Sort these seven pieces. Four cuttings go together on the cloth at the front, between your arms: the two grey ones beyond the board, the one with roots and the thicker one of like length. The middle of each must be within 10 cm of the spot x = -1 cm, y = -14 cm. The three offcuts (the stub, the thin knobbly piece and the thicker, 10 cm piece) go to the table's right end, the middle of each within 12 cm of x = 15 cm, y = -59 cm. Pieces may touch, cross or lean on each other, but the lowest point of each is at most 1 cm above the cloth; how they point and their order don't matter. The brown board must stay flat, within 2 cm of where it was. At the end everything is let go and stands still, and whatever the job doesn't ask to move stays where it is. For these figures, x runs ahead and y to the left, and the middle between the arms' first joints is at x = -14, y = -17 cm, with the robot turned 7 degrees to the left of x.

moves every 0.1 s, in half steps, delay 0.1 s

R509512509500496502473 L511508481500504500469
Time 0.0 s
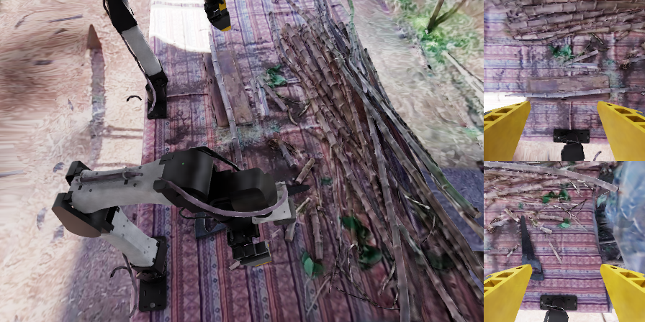C555 R512674326548588507513500401094 L489679512542590507515500401094

R515524521499492504473 L522516461500508500469
R522534528499486506488 L535524441500514502485
R525536532499482508500 L540528435500516502500
R526534530497478508500 L542530436500516502500
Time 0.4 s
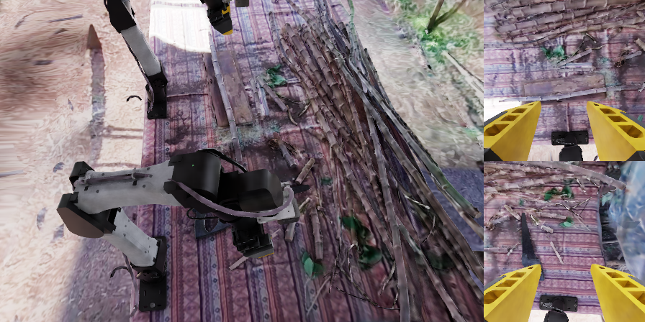C555 R514680329544590509517501401068 L494682503542591502506500400064

R525532532497476506500 L542532436502518502500
R523532532495474505500 L543532434502518502500
R523530534497472506500 L543532432502518502500
R518520527497478504500 L529524454502512502500
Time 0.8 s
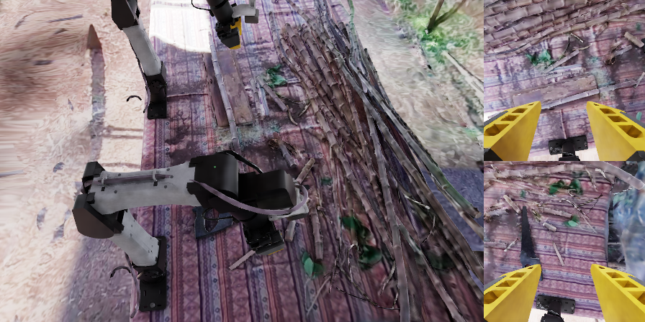C555 R518685333538592511527501404068 L501687492541591497493500400064

R518522529497476504500 L529524454502512502500
R519526533497474504500 L537524447502516502500
R525534536497472506500 L543530434502520502500
R524538538497470508500 L545532430502522502500
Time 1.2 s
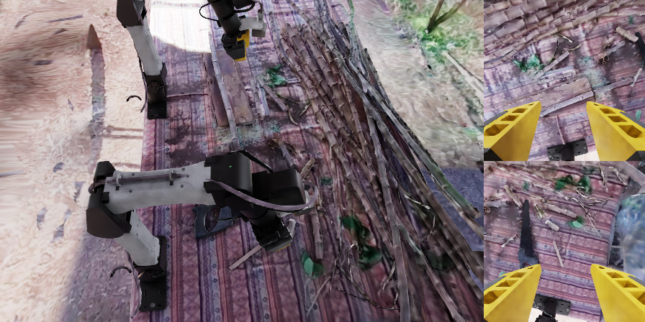C555 R520689336534593513535500406068 L505691484538592494485500401064

R524538538497468508500 L547524430500524498500
R522534538497470506500 L545518434500522498500
R523534536497470504500 L547514432501526496500
R524534538497468504500 L552510427501528494500
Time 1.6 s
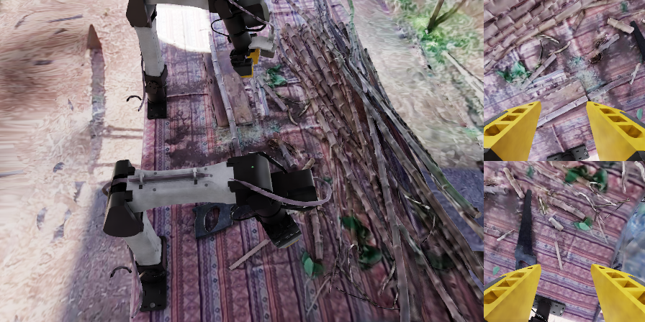C555 R524696341526596514547500412068 L511699474533594491474499403064

R521530534497470506500 L547506434499528494500
R523534536497468506500 L547510432499530494500
R527530537497466504500 L547512428499532494500
R525518534498470500500 L541508431497530493500
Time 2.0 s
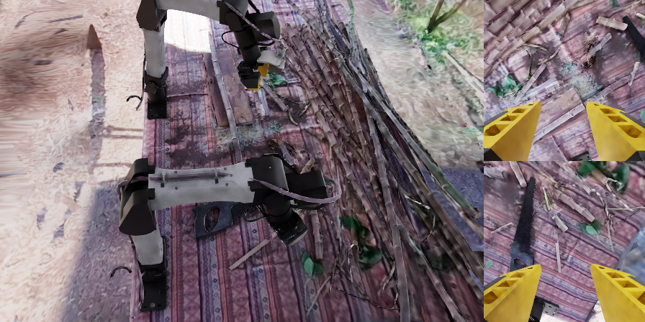C555 R526704345517597514558502419068 L518704464531594488463501407064

R529516535496468499500 L539512429497534495500
R535514536496466497500 L544512426497536495500
R532506529497470495500 L540506435497532495500
R530514527494468497500 L537512433497534495500
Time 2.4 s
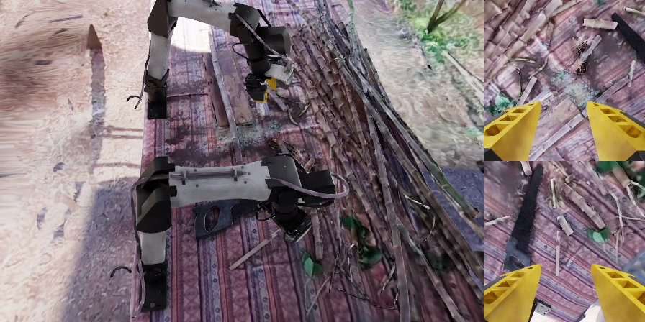C555 R528712349509599514570504429068 L524710454527595485449501414064

R532514529492466497500 L539514429497538495500
R534522531490460498500 L542520422497542495500
R532528529488458500500 L541528419496546497500
R529526523488458500500 L534528424498546500500
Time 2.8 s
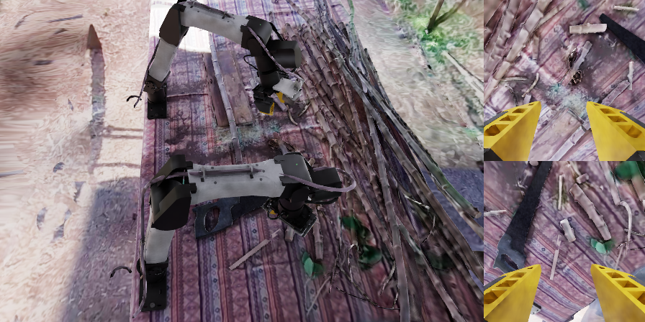C555 R531717353504599512579504439068 L530714446525595481437501422064

R529524521488458498500 L531526430498548500500
R526522518486458498500 L528524434496548499500
R524522518486456498500 L526526435496548497500
R522520516486458498500 L521526441496548497500
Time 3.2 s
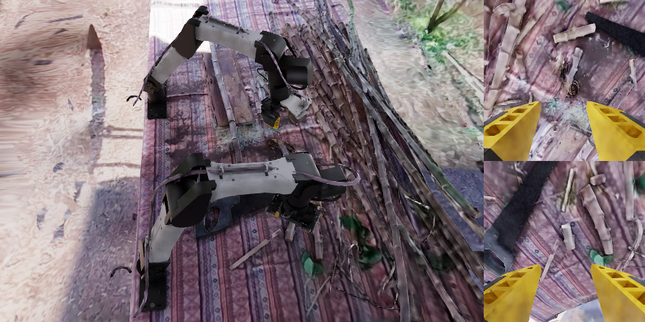C555 R534724356499600505590503457068 L536721437518596478421500438064

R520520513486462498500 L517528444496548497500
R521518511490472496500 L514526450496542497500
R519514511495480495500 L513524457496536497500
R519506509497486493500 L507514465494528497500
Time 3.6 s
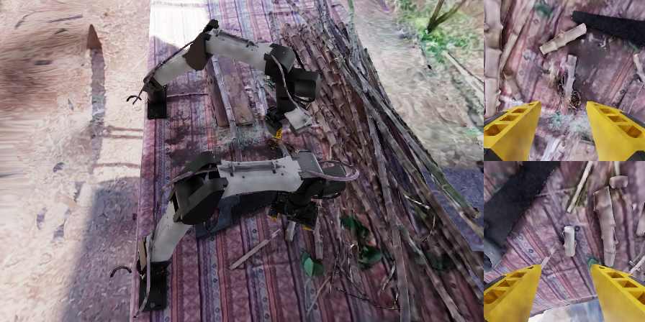C555 R534729357496600500595504469068 L538727432513596477412500452064

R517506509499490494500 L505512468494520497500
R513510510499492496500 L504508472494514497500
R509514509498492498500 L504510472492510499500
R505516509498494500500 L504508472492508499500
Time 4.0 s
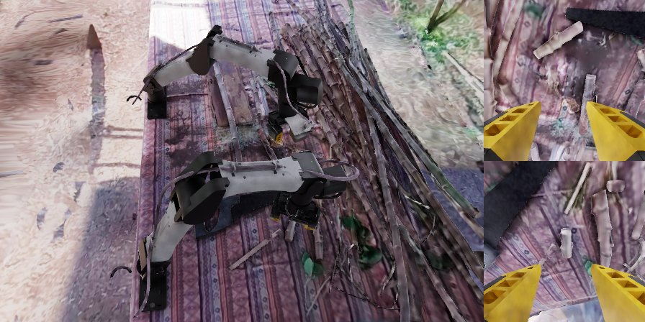C555 R536729357498600500596502471068 L539730430511597477409500458064

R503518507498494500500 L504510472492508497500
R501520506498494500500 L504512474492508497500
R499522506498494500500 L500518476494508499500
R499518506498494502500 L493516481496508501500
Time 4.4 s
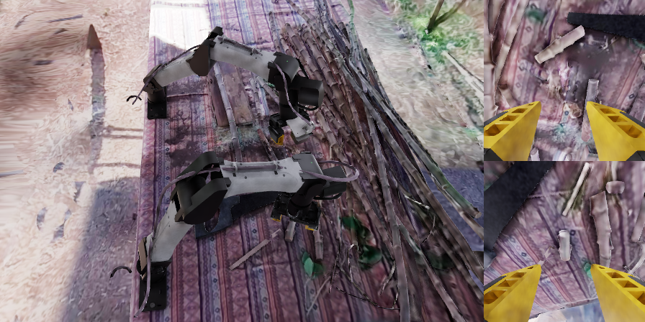C555 R536731357499600500596501471068 L540731429513596475409501458064

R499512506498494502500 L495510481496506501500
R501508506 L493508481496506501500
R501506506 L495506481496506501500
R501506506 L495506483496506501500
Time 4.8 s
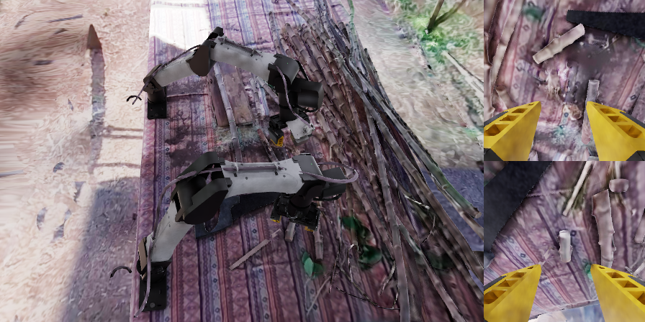C555 R536732357499600499596501472068 L540732429512596475409501459064

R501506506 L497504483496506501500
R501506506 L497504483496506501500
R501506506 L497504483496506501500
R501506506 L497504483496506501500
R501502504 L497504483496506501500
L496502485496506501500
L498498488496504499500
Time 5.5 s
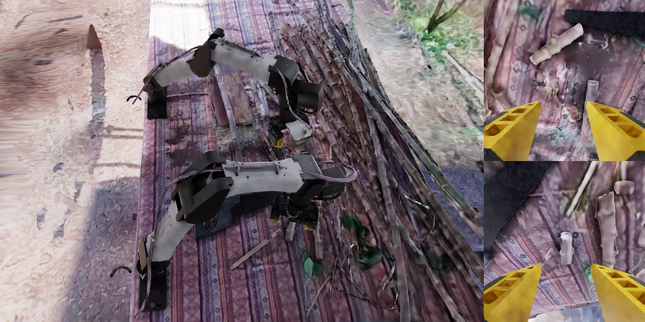C555 R536733358498600499596502474068 L539734427511596475408500460064

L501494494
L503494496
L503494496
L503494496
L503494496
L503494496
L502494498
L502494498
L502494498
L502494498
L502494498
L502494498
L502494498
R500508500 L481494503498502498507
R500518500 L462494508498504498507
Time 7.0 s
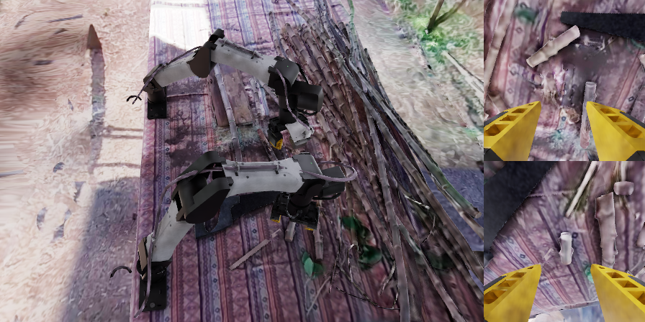C555 R536733358499600499597501474068 L539734427511596474408499461065

R496528497 L437488517
R486538496 L433462514497506495500
R484540496499500506500 L435456512495506491500
R485538494499500506500 L440464511495506491500
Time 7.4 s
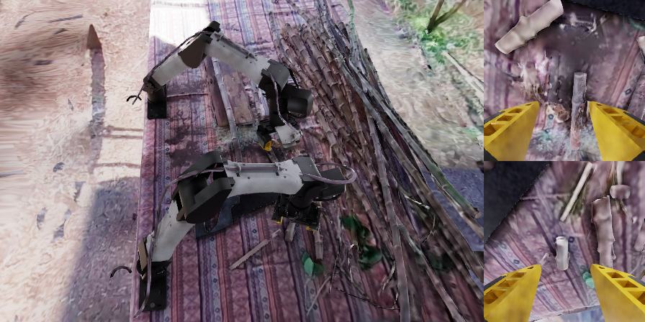C555 R538737358501600500597499474068 L529737429508596474407498463070

R486534496 L457492505497506495500
R486532496 L474514498498506498500
R486532496499500506500 L488524496498506498500
R487530494499500506500 L493524495
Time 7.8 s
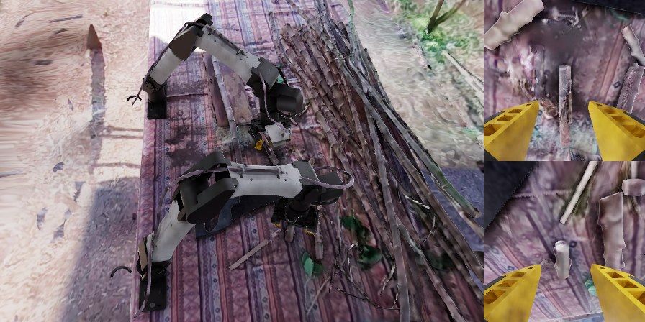C555 R537741358501600500597499474068 L525739429509596473406499466070

R486524496499500506500 L492520497
R486522496 L492524499
R488520496 L490528500
R488520496 L490530500
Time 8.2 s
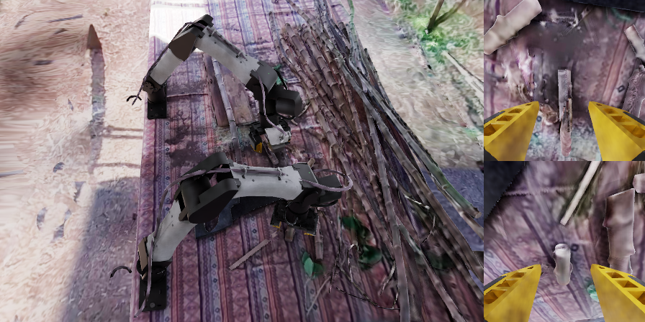C555 R537743358501600500597499474068 L525740428511595472406501467070

R487518494 L490532500
R487518494 L490534500
R486518496 L490534500
R488520496 L490532502
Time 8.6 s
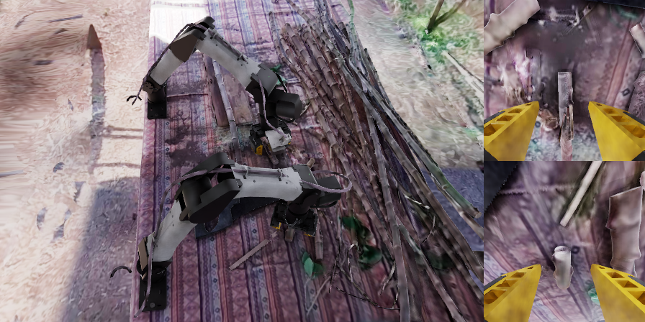C555 R537744358501600500597499474068 L526743427511595472406501467070

R489518494 L488528502
R487514494 L487522504
R486512496 L489518504
R488510496 L489518504
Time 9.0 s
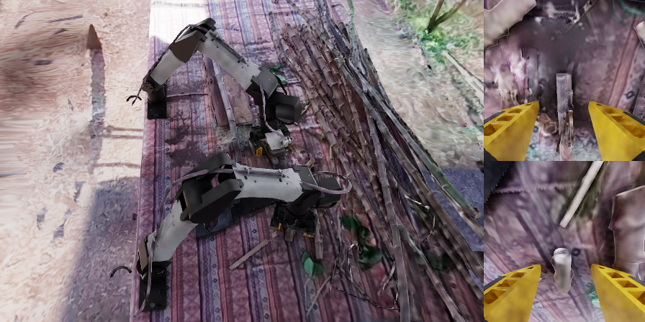C555 R537745358500600499597499474068 L526745427511595472405501468070

R489510494499502504460 L489516504501498504460
R488510496499502504460 L489516504501498504460
R488510496499502504460 L489518504501498504460
R489508494499502504471 L489516506501498504470
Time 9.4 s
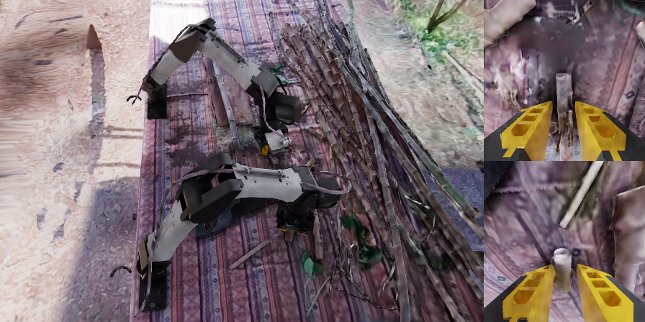C555 R537745358501600499597499474016 L526745427511595472405501468018

R487508494499502506484 L489518506503498505482
R486508496499502506484 L489516506503498505484
R488508496499502504484 L489516506503498505484
R488508496 L489516506503498505485
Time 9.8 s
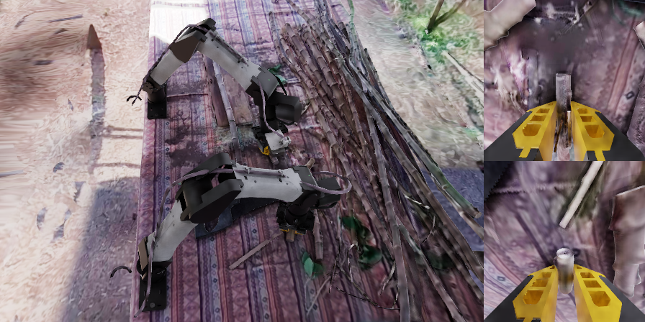C555 R537745358501600499597499474016 L526745427511595471405501468017

R486508496 L489516506
R486508496 L489516506
R487508494 L489516506
R486508496 L489516506
R486508496 L489516506
R487508494 L491516507
R487508494 L491516507
R486508496 L489516506
R486508496 L491516507
R487508494 L489516506
R486508496 L489516506
R486508496 L491516507
R486508496 L491516507
R487508494 L491516507
R487508494 L491516507
R488508496 L491516507
R486492496 L491498507
R488474496 L491480507
R490442496 L490444511
R496410497 L494410515
R502386488504502490490 L478386509497500491490
R494374473504502484490 L464366500493500483490
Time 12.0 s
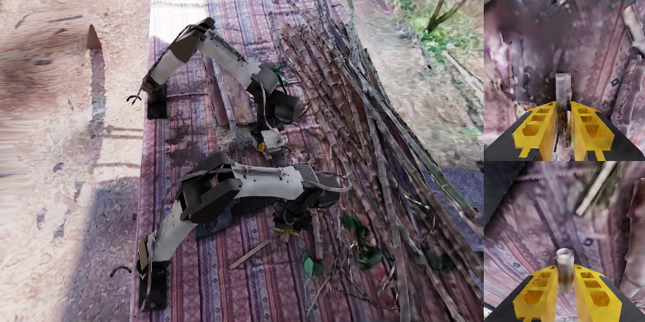C555 R533741357493600497596506474016 L520743429502597476406493467017

R475394454504502484490 L440378495491500482490
R470422445506502485490 L425412490494500485490
R455454434504502490490 L420450492497498491490
R446476433 L424470492499496494490
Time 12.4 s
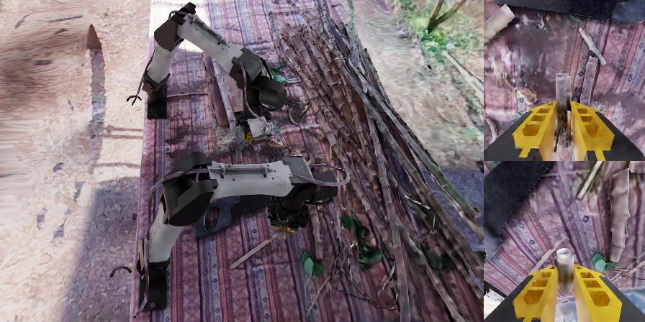C555 R527728350497600498596503474016 L507730427505596473404496471017

R445482435 L428470495497496491490
R451480440 L438466494496494489490
R450478442501498494490 L436464492496494487490
R451482440501498494490 L435466490496494489490
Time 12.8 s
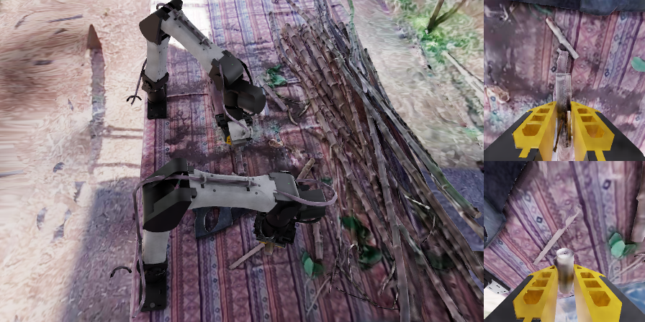C555 R519728341496600499596504473016 L494730426503596474404496472017

R456484447501498494490 L442468493498494490490
R456484445501498494490 L444470493496494489490
R452486444501498494490 L440472493496494489490
R459486451501498494490 L452472495496494489490
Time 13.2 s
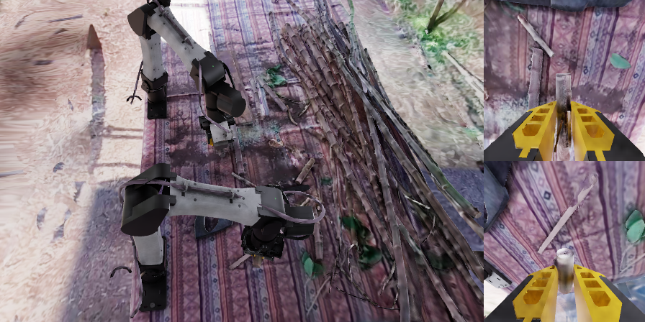C555 R511728333496600499596504473016 L482730424504597474404496474017

R457488451501498494490 L451472492496492489490
R453492448501498494490 L447476492496492489490
R462492458 L458476496495492491490
R464494458501496494490 L458478494493492491490
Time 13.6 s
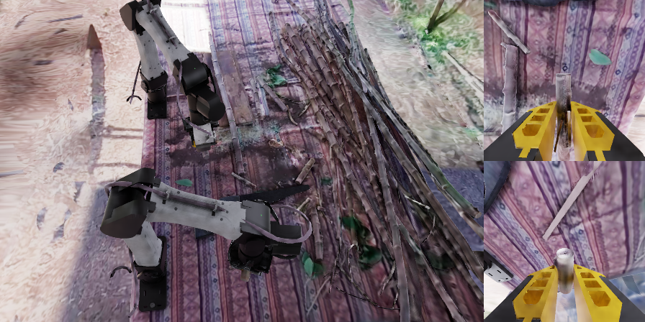C555 R503728323496600499596503473016 L468730422503597475403497476017

R458500455501498494490 L455482493493492491490
R449508450 L443490491495494491490
R453512452501496494490 L445494489493494491490
R460520459501496496490 L457502491493492491490
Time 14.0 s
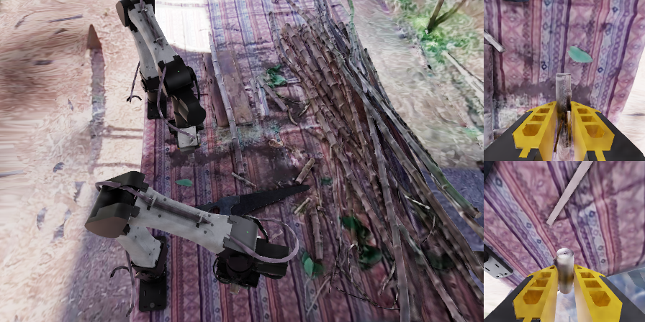C555 R497730316497600499596503472017 L457732420503596474403497477017

R463526464501496496490 L464510495495492491490
R472532473 L476516496495492491490
R477534480 L484522498495492493490
R483520489 L498508500495492493490
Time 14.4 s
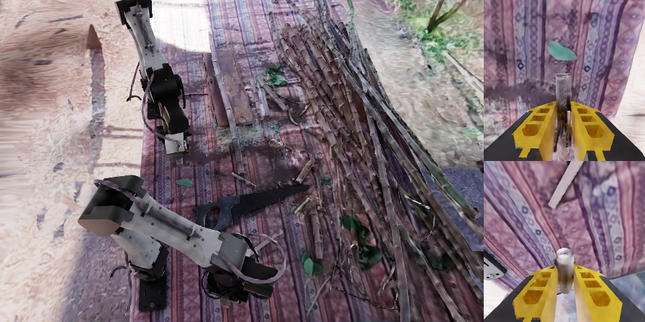C555 R493736311498600500596502472017 L450737419504596474403498478017

R486520496 L506510499495492493490
R492522497 L511512496495494491490
R492520497 L510512500497494493490
R490520498 L510516502499496494490
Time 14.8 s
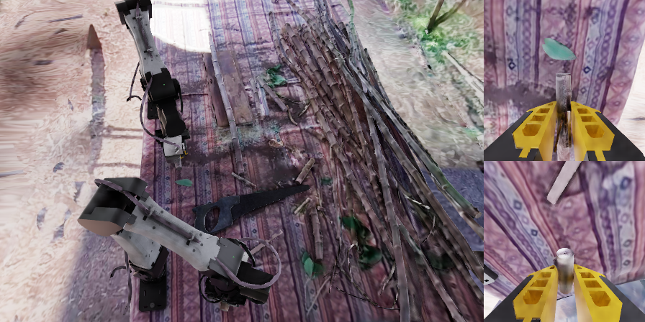C555 R492740310499600499597500474017 L449741419505596472403498477017

R490520498 L510514502499496494490
R490520498 L510514502499496494490
R490516498 L510508502499496494490
R492516499 L512508500499496494490
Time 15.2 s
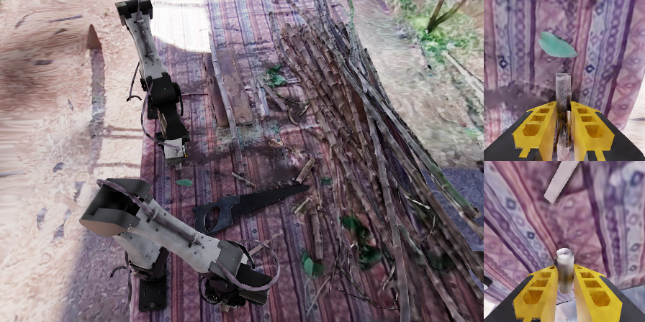C555 R492743310500600499597500474017 L449744419505596472403498477017

R490516498 L512508498499496494490
R490518498 L512510498499496494490
R490512498 L512506500499496494490
R490508498 L510504502501496496490
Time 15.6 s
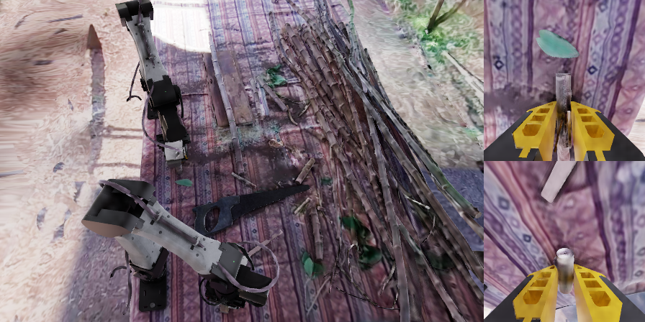C555 R492745310500600499597500474017 L449746418505596471403498477017

R492504499 L509502505501496496490
R492504499502502502527 L509502505501496496523
R492504499502502502527 L509502505501496496523
R492504499502502500519 L510502504501496496518
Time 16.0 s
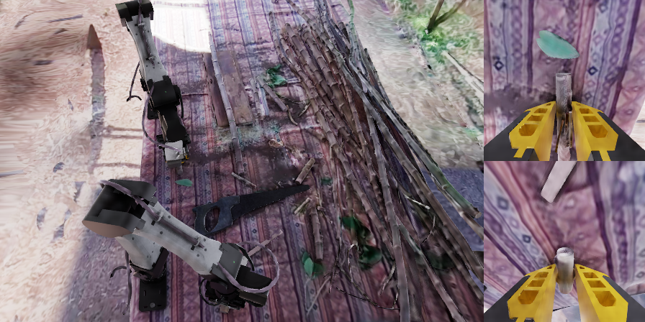C555 R492746310499600499597501474032 L449746419505596472403498477030

R492502499 L512496500499496494500
R492502499 L510496500499496494500
R492500499 L510496500499496496500
R494500497 L510496500
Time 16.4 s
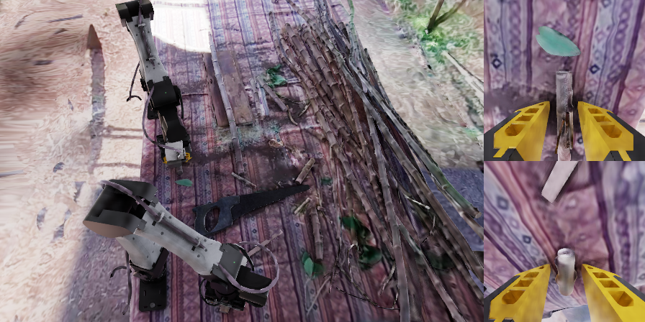C555 R491746310499600499597501475042 L449747419506596472403499476039

R494500497 L508494499
R494500497 L508494499
R494500499 L508496499
R494500499 L508494499
R496498499 L508494499
R496498499 L508494499
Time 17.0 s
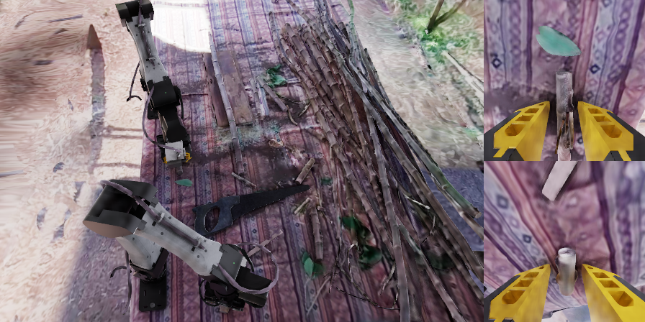C555 R491746310499600499597501474042 L449747419506596472403499476039

R496498499 L508494499
R496498499 L508494499
L508496499
R496498499 L508496499
L506496499
L504496499
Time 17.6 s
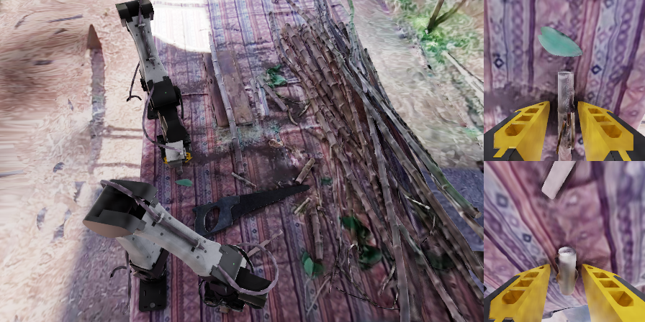C555 R491746310499600500597501474042 L450747419507596472403499475039

L504496499
L504496499
L504496499
L504496499
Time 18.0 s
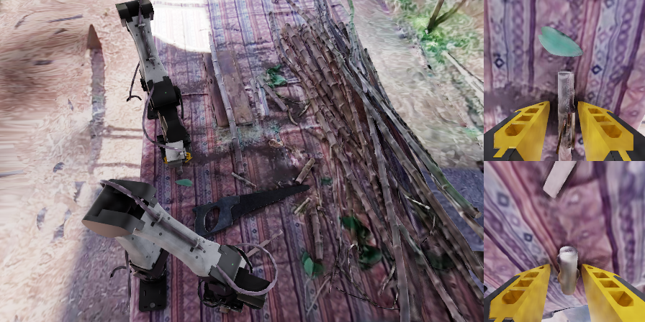C555 R491746310499600500596501474042 L450747419507596472403500475039

L504496499
L502496498
L502496498
L502496498
L500496498
L500496498
L500496498
L500496498
R504476501 L500472500
R506452499 L502448500
R524412504498500498522 L512406504498500498524
R547382507497502491522 L527370496491500495524
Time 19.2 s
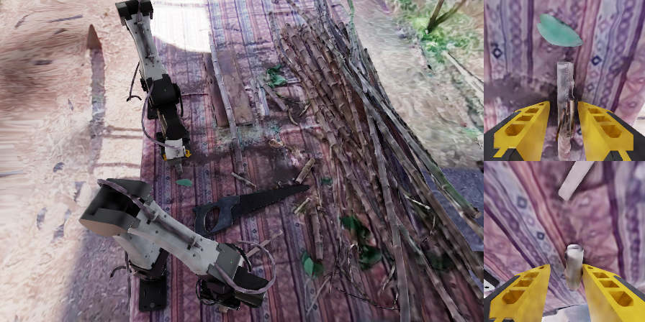C555 R488743311495600501596505474048 L449745422505597477403499475045

R561398528498504490510 L550384506489498494511
R565428549500506488500 L563414522491500495500
R561450562501510492500 L563442536
R543468547503512496500 L541460525498506500500
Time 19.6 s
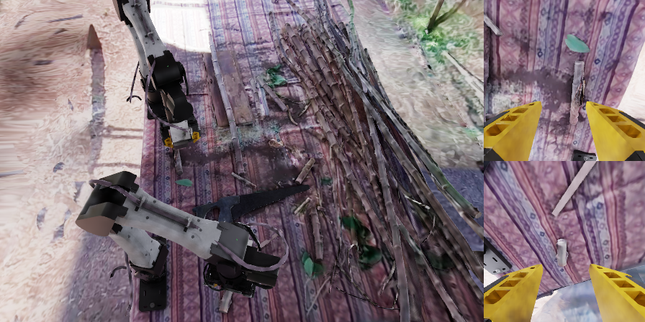C555 R495728316499600501597501476063 L456730427508597477405501470062

R545482549504514499500 L541464521494508499500
R547490560504514501500 L548468528494508501500
R557490576506514499500 L560470542496506501500
R546490558504514499500 L545470523494510499500
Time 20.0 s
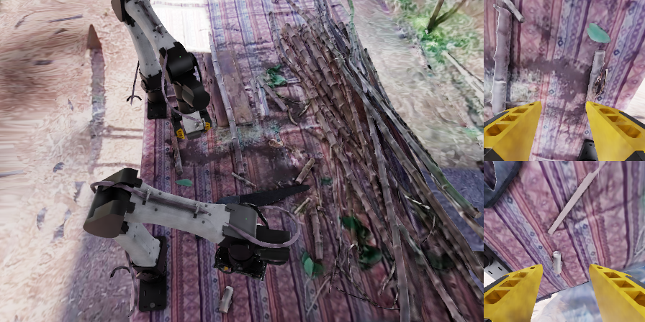C555 R502725325500600502597500474063 L465728435508598480406501467062

R546492558504516499500 L545474523494510499500
R551494565504516499500 L550478530496510501500
R557494578506514499500 L562482542498506502500
R544496557506514499500 L543486523498510502500
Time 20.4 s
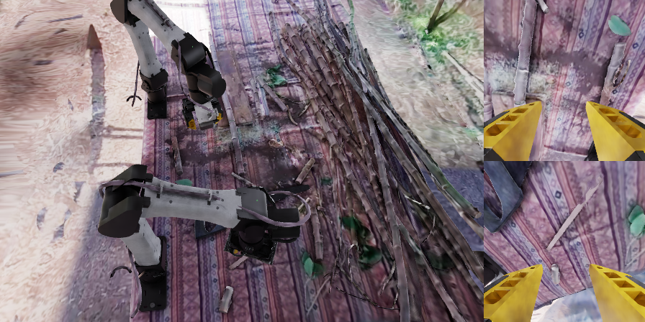C555 R508725336500600504596501471063 L475726443509598481406502465062

R546496558507514497500 L541490523499510504500
R552496567505514497500 L548490530499508504500
R559496578507512497500 L561490540499506504500
R558498582507514497500 L562490542499506504500
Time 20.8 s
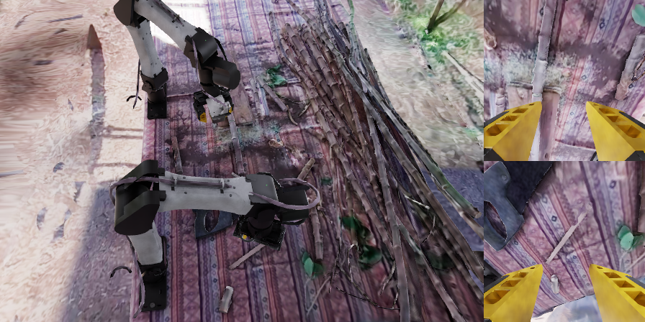C555 R514724346501600506595501468063 L483726451508598484407502463062

R560496582507514495500 L564490542500506502500
R557496578507514495500 L559490535498506502500
R555498577509514497500 L559490537500506502500
R557500580509516497500 L560490542499506504500
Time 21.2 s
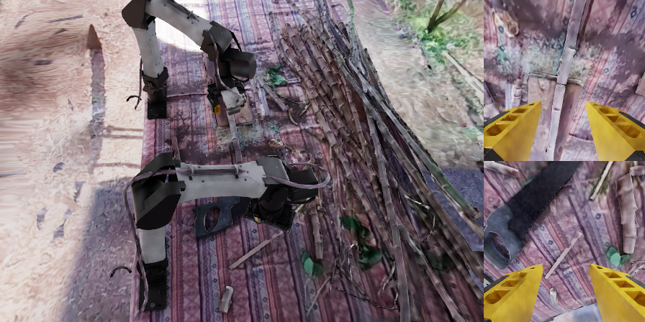C555 R520724355503600509593501464063 L492726458508599486408502461062

R550500572507514497500 L555492535500506502500
R549502576507514497500 L557492539500506502500
R553500579509514497500 L560492542502504502500
R544502568507512497500 L551494536
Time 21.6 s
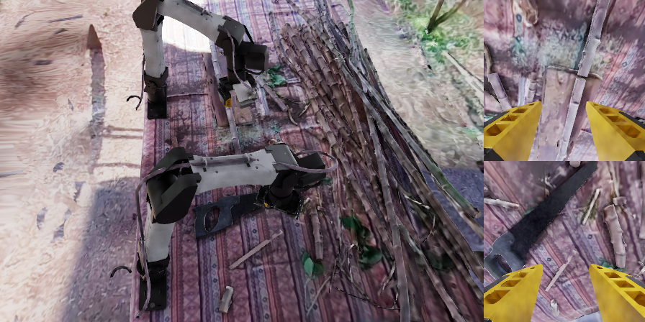C555 R527724366505599512592500460063 L500725466506599488408501460062

R544504570509512497500 L553496539502504502500
R549502576509514497500 L558494545506502503500
R541502563507510497500 L549496536
R539506565506512499500 L549498538504502503500
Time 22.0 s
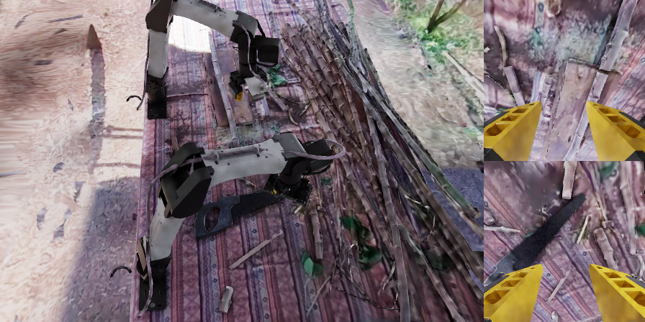C555 R534724375507599515590500457063 L509725473505599490409500458062

R542504569507512497500 L550496542505502505500
R547506578509514497500 L563498550506500503500
R540512579508514499500 L560502554508498503500
R537514575508514499500 L555504549508498503500
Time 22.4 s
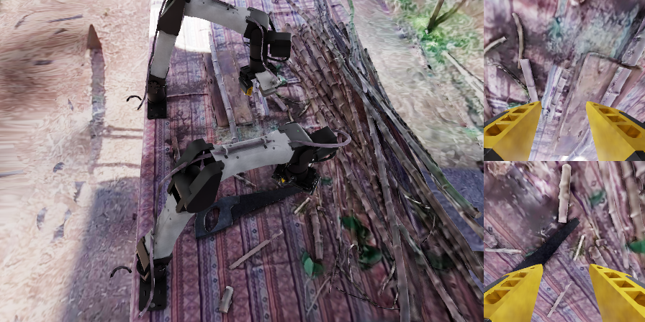C555 R541724386511598519588499452063 L518725481503600494411500455062

R536516570508514499500 L552506546508498503500
R534516566508514499500 L548510542508498503500
R533518564509514497500 L544512541507498505500
R521516546506512499500 L530510529505500505500
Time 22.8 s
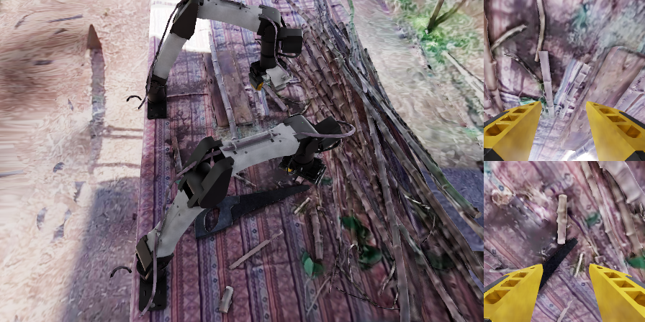C555 R546725394514597521586499448063 L525726486502600498412501452062

R520518544504510499500 L526512526
R522518542504508499500 L525512524502502502500
R522520540504506499500 L523512522
R517526535 L515516519
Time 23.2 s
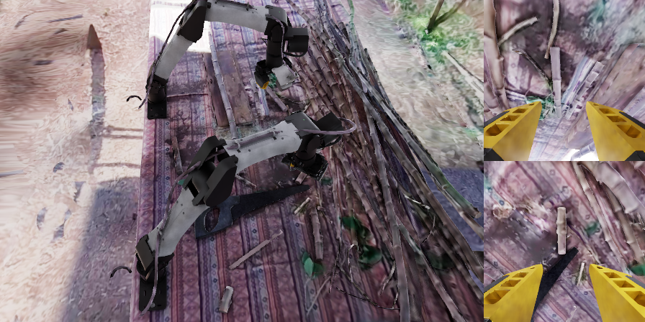C555 R548726398515596523584500445063 L529728490501600500413501451062

R515526533 L512518514
R513524532 L512518512
R512522530 L511516510
R512522528 L511518508
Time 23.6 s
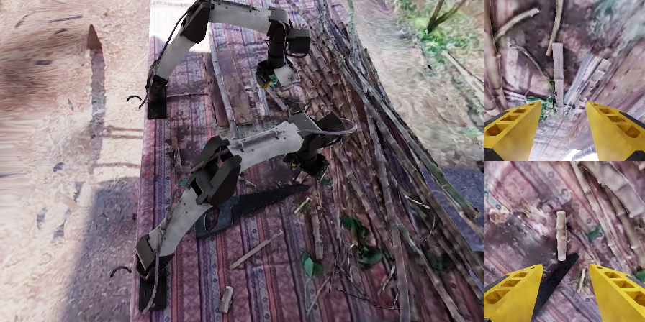C555 R549729400515596523583500444063 L530730492499600501413500451062

R510524526 L511520506
R510528524 L507524505
R507524521 L501524506
R503524519 L495522505501502506500
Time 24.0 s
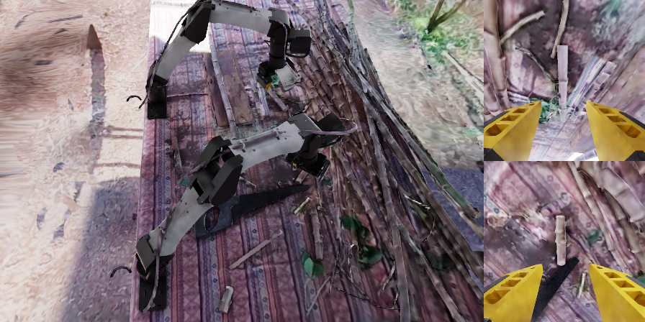C555 R551730402517596524583499444063 L531731492502600501413502451062

R502524516 L495520505501502508500
R501524518 L495520505499502508500
R501524518 L497520504499502506500
R501524518 L497516504
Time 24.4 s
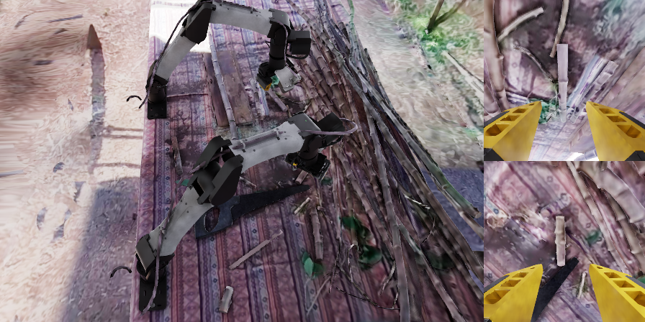C555 R551730402517596524583499444063 L531732492501600502413502451062

R502522516 L497514504
R502522516 L497514504499502506500
R502516514 L497514504499502506500
R504508513 L497514504
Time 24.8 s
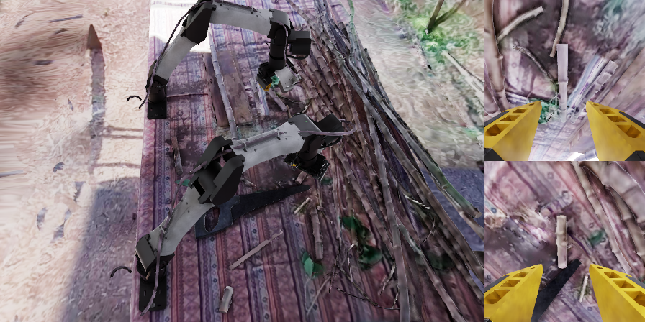C555 R550732402515596523583500444063 L531732492501600502413502451062

R504506511 L497514504
R504506511 L497514504
R504506513 L497514504
R504506513 L497514504
R504506513 L499510504
R504506511 L502504502
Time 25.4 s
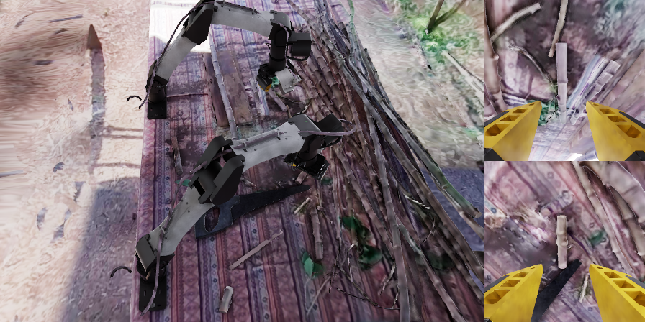C555 R550732402515596523583500444063 L531733492499600502413500451062

R504506511
R505506509 L502494498
R505504509 L502494498
R505504507 L502494498
R505504507 L502494498
R505504509 L502494498
R505504507 L504496499
R505504509 L504496499
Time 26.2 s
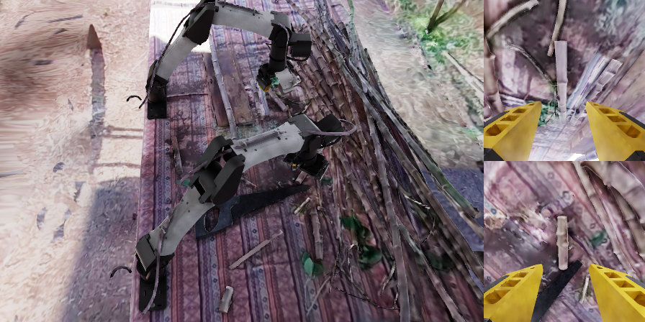C555 R550732403515596523583500444063 L531734493499600502412500452062

R505502507
R505502507
R505502507
R505502507
R505512521 L503514494498500500491
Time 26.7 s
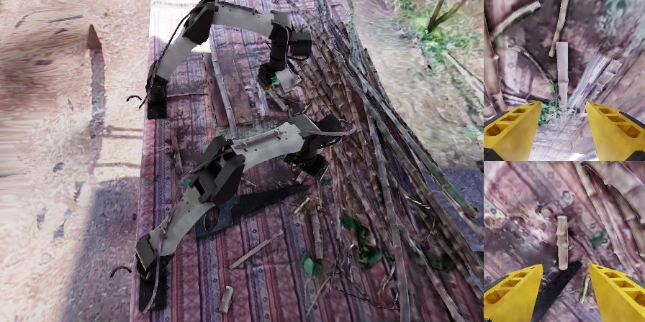C555 R550732403515596523583500444063 L531733493499600502412500452062

R505522533 L505526491498500500491
R503534533 L504540488498500502495
R505542523 L500550488
R508540511 L490554486
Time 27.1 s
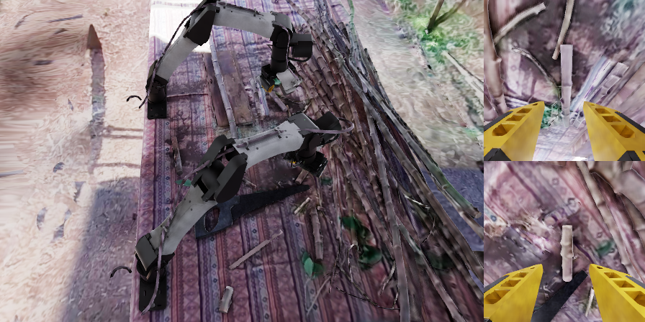C555 R551737409515596524583501445063 L534736493501600502412502452054

R508536503498500500500 L486550488
R504528501 L487538490
R500528498 L487532490
R498530498 L490532488
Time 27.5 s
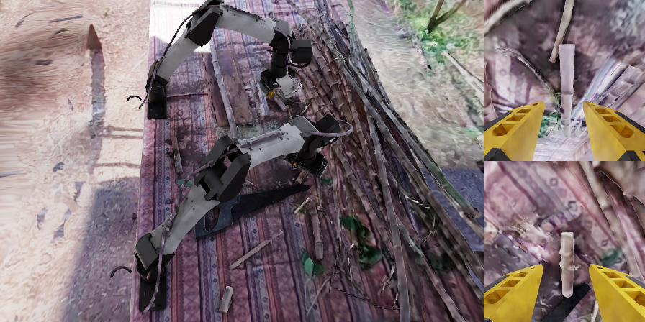C555 R552740410517595525583500444063 L533741493500600502412501452054

R496532497 L488532488
R495532495495500503500 L487530490
R493534495495500503500 L487530490
R493536495493500505500 L487532490
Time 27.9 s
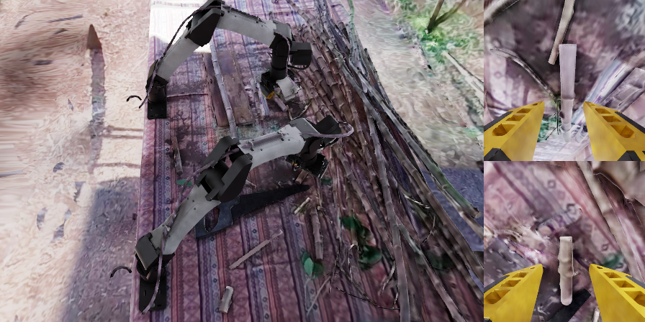C555 R554742411518595526583499444063 L533743493500600502412501452054

R489540494493500507500 L488532488
R489536492493500505500 L488526488
R491522493495500503500 L487520490
R491514493 L487518490
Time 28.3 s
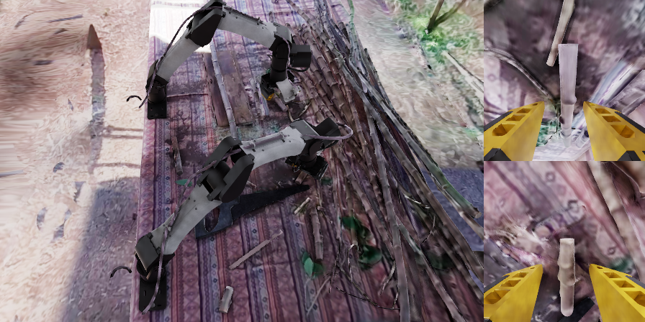C555 R554745411517595526583500445063 L533745493500600502412501452054

R489516490495500503500 L488516488
R489516490495500503460 L488516488497500504460
R487516490495500503460 L489516490497500504460
R487514490493500505460 L489516490497500504468
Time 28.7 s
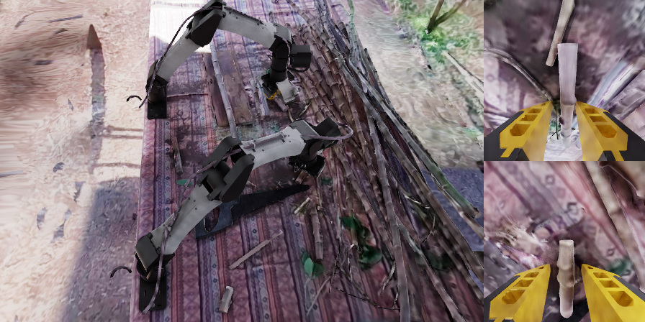C555 R554745411517595526583500445033 L533745493500600502412501452025

R487514490493500505476 L490514488497500504484
R489512490495500503486 L490514488497500504485
R489510490495500503486 L490514488497500504485
R489512490495500503486 L490514488497500504485
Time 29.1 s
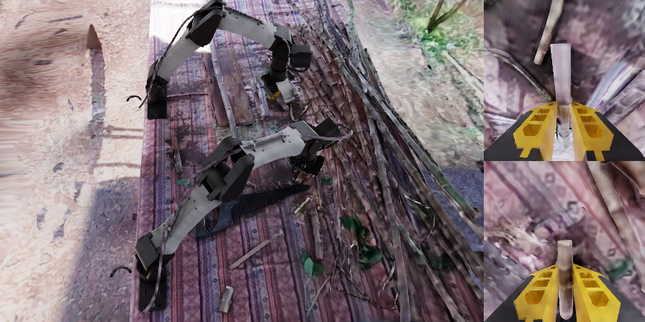C555 R554745411517595526583500445015 L533745493500600502412501452016

R489512490495500503490 L490514488
R489512490495500503490 L489514490
R489512490495500503490 L489514492
R489512490495500503490 L489514492
R489512490495500503490 L489514492
R489512490495500503490 L489514492
R489512490495500503490 L489514492
R489510490495500503490 L489514492
R489492490495500503490 L489498492
R489476490495500503490 L489480492
R490440488 L491444493
R492404487 L497410493
R490386462501500492490 L503382478500500490490
R485376437506498487490 L495370465500500486490
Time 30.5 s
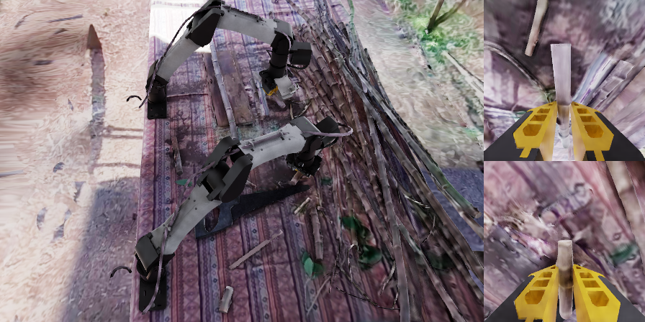C555 R549741408510597521583503445015 L530739492493600501413495452016

R473396415506496489490 L474392445500502486490
R476418409506494489490 L468408432499502482490
R476446409505492491490 L452430430498502484490
R478468434503492494490 L458454447499500492490
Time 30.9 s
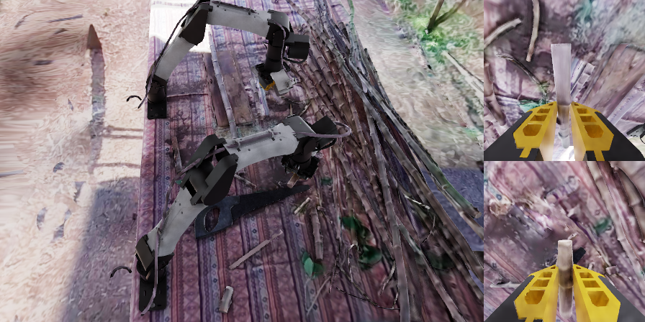C555 R544730395513597522583501445015 L524727483495600502411497455016

R475472437505490495490 L457468449499498494490
R472468433505490493490 L452476446499498492490
R466464422505490493490 L441474434497500491490
R479460438505490491490 L456466447498500490490
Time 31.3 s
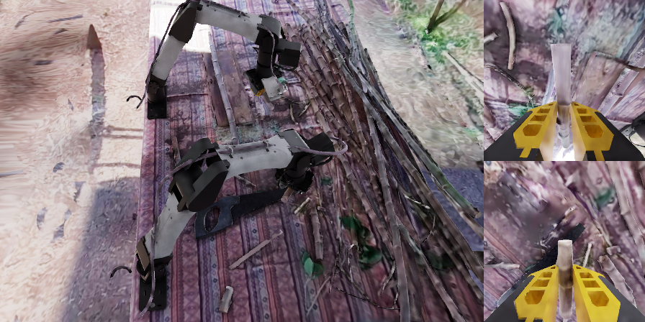C555 R538731384511597521585502447015 L516727475494600503410496457016

R479464438507490491490 L457468449498498490490
R474472435507488493490 L454474446498498490490
R466476422505488495490 L441476436497498491490
R479472442505490493490 L457474449497498491490
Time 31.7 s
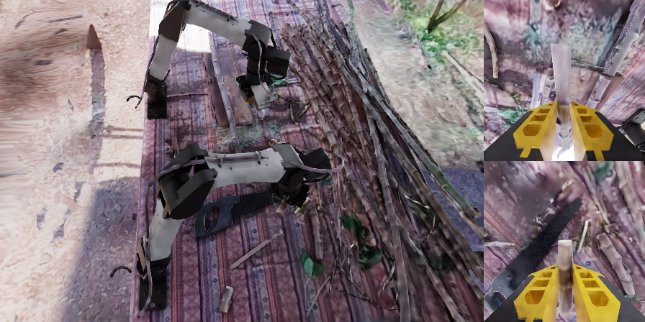C555 R533730372510597522586503449015 L508727466495600503409497459016

R478472444505490491490 L459474451497498491490
R471474437505488491490 L453478448497498491490
R463476425505488493490 L443478439497500491490
R468474420505488491490 L441476434497500491490
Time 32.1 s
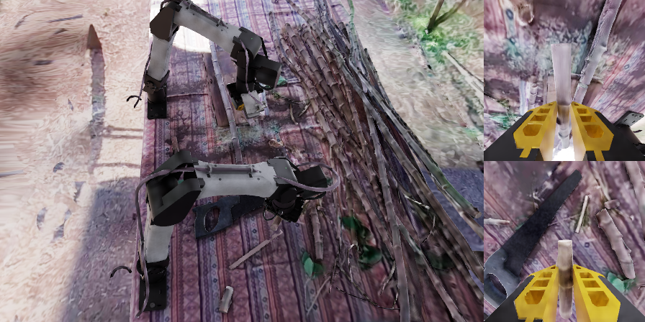C555 R529729363510597523587503451015 L501726459495600503408497461016

R466478422505486493490 L443476437495498491490
R466480432505484493490 L448478443495496491490
R462484431505484495490 L446480443495496491490
R458484429505484495490 L444480441495496491490
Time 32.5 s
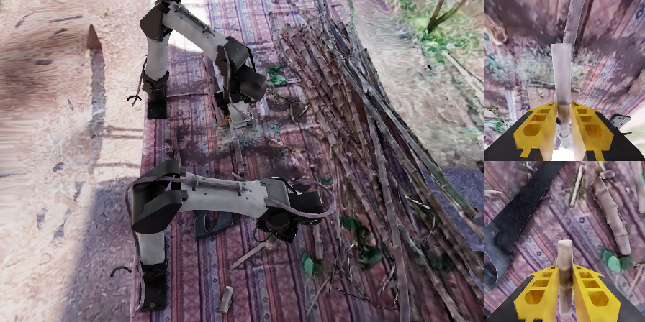C555 R525729350511596524588502453015 L492726449496600504407498464016

R463484438505484495490 L449480448495498493490
R463482436503484492490 L449480448495498493490
R461484435503482492490 L448482445495498493490
R466484444503484492490 L455480453495498493490
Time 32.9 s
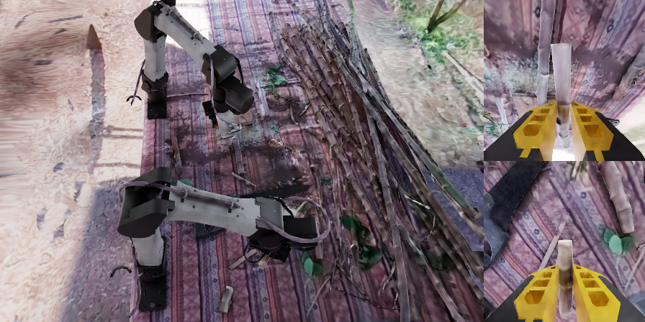C555 R520728338510596525590502456015 L484726439497600504406498467016

R466486444503484492490 L455482451495498493490
R463488440505484495490 L451484448493498493490
R469488453505486495490 L462484458493498493490
R471490453503484492490 L460490457495498495490
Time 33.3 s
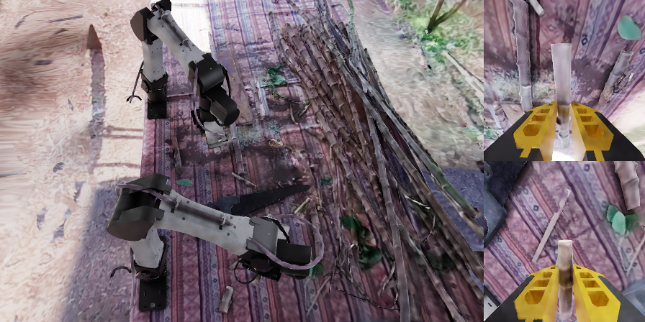C555 R515728327509596526591503459015 L476727431498600504405499470016

R466492446503482492490 L456496455495498495490
R459498439503482494490 L451508448495500495490
R461504437503482492490 L451520448496502497490
R466514448503480492490 L459536463
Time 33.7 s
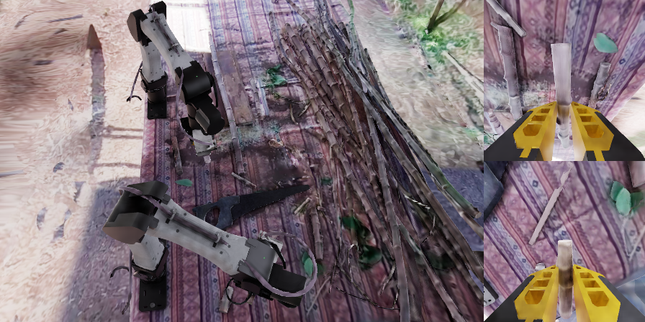C555 R510729316508596527593502463015 L469727422500600501404501473016

R466522456503480494490 L464548472502500500490
R475534468503480496490 L472550484502500500490
R478544474504482499490 L478550488502502500490
R484548485504486499490 L485546494
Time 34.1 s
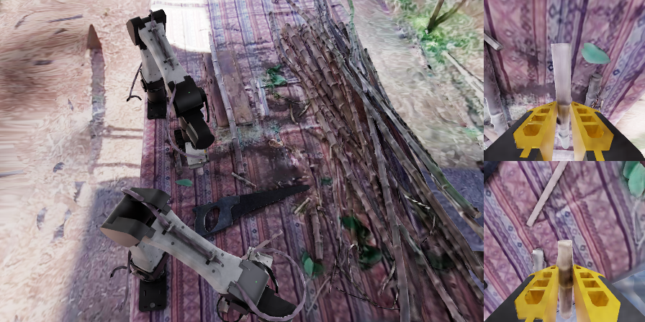C555 R506733309508596528595501469015 L465735418500600501403501475016

R487544494504490501490 L488542498
R490530500502494500490 L490528500
R490526500 L492522501
R490522500 L492520501
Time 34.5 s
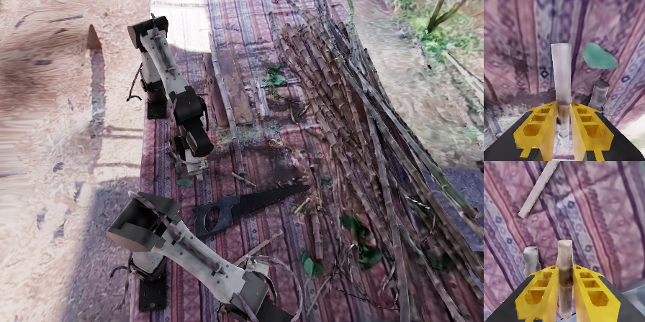C555 R505739308507596528596501472015 L464741417500600502403500475016

R490524500 L492520501
R490520500 L491518503
R490520500 L492516501
R490520498 L492516501
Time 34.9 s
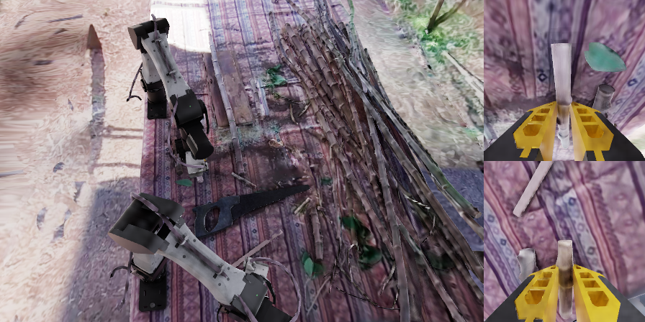C555 R505742308508596528596500473015 L464744417500600502403500475016

R490520498 L492518501
R490516500 L492514501
R490510498 L492510501
R492506499 L491508503
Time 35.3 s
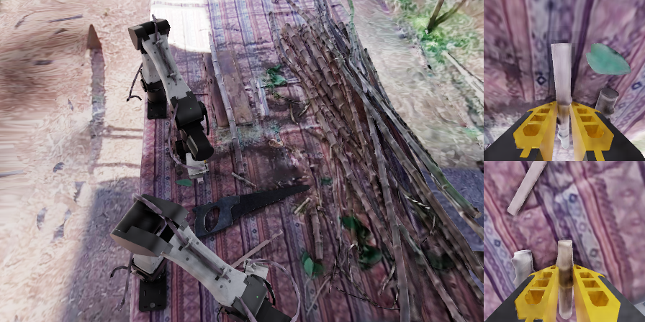C555 R505745308507596528596501473015 L464746417500600501403501475016

R492504499504498501526 L491508503502500500524
R492504499502498500526 L491508503502500500524
R492504499502498500519 L491508503502500500518
R492504499 L492506501
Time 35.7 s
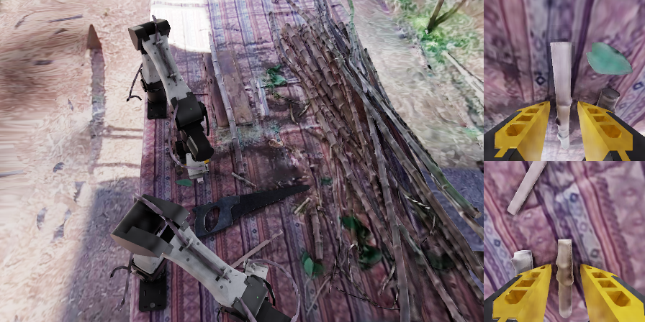C555 R505745308507596528596501473039 L464746417500600502403500475038

R492504499 L492504501
R492504499 L494502499
R492504499 L496502499
R492504499 L496502499
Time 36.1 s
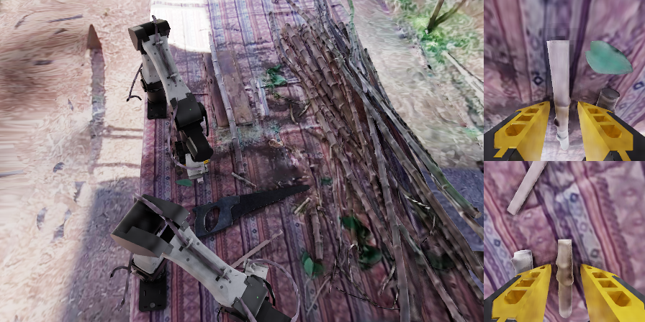C555 R505745308507596528596501473039 L464746417500600502403500476039

R494502499 L496502499
R496502501 L496502499
L496502499
hold
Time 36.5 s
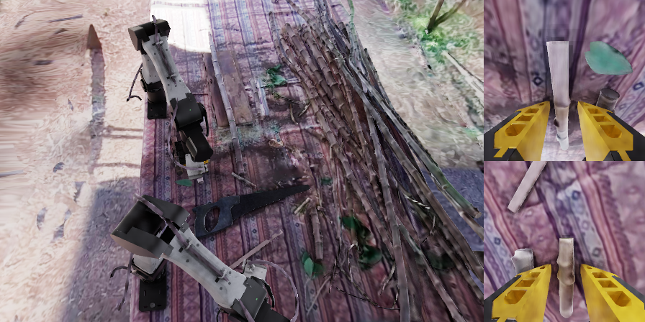C555 R504745308507596529596501474039 L463747417500600502403500475039

hold
hold
hold
hold
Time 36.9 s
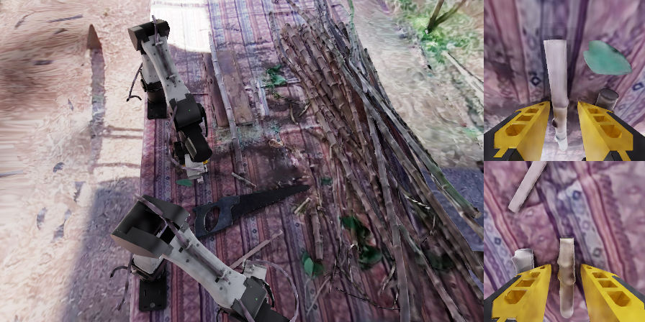C555 R504745308507596529596501474039 L463747417500600502403500475039

R500476498 L502474498
R503454494 L503450496
R511414496 L514408498496500497506
R531378495494498489500 L530370492491500495506
R538386518491490482500 L545376511487500492500
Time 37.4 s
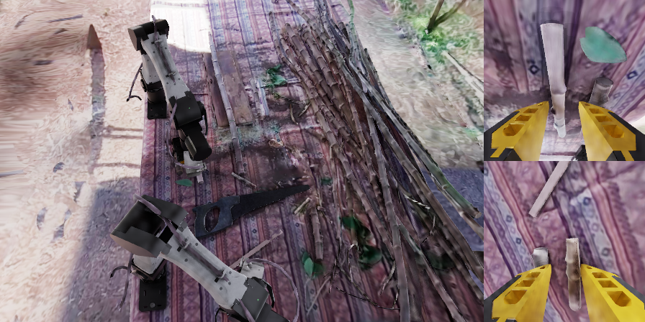C555 R501738309500594533596509474039 L461740420496600509403499475044

R536412542489486482500 L558398529483502489500
R524436568490482488500 L563424552487504492500
R518450551493490493500 L548446542491506495500
R519458549491492493500 L543458547493508495500
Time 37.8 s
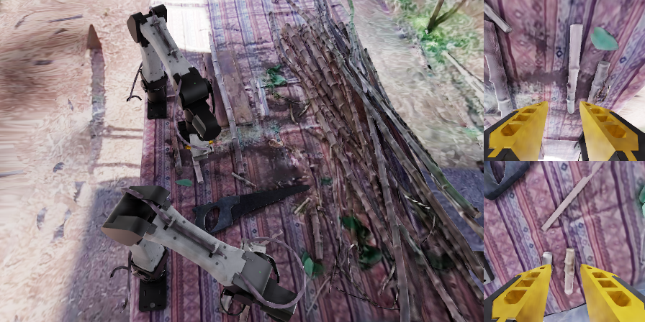C555 R504729318500595531599505485039 L469729426498600504404499473044

R519464558489488492500 L543468559495510495500
R517466573487482492500 L549470578497508495500
R515468549489490490500 L535474562496508497500
R513472547489490490500 L533478562496510497500
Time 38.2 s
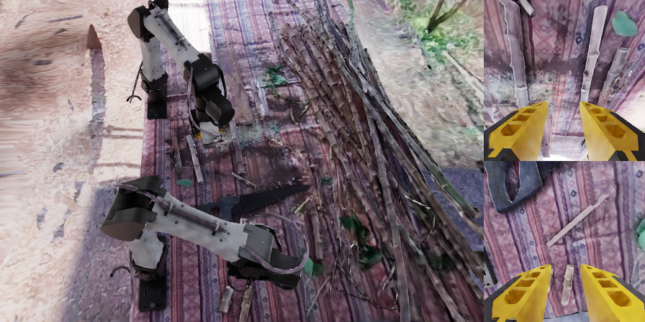C555 R505728328497596529600505494039 L475727433499600503404500473044

R512476554487488490500 L536480568498512498500
R512478569487482490500 L542480579498510498500
R511476573487482490500 L544480582497510495500
R513478573487482490500 L542480581497512495500
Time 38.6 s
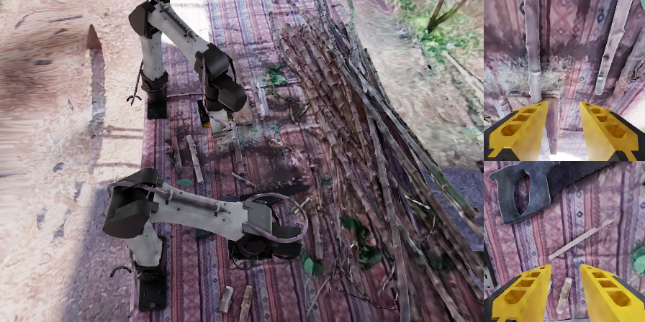C555 R504727340493597525600505508039 L483727445498600503403499474044

R518476566488484488500 L539480575497512495500
R524476566490482488500 L539480575499514496500
R525478571490480488500 L538482579499514496500
R522484564489482490500 L534482570499512496500
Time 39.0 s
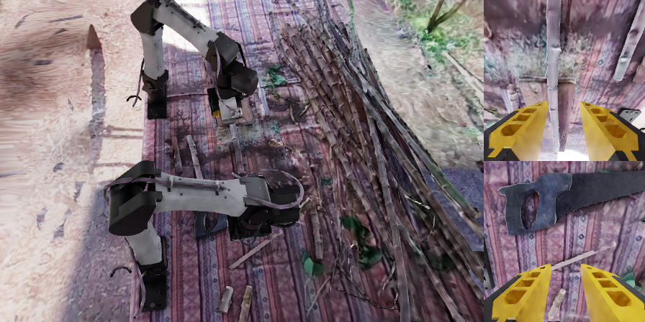C555 R504726352491598520597504522039 L489727457498600502403499475044

R520484566490482488500 L536482570499512496500
R524482570490478488500 L539482573499514496500
R523482558492482489500 L535482562499512496500
R521484562492480489500 L541482563499512496500
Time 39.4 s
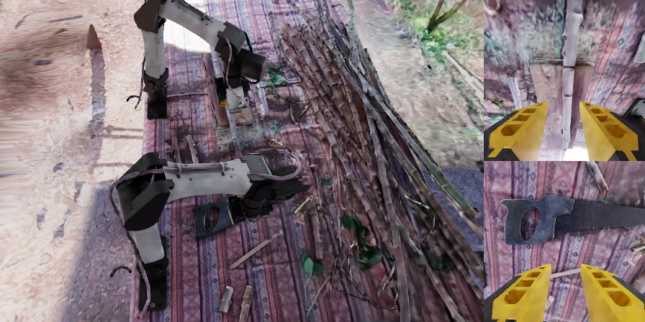C555 R504727362490598516594504534039 L494727467498600502403498477044

R520484568490476486500 L548482566499512496500
R520482556492482487500 L540482553499510496500
R518482555492480489500 L538484554501512496500
R519482560492476487500 L541484559501512496500
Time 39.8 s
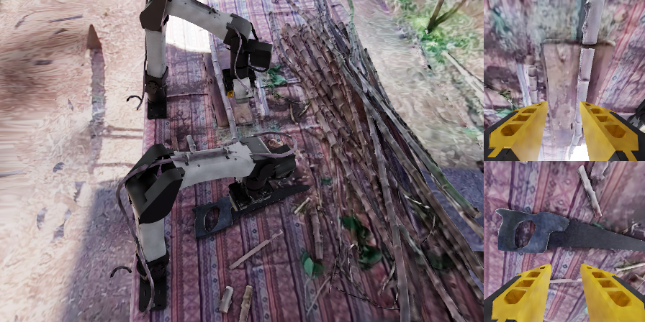C555 R505727372490599511588503546039 L499726476498600501402498479044

R517486573492466487500 L550486570501510496500
R513488573490464486500 L547490574500510498500
R514488569490462484500 L542490567501512496500
R516488565492460485500 L541492565501512496500
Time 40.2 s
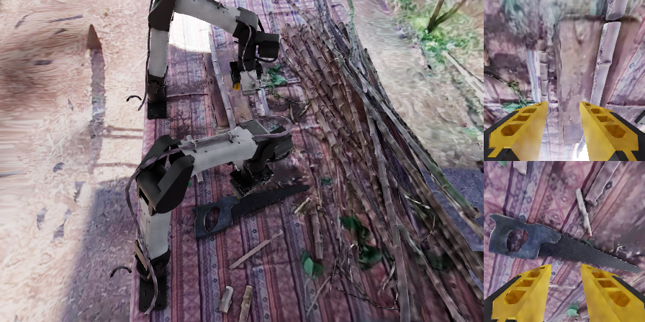C555 R505728384492600505578503562039 L506727487498600501402498480044

R515490559492460485500 L539494559501512496500
R516492555493458483500 L538496556501512496500
R513490536494470485500 L528492541501510496500
R513492534496476487500 L525494536501508496500
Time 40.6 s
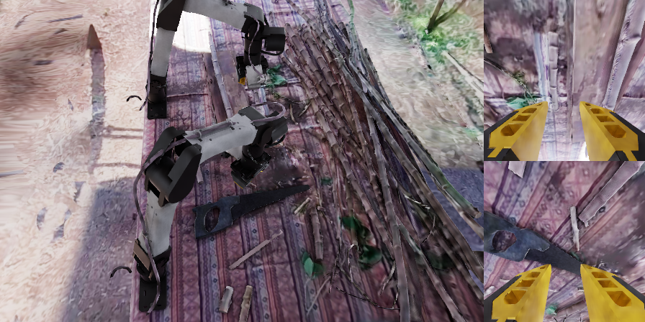C555 R506729392494600502566503575039 L510729494498600501401498483044

R515494533496480487500 L527496535501508494500
R513494532498484490500 L523498534501506496500
R512498528498488490500 L522500530501504496500
R514496524500492490500 L522500526501504494500
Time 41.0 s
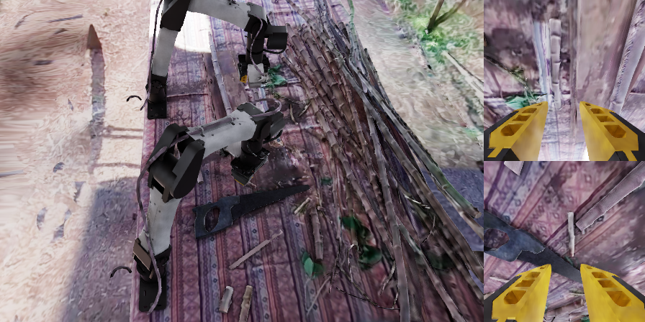C555 R506731395495600499560504580039 L511731497496600500401496485044

R512496524502494490500 L523502524501504494500
R512494524502496490500 L519498521501502494500
R513496520502496490500 L515502519
R511500518502496490500 L512504516
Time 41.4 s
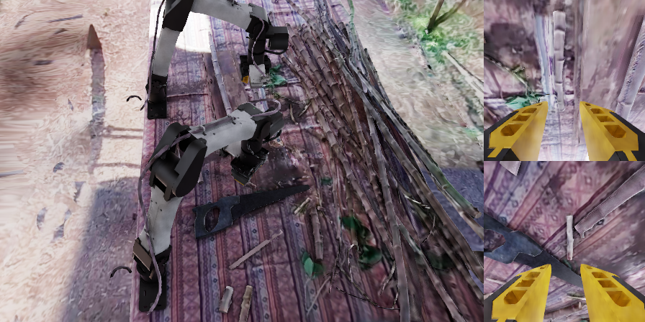C555 R506733397495600499558504581039 L513732499498600500401498486044

R512504516502498490500 L508508515
R507502509499498492500 L502508514
R501502504497498495500 L498508514
R500502502495498495500 L496506514
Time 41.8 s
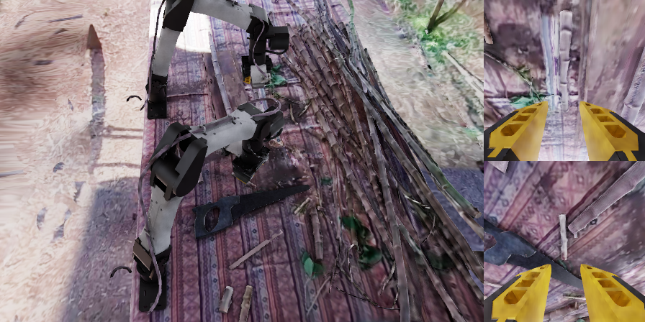C555 R507733398497600501558501581039 L514733499500600501401500486044

R500502502495498495500 L498504514
R500502502495498495500 L498502514
R499502504497498495500 L498502514
R499502504497498495500 L498502514
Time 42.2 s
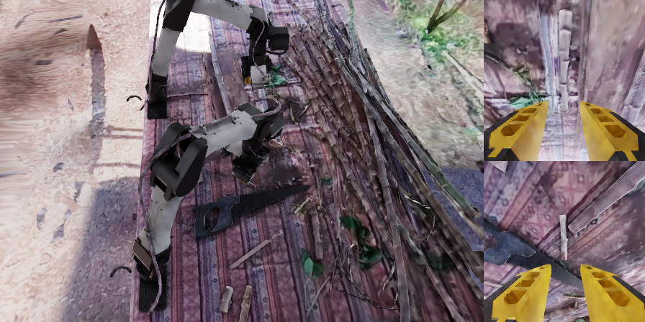C555 R507733398498600500558501581039 L514733499499600501401500486044

L498502514
L498502514
L498502514
L498502512
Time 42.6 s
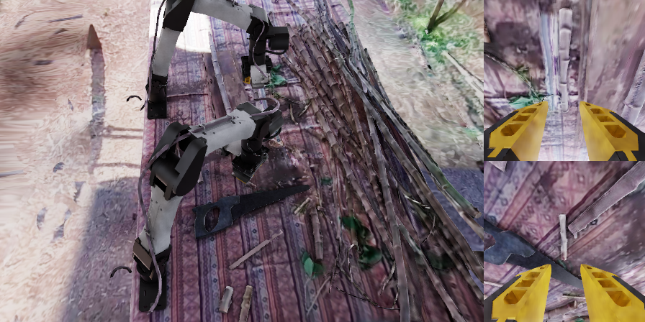C555 R507733398499600500557501582039 L514733500499600501401500486044

L499502508
hold
hold
hold
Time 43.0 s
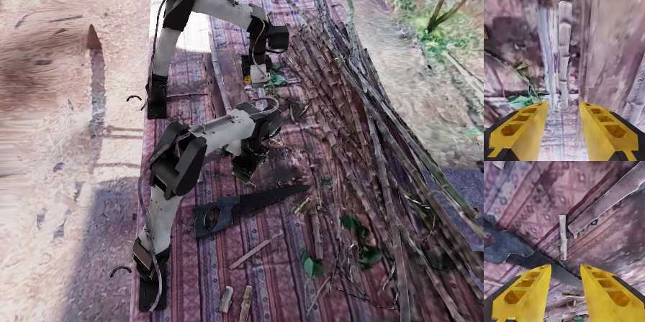C555 R507733398499600499557501582039 L514734500499600501401499487044

hold
R498514498 L500512500
R496528497 L502526500500496500500
R495536493 L500536500
R495538493 L496540499500492502500
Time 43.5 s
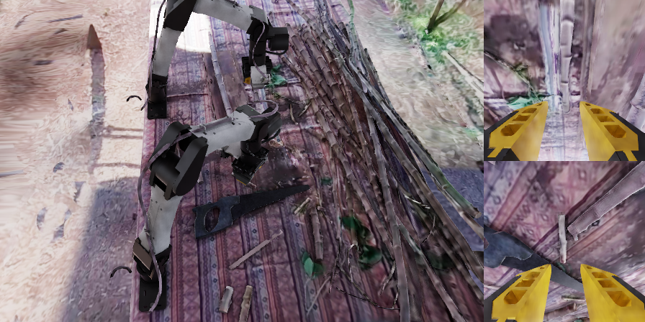C555 R507736398500600500557500582039 L515736501500600501401500487044

R497536495 L496536499500492502500
R497532495 L496532497500494502500
R498522498 L498522498500494500500
R498518498 L498518498
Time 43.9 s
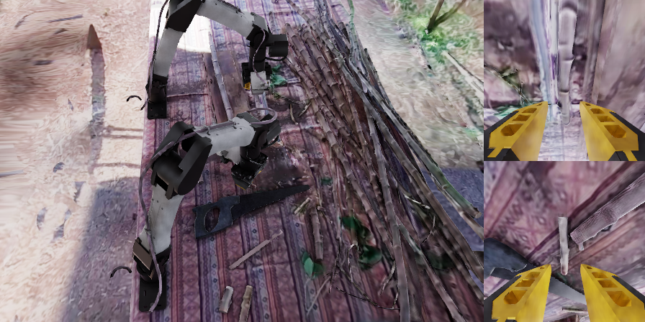C555 R507743398500600499557501582039 L514743501499600501401499486044

R500516498 L500514498
R498516498 L500516498
R498512498 L498512498
R500512498 L498512498
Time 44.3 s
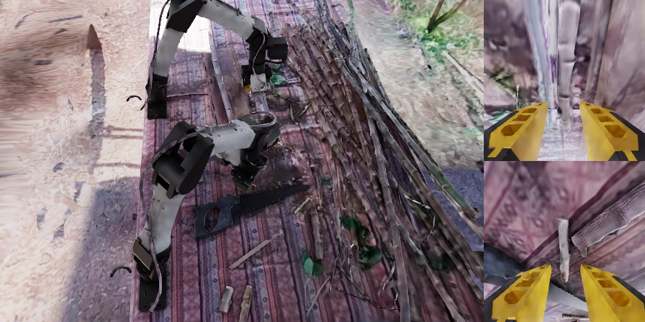C555 R507745398500600499557501582039 L514745501499600501401499486044

R500512498 L500514498
R500512498 L500514498
R498510498 L496510497
R499510496 L498504498
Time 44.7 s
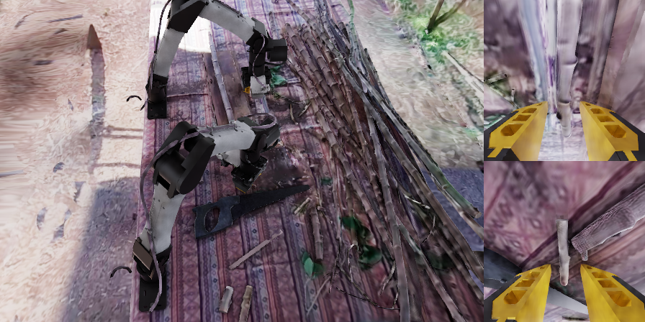C555 R507746398500600500557500582039 L514747501499600501401499486044

R499510496
R499510496
R499510496
R499510496
R499510496
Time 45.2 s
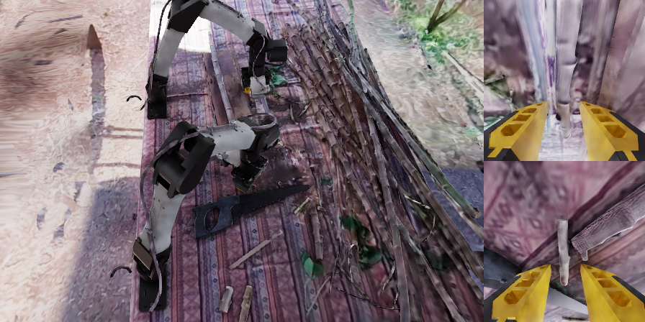C555 R507746398500600500557500582039 L514747501499600501401499485044

R499510496
R499510496
R499510496498500502460 L500500498500500500460
R499510496498500502460 L500500498500500502460
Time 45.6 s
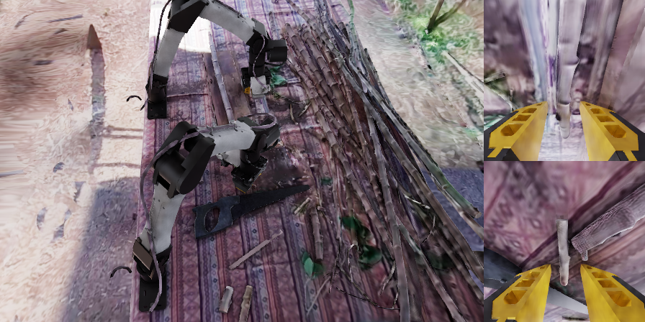C555 R507746399501600501557499582014 L514747501499600501401499483021

R495508493497500504486 L500500498500502500480
R495508493497500504493 L500500500500500500486
R495508493497500504493 L500500498500500500486
R495508493497500504493 L500500498500502500486
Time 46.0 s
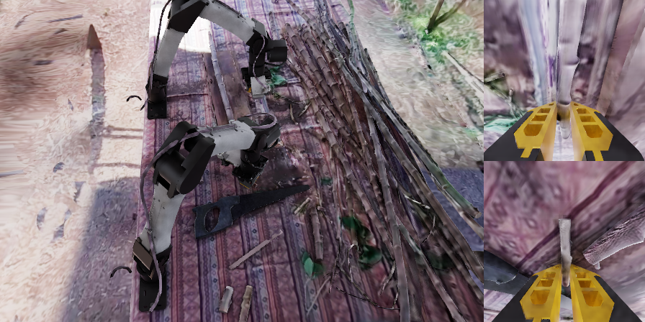C555 R507746399501600501557499582008 L514747501499600501401499483015

R494492489 L502484498
R494476489 L504470499
R494442489 L510440500
R501410494 L522410499
R520380489507504491493 L527382494500500490490
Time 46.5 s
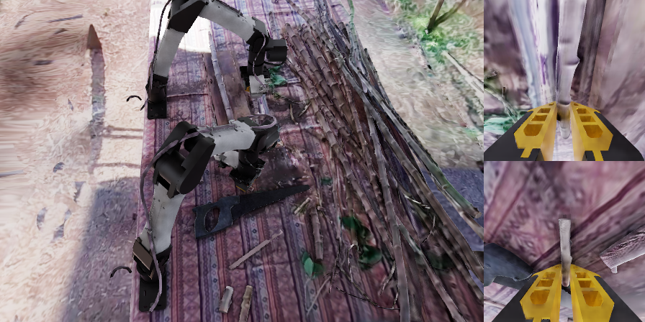C555 R503745394493599493557510582008 L512743500494600500402494483015

R534358479515510484493 L518364487500500488490
R535378455517516482493 L503384466500500484490
R538408439517520482493 L492406446501500480490
R530436424512522488493 L479426428500500484490
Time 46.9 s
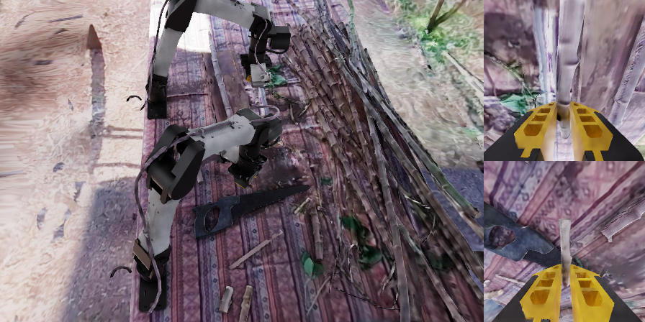C555 R506730388497600497563505578008 L512729497496600501402496482015

R513460441507514493493 L476450448499500492490
R511470441505514493493 L467468450
R511470431505514493493 L462476446
R513468419505518491493 L454474430499498494490
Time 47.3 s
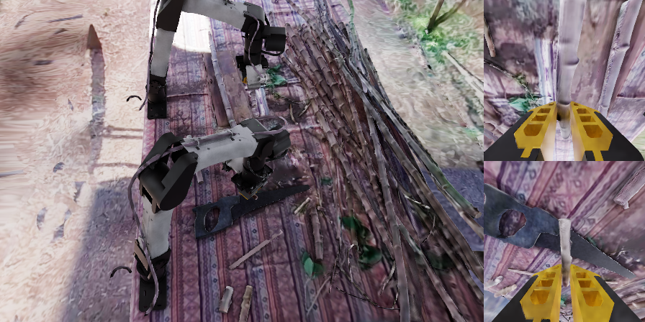C555 R507730378495600496570507572008 L508726490496600501402496483015

R517466442508514489493 L470470447499496492490
R517468444508512489493 L471472449499494492490
R516474434508514489493 L468476446499494492490
R514474421505518491493 L461478435499496492490
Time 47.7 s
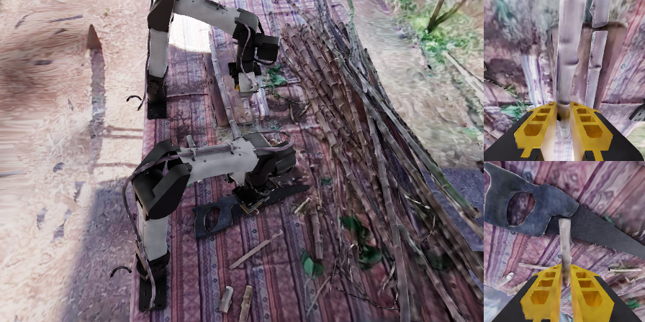C555 R508729365494600496578507563008 L501726479495600502402495482015

R517472418506520489493 L462476431498496490490
R516472420506520489493 L462478431498496490490
R516474426506518489493 L465478438497494491490
R516474424504518488493 L463480438497494491490
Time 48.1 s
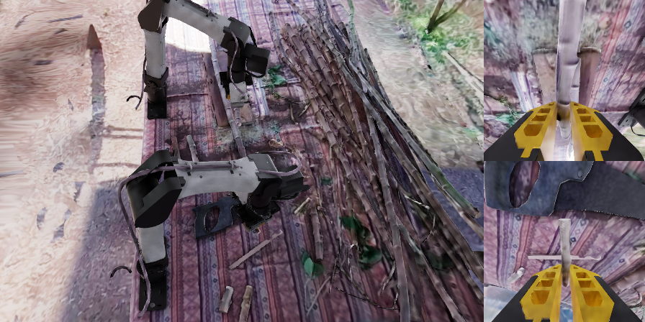C555 R509729351494600497586507551008 L494726468496600503402496482015

R514476421504520488493 L461480435497494491490
R513476429504518488493 L466480442497494491490
R515476427504518488493 L466478442495494491490
R516476424502520488493 L465480440495492491490
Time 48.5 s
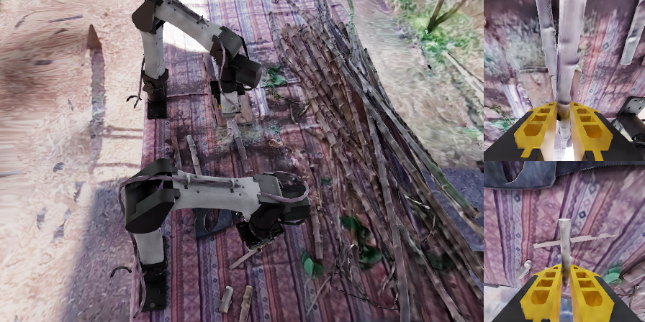C555 R511729340494600498591507540008 L488726460496600504402497482015

R514476435502518488493 L470480447495494491490
R512476435502520488493 L468480444495494493490
R513478427500522488493 L464482442495494493490
R513478441500518488493 L473482451495494493490
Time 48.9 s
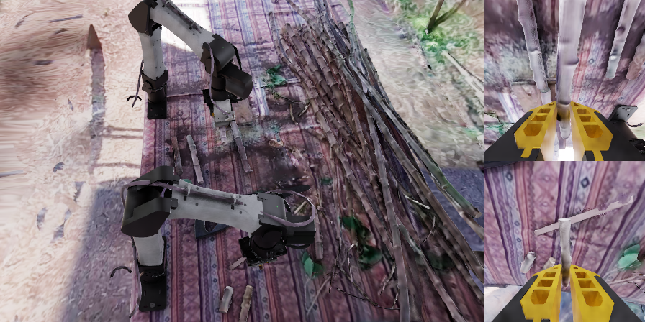C555 R512729329494600499596506527008 L483726451497600504402498480015

R514478437500520490493 L471486449495494493490
R515480429500524490493 L470490445495494493490
R518484420500528490493 L463500438495494495490
R523488419500530490493 L465510440497494495490
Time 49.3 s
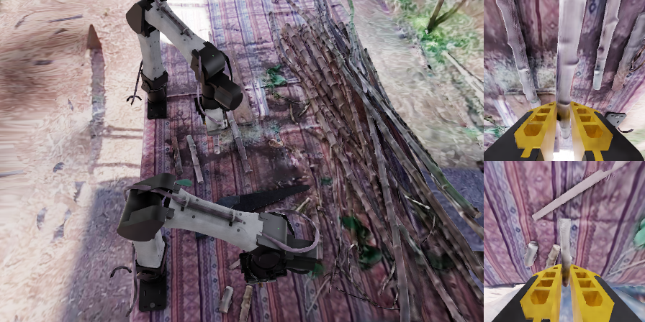C555 R511730316494600500599506510008 L477726441499600503402500479015

R530494426498532490493 L467522450498492498490
R531496428498534488493 L468534457500494500490
R530504436498536488493 L475538468500494500490
R527508441496538489493 L480540473500494500490
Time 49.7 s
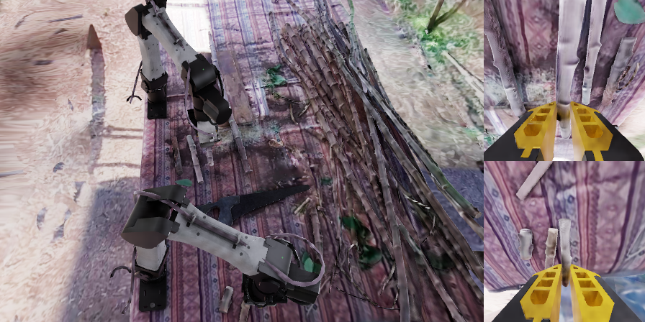C555 R512733307494600501600506496008 L473731434500600502403501477015

R525514455498534490493 L485540481
R520520463497532491493 L488542488
R514522474497524491493 L491538493
R504524484499518496493 L493532495
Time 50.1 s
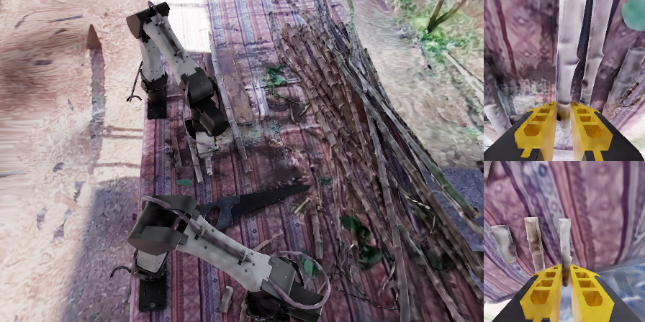C555 R515738300497600500598503480008 L471739431500600502403501475015

R499518492500510498493 L495520495
R501514492500508498493 L495516495
R501510492499506496493 L497514493
R501510492499506496493 L495514495
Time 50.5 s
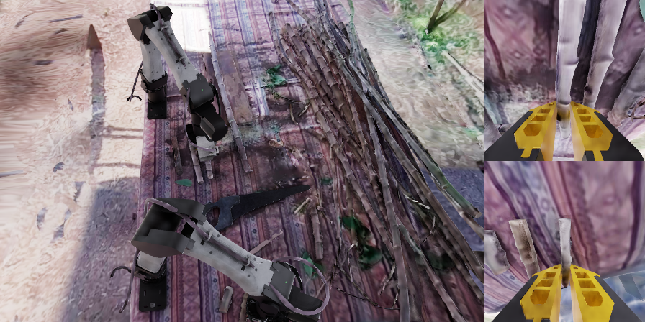C555 R515743300497600500597503476008 L471743431500600502403501474015

R501506492 L495510495
R504506490 L495510495
R504508490 L497510493
R501510492 L495512495
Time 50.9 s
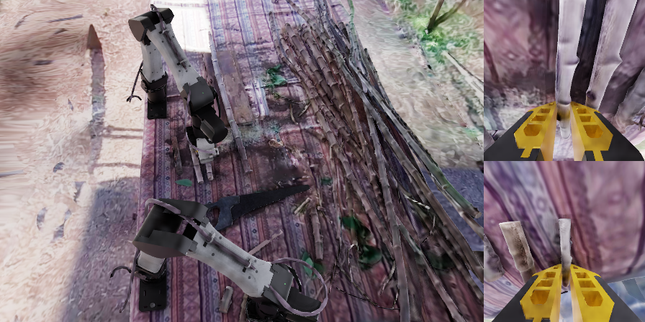C555 R515745300498600500597502475008 L471746431500600502403501474015

R501504492 L495508495
R499500492 L495504495
R499500492500504498524 L494502497500502502523
R499500492500504498524 L494502497500502502523
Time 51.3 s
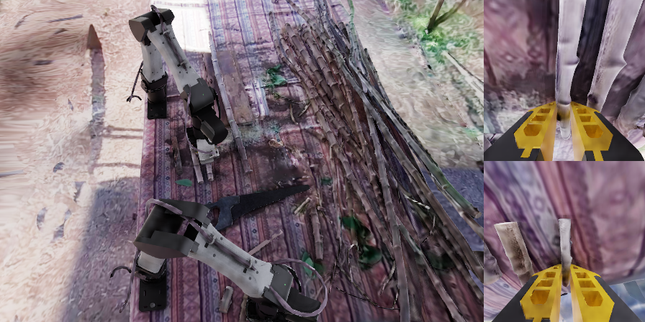C555 R515746300498600500597502475015 L471747431500600502403501474020

R501500492500504498516 L494502497500502500517
R503498492 L495500495
R501498492 L495500495
R503498492 L494500497
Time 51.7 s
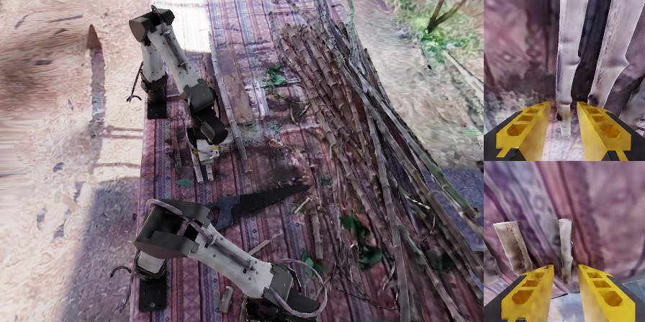C555 R515746300498600500597502475030 L471747431500600502404501474037

R503498492 L494500497
R503498492 L494500497
R503498492 L494500497
R503498492 L494500497
R503498492 L494500497
R503498494 L494500497
R503498494 L494500497
R501498496 L494500497
R501498496 L494500497
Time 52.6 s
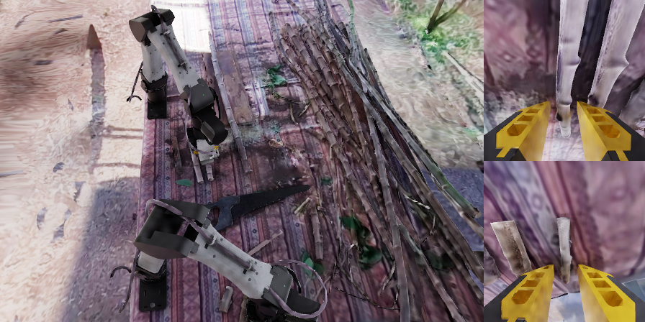C555 R515746299498600500597502474030 L471747431500600502404501473037

R501498496 L494500497
R503476494 L497476493
R505452495 L497450491
R518414501499500496536 L505408495498502500540
R542378502498498490536 L518372487491500495540
R560382517494498485516 L528370500483494489536
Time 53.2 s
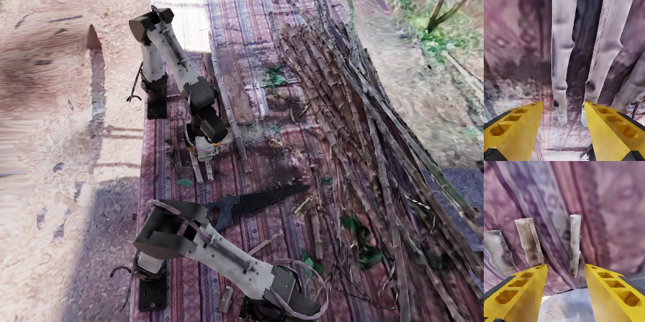C555 R513742300492600502596508473058 L469742434495600508404498473067

R567400537493496481500 L529384519480488487519
R563420552494494485500 L526406538481484489509
R560436560496494487500 L523422550483482489500
R561448562498496488500 L519430558483480491500
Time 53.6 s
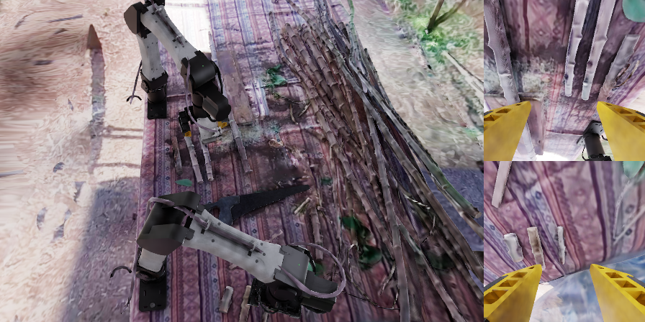C555 R521730305495600500597505476066 L472728439499600503406500466094

R553464561499496492500 L513442561485482494500
R551474563499496494500 L506456568486482496500
R552476567499496494500 L503464573486482496500
R547476560499496494500 L500468563488484496500
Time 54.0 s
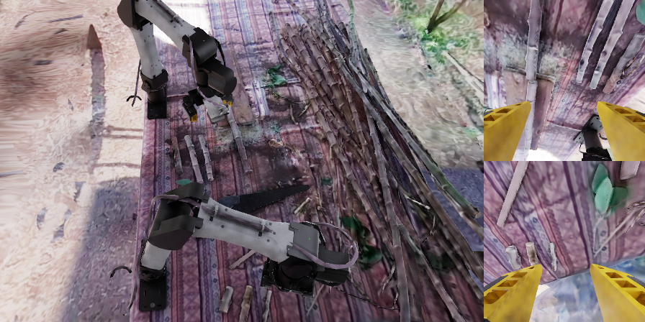C555 R529728316497600499598503480066 L476720452503600498413502450094

R549476562499496494500 L500466563489484494500
R551476565501496494500 L502466567489482494500
R544476555501496492500 L499470557488486496500
R544478557501494492500 L499468557489486494500
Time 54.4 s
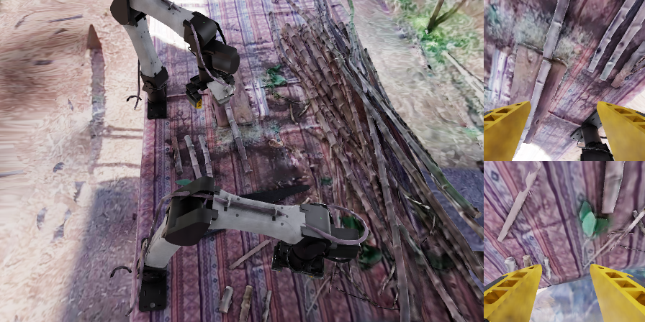C555 R535728324496600499598503483066 L478717462506600495420502439094

R547476564501494494500 L498468562487482494500
R540476553501494494500 L497474546489488494500
R538480556501494494500 L499472546489486492500
R541478559501494494500 L498474552489484492500
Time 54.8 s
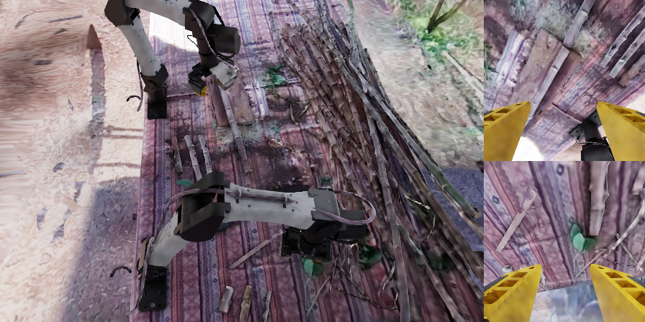C555 R540728332496600499599504486066 L479714472509599493429502429094

R548478566501490492500 L502470563489476490500
R546482570501490492500 L501468561490476488500
R543484565501490494500 L499470557490476488500
R541484561501490494500 L500470553490476486500
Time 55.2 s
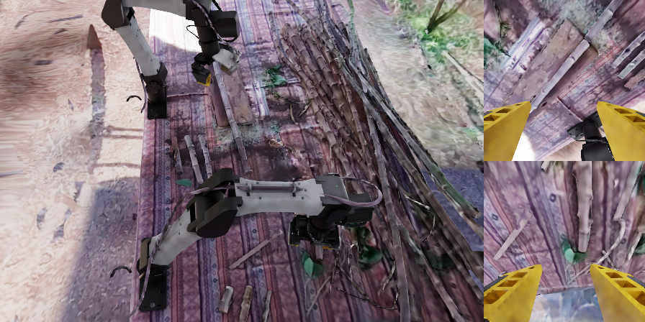C555 R547728343497600498600503492066 L481711485515599492445501416094

R538486558501490494500 L501470547490476486500
R536488554503490494500 L501470543490474486500
R524484538503492494500 L503474523492484489500
R523488536503494492500 L505474519492484487500
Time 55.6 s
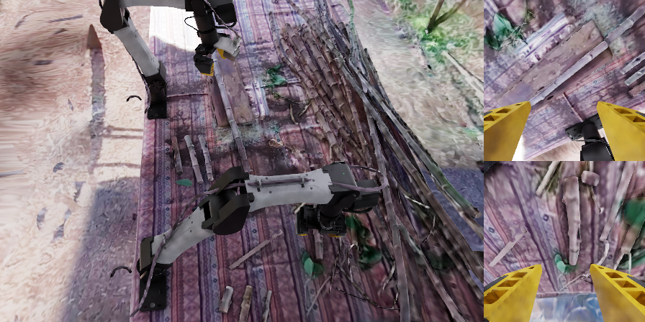C555 R552729349496600498600504496066 L481709493519598492458501409094

R519488535503494494500 L507472519492480485500
R517488535503494494500 L507472519495482483500
R513494532503494494500 L506472515495482483500
R510494526503496494500 L504474513494482485500
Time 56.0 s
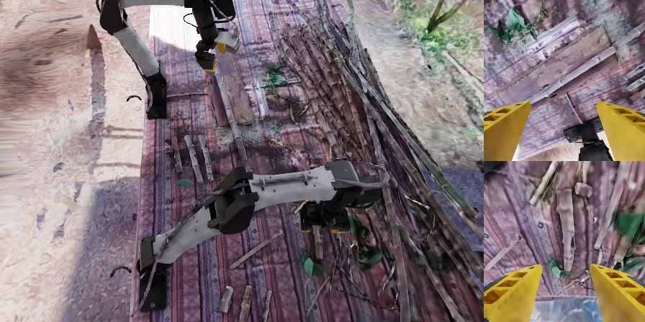C555 R554731352497600498600503498066 L482708498524597493468501405094

R512494524503498494500 L504478513494480487500
R510492524503498494500 L503480509494484487500
R511496522503498494500 L503480509496488489500
R511496520503498492500 L500480510496490489500
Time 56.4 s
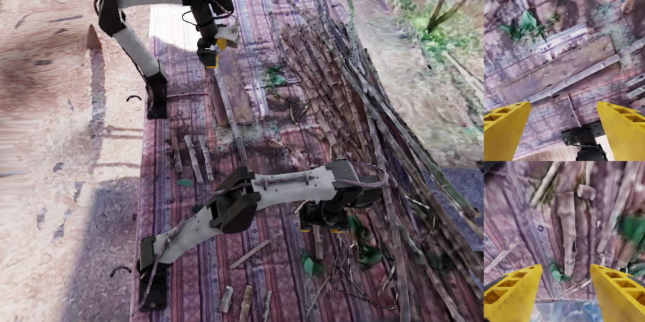C555 R554733353496600498600504498066 L482707500527596495477501403094

R509498518503498494500 L502480512496492489500
R502498516 L503480507498494490500
R498498516 L504482499498498490500
R498498516 L505482497498500490500
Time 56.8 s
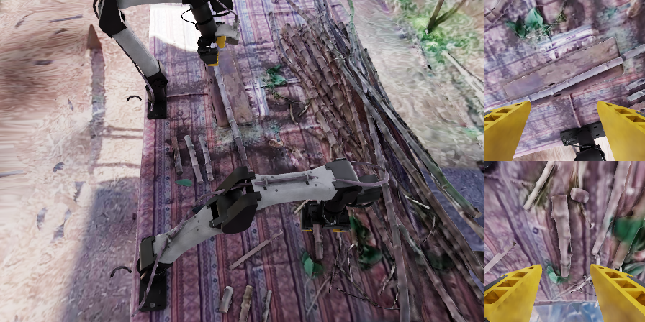C555 R555733354498600498600502497066 L482707503528596495482501402094

R498498516 L503482496497500491500
R498498516 L501482494497502491500
R498496516 L501482496497502491500
R498496514 L501482496497500491500
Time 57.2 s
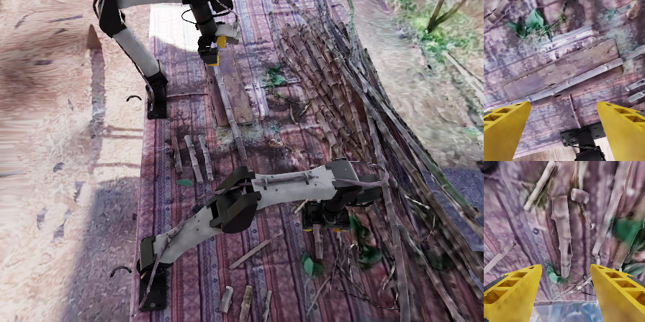C555 R555733354498600498600502498066 L483707503528596495482501402094

R499496508 L501482496497500491500
R499496504 L501482494497502491500
R499496504 L501482494499502492500
R499496504 L501482494499502492500
R499496504 L501482496497502491500
R499496504 L501482496499502492500
R499496504 L501482494499502492500
R499496504 L501482494499500492500
R500496502 L501482494499502492500
R500496502 L501482496499502492500
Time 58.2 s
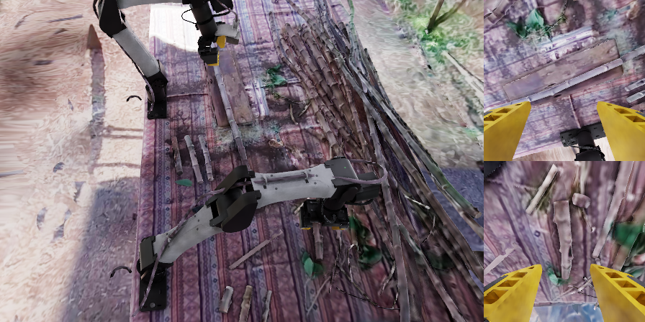C555 R555733355498600499600502499066 L483707503528596495483500402094

L501482496499502492500
L501482494499502492500
L501482494499502492500
L501482496499502492500
L501482496499502492500
L501482494499502492500
L501482494499502492500
L501482496499502492500
L501482496499502492500
R496506512500498498490 L501482494499502492500
R493516521500498498490 L501482494499502492500
R489524521500498500495 L501482494499502492500
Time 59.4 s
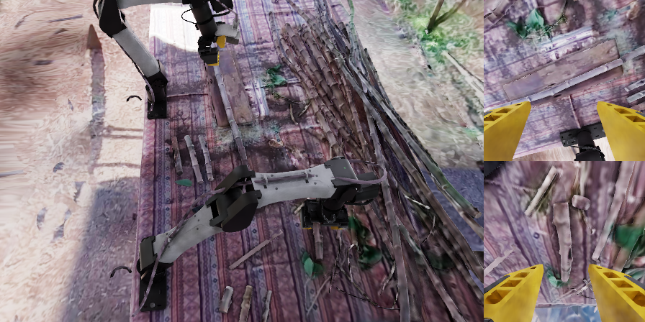C555 R555735356498600499600502499059 L483707503528596495483500402094

R492522515 L501482496499502492500
R497518504 L501482496499502492500
R500514498 L501484496499502492500
R502502498 L503486496499502494500
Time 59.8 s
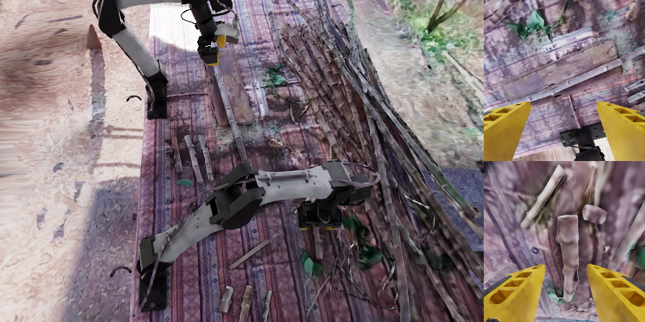C555 R553743359496600499600504500057 L482706503529596495483501402094

R502498498 L503486496499502494500
R502498498 L503486496499502494500
R502498498 L503486496499502494500
R502494498 L503486496499502494500
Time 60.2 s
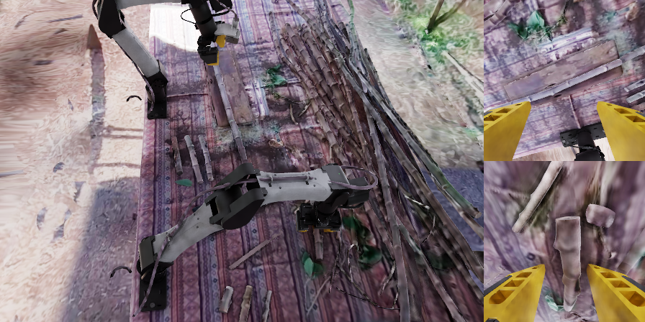C555 R553746359497600499600503500057 L482706503530595495483501402094

R502500498 L503488496499502494500
R500506498 L503490496
R500508498 L502492498
R499508496 L502494500
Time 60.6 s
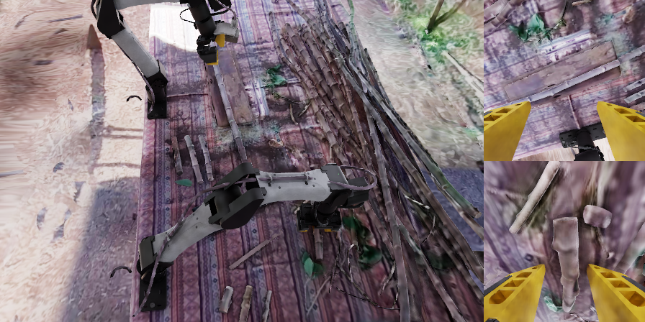C555 R554746359498600499600502500057 L482705502531595495482500402094

R497508495 L504494501
R497508495 L504494501
R497508495 L502494500
R497508495498500500460 L502494500
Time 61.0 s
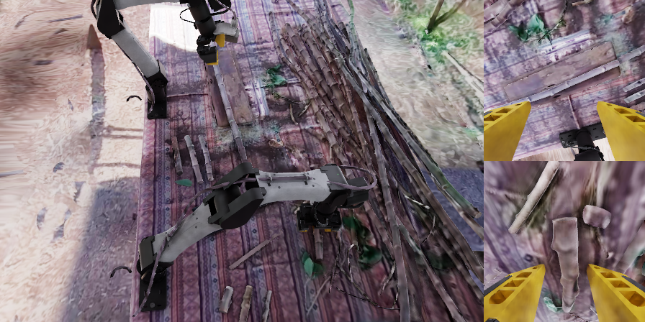C555 R554746359499600499600501500057 L482705502531595495482500402094

R497508495498500500460 L502494500
R491506495497500504465 L504494501
R489506494497500506482 L504494501
R489506494497500506483 L502496500
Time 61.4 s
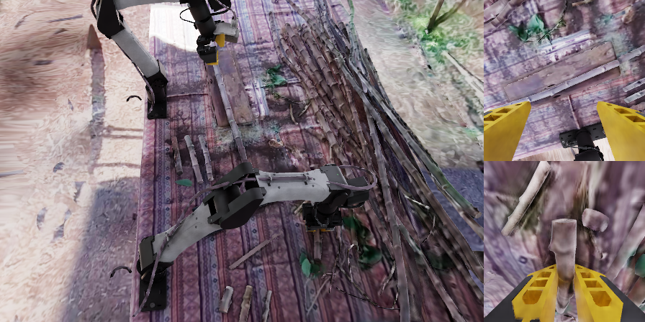C555 R555746359502600500600498500018 L482705502531595495482500402094

R489506494497500506483 L502496500
R489506494497500506483 L502496500
R489506494 L504496501
R493506495 L504496501
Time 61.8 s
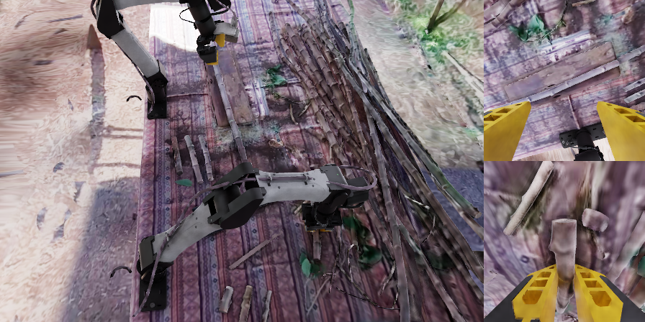C555 R555746359501600499600499500017 L482705502531595495482500402094

R494506497 L502496500
R494506497 L504496501
R494506497 L504496501
R494506497 L504496501
R494506497 L502496500
R494506497 L504496501
R494506497 L504496501
R494506497 L502496500
R496506497 L502496500
R496504497 L502496500
R496504497 L504496501
R496504497 L504496501
R496506497 L502496500
R496504497 L502496500
R496506497 L502496500
R496504497 L504496501
R496504497 L502496500
R496504497 L502496500
R496504497 L504496501
R496504497 L502496500
R496506497 L502496500
R496504497 L502496500
R496504497 L502496500
R494488497 L502496500
R492470497 L502496500
R498436500 L502496500
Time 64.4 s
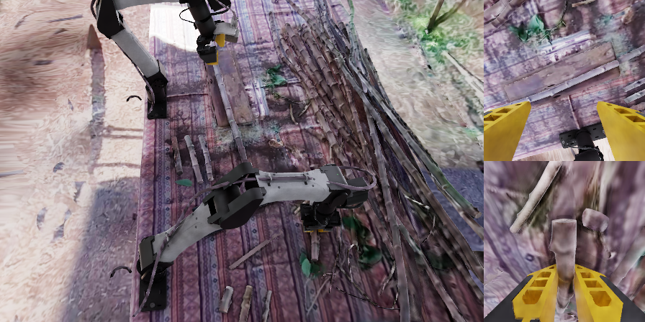C555 R552746359497600498600503500018 L482705502532595495482500402094

R512402504502500490490
R507380531505498483490
R492376553506498477490
R471396568505498479490
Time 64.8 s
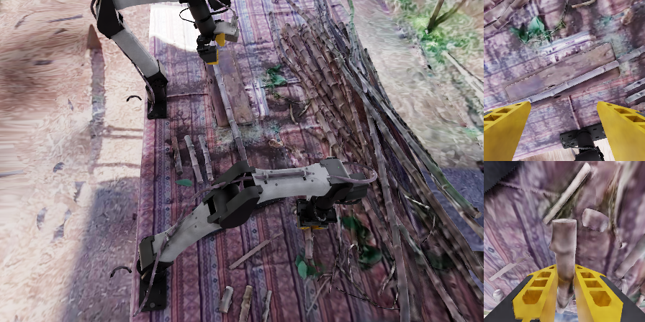C555 R546737360489599496599511501018 L483704502532595495482501402094

R465412571508498477490
R456438562507500483490
R472458540504502486490
R473466542506502487490
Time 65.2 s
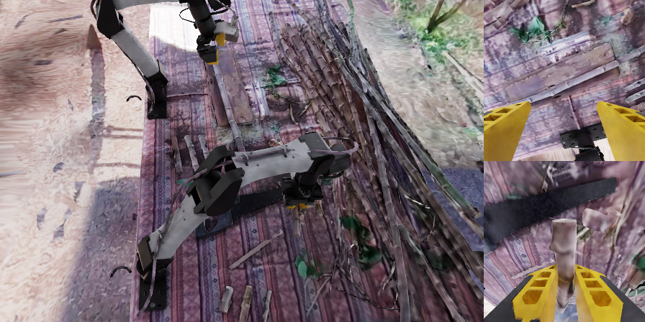C555 R538730370492600496600508505018 L483704502532595495482501402094

R468466550506502485490
R458460560506500485490
R474456549509500483490
R476458549509502483490
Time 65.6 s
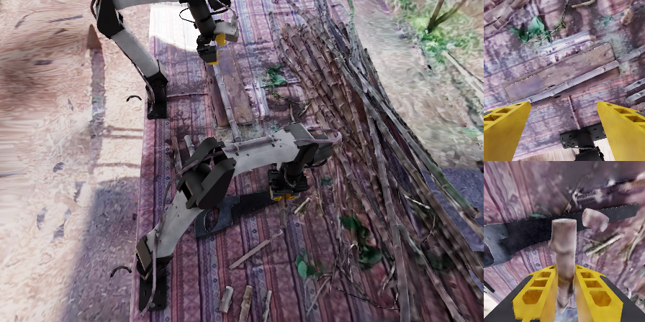C555 R529731378492600494599509507018 L483704502532595495482501402094

R472462550508502485490
R463464557508502485490
R455466566508500485490
R455464566510500485490
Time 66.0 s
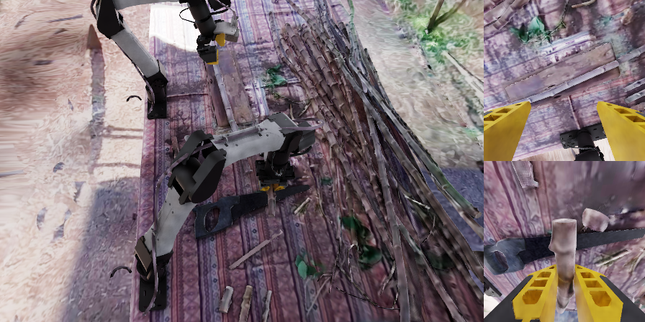C555 R519731387493600494599508510018 L483704502532595495482501402094

R463464559510502485490
R463464559510502485490
R460464561510502487490
R469464556512502488490
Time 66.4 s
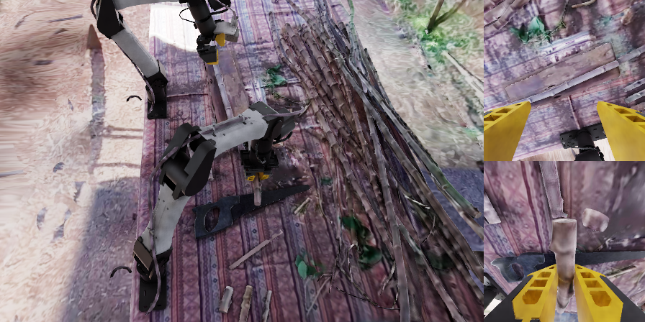C555 R509731396494600493599507512018 L483704502532595495482501402094

R467466558512502488490
R462466561512500488490
R471466554512500488490
R467466558514500488490
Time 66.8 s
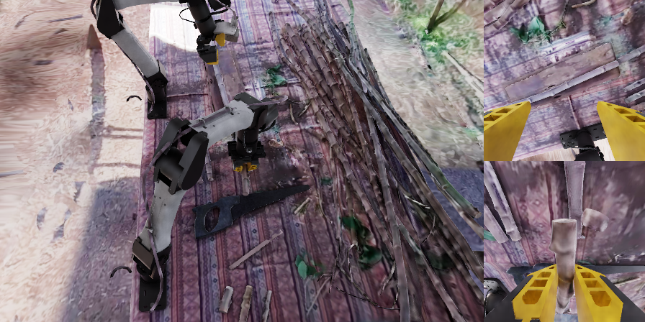C555 R500731404495600492599506516018 L483704502532595495482501402094

R466468562514500490490
R478468551514502490490
R477472557514500490490
R474476563514500490490
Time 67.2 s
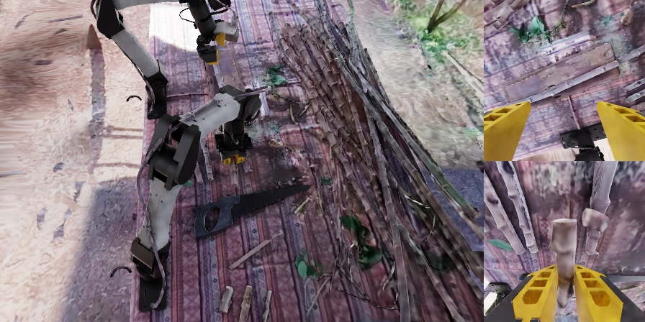C555 R494731409496600492598506517018 L483704502532595495482501402094

R469484572514498490490
R468492576513498492490
R477508571513498492490
R484518564513498494490
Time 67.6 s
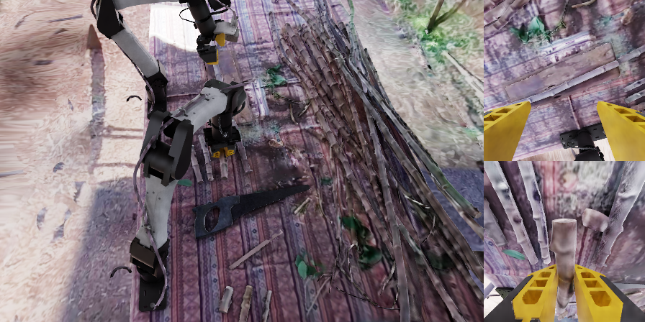C555 R484733417497600492598504521018 L483704502532595495482501402094

R490524553513498494490
R493528543511498496490
R500520528507500497490
R502526516
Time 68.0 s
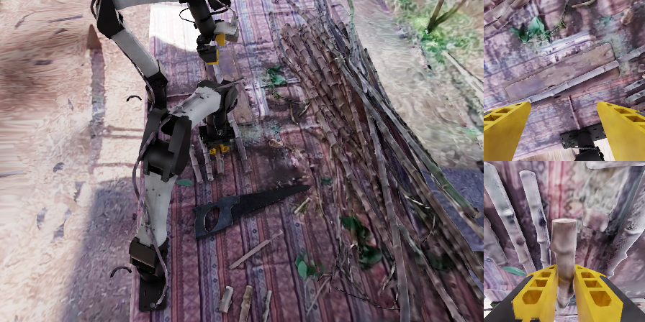C555 R482737422499600496597502523018 L483704502532595495482501402094

R504530515
R506526515507500497490
R504522513
R506518515
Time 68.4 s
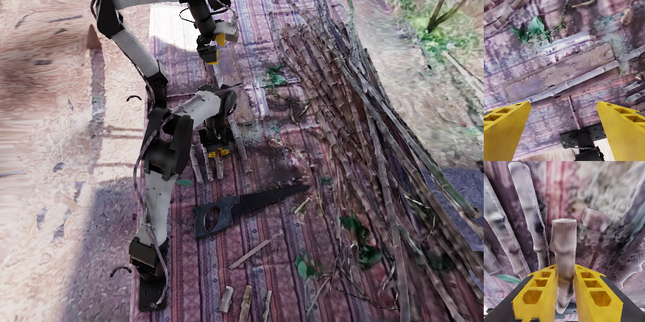C555 R482742423499600496597502523018 L483704502532595495482501402094

R506518515
R506516515
R506516513
R506514513
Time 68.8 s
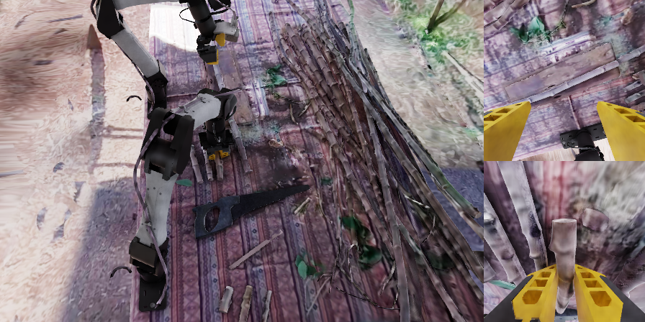C555 R481745423499600496597502523018 L483704502532595495482501402094

R508516515
R508510515
R508506515
R506504513504500499521
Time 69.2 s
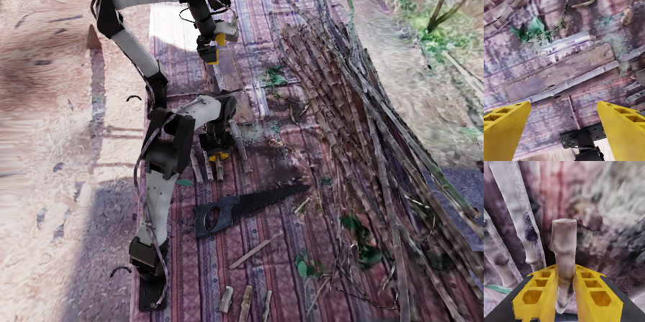C555 R481746423499600496597502523018 L483704502532595495482501402094

R506504513504500499521
R508504513505500497516
R512504514
R512506514
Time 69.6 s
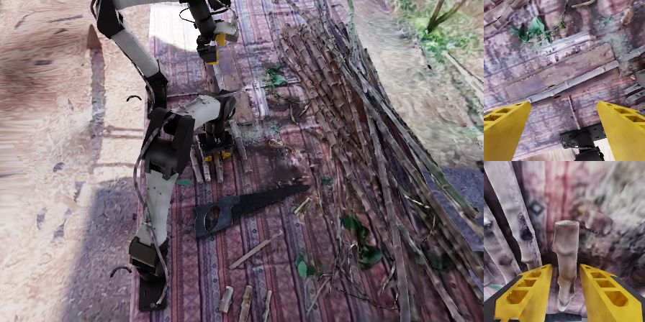C555 R481746423498600496597502524037 L483704502532595495482501402094

R510506514
R512504514
R512506512
R512506514
R512504512
R510506512
R512506514
R512506512
R512506512
R512484514
R512462516
R515422521507502497500
R521384534511502494500
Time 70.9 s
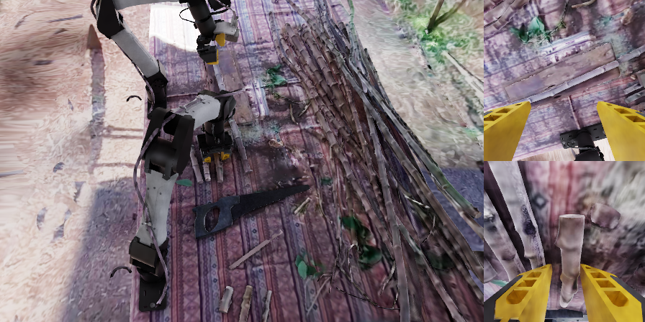C555 R480745421497600492597505524037 L483704502532595495482501402094

R513368520517502493540
R505368497520502491540
R492378470518502491535
R489384464522502489518
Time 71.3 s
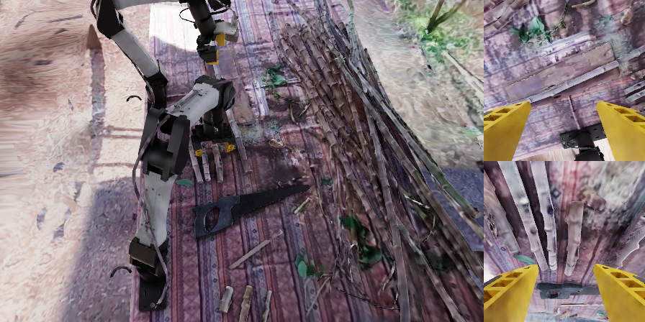C555 R479728418496600491597506523085 L483704502532595495482501402094

R490410462517500493508
R491436466511500494500
R498460484509500495500
R503470496509500495500
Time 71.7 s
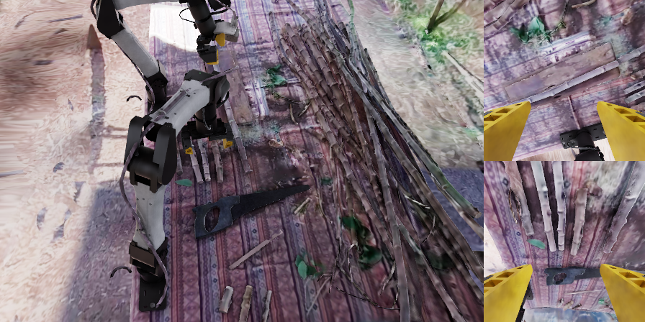C555 R476719411498600494597504523093 L483704502532595495482501402094

R505474505511500494500
R507472505511500494500
R507472505511500494500
R509470507513500494500
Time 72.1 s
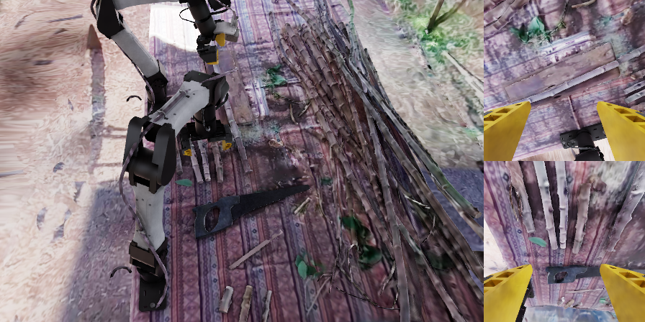C555 R476719410497600493597504523093 L483704502532595495482501402094

R509470509513500494500
R509470509513500494500
R509470509513500494500
R509470509513500494500
R509470509513500494500
R507472507511500494500
R507482505507500495500
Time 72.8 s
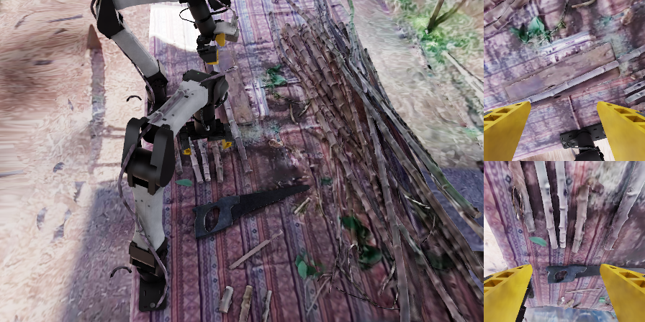C555 R476717410498600496597502523093 L483704502532595495482501402094

R507492505
R507496507
R507496507
R507496507
R507496507
R507496507
R505496507
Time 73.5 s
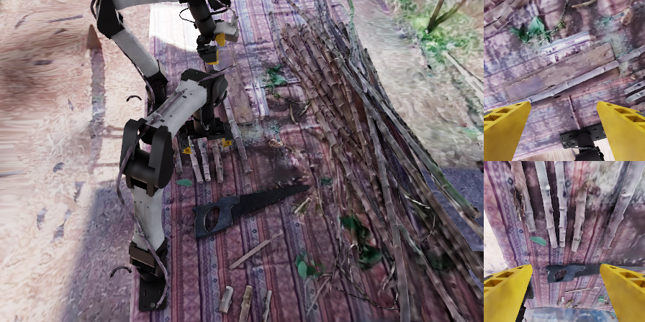C555 R476716410499600496597502523093 L483704502532595495482501402094

R505496507
R505496507
R505496507
R503496507
R503496507
R518498487504506499460
R531500466504510499460
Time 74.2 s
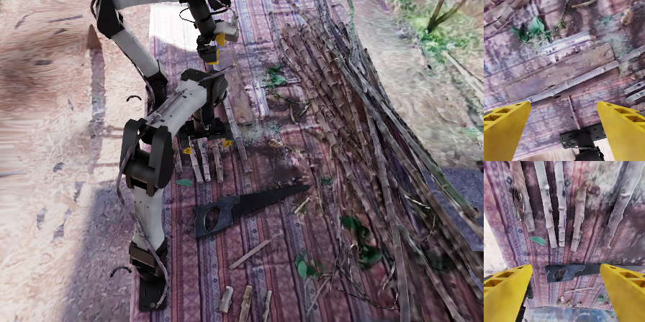C555 R476716410500600497597501523082 L483704502532595495482501402094

R540504439502514500460
R546508422498518502460
R547512420498518502468
R529512446498510502488
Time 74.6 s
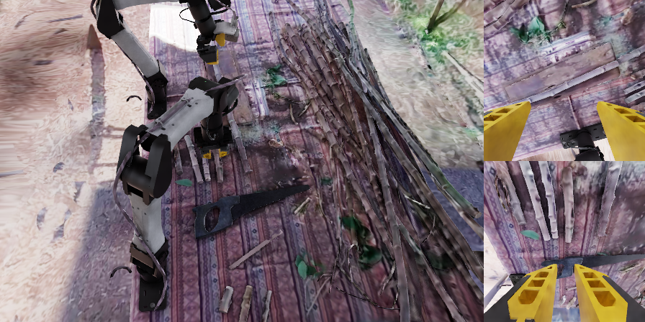C555 R483716402500600499599500513017 L483704502532595495482501402094

R529512446498510502500
R534514438500514502500
R540514423498516502500
R529510442500512502500
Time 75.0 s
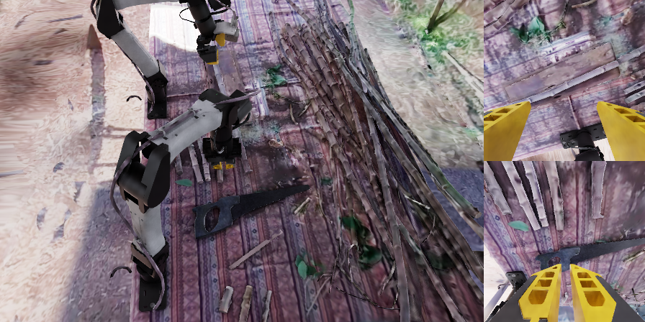C555 R489717392500600499600500504010 L483704502532595495482501402094

R529510444500510502500
R534514436499514504500
R538516427497518504500
R540516425499520504500
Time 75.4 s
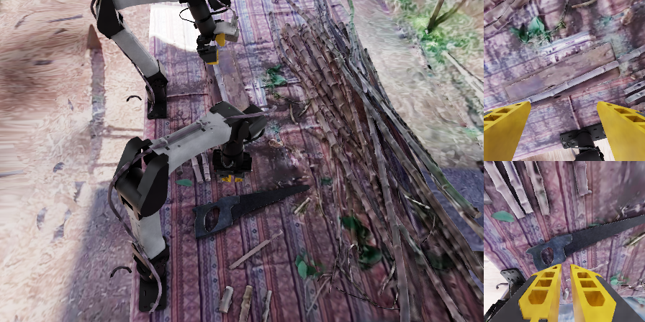C555 R496718382500600499600500493010 L483704502532595495482501402094

R538516425500518502500
R535516431499516504500
R535516431499518504500
R535516431499518504500
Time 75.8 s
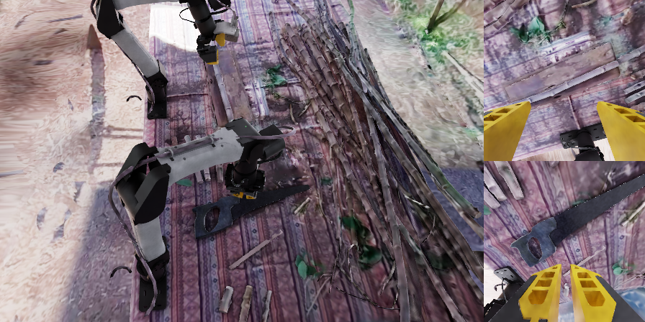C555 R505719369500600499597499477010 L483704502532595495482501402094

R530516438499516504500
R530518438499518504500
R532520434499520504500
R527522443499518506500
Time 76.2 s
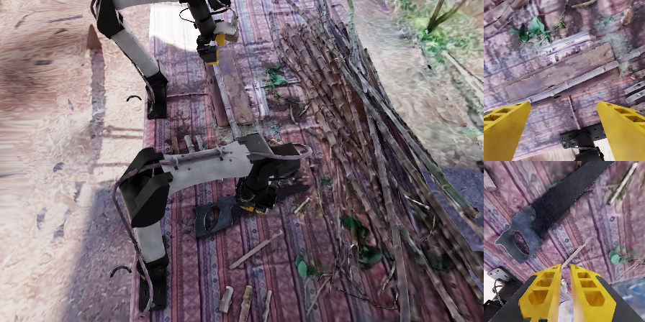C555 R512719358502600500593498464010 L483704502532595495482501402094

R529524444499520508500
R535526441499522508500
R531524454499518506500
R537520455499520504500
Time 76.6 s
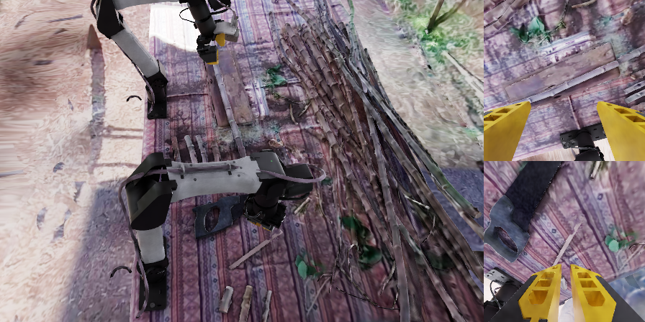C555 R516721348499600499587500452010 L483704502532595495482501402094

R544516450502524502500
R552520441502530502500
R550522439502534502500
R547524447502536502500
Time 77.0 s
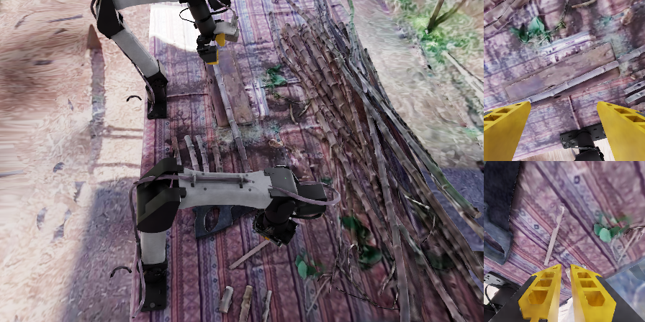C555 R522722339499600499580500440010 L483704502532595495482501402094

R544526450502536502500
R542530454502538502500
R537532455502538502500
R527526472501528504500
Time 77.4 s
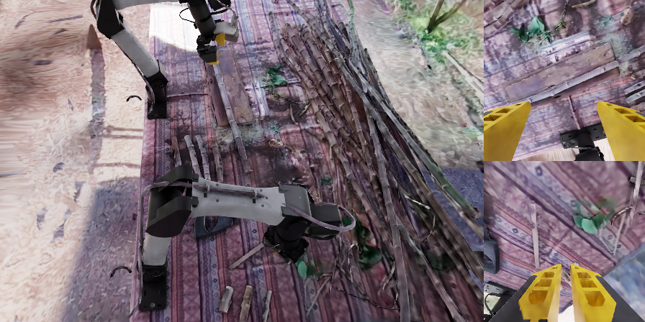C555 R528725332500600499569499428010 L483704502532595495482501402094

R522528477501524504500
R523530479502520502500
R519530481502518502500
R517532484502512502500
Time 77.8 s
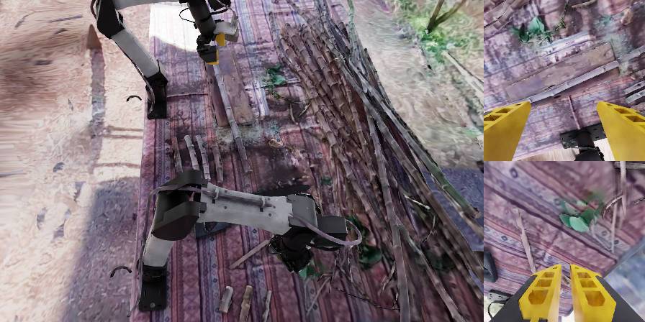C555 R530728328499600499561499421010 L483704502532595495482501402094

R514532490502508502500
R509534491501506504500
R503536492501504508500
R499538494501504508500
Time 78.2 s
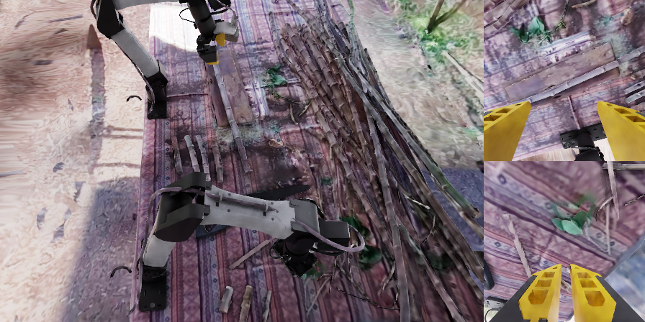C555 R533729327502600499558498419010 L483704502532595495482501402094

R499540496501504508500
R495542495501504508500
R490542496502504510500
R486540496502502510500
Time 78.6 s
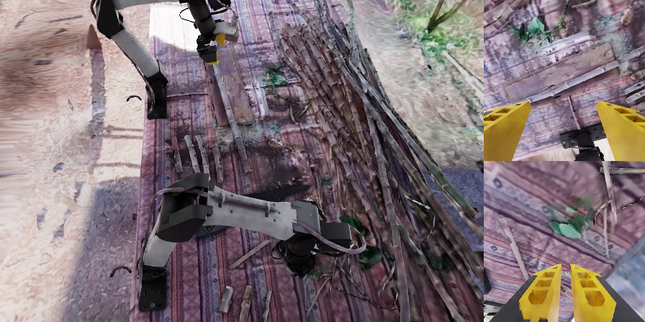C555 R534730326503600499558497419010 L483704502532595495482501402094

R484538496502502512500
R484536496502502512500
R486534498502502510500
R486534498502502510500
R484534498500502512500
R486532496500502512500
R486532496502502510500
R486532498502502510500
R486532498502502510500
R486532498502502510500
R486532498500502510500
R486532498500502510500
R486532498502502510500
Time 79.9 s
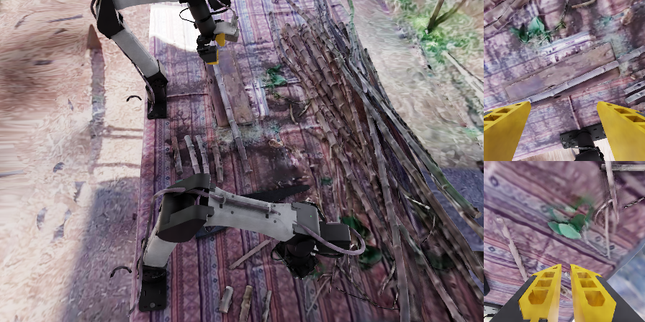C555 R534732326503600499558497419010 L483704502532595495482501402094

R486530498502502510500
R486530498502502510500
R486530498500502510500
R486530498500502510500
R486530498502502510500
R486530498502502510500
R486530498502502510500
R486530498500502510500
R486530498500502510500
R490526496500502510500
R492524499501502508500
R492522499501502508500
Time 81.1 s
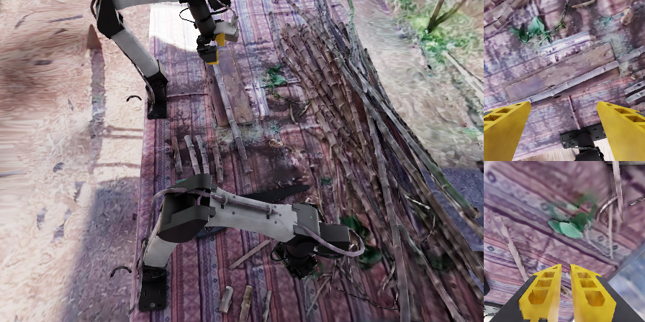C555 R533733326501600499558498419010 L483704502532595495482501402094

R492520497501502506500
R492518497501502506500
R493528503501514506500
R495536507501526506500
R494544511503538507500
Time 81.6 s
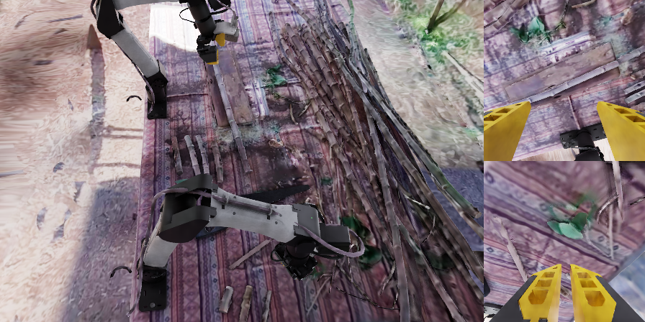C555 R534734326502600499554498416010 L483704502532595495482501402094

R490548513503546509500
R490550513503550509500
R490550515503552509500
R490552515503550509500
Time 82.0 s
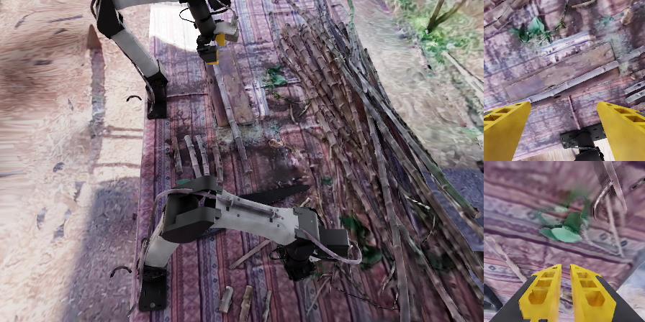C555 R534738326502600499533498406010 L483704502532595495482501402094

R488552512503548509500
R486550510501534508500
R486548510501520508500
R496538514501510508500
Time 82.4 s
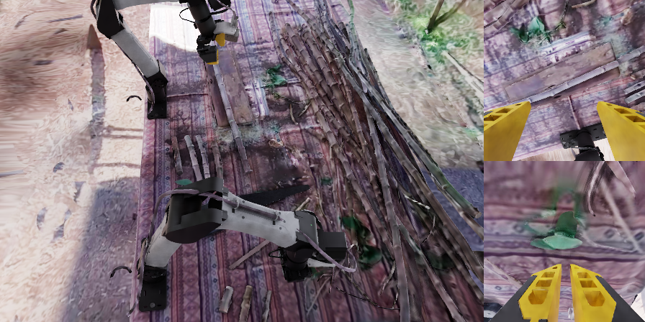C555 R534743327502600499516499401010 L483704502532595495482501402094

R503530519501506508500
R513522520501502506500
R523512520
R529504519
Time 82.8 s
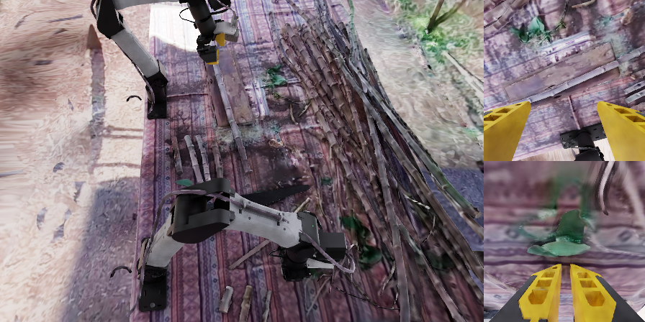C555 R535746328499600499513499401010 L483704502532595495482501402094

R528504518
R522506518
R522506516
R520506517
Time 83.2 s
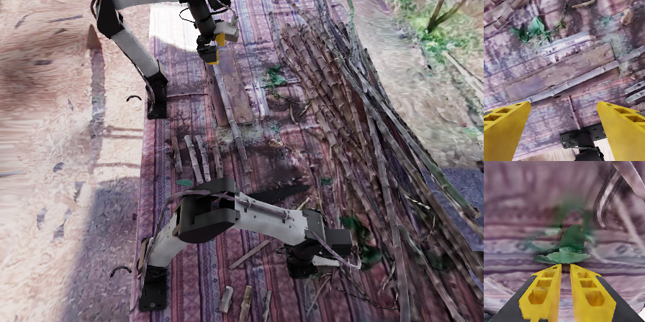C555 R538746330500600499513499401010 L483704502532595495482501402094

R522506518
R516506515
R510508512
R507508509
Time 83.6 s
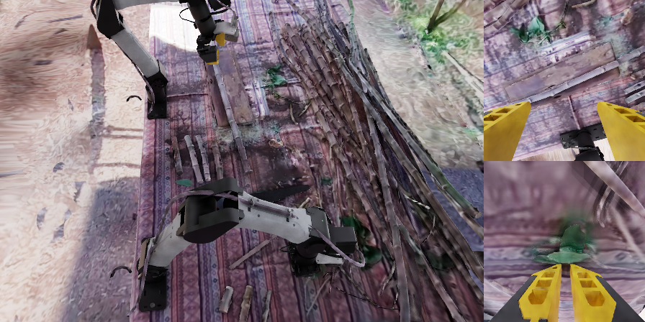C555 R541746331500600499513499401010 L483704502532595495482501402094

R507508509
R506508511
R507506509
R507506509
R507506509
R505508509
R505508509
R505506509
R505506509
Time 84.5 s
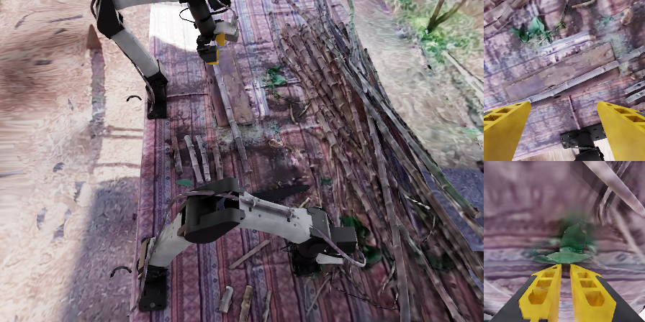C555 R541746331499600499513499401010 L483704502532595495482501402094

R505506509
R503506509
R503506509
R503506509
R503506507
R503506507
R501506506
R501506506
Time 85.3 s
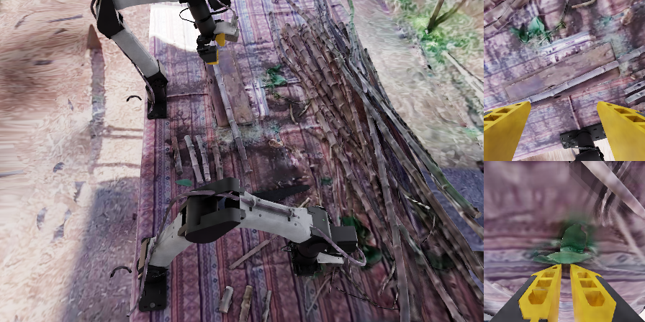C555 R541746331499600499513499401010 L483704502532595495482501402094

R501506506
R501506506
R501506504
R501506504
R500506502
R500506502
R496482501
R492460501
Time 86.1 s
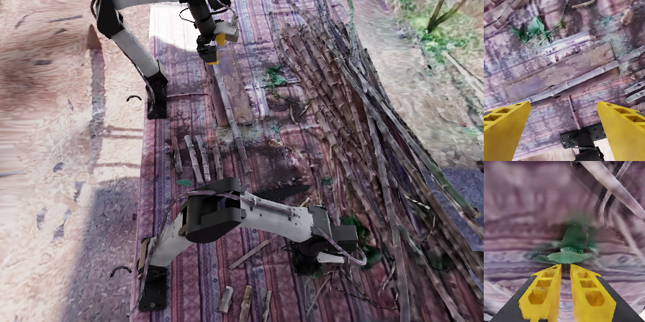C555 R541746332499600499513499401010 L483704502532595495482501402094

R488420502500500500540
R489386504501500494540
R476360508502500488540
R468346513501502482540
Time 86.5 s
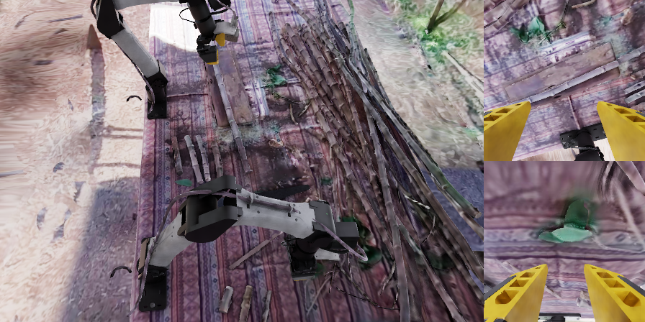C555 R536738332490599498513500401055 L483704502532595495482501402094

R457358516501502482532
R455378517501502482513
R460408512502502486500
R467428507502502490500
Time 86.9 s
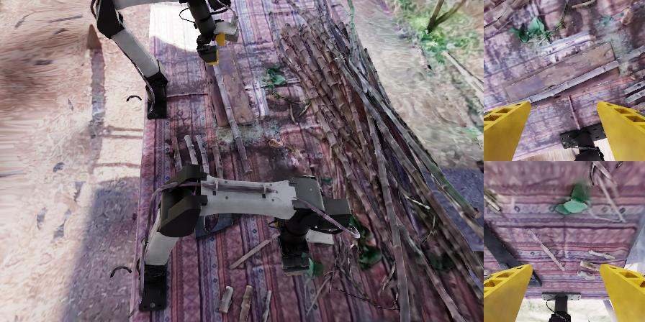C555 R528719335494600498514499401093 L483704502532595495482501402094

R481450503502502490500
R493464503502500490500
R498470502502500490500
R498472502502500490500
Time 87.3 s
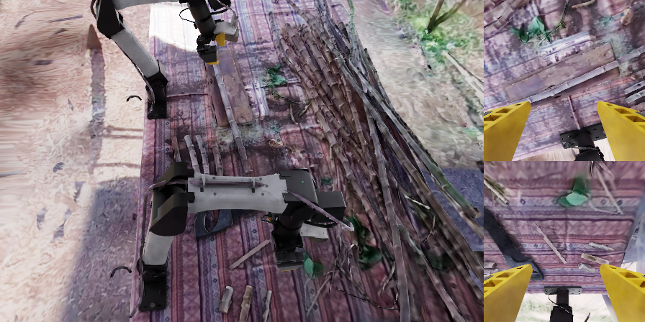C555 R525715335494600498513499401093 L483704502532595495482501402094

R498472502502500490500
R498472500502500490500
R498472500502500490500
R498472500502500490500
R498472500502500490500
R498472500502500490500
R498476500501500492500
R500484500
R500494500
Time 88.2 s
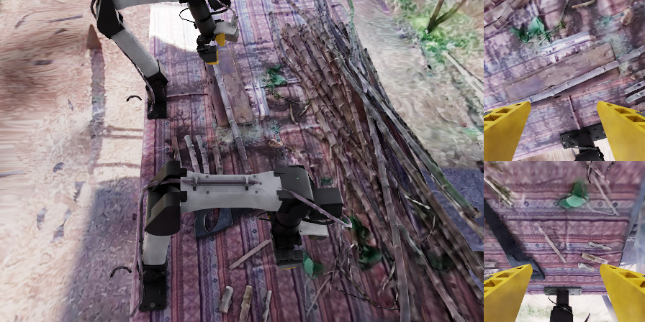C555 R525711335498600498513499401093 L483704502532595495482501402094

hold
hold
hold
hold
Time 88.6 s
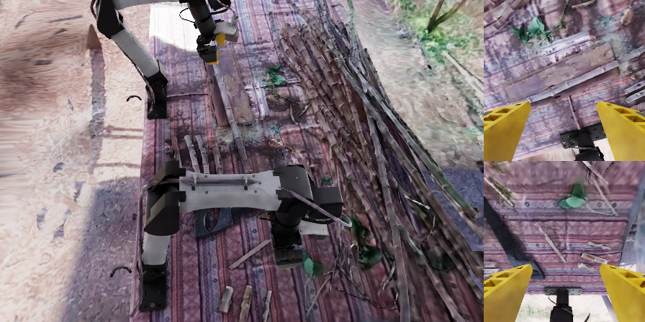C555 R525711335498600499513499401093 L483704502532595495482501402094

hold
hold
hold
hold
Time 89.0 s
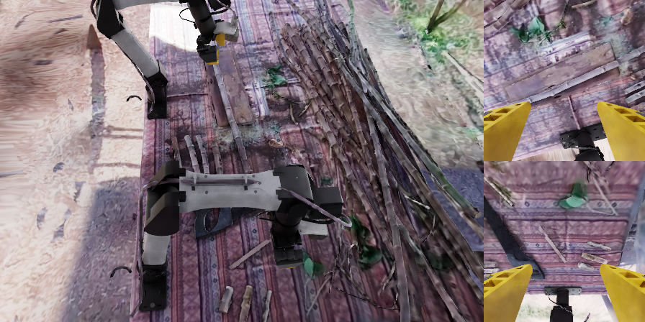C555 R525711335498600499513499401093 L483704502532595495482501402094

hold
hold
hold
hold
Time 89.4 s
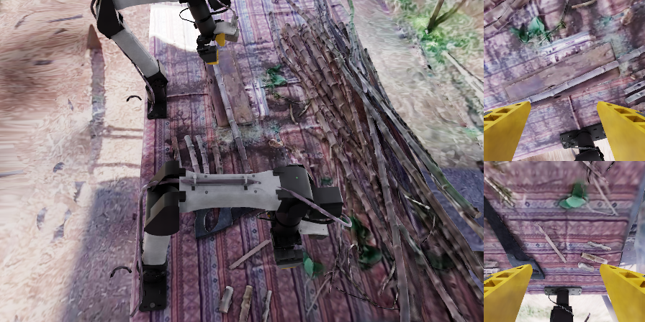C555 R525711335498600499513499401093 L483704502532595495482501402094

done
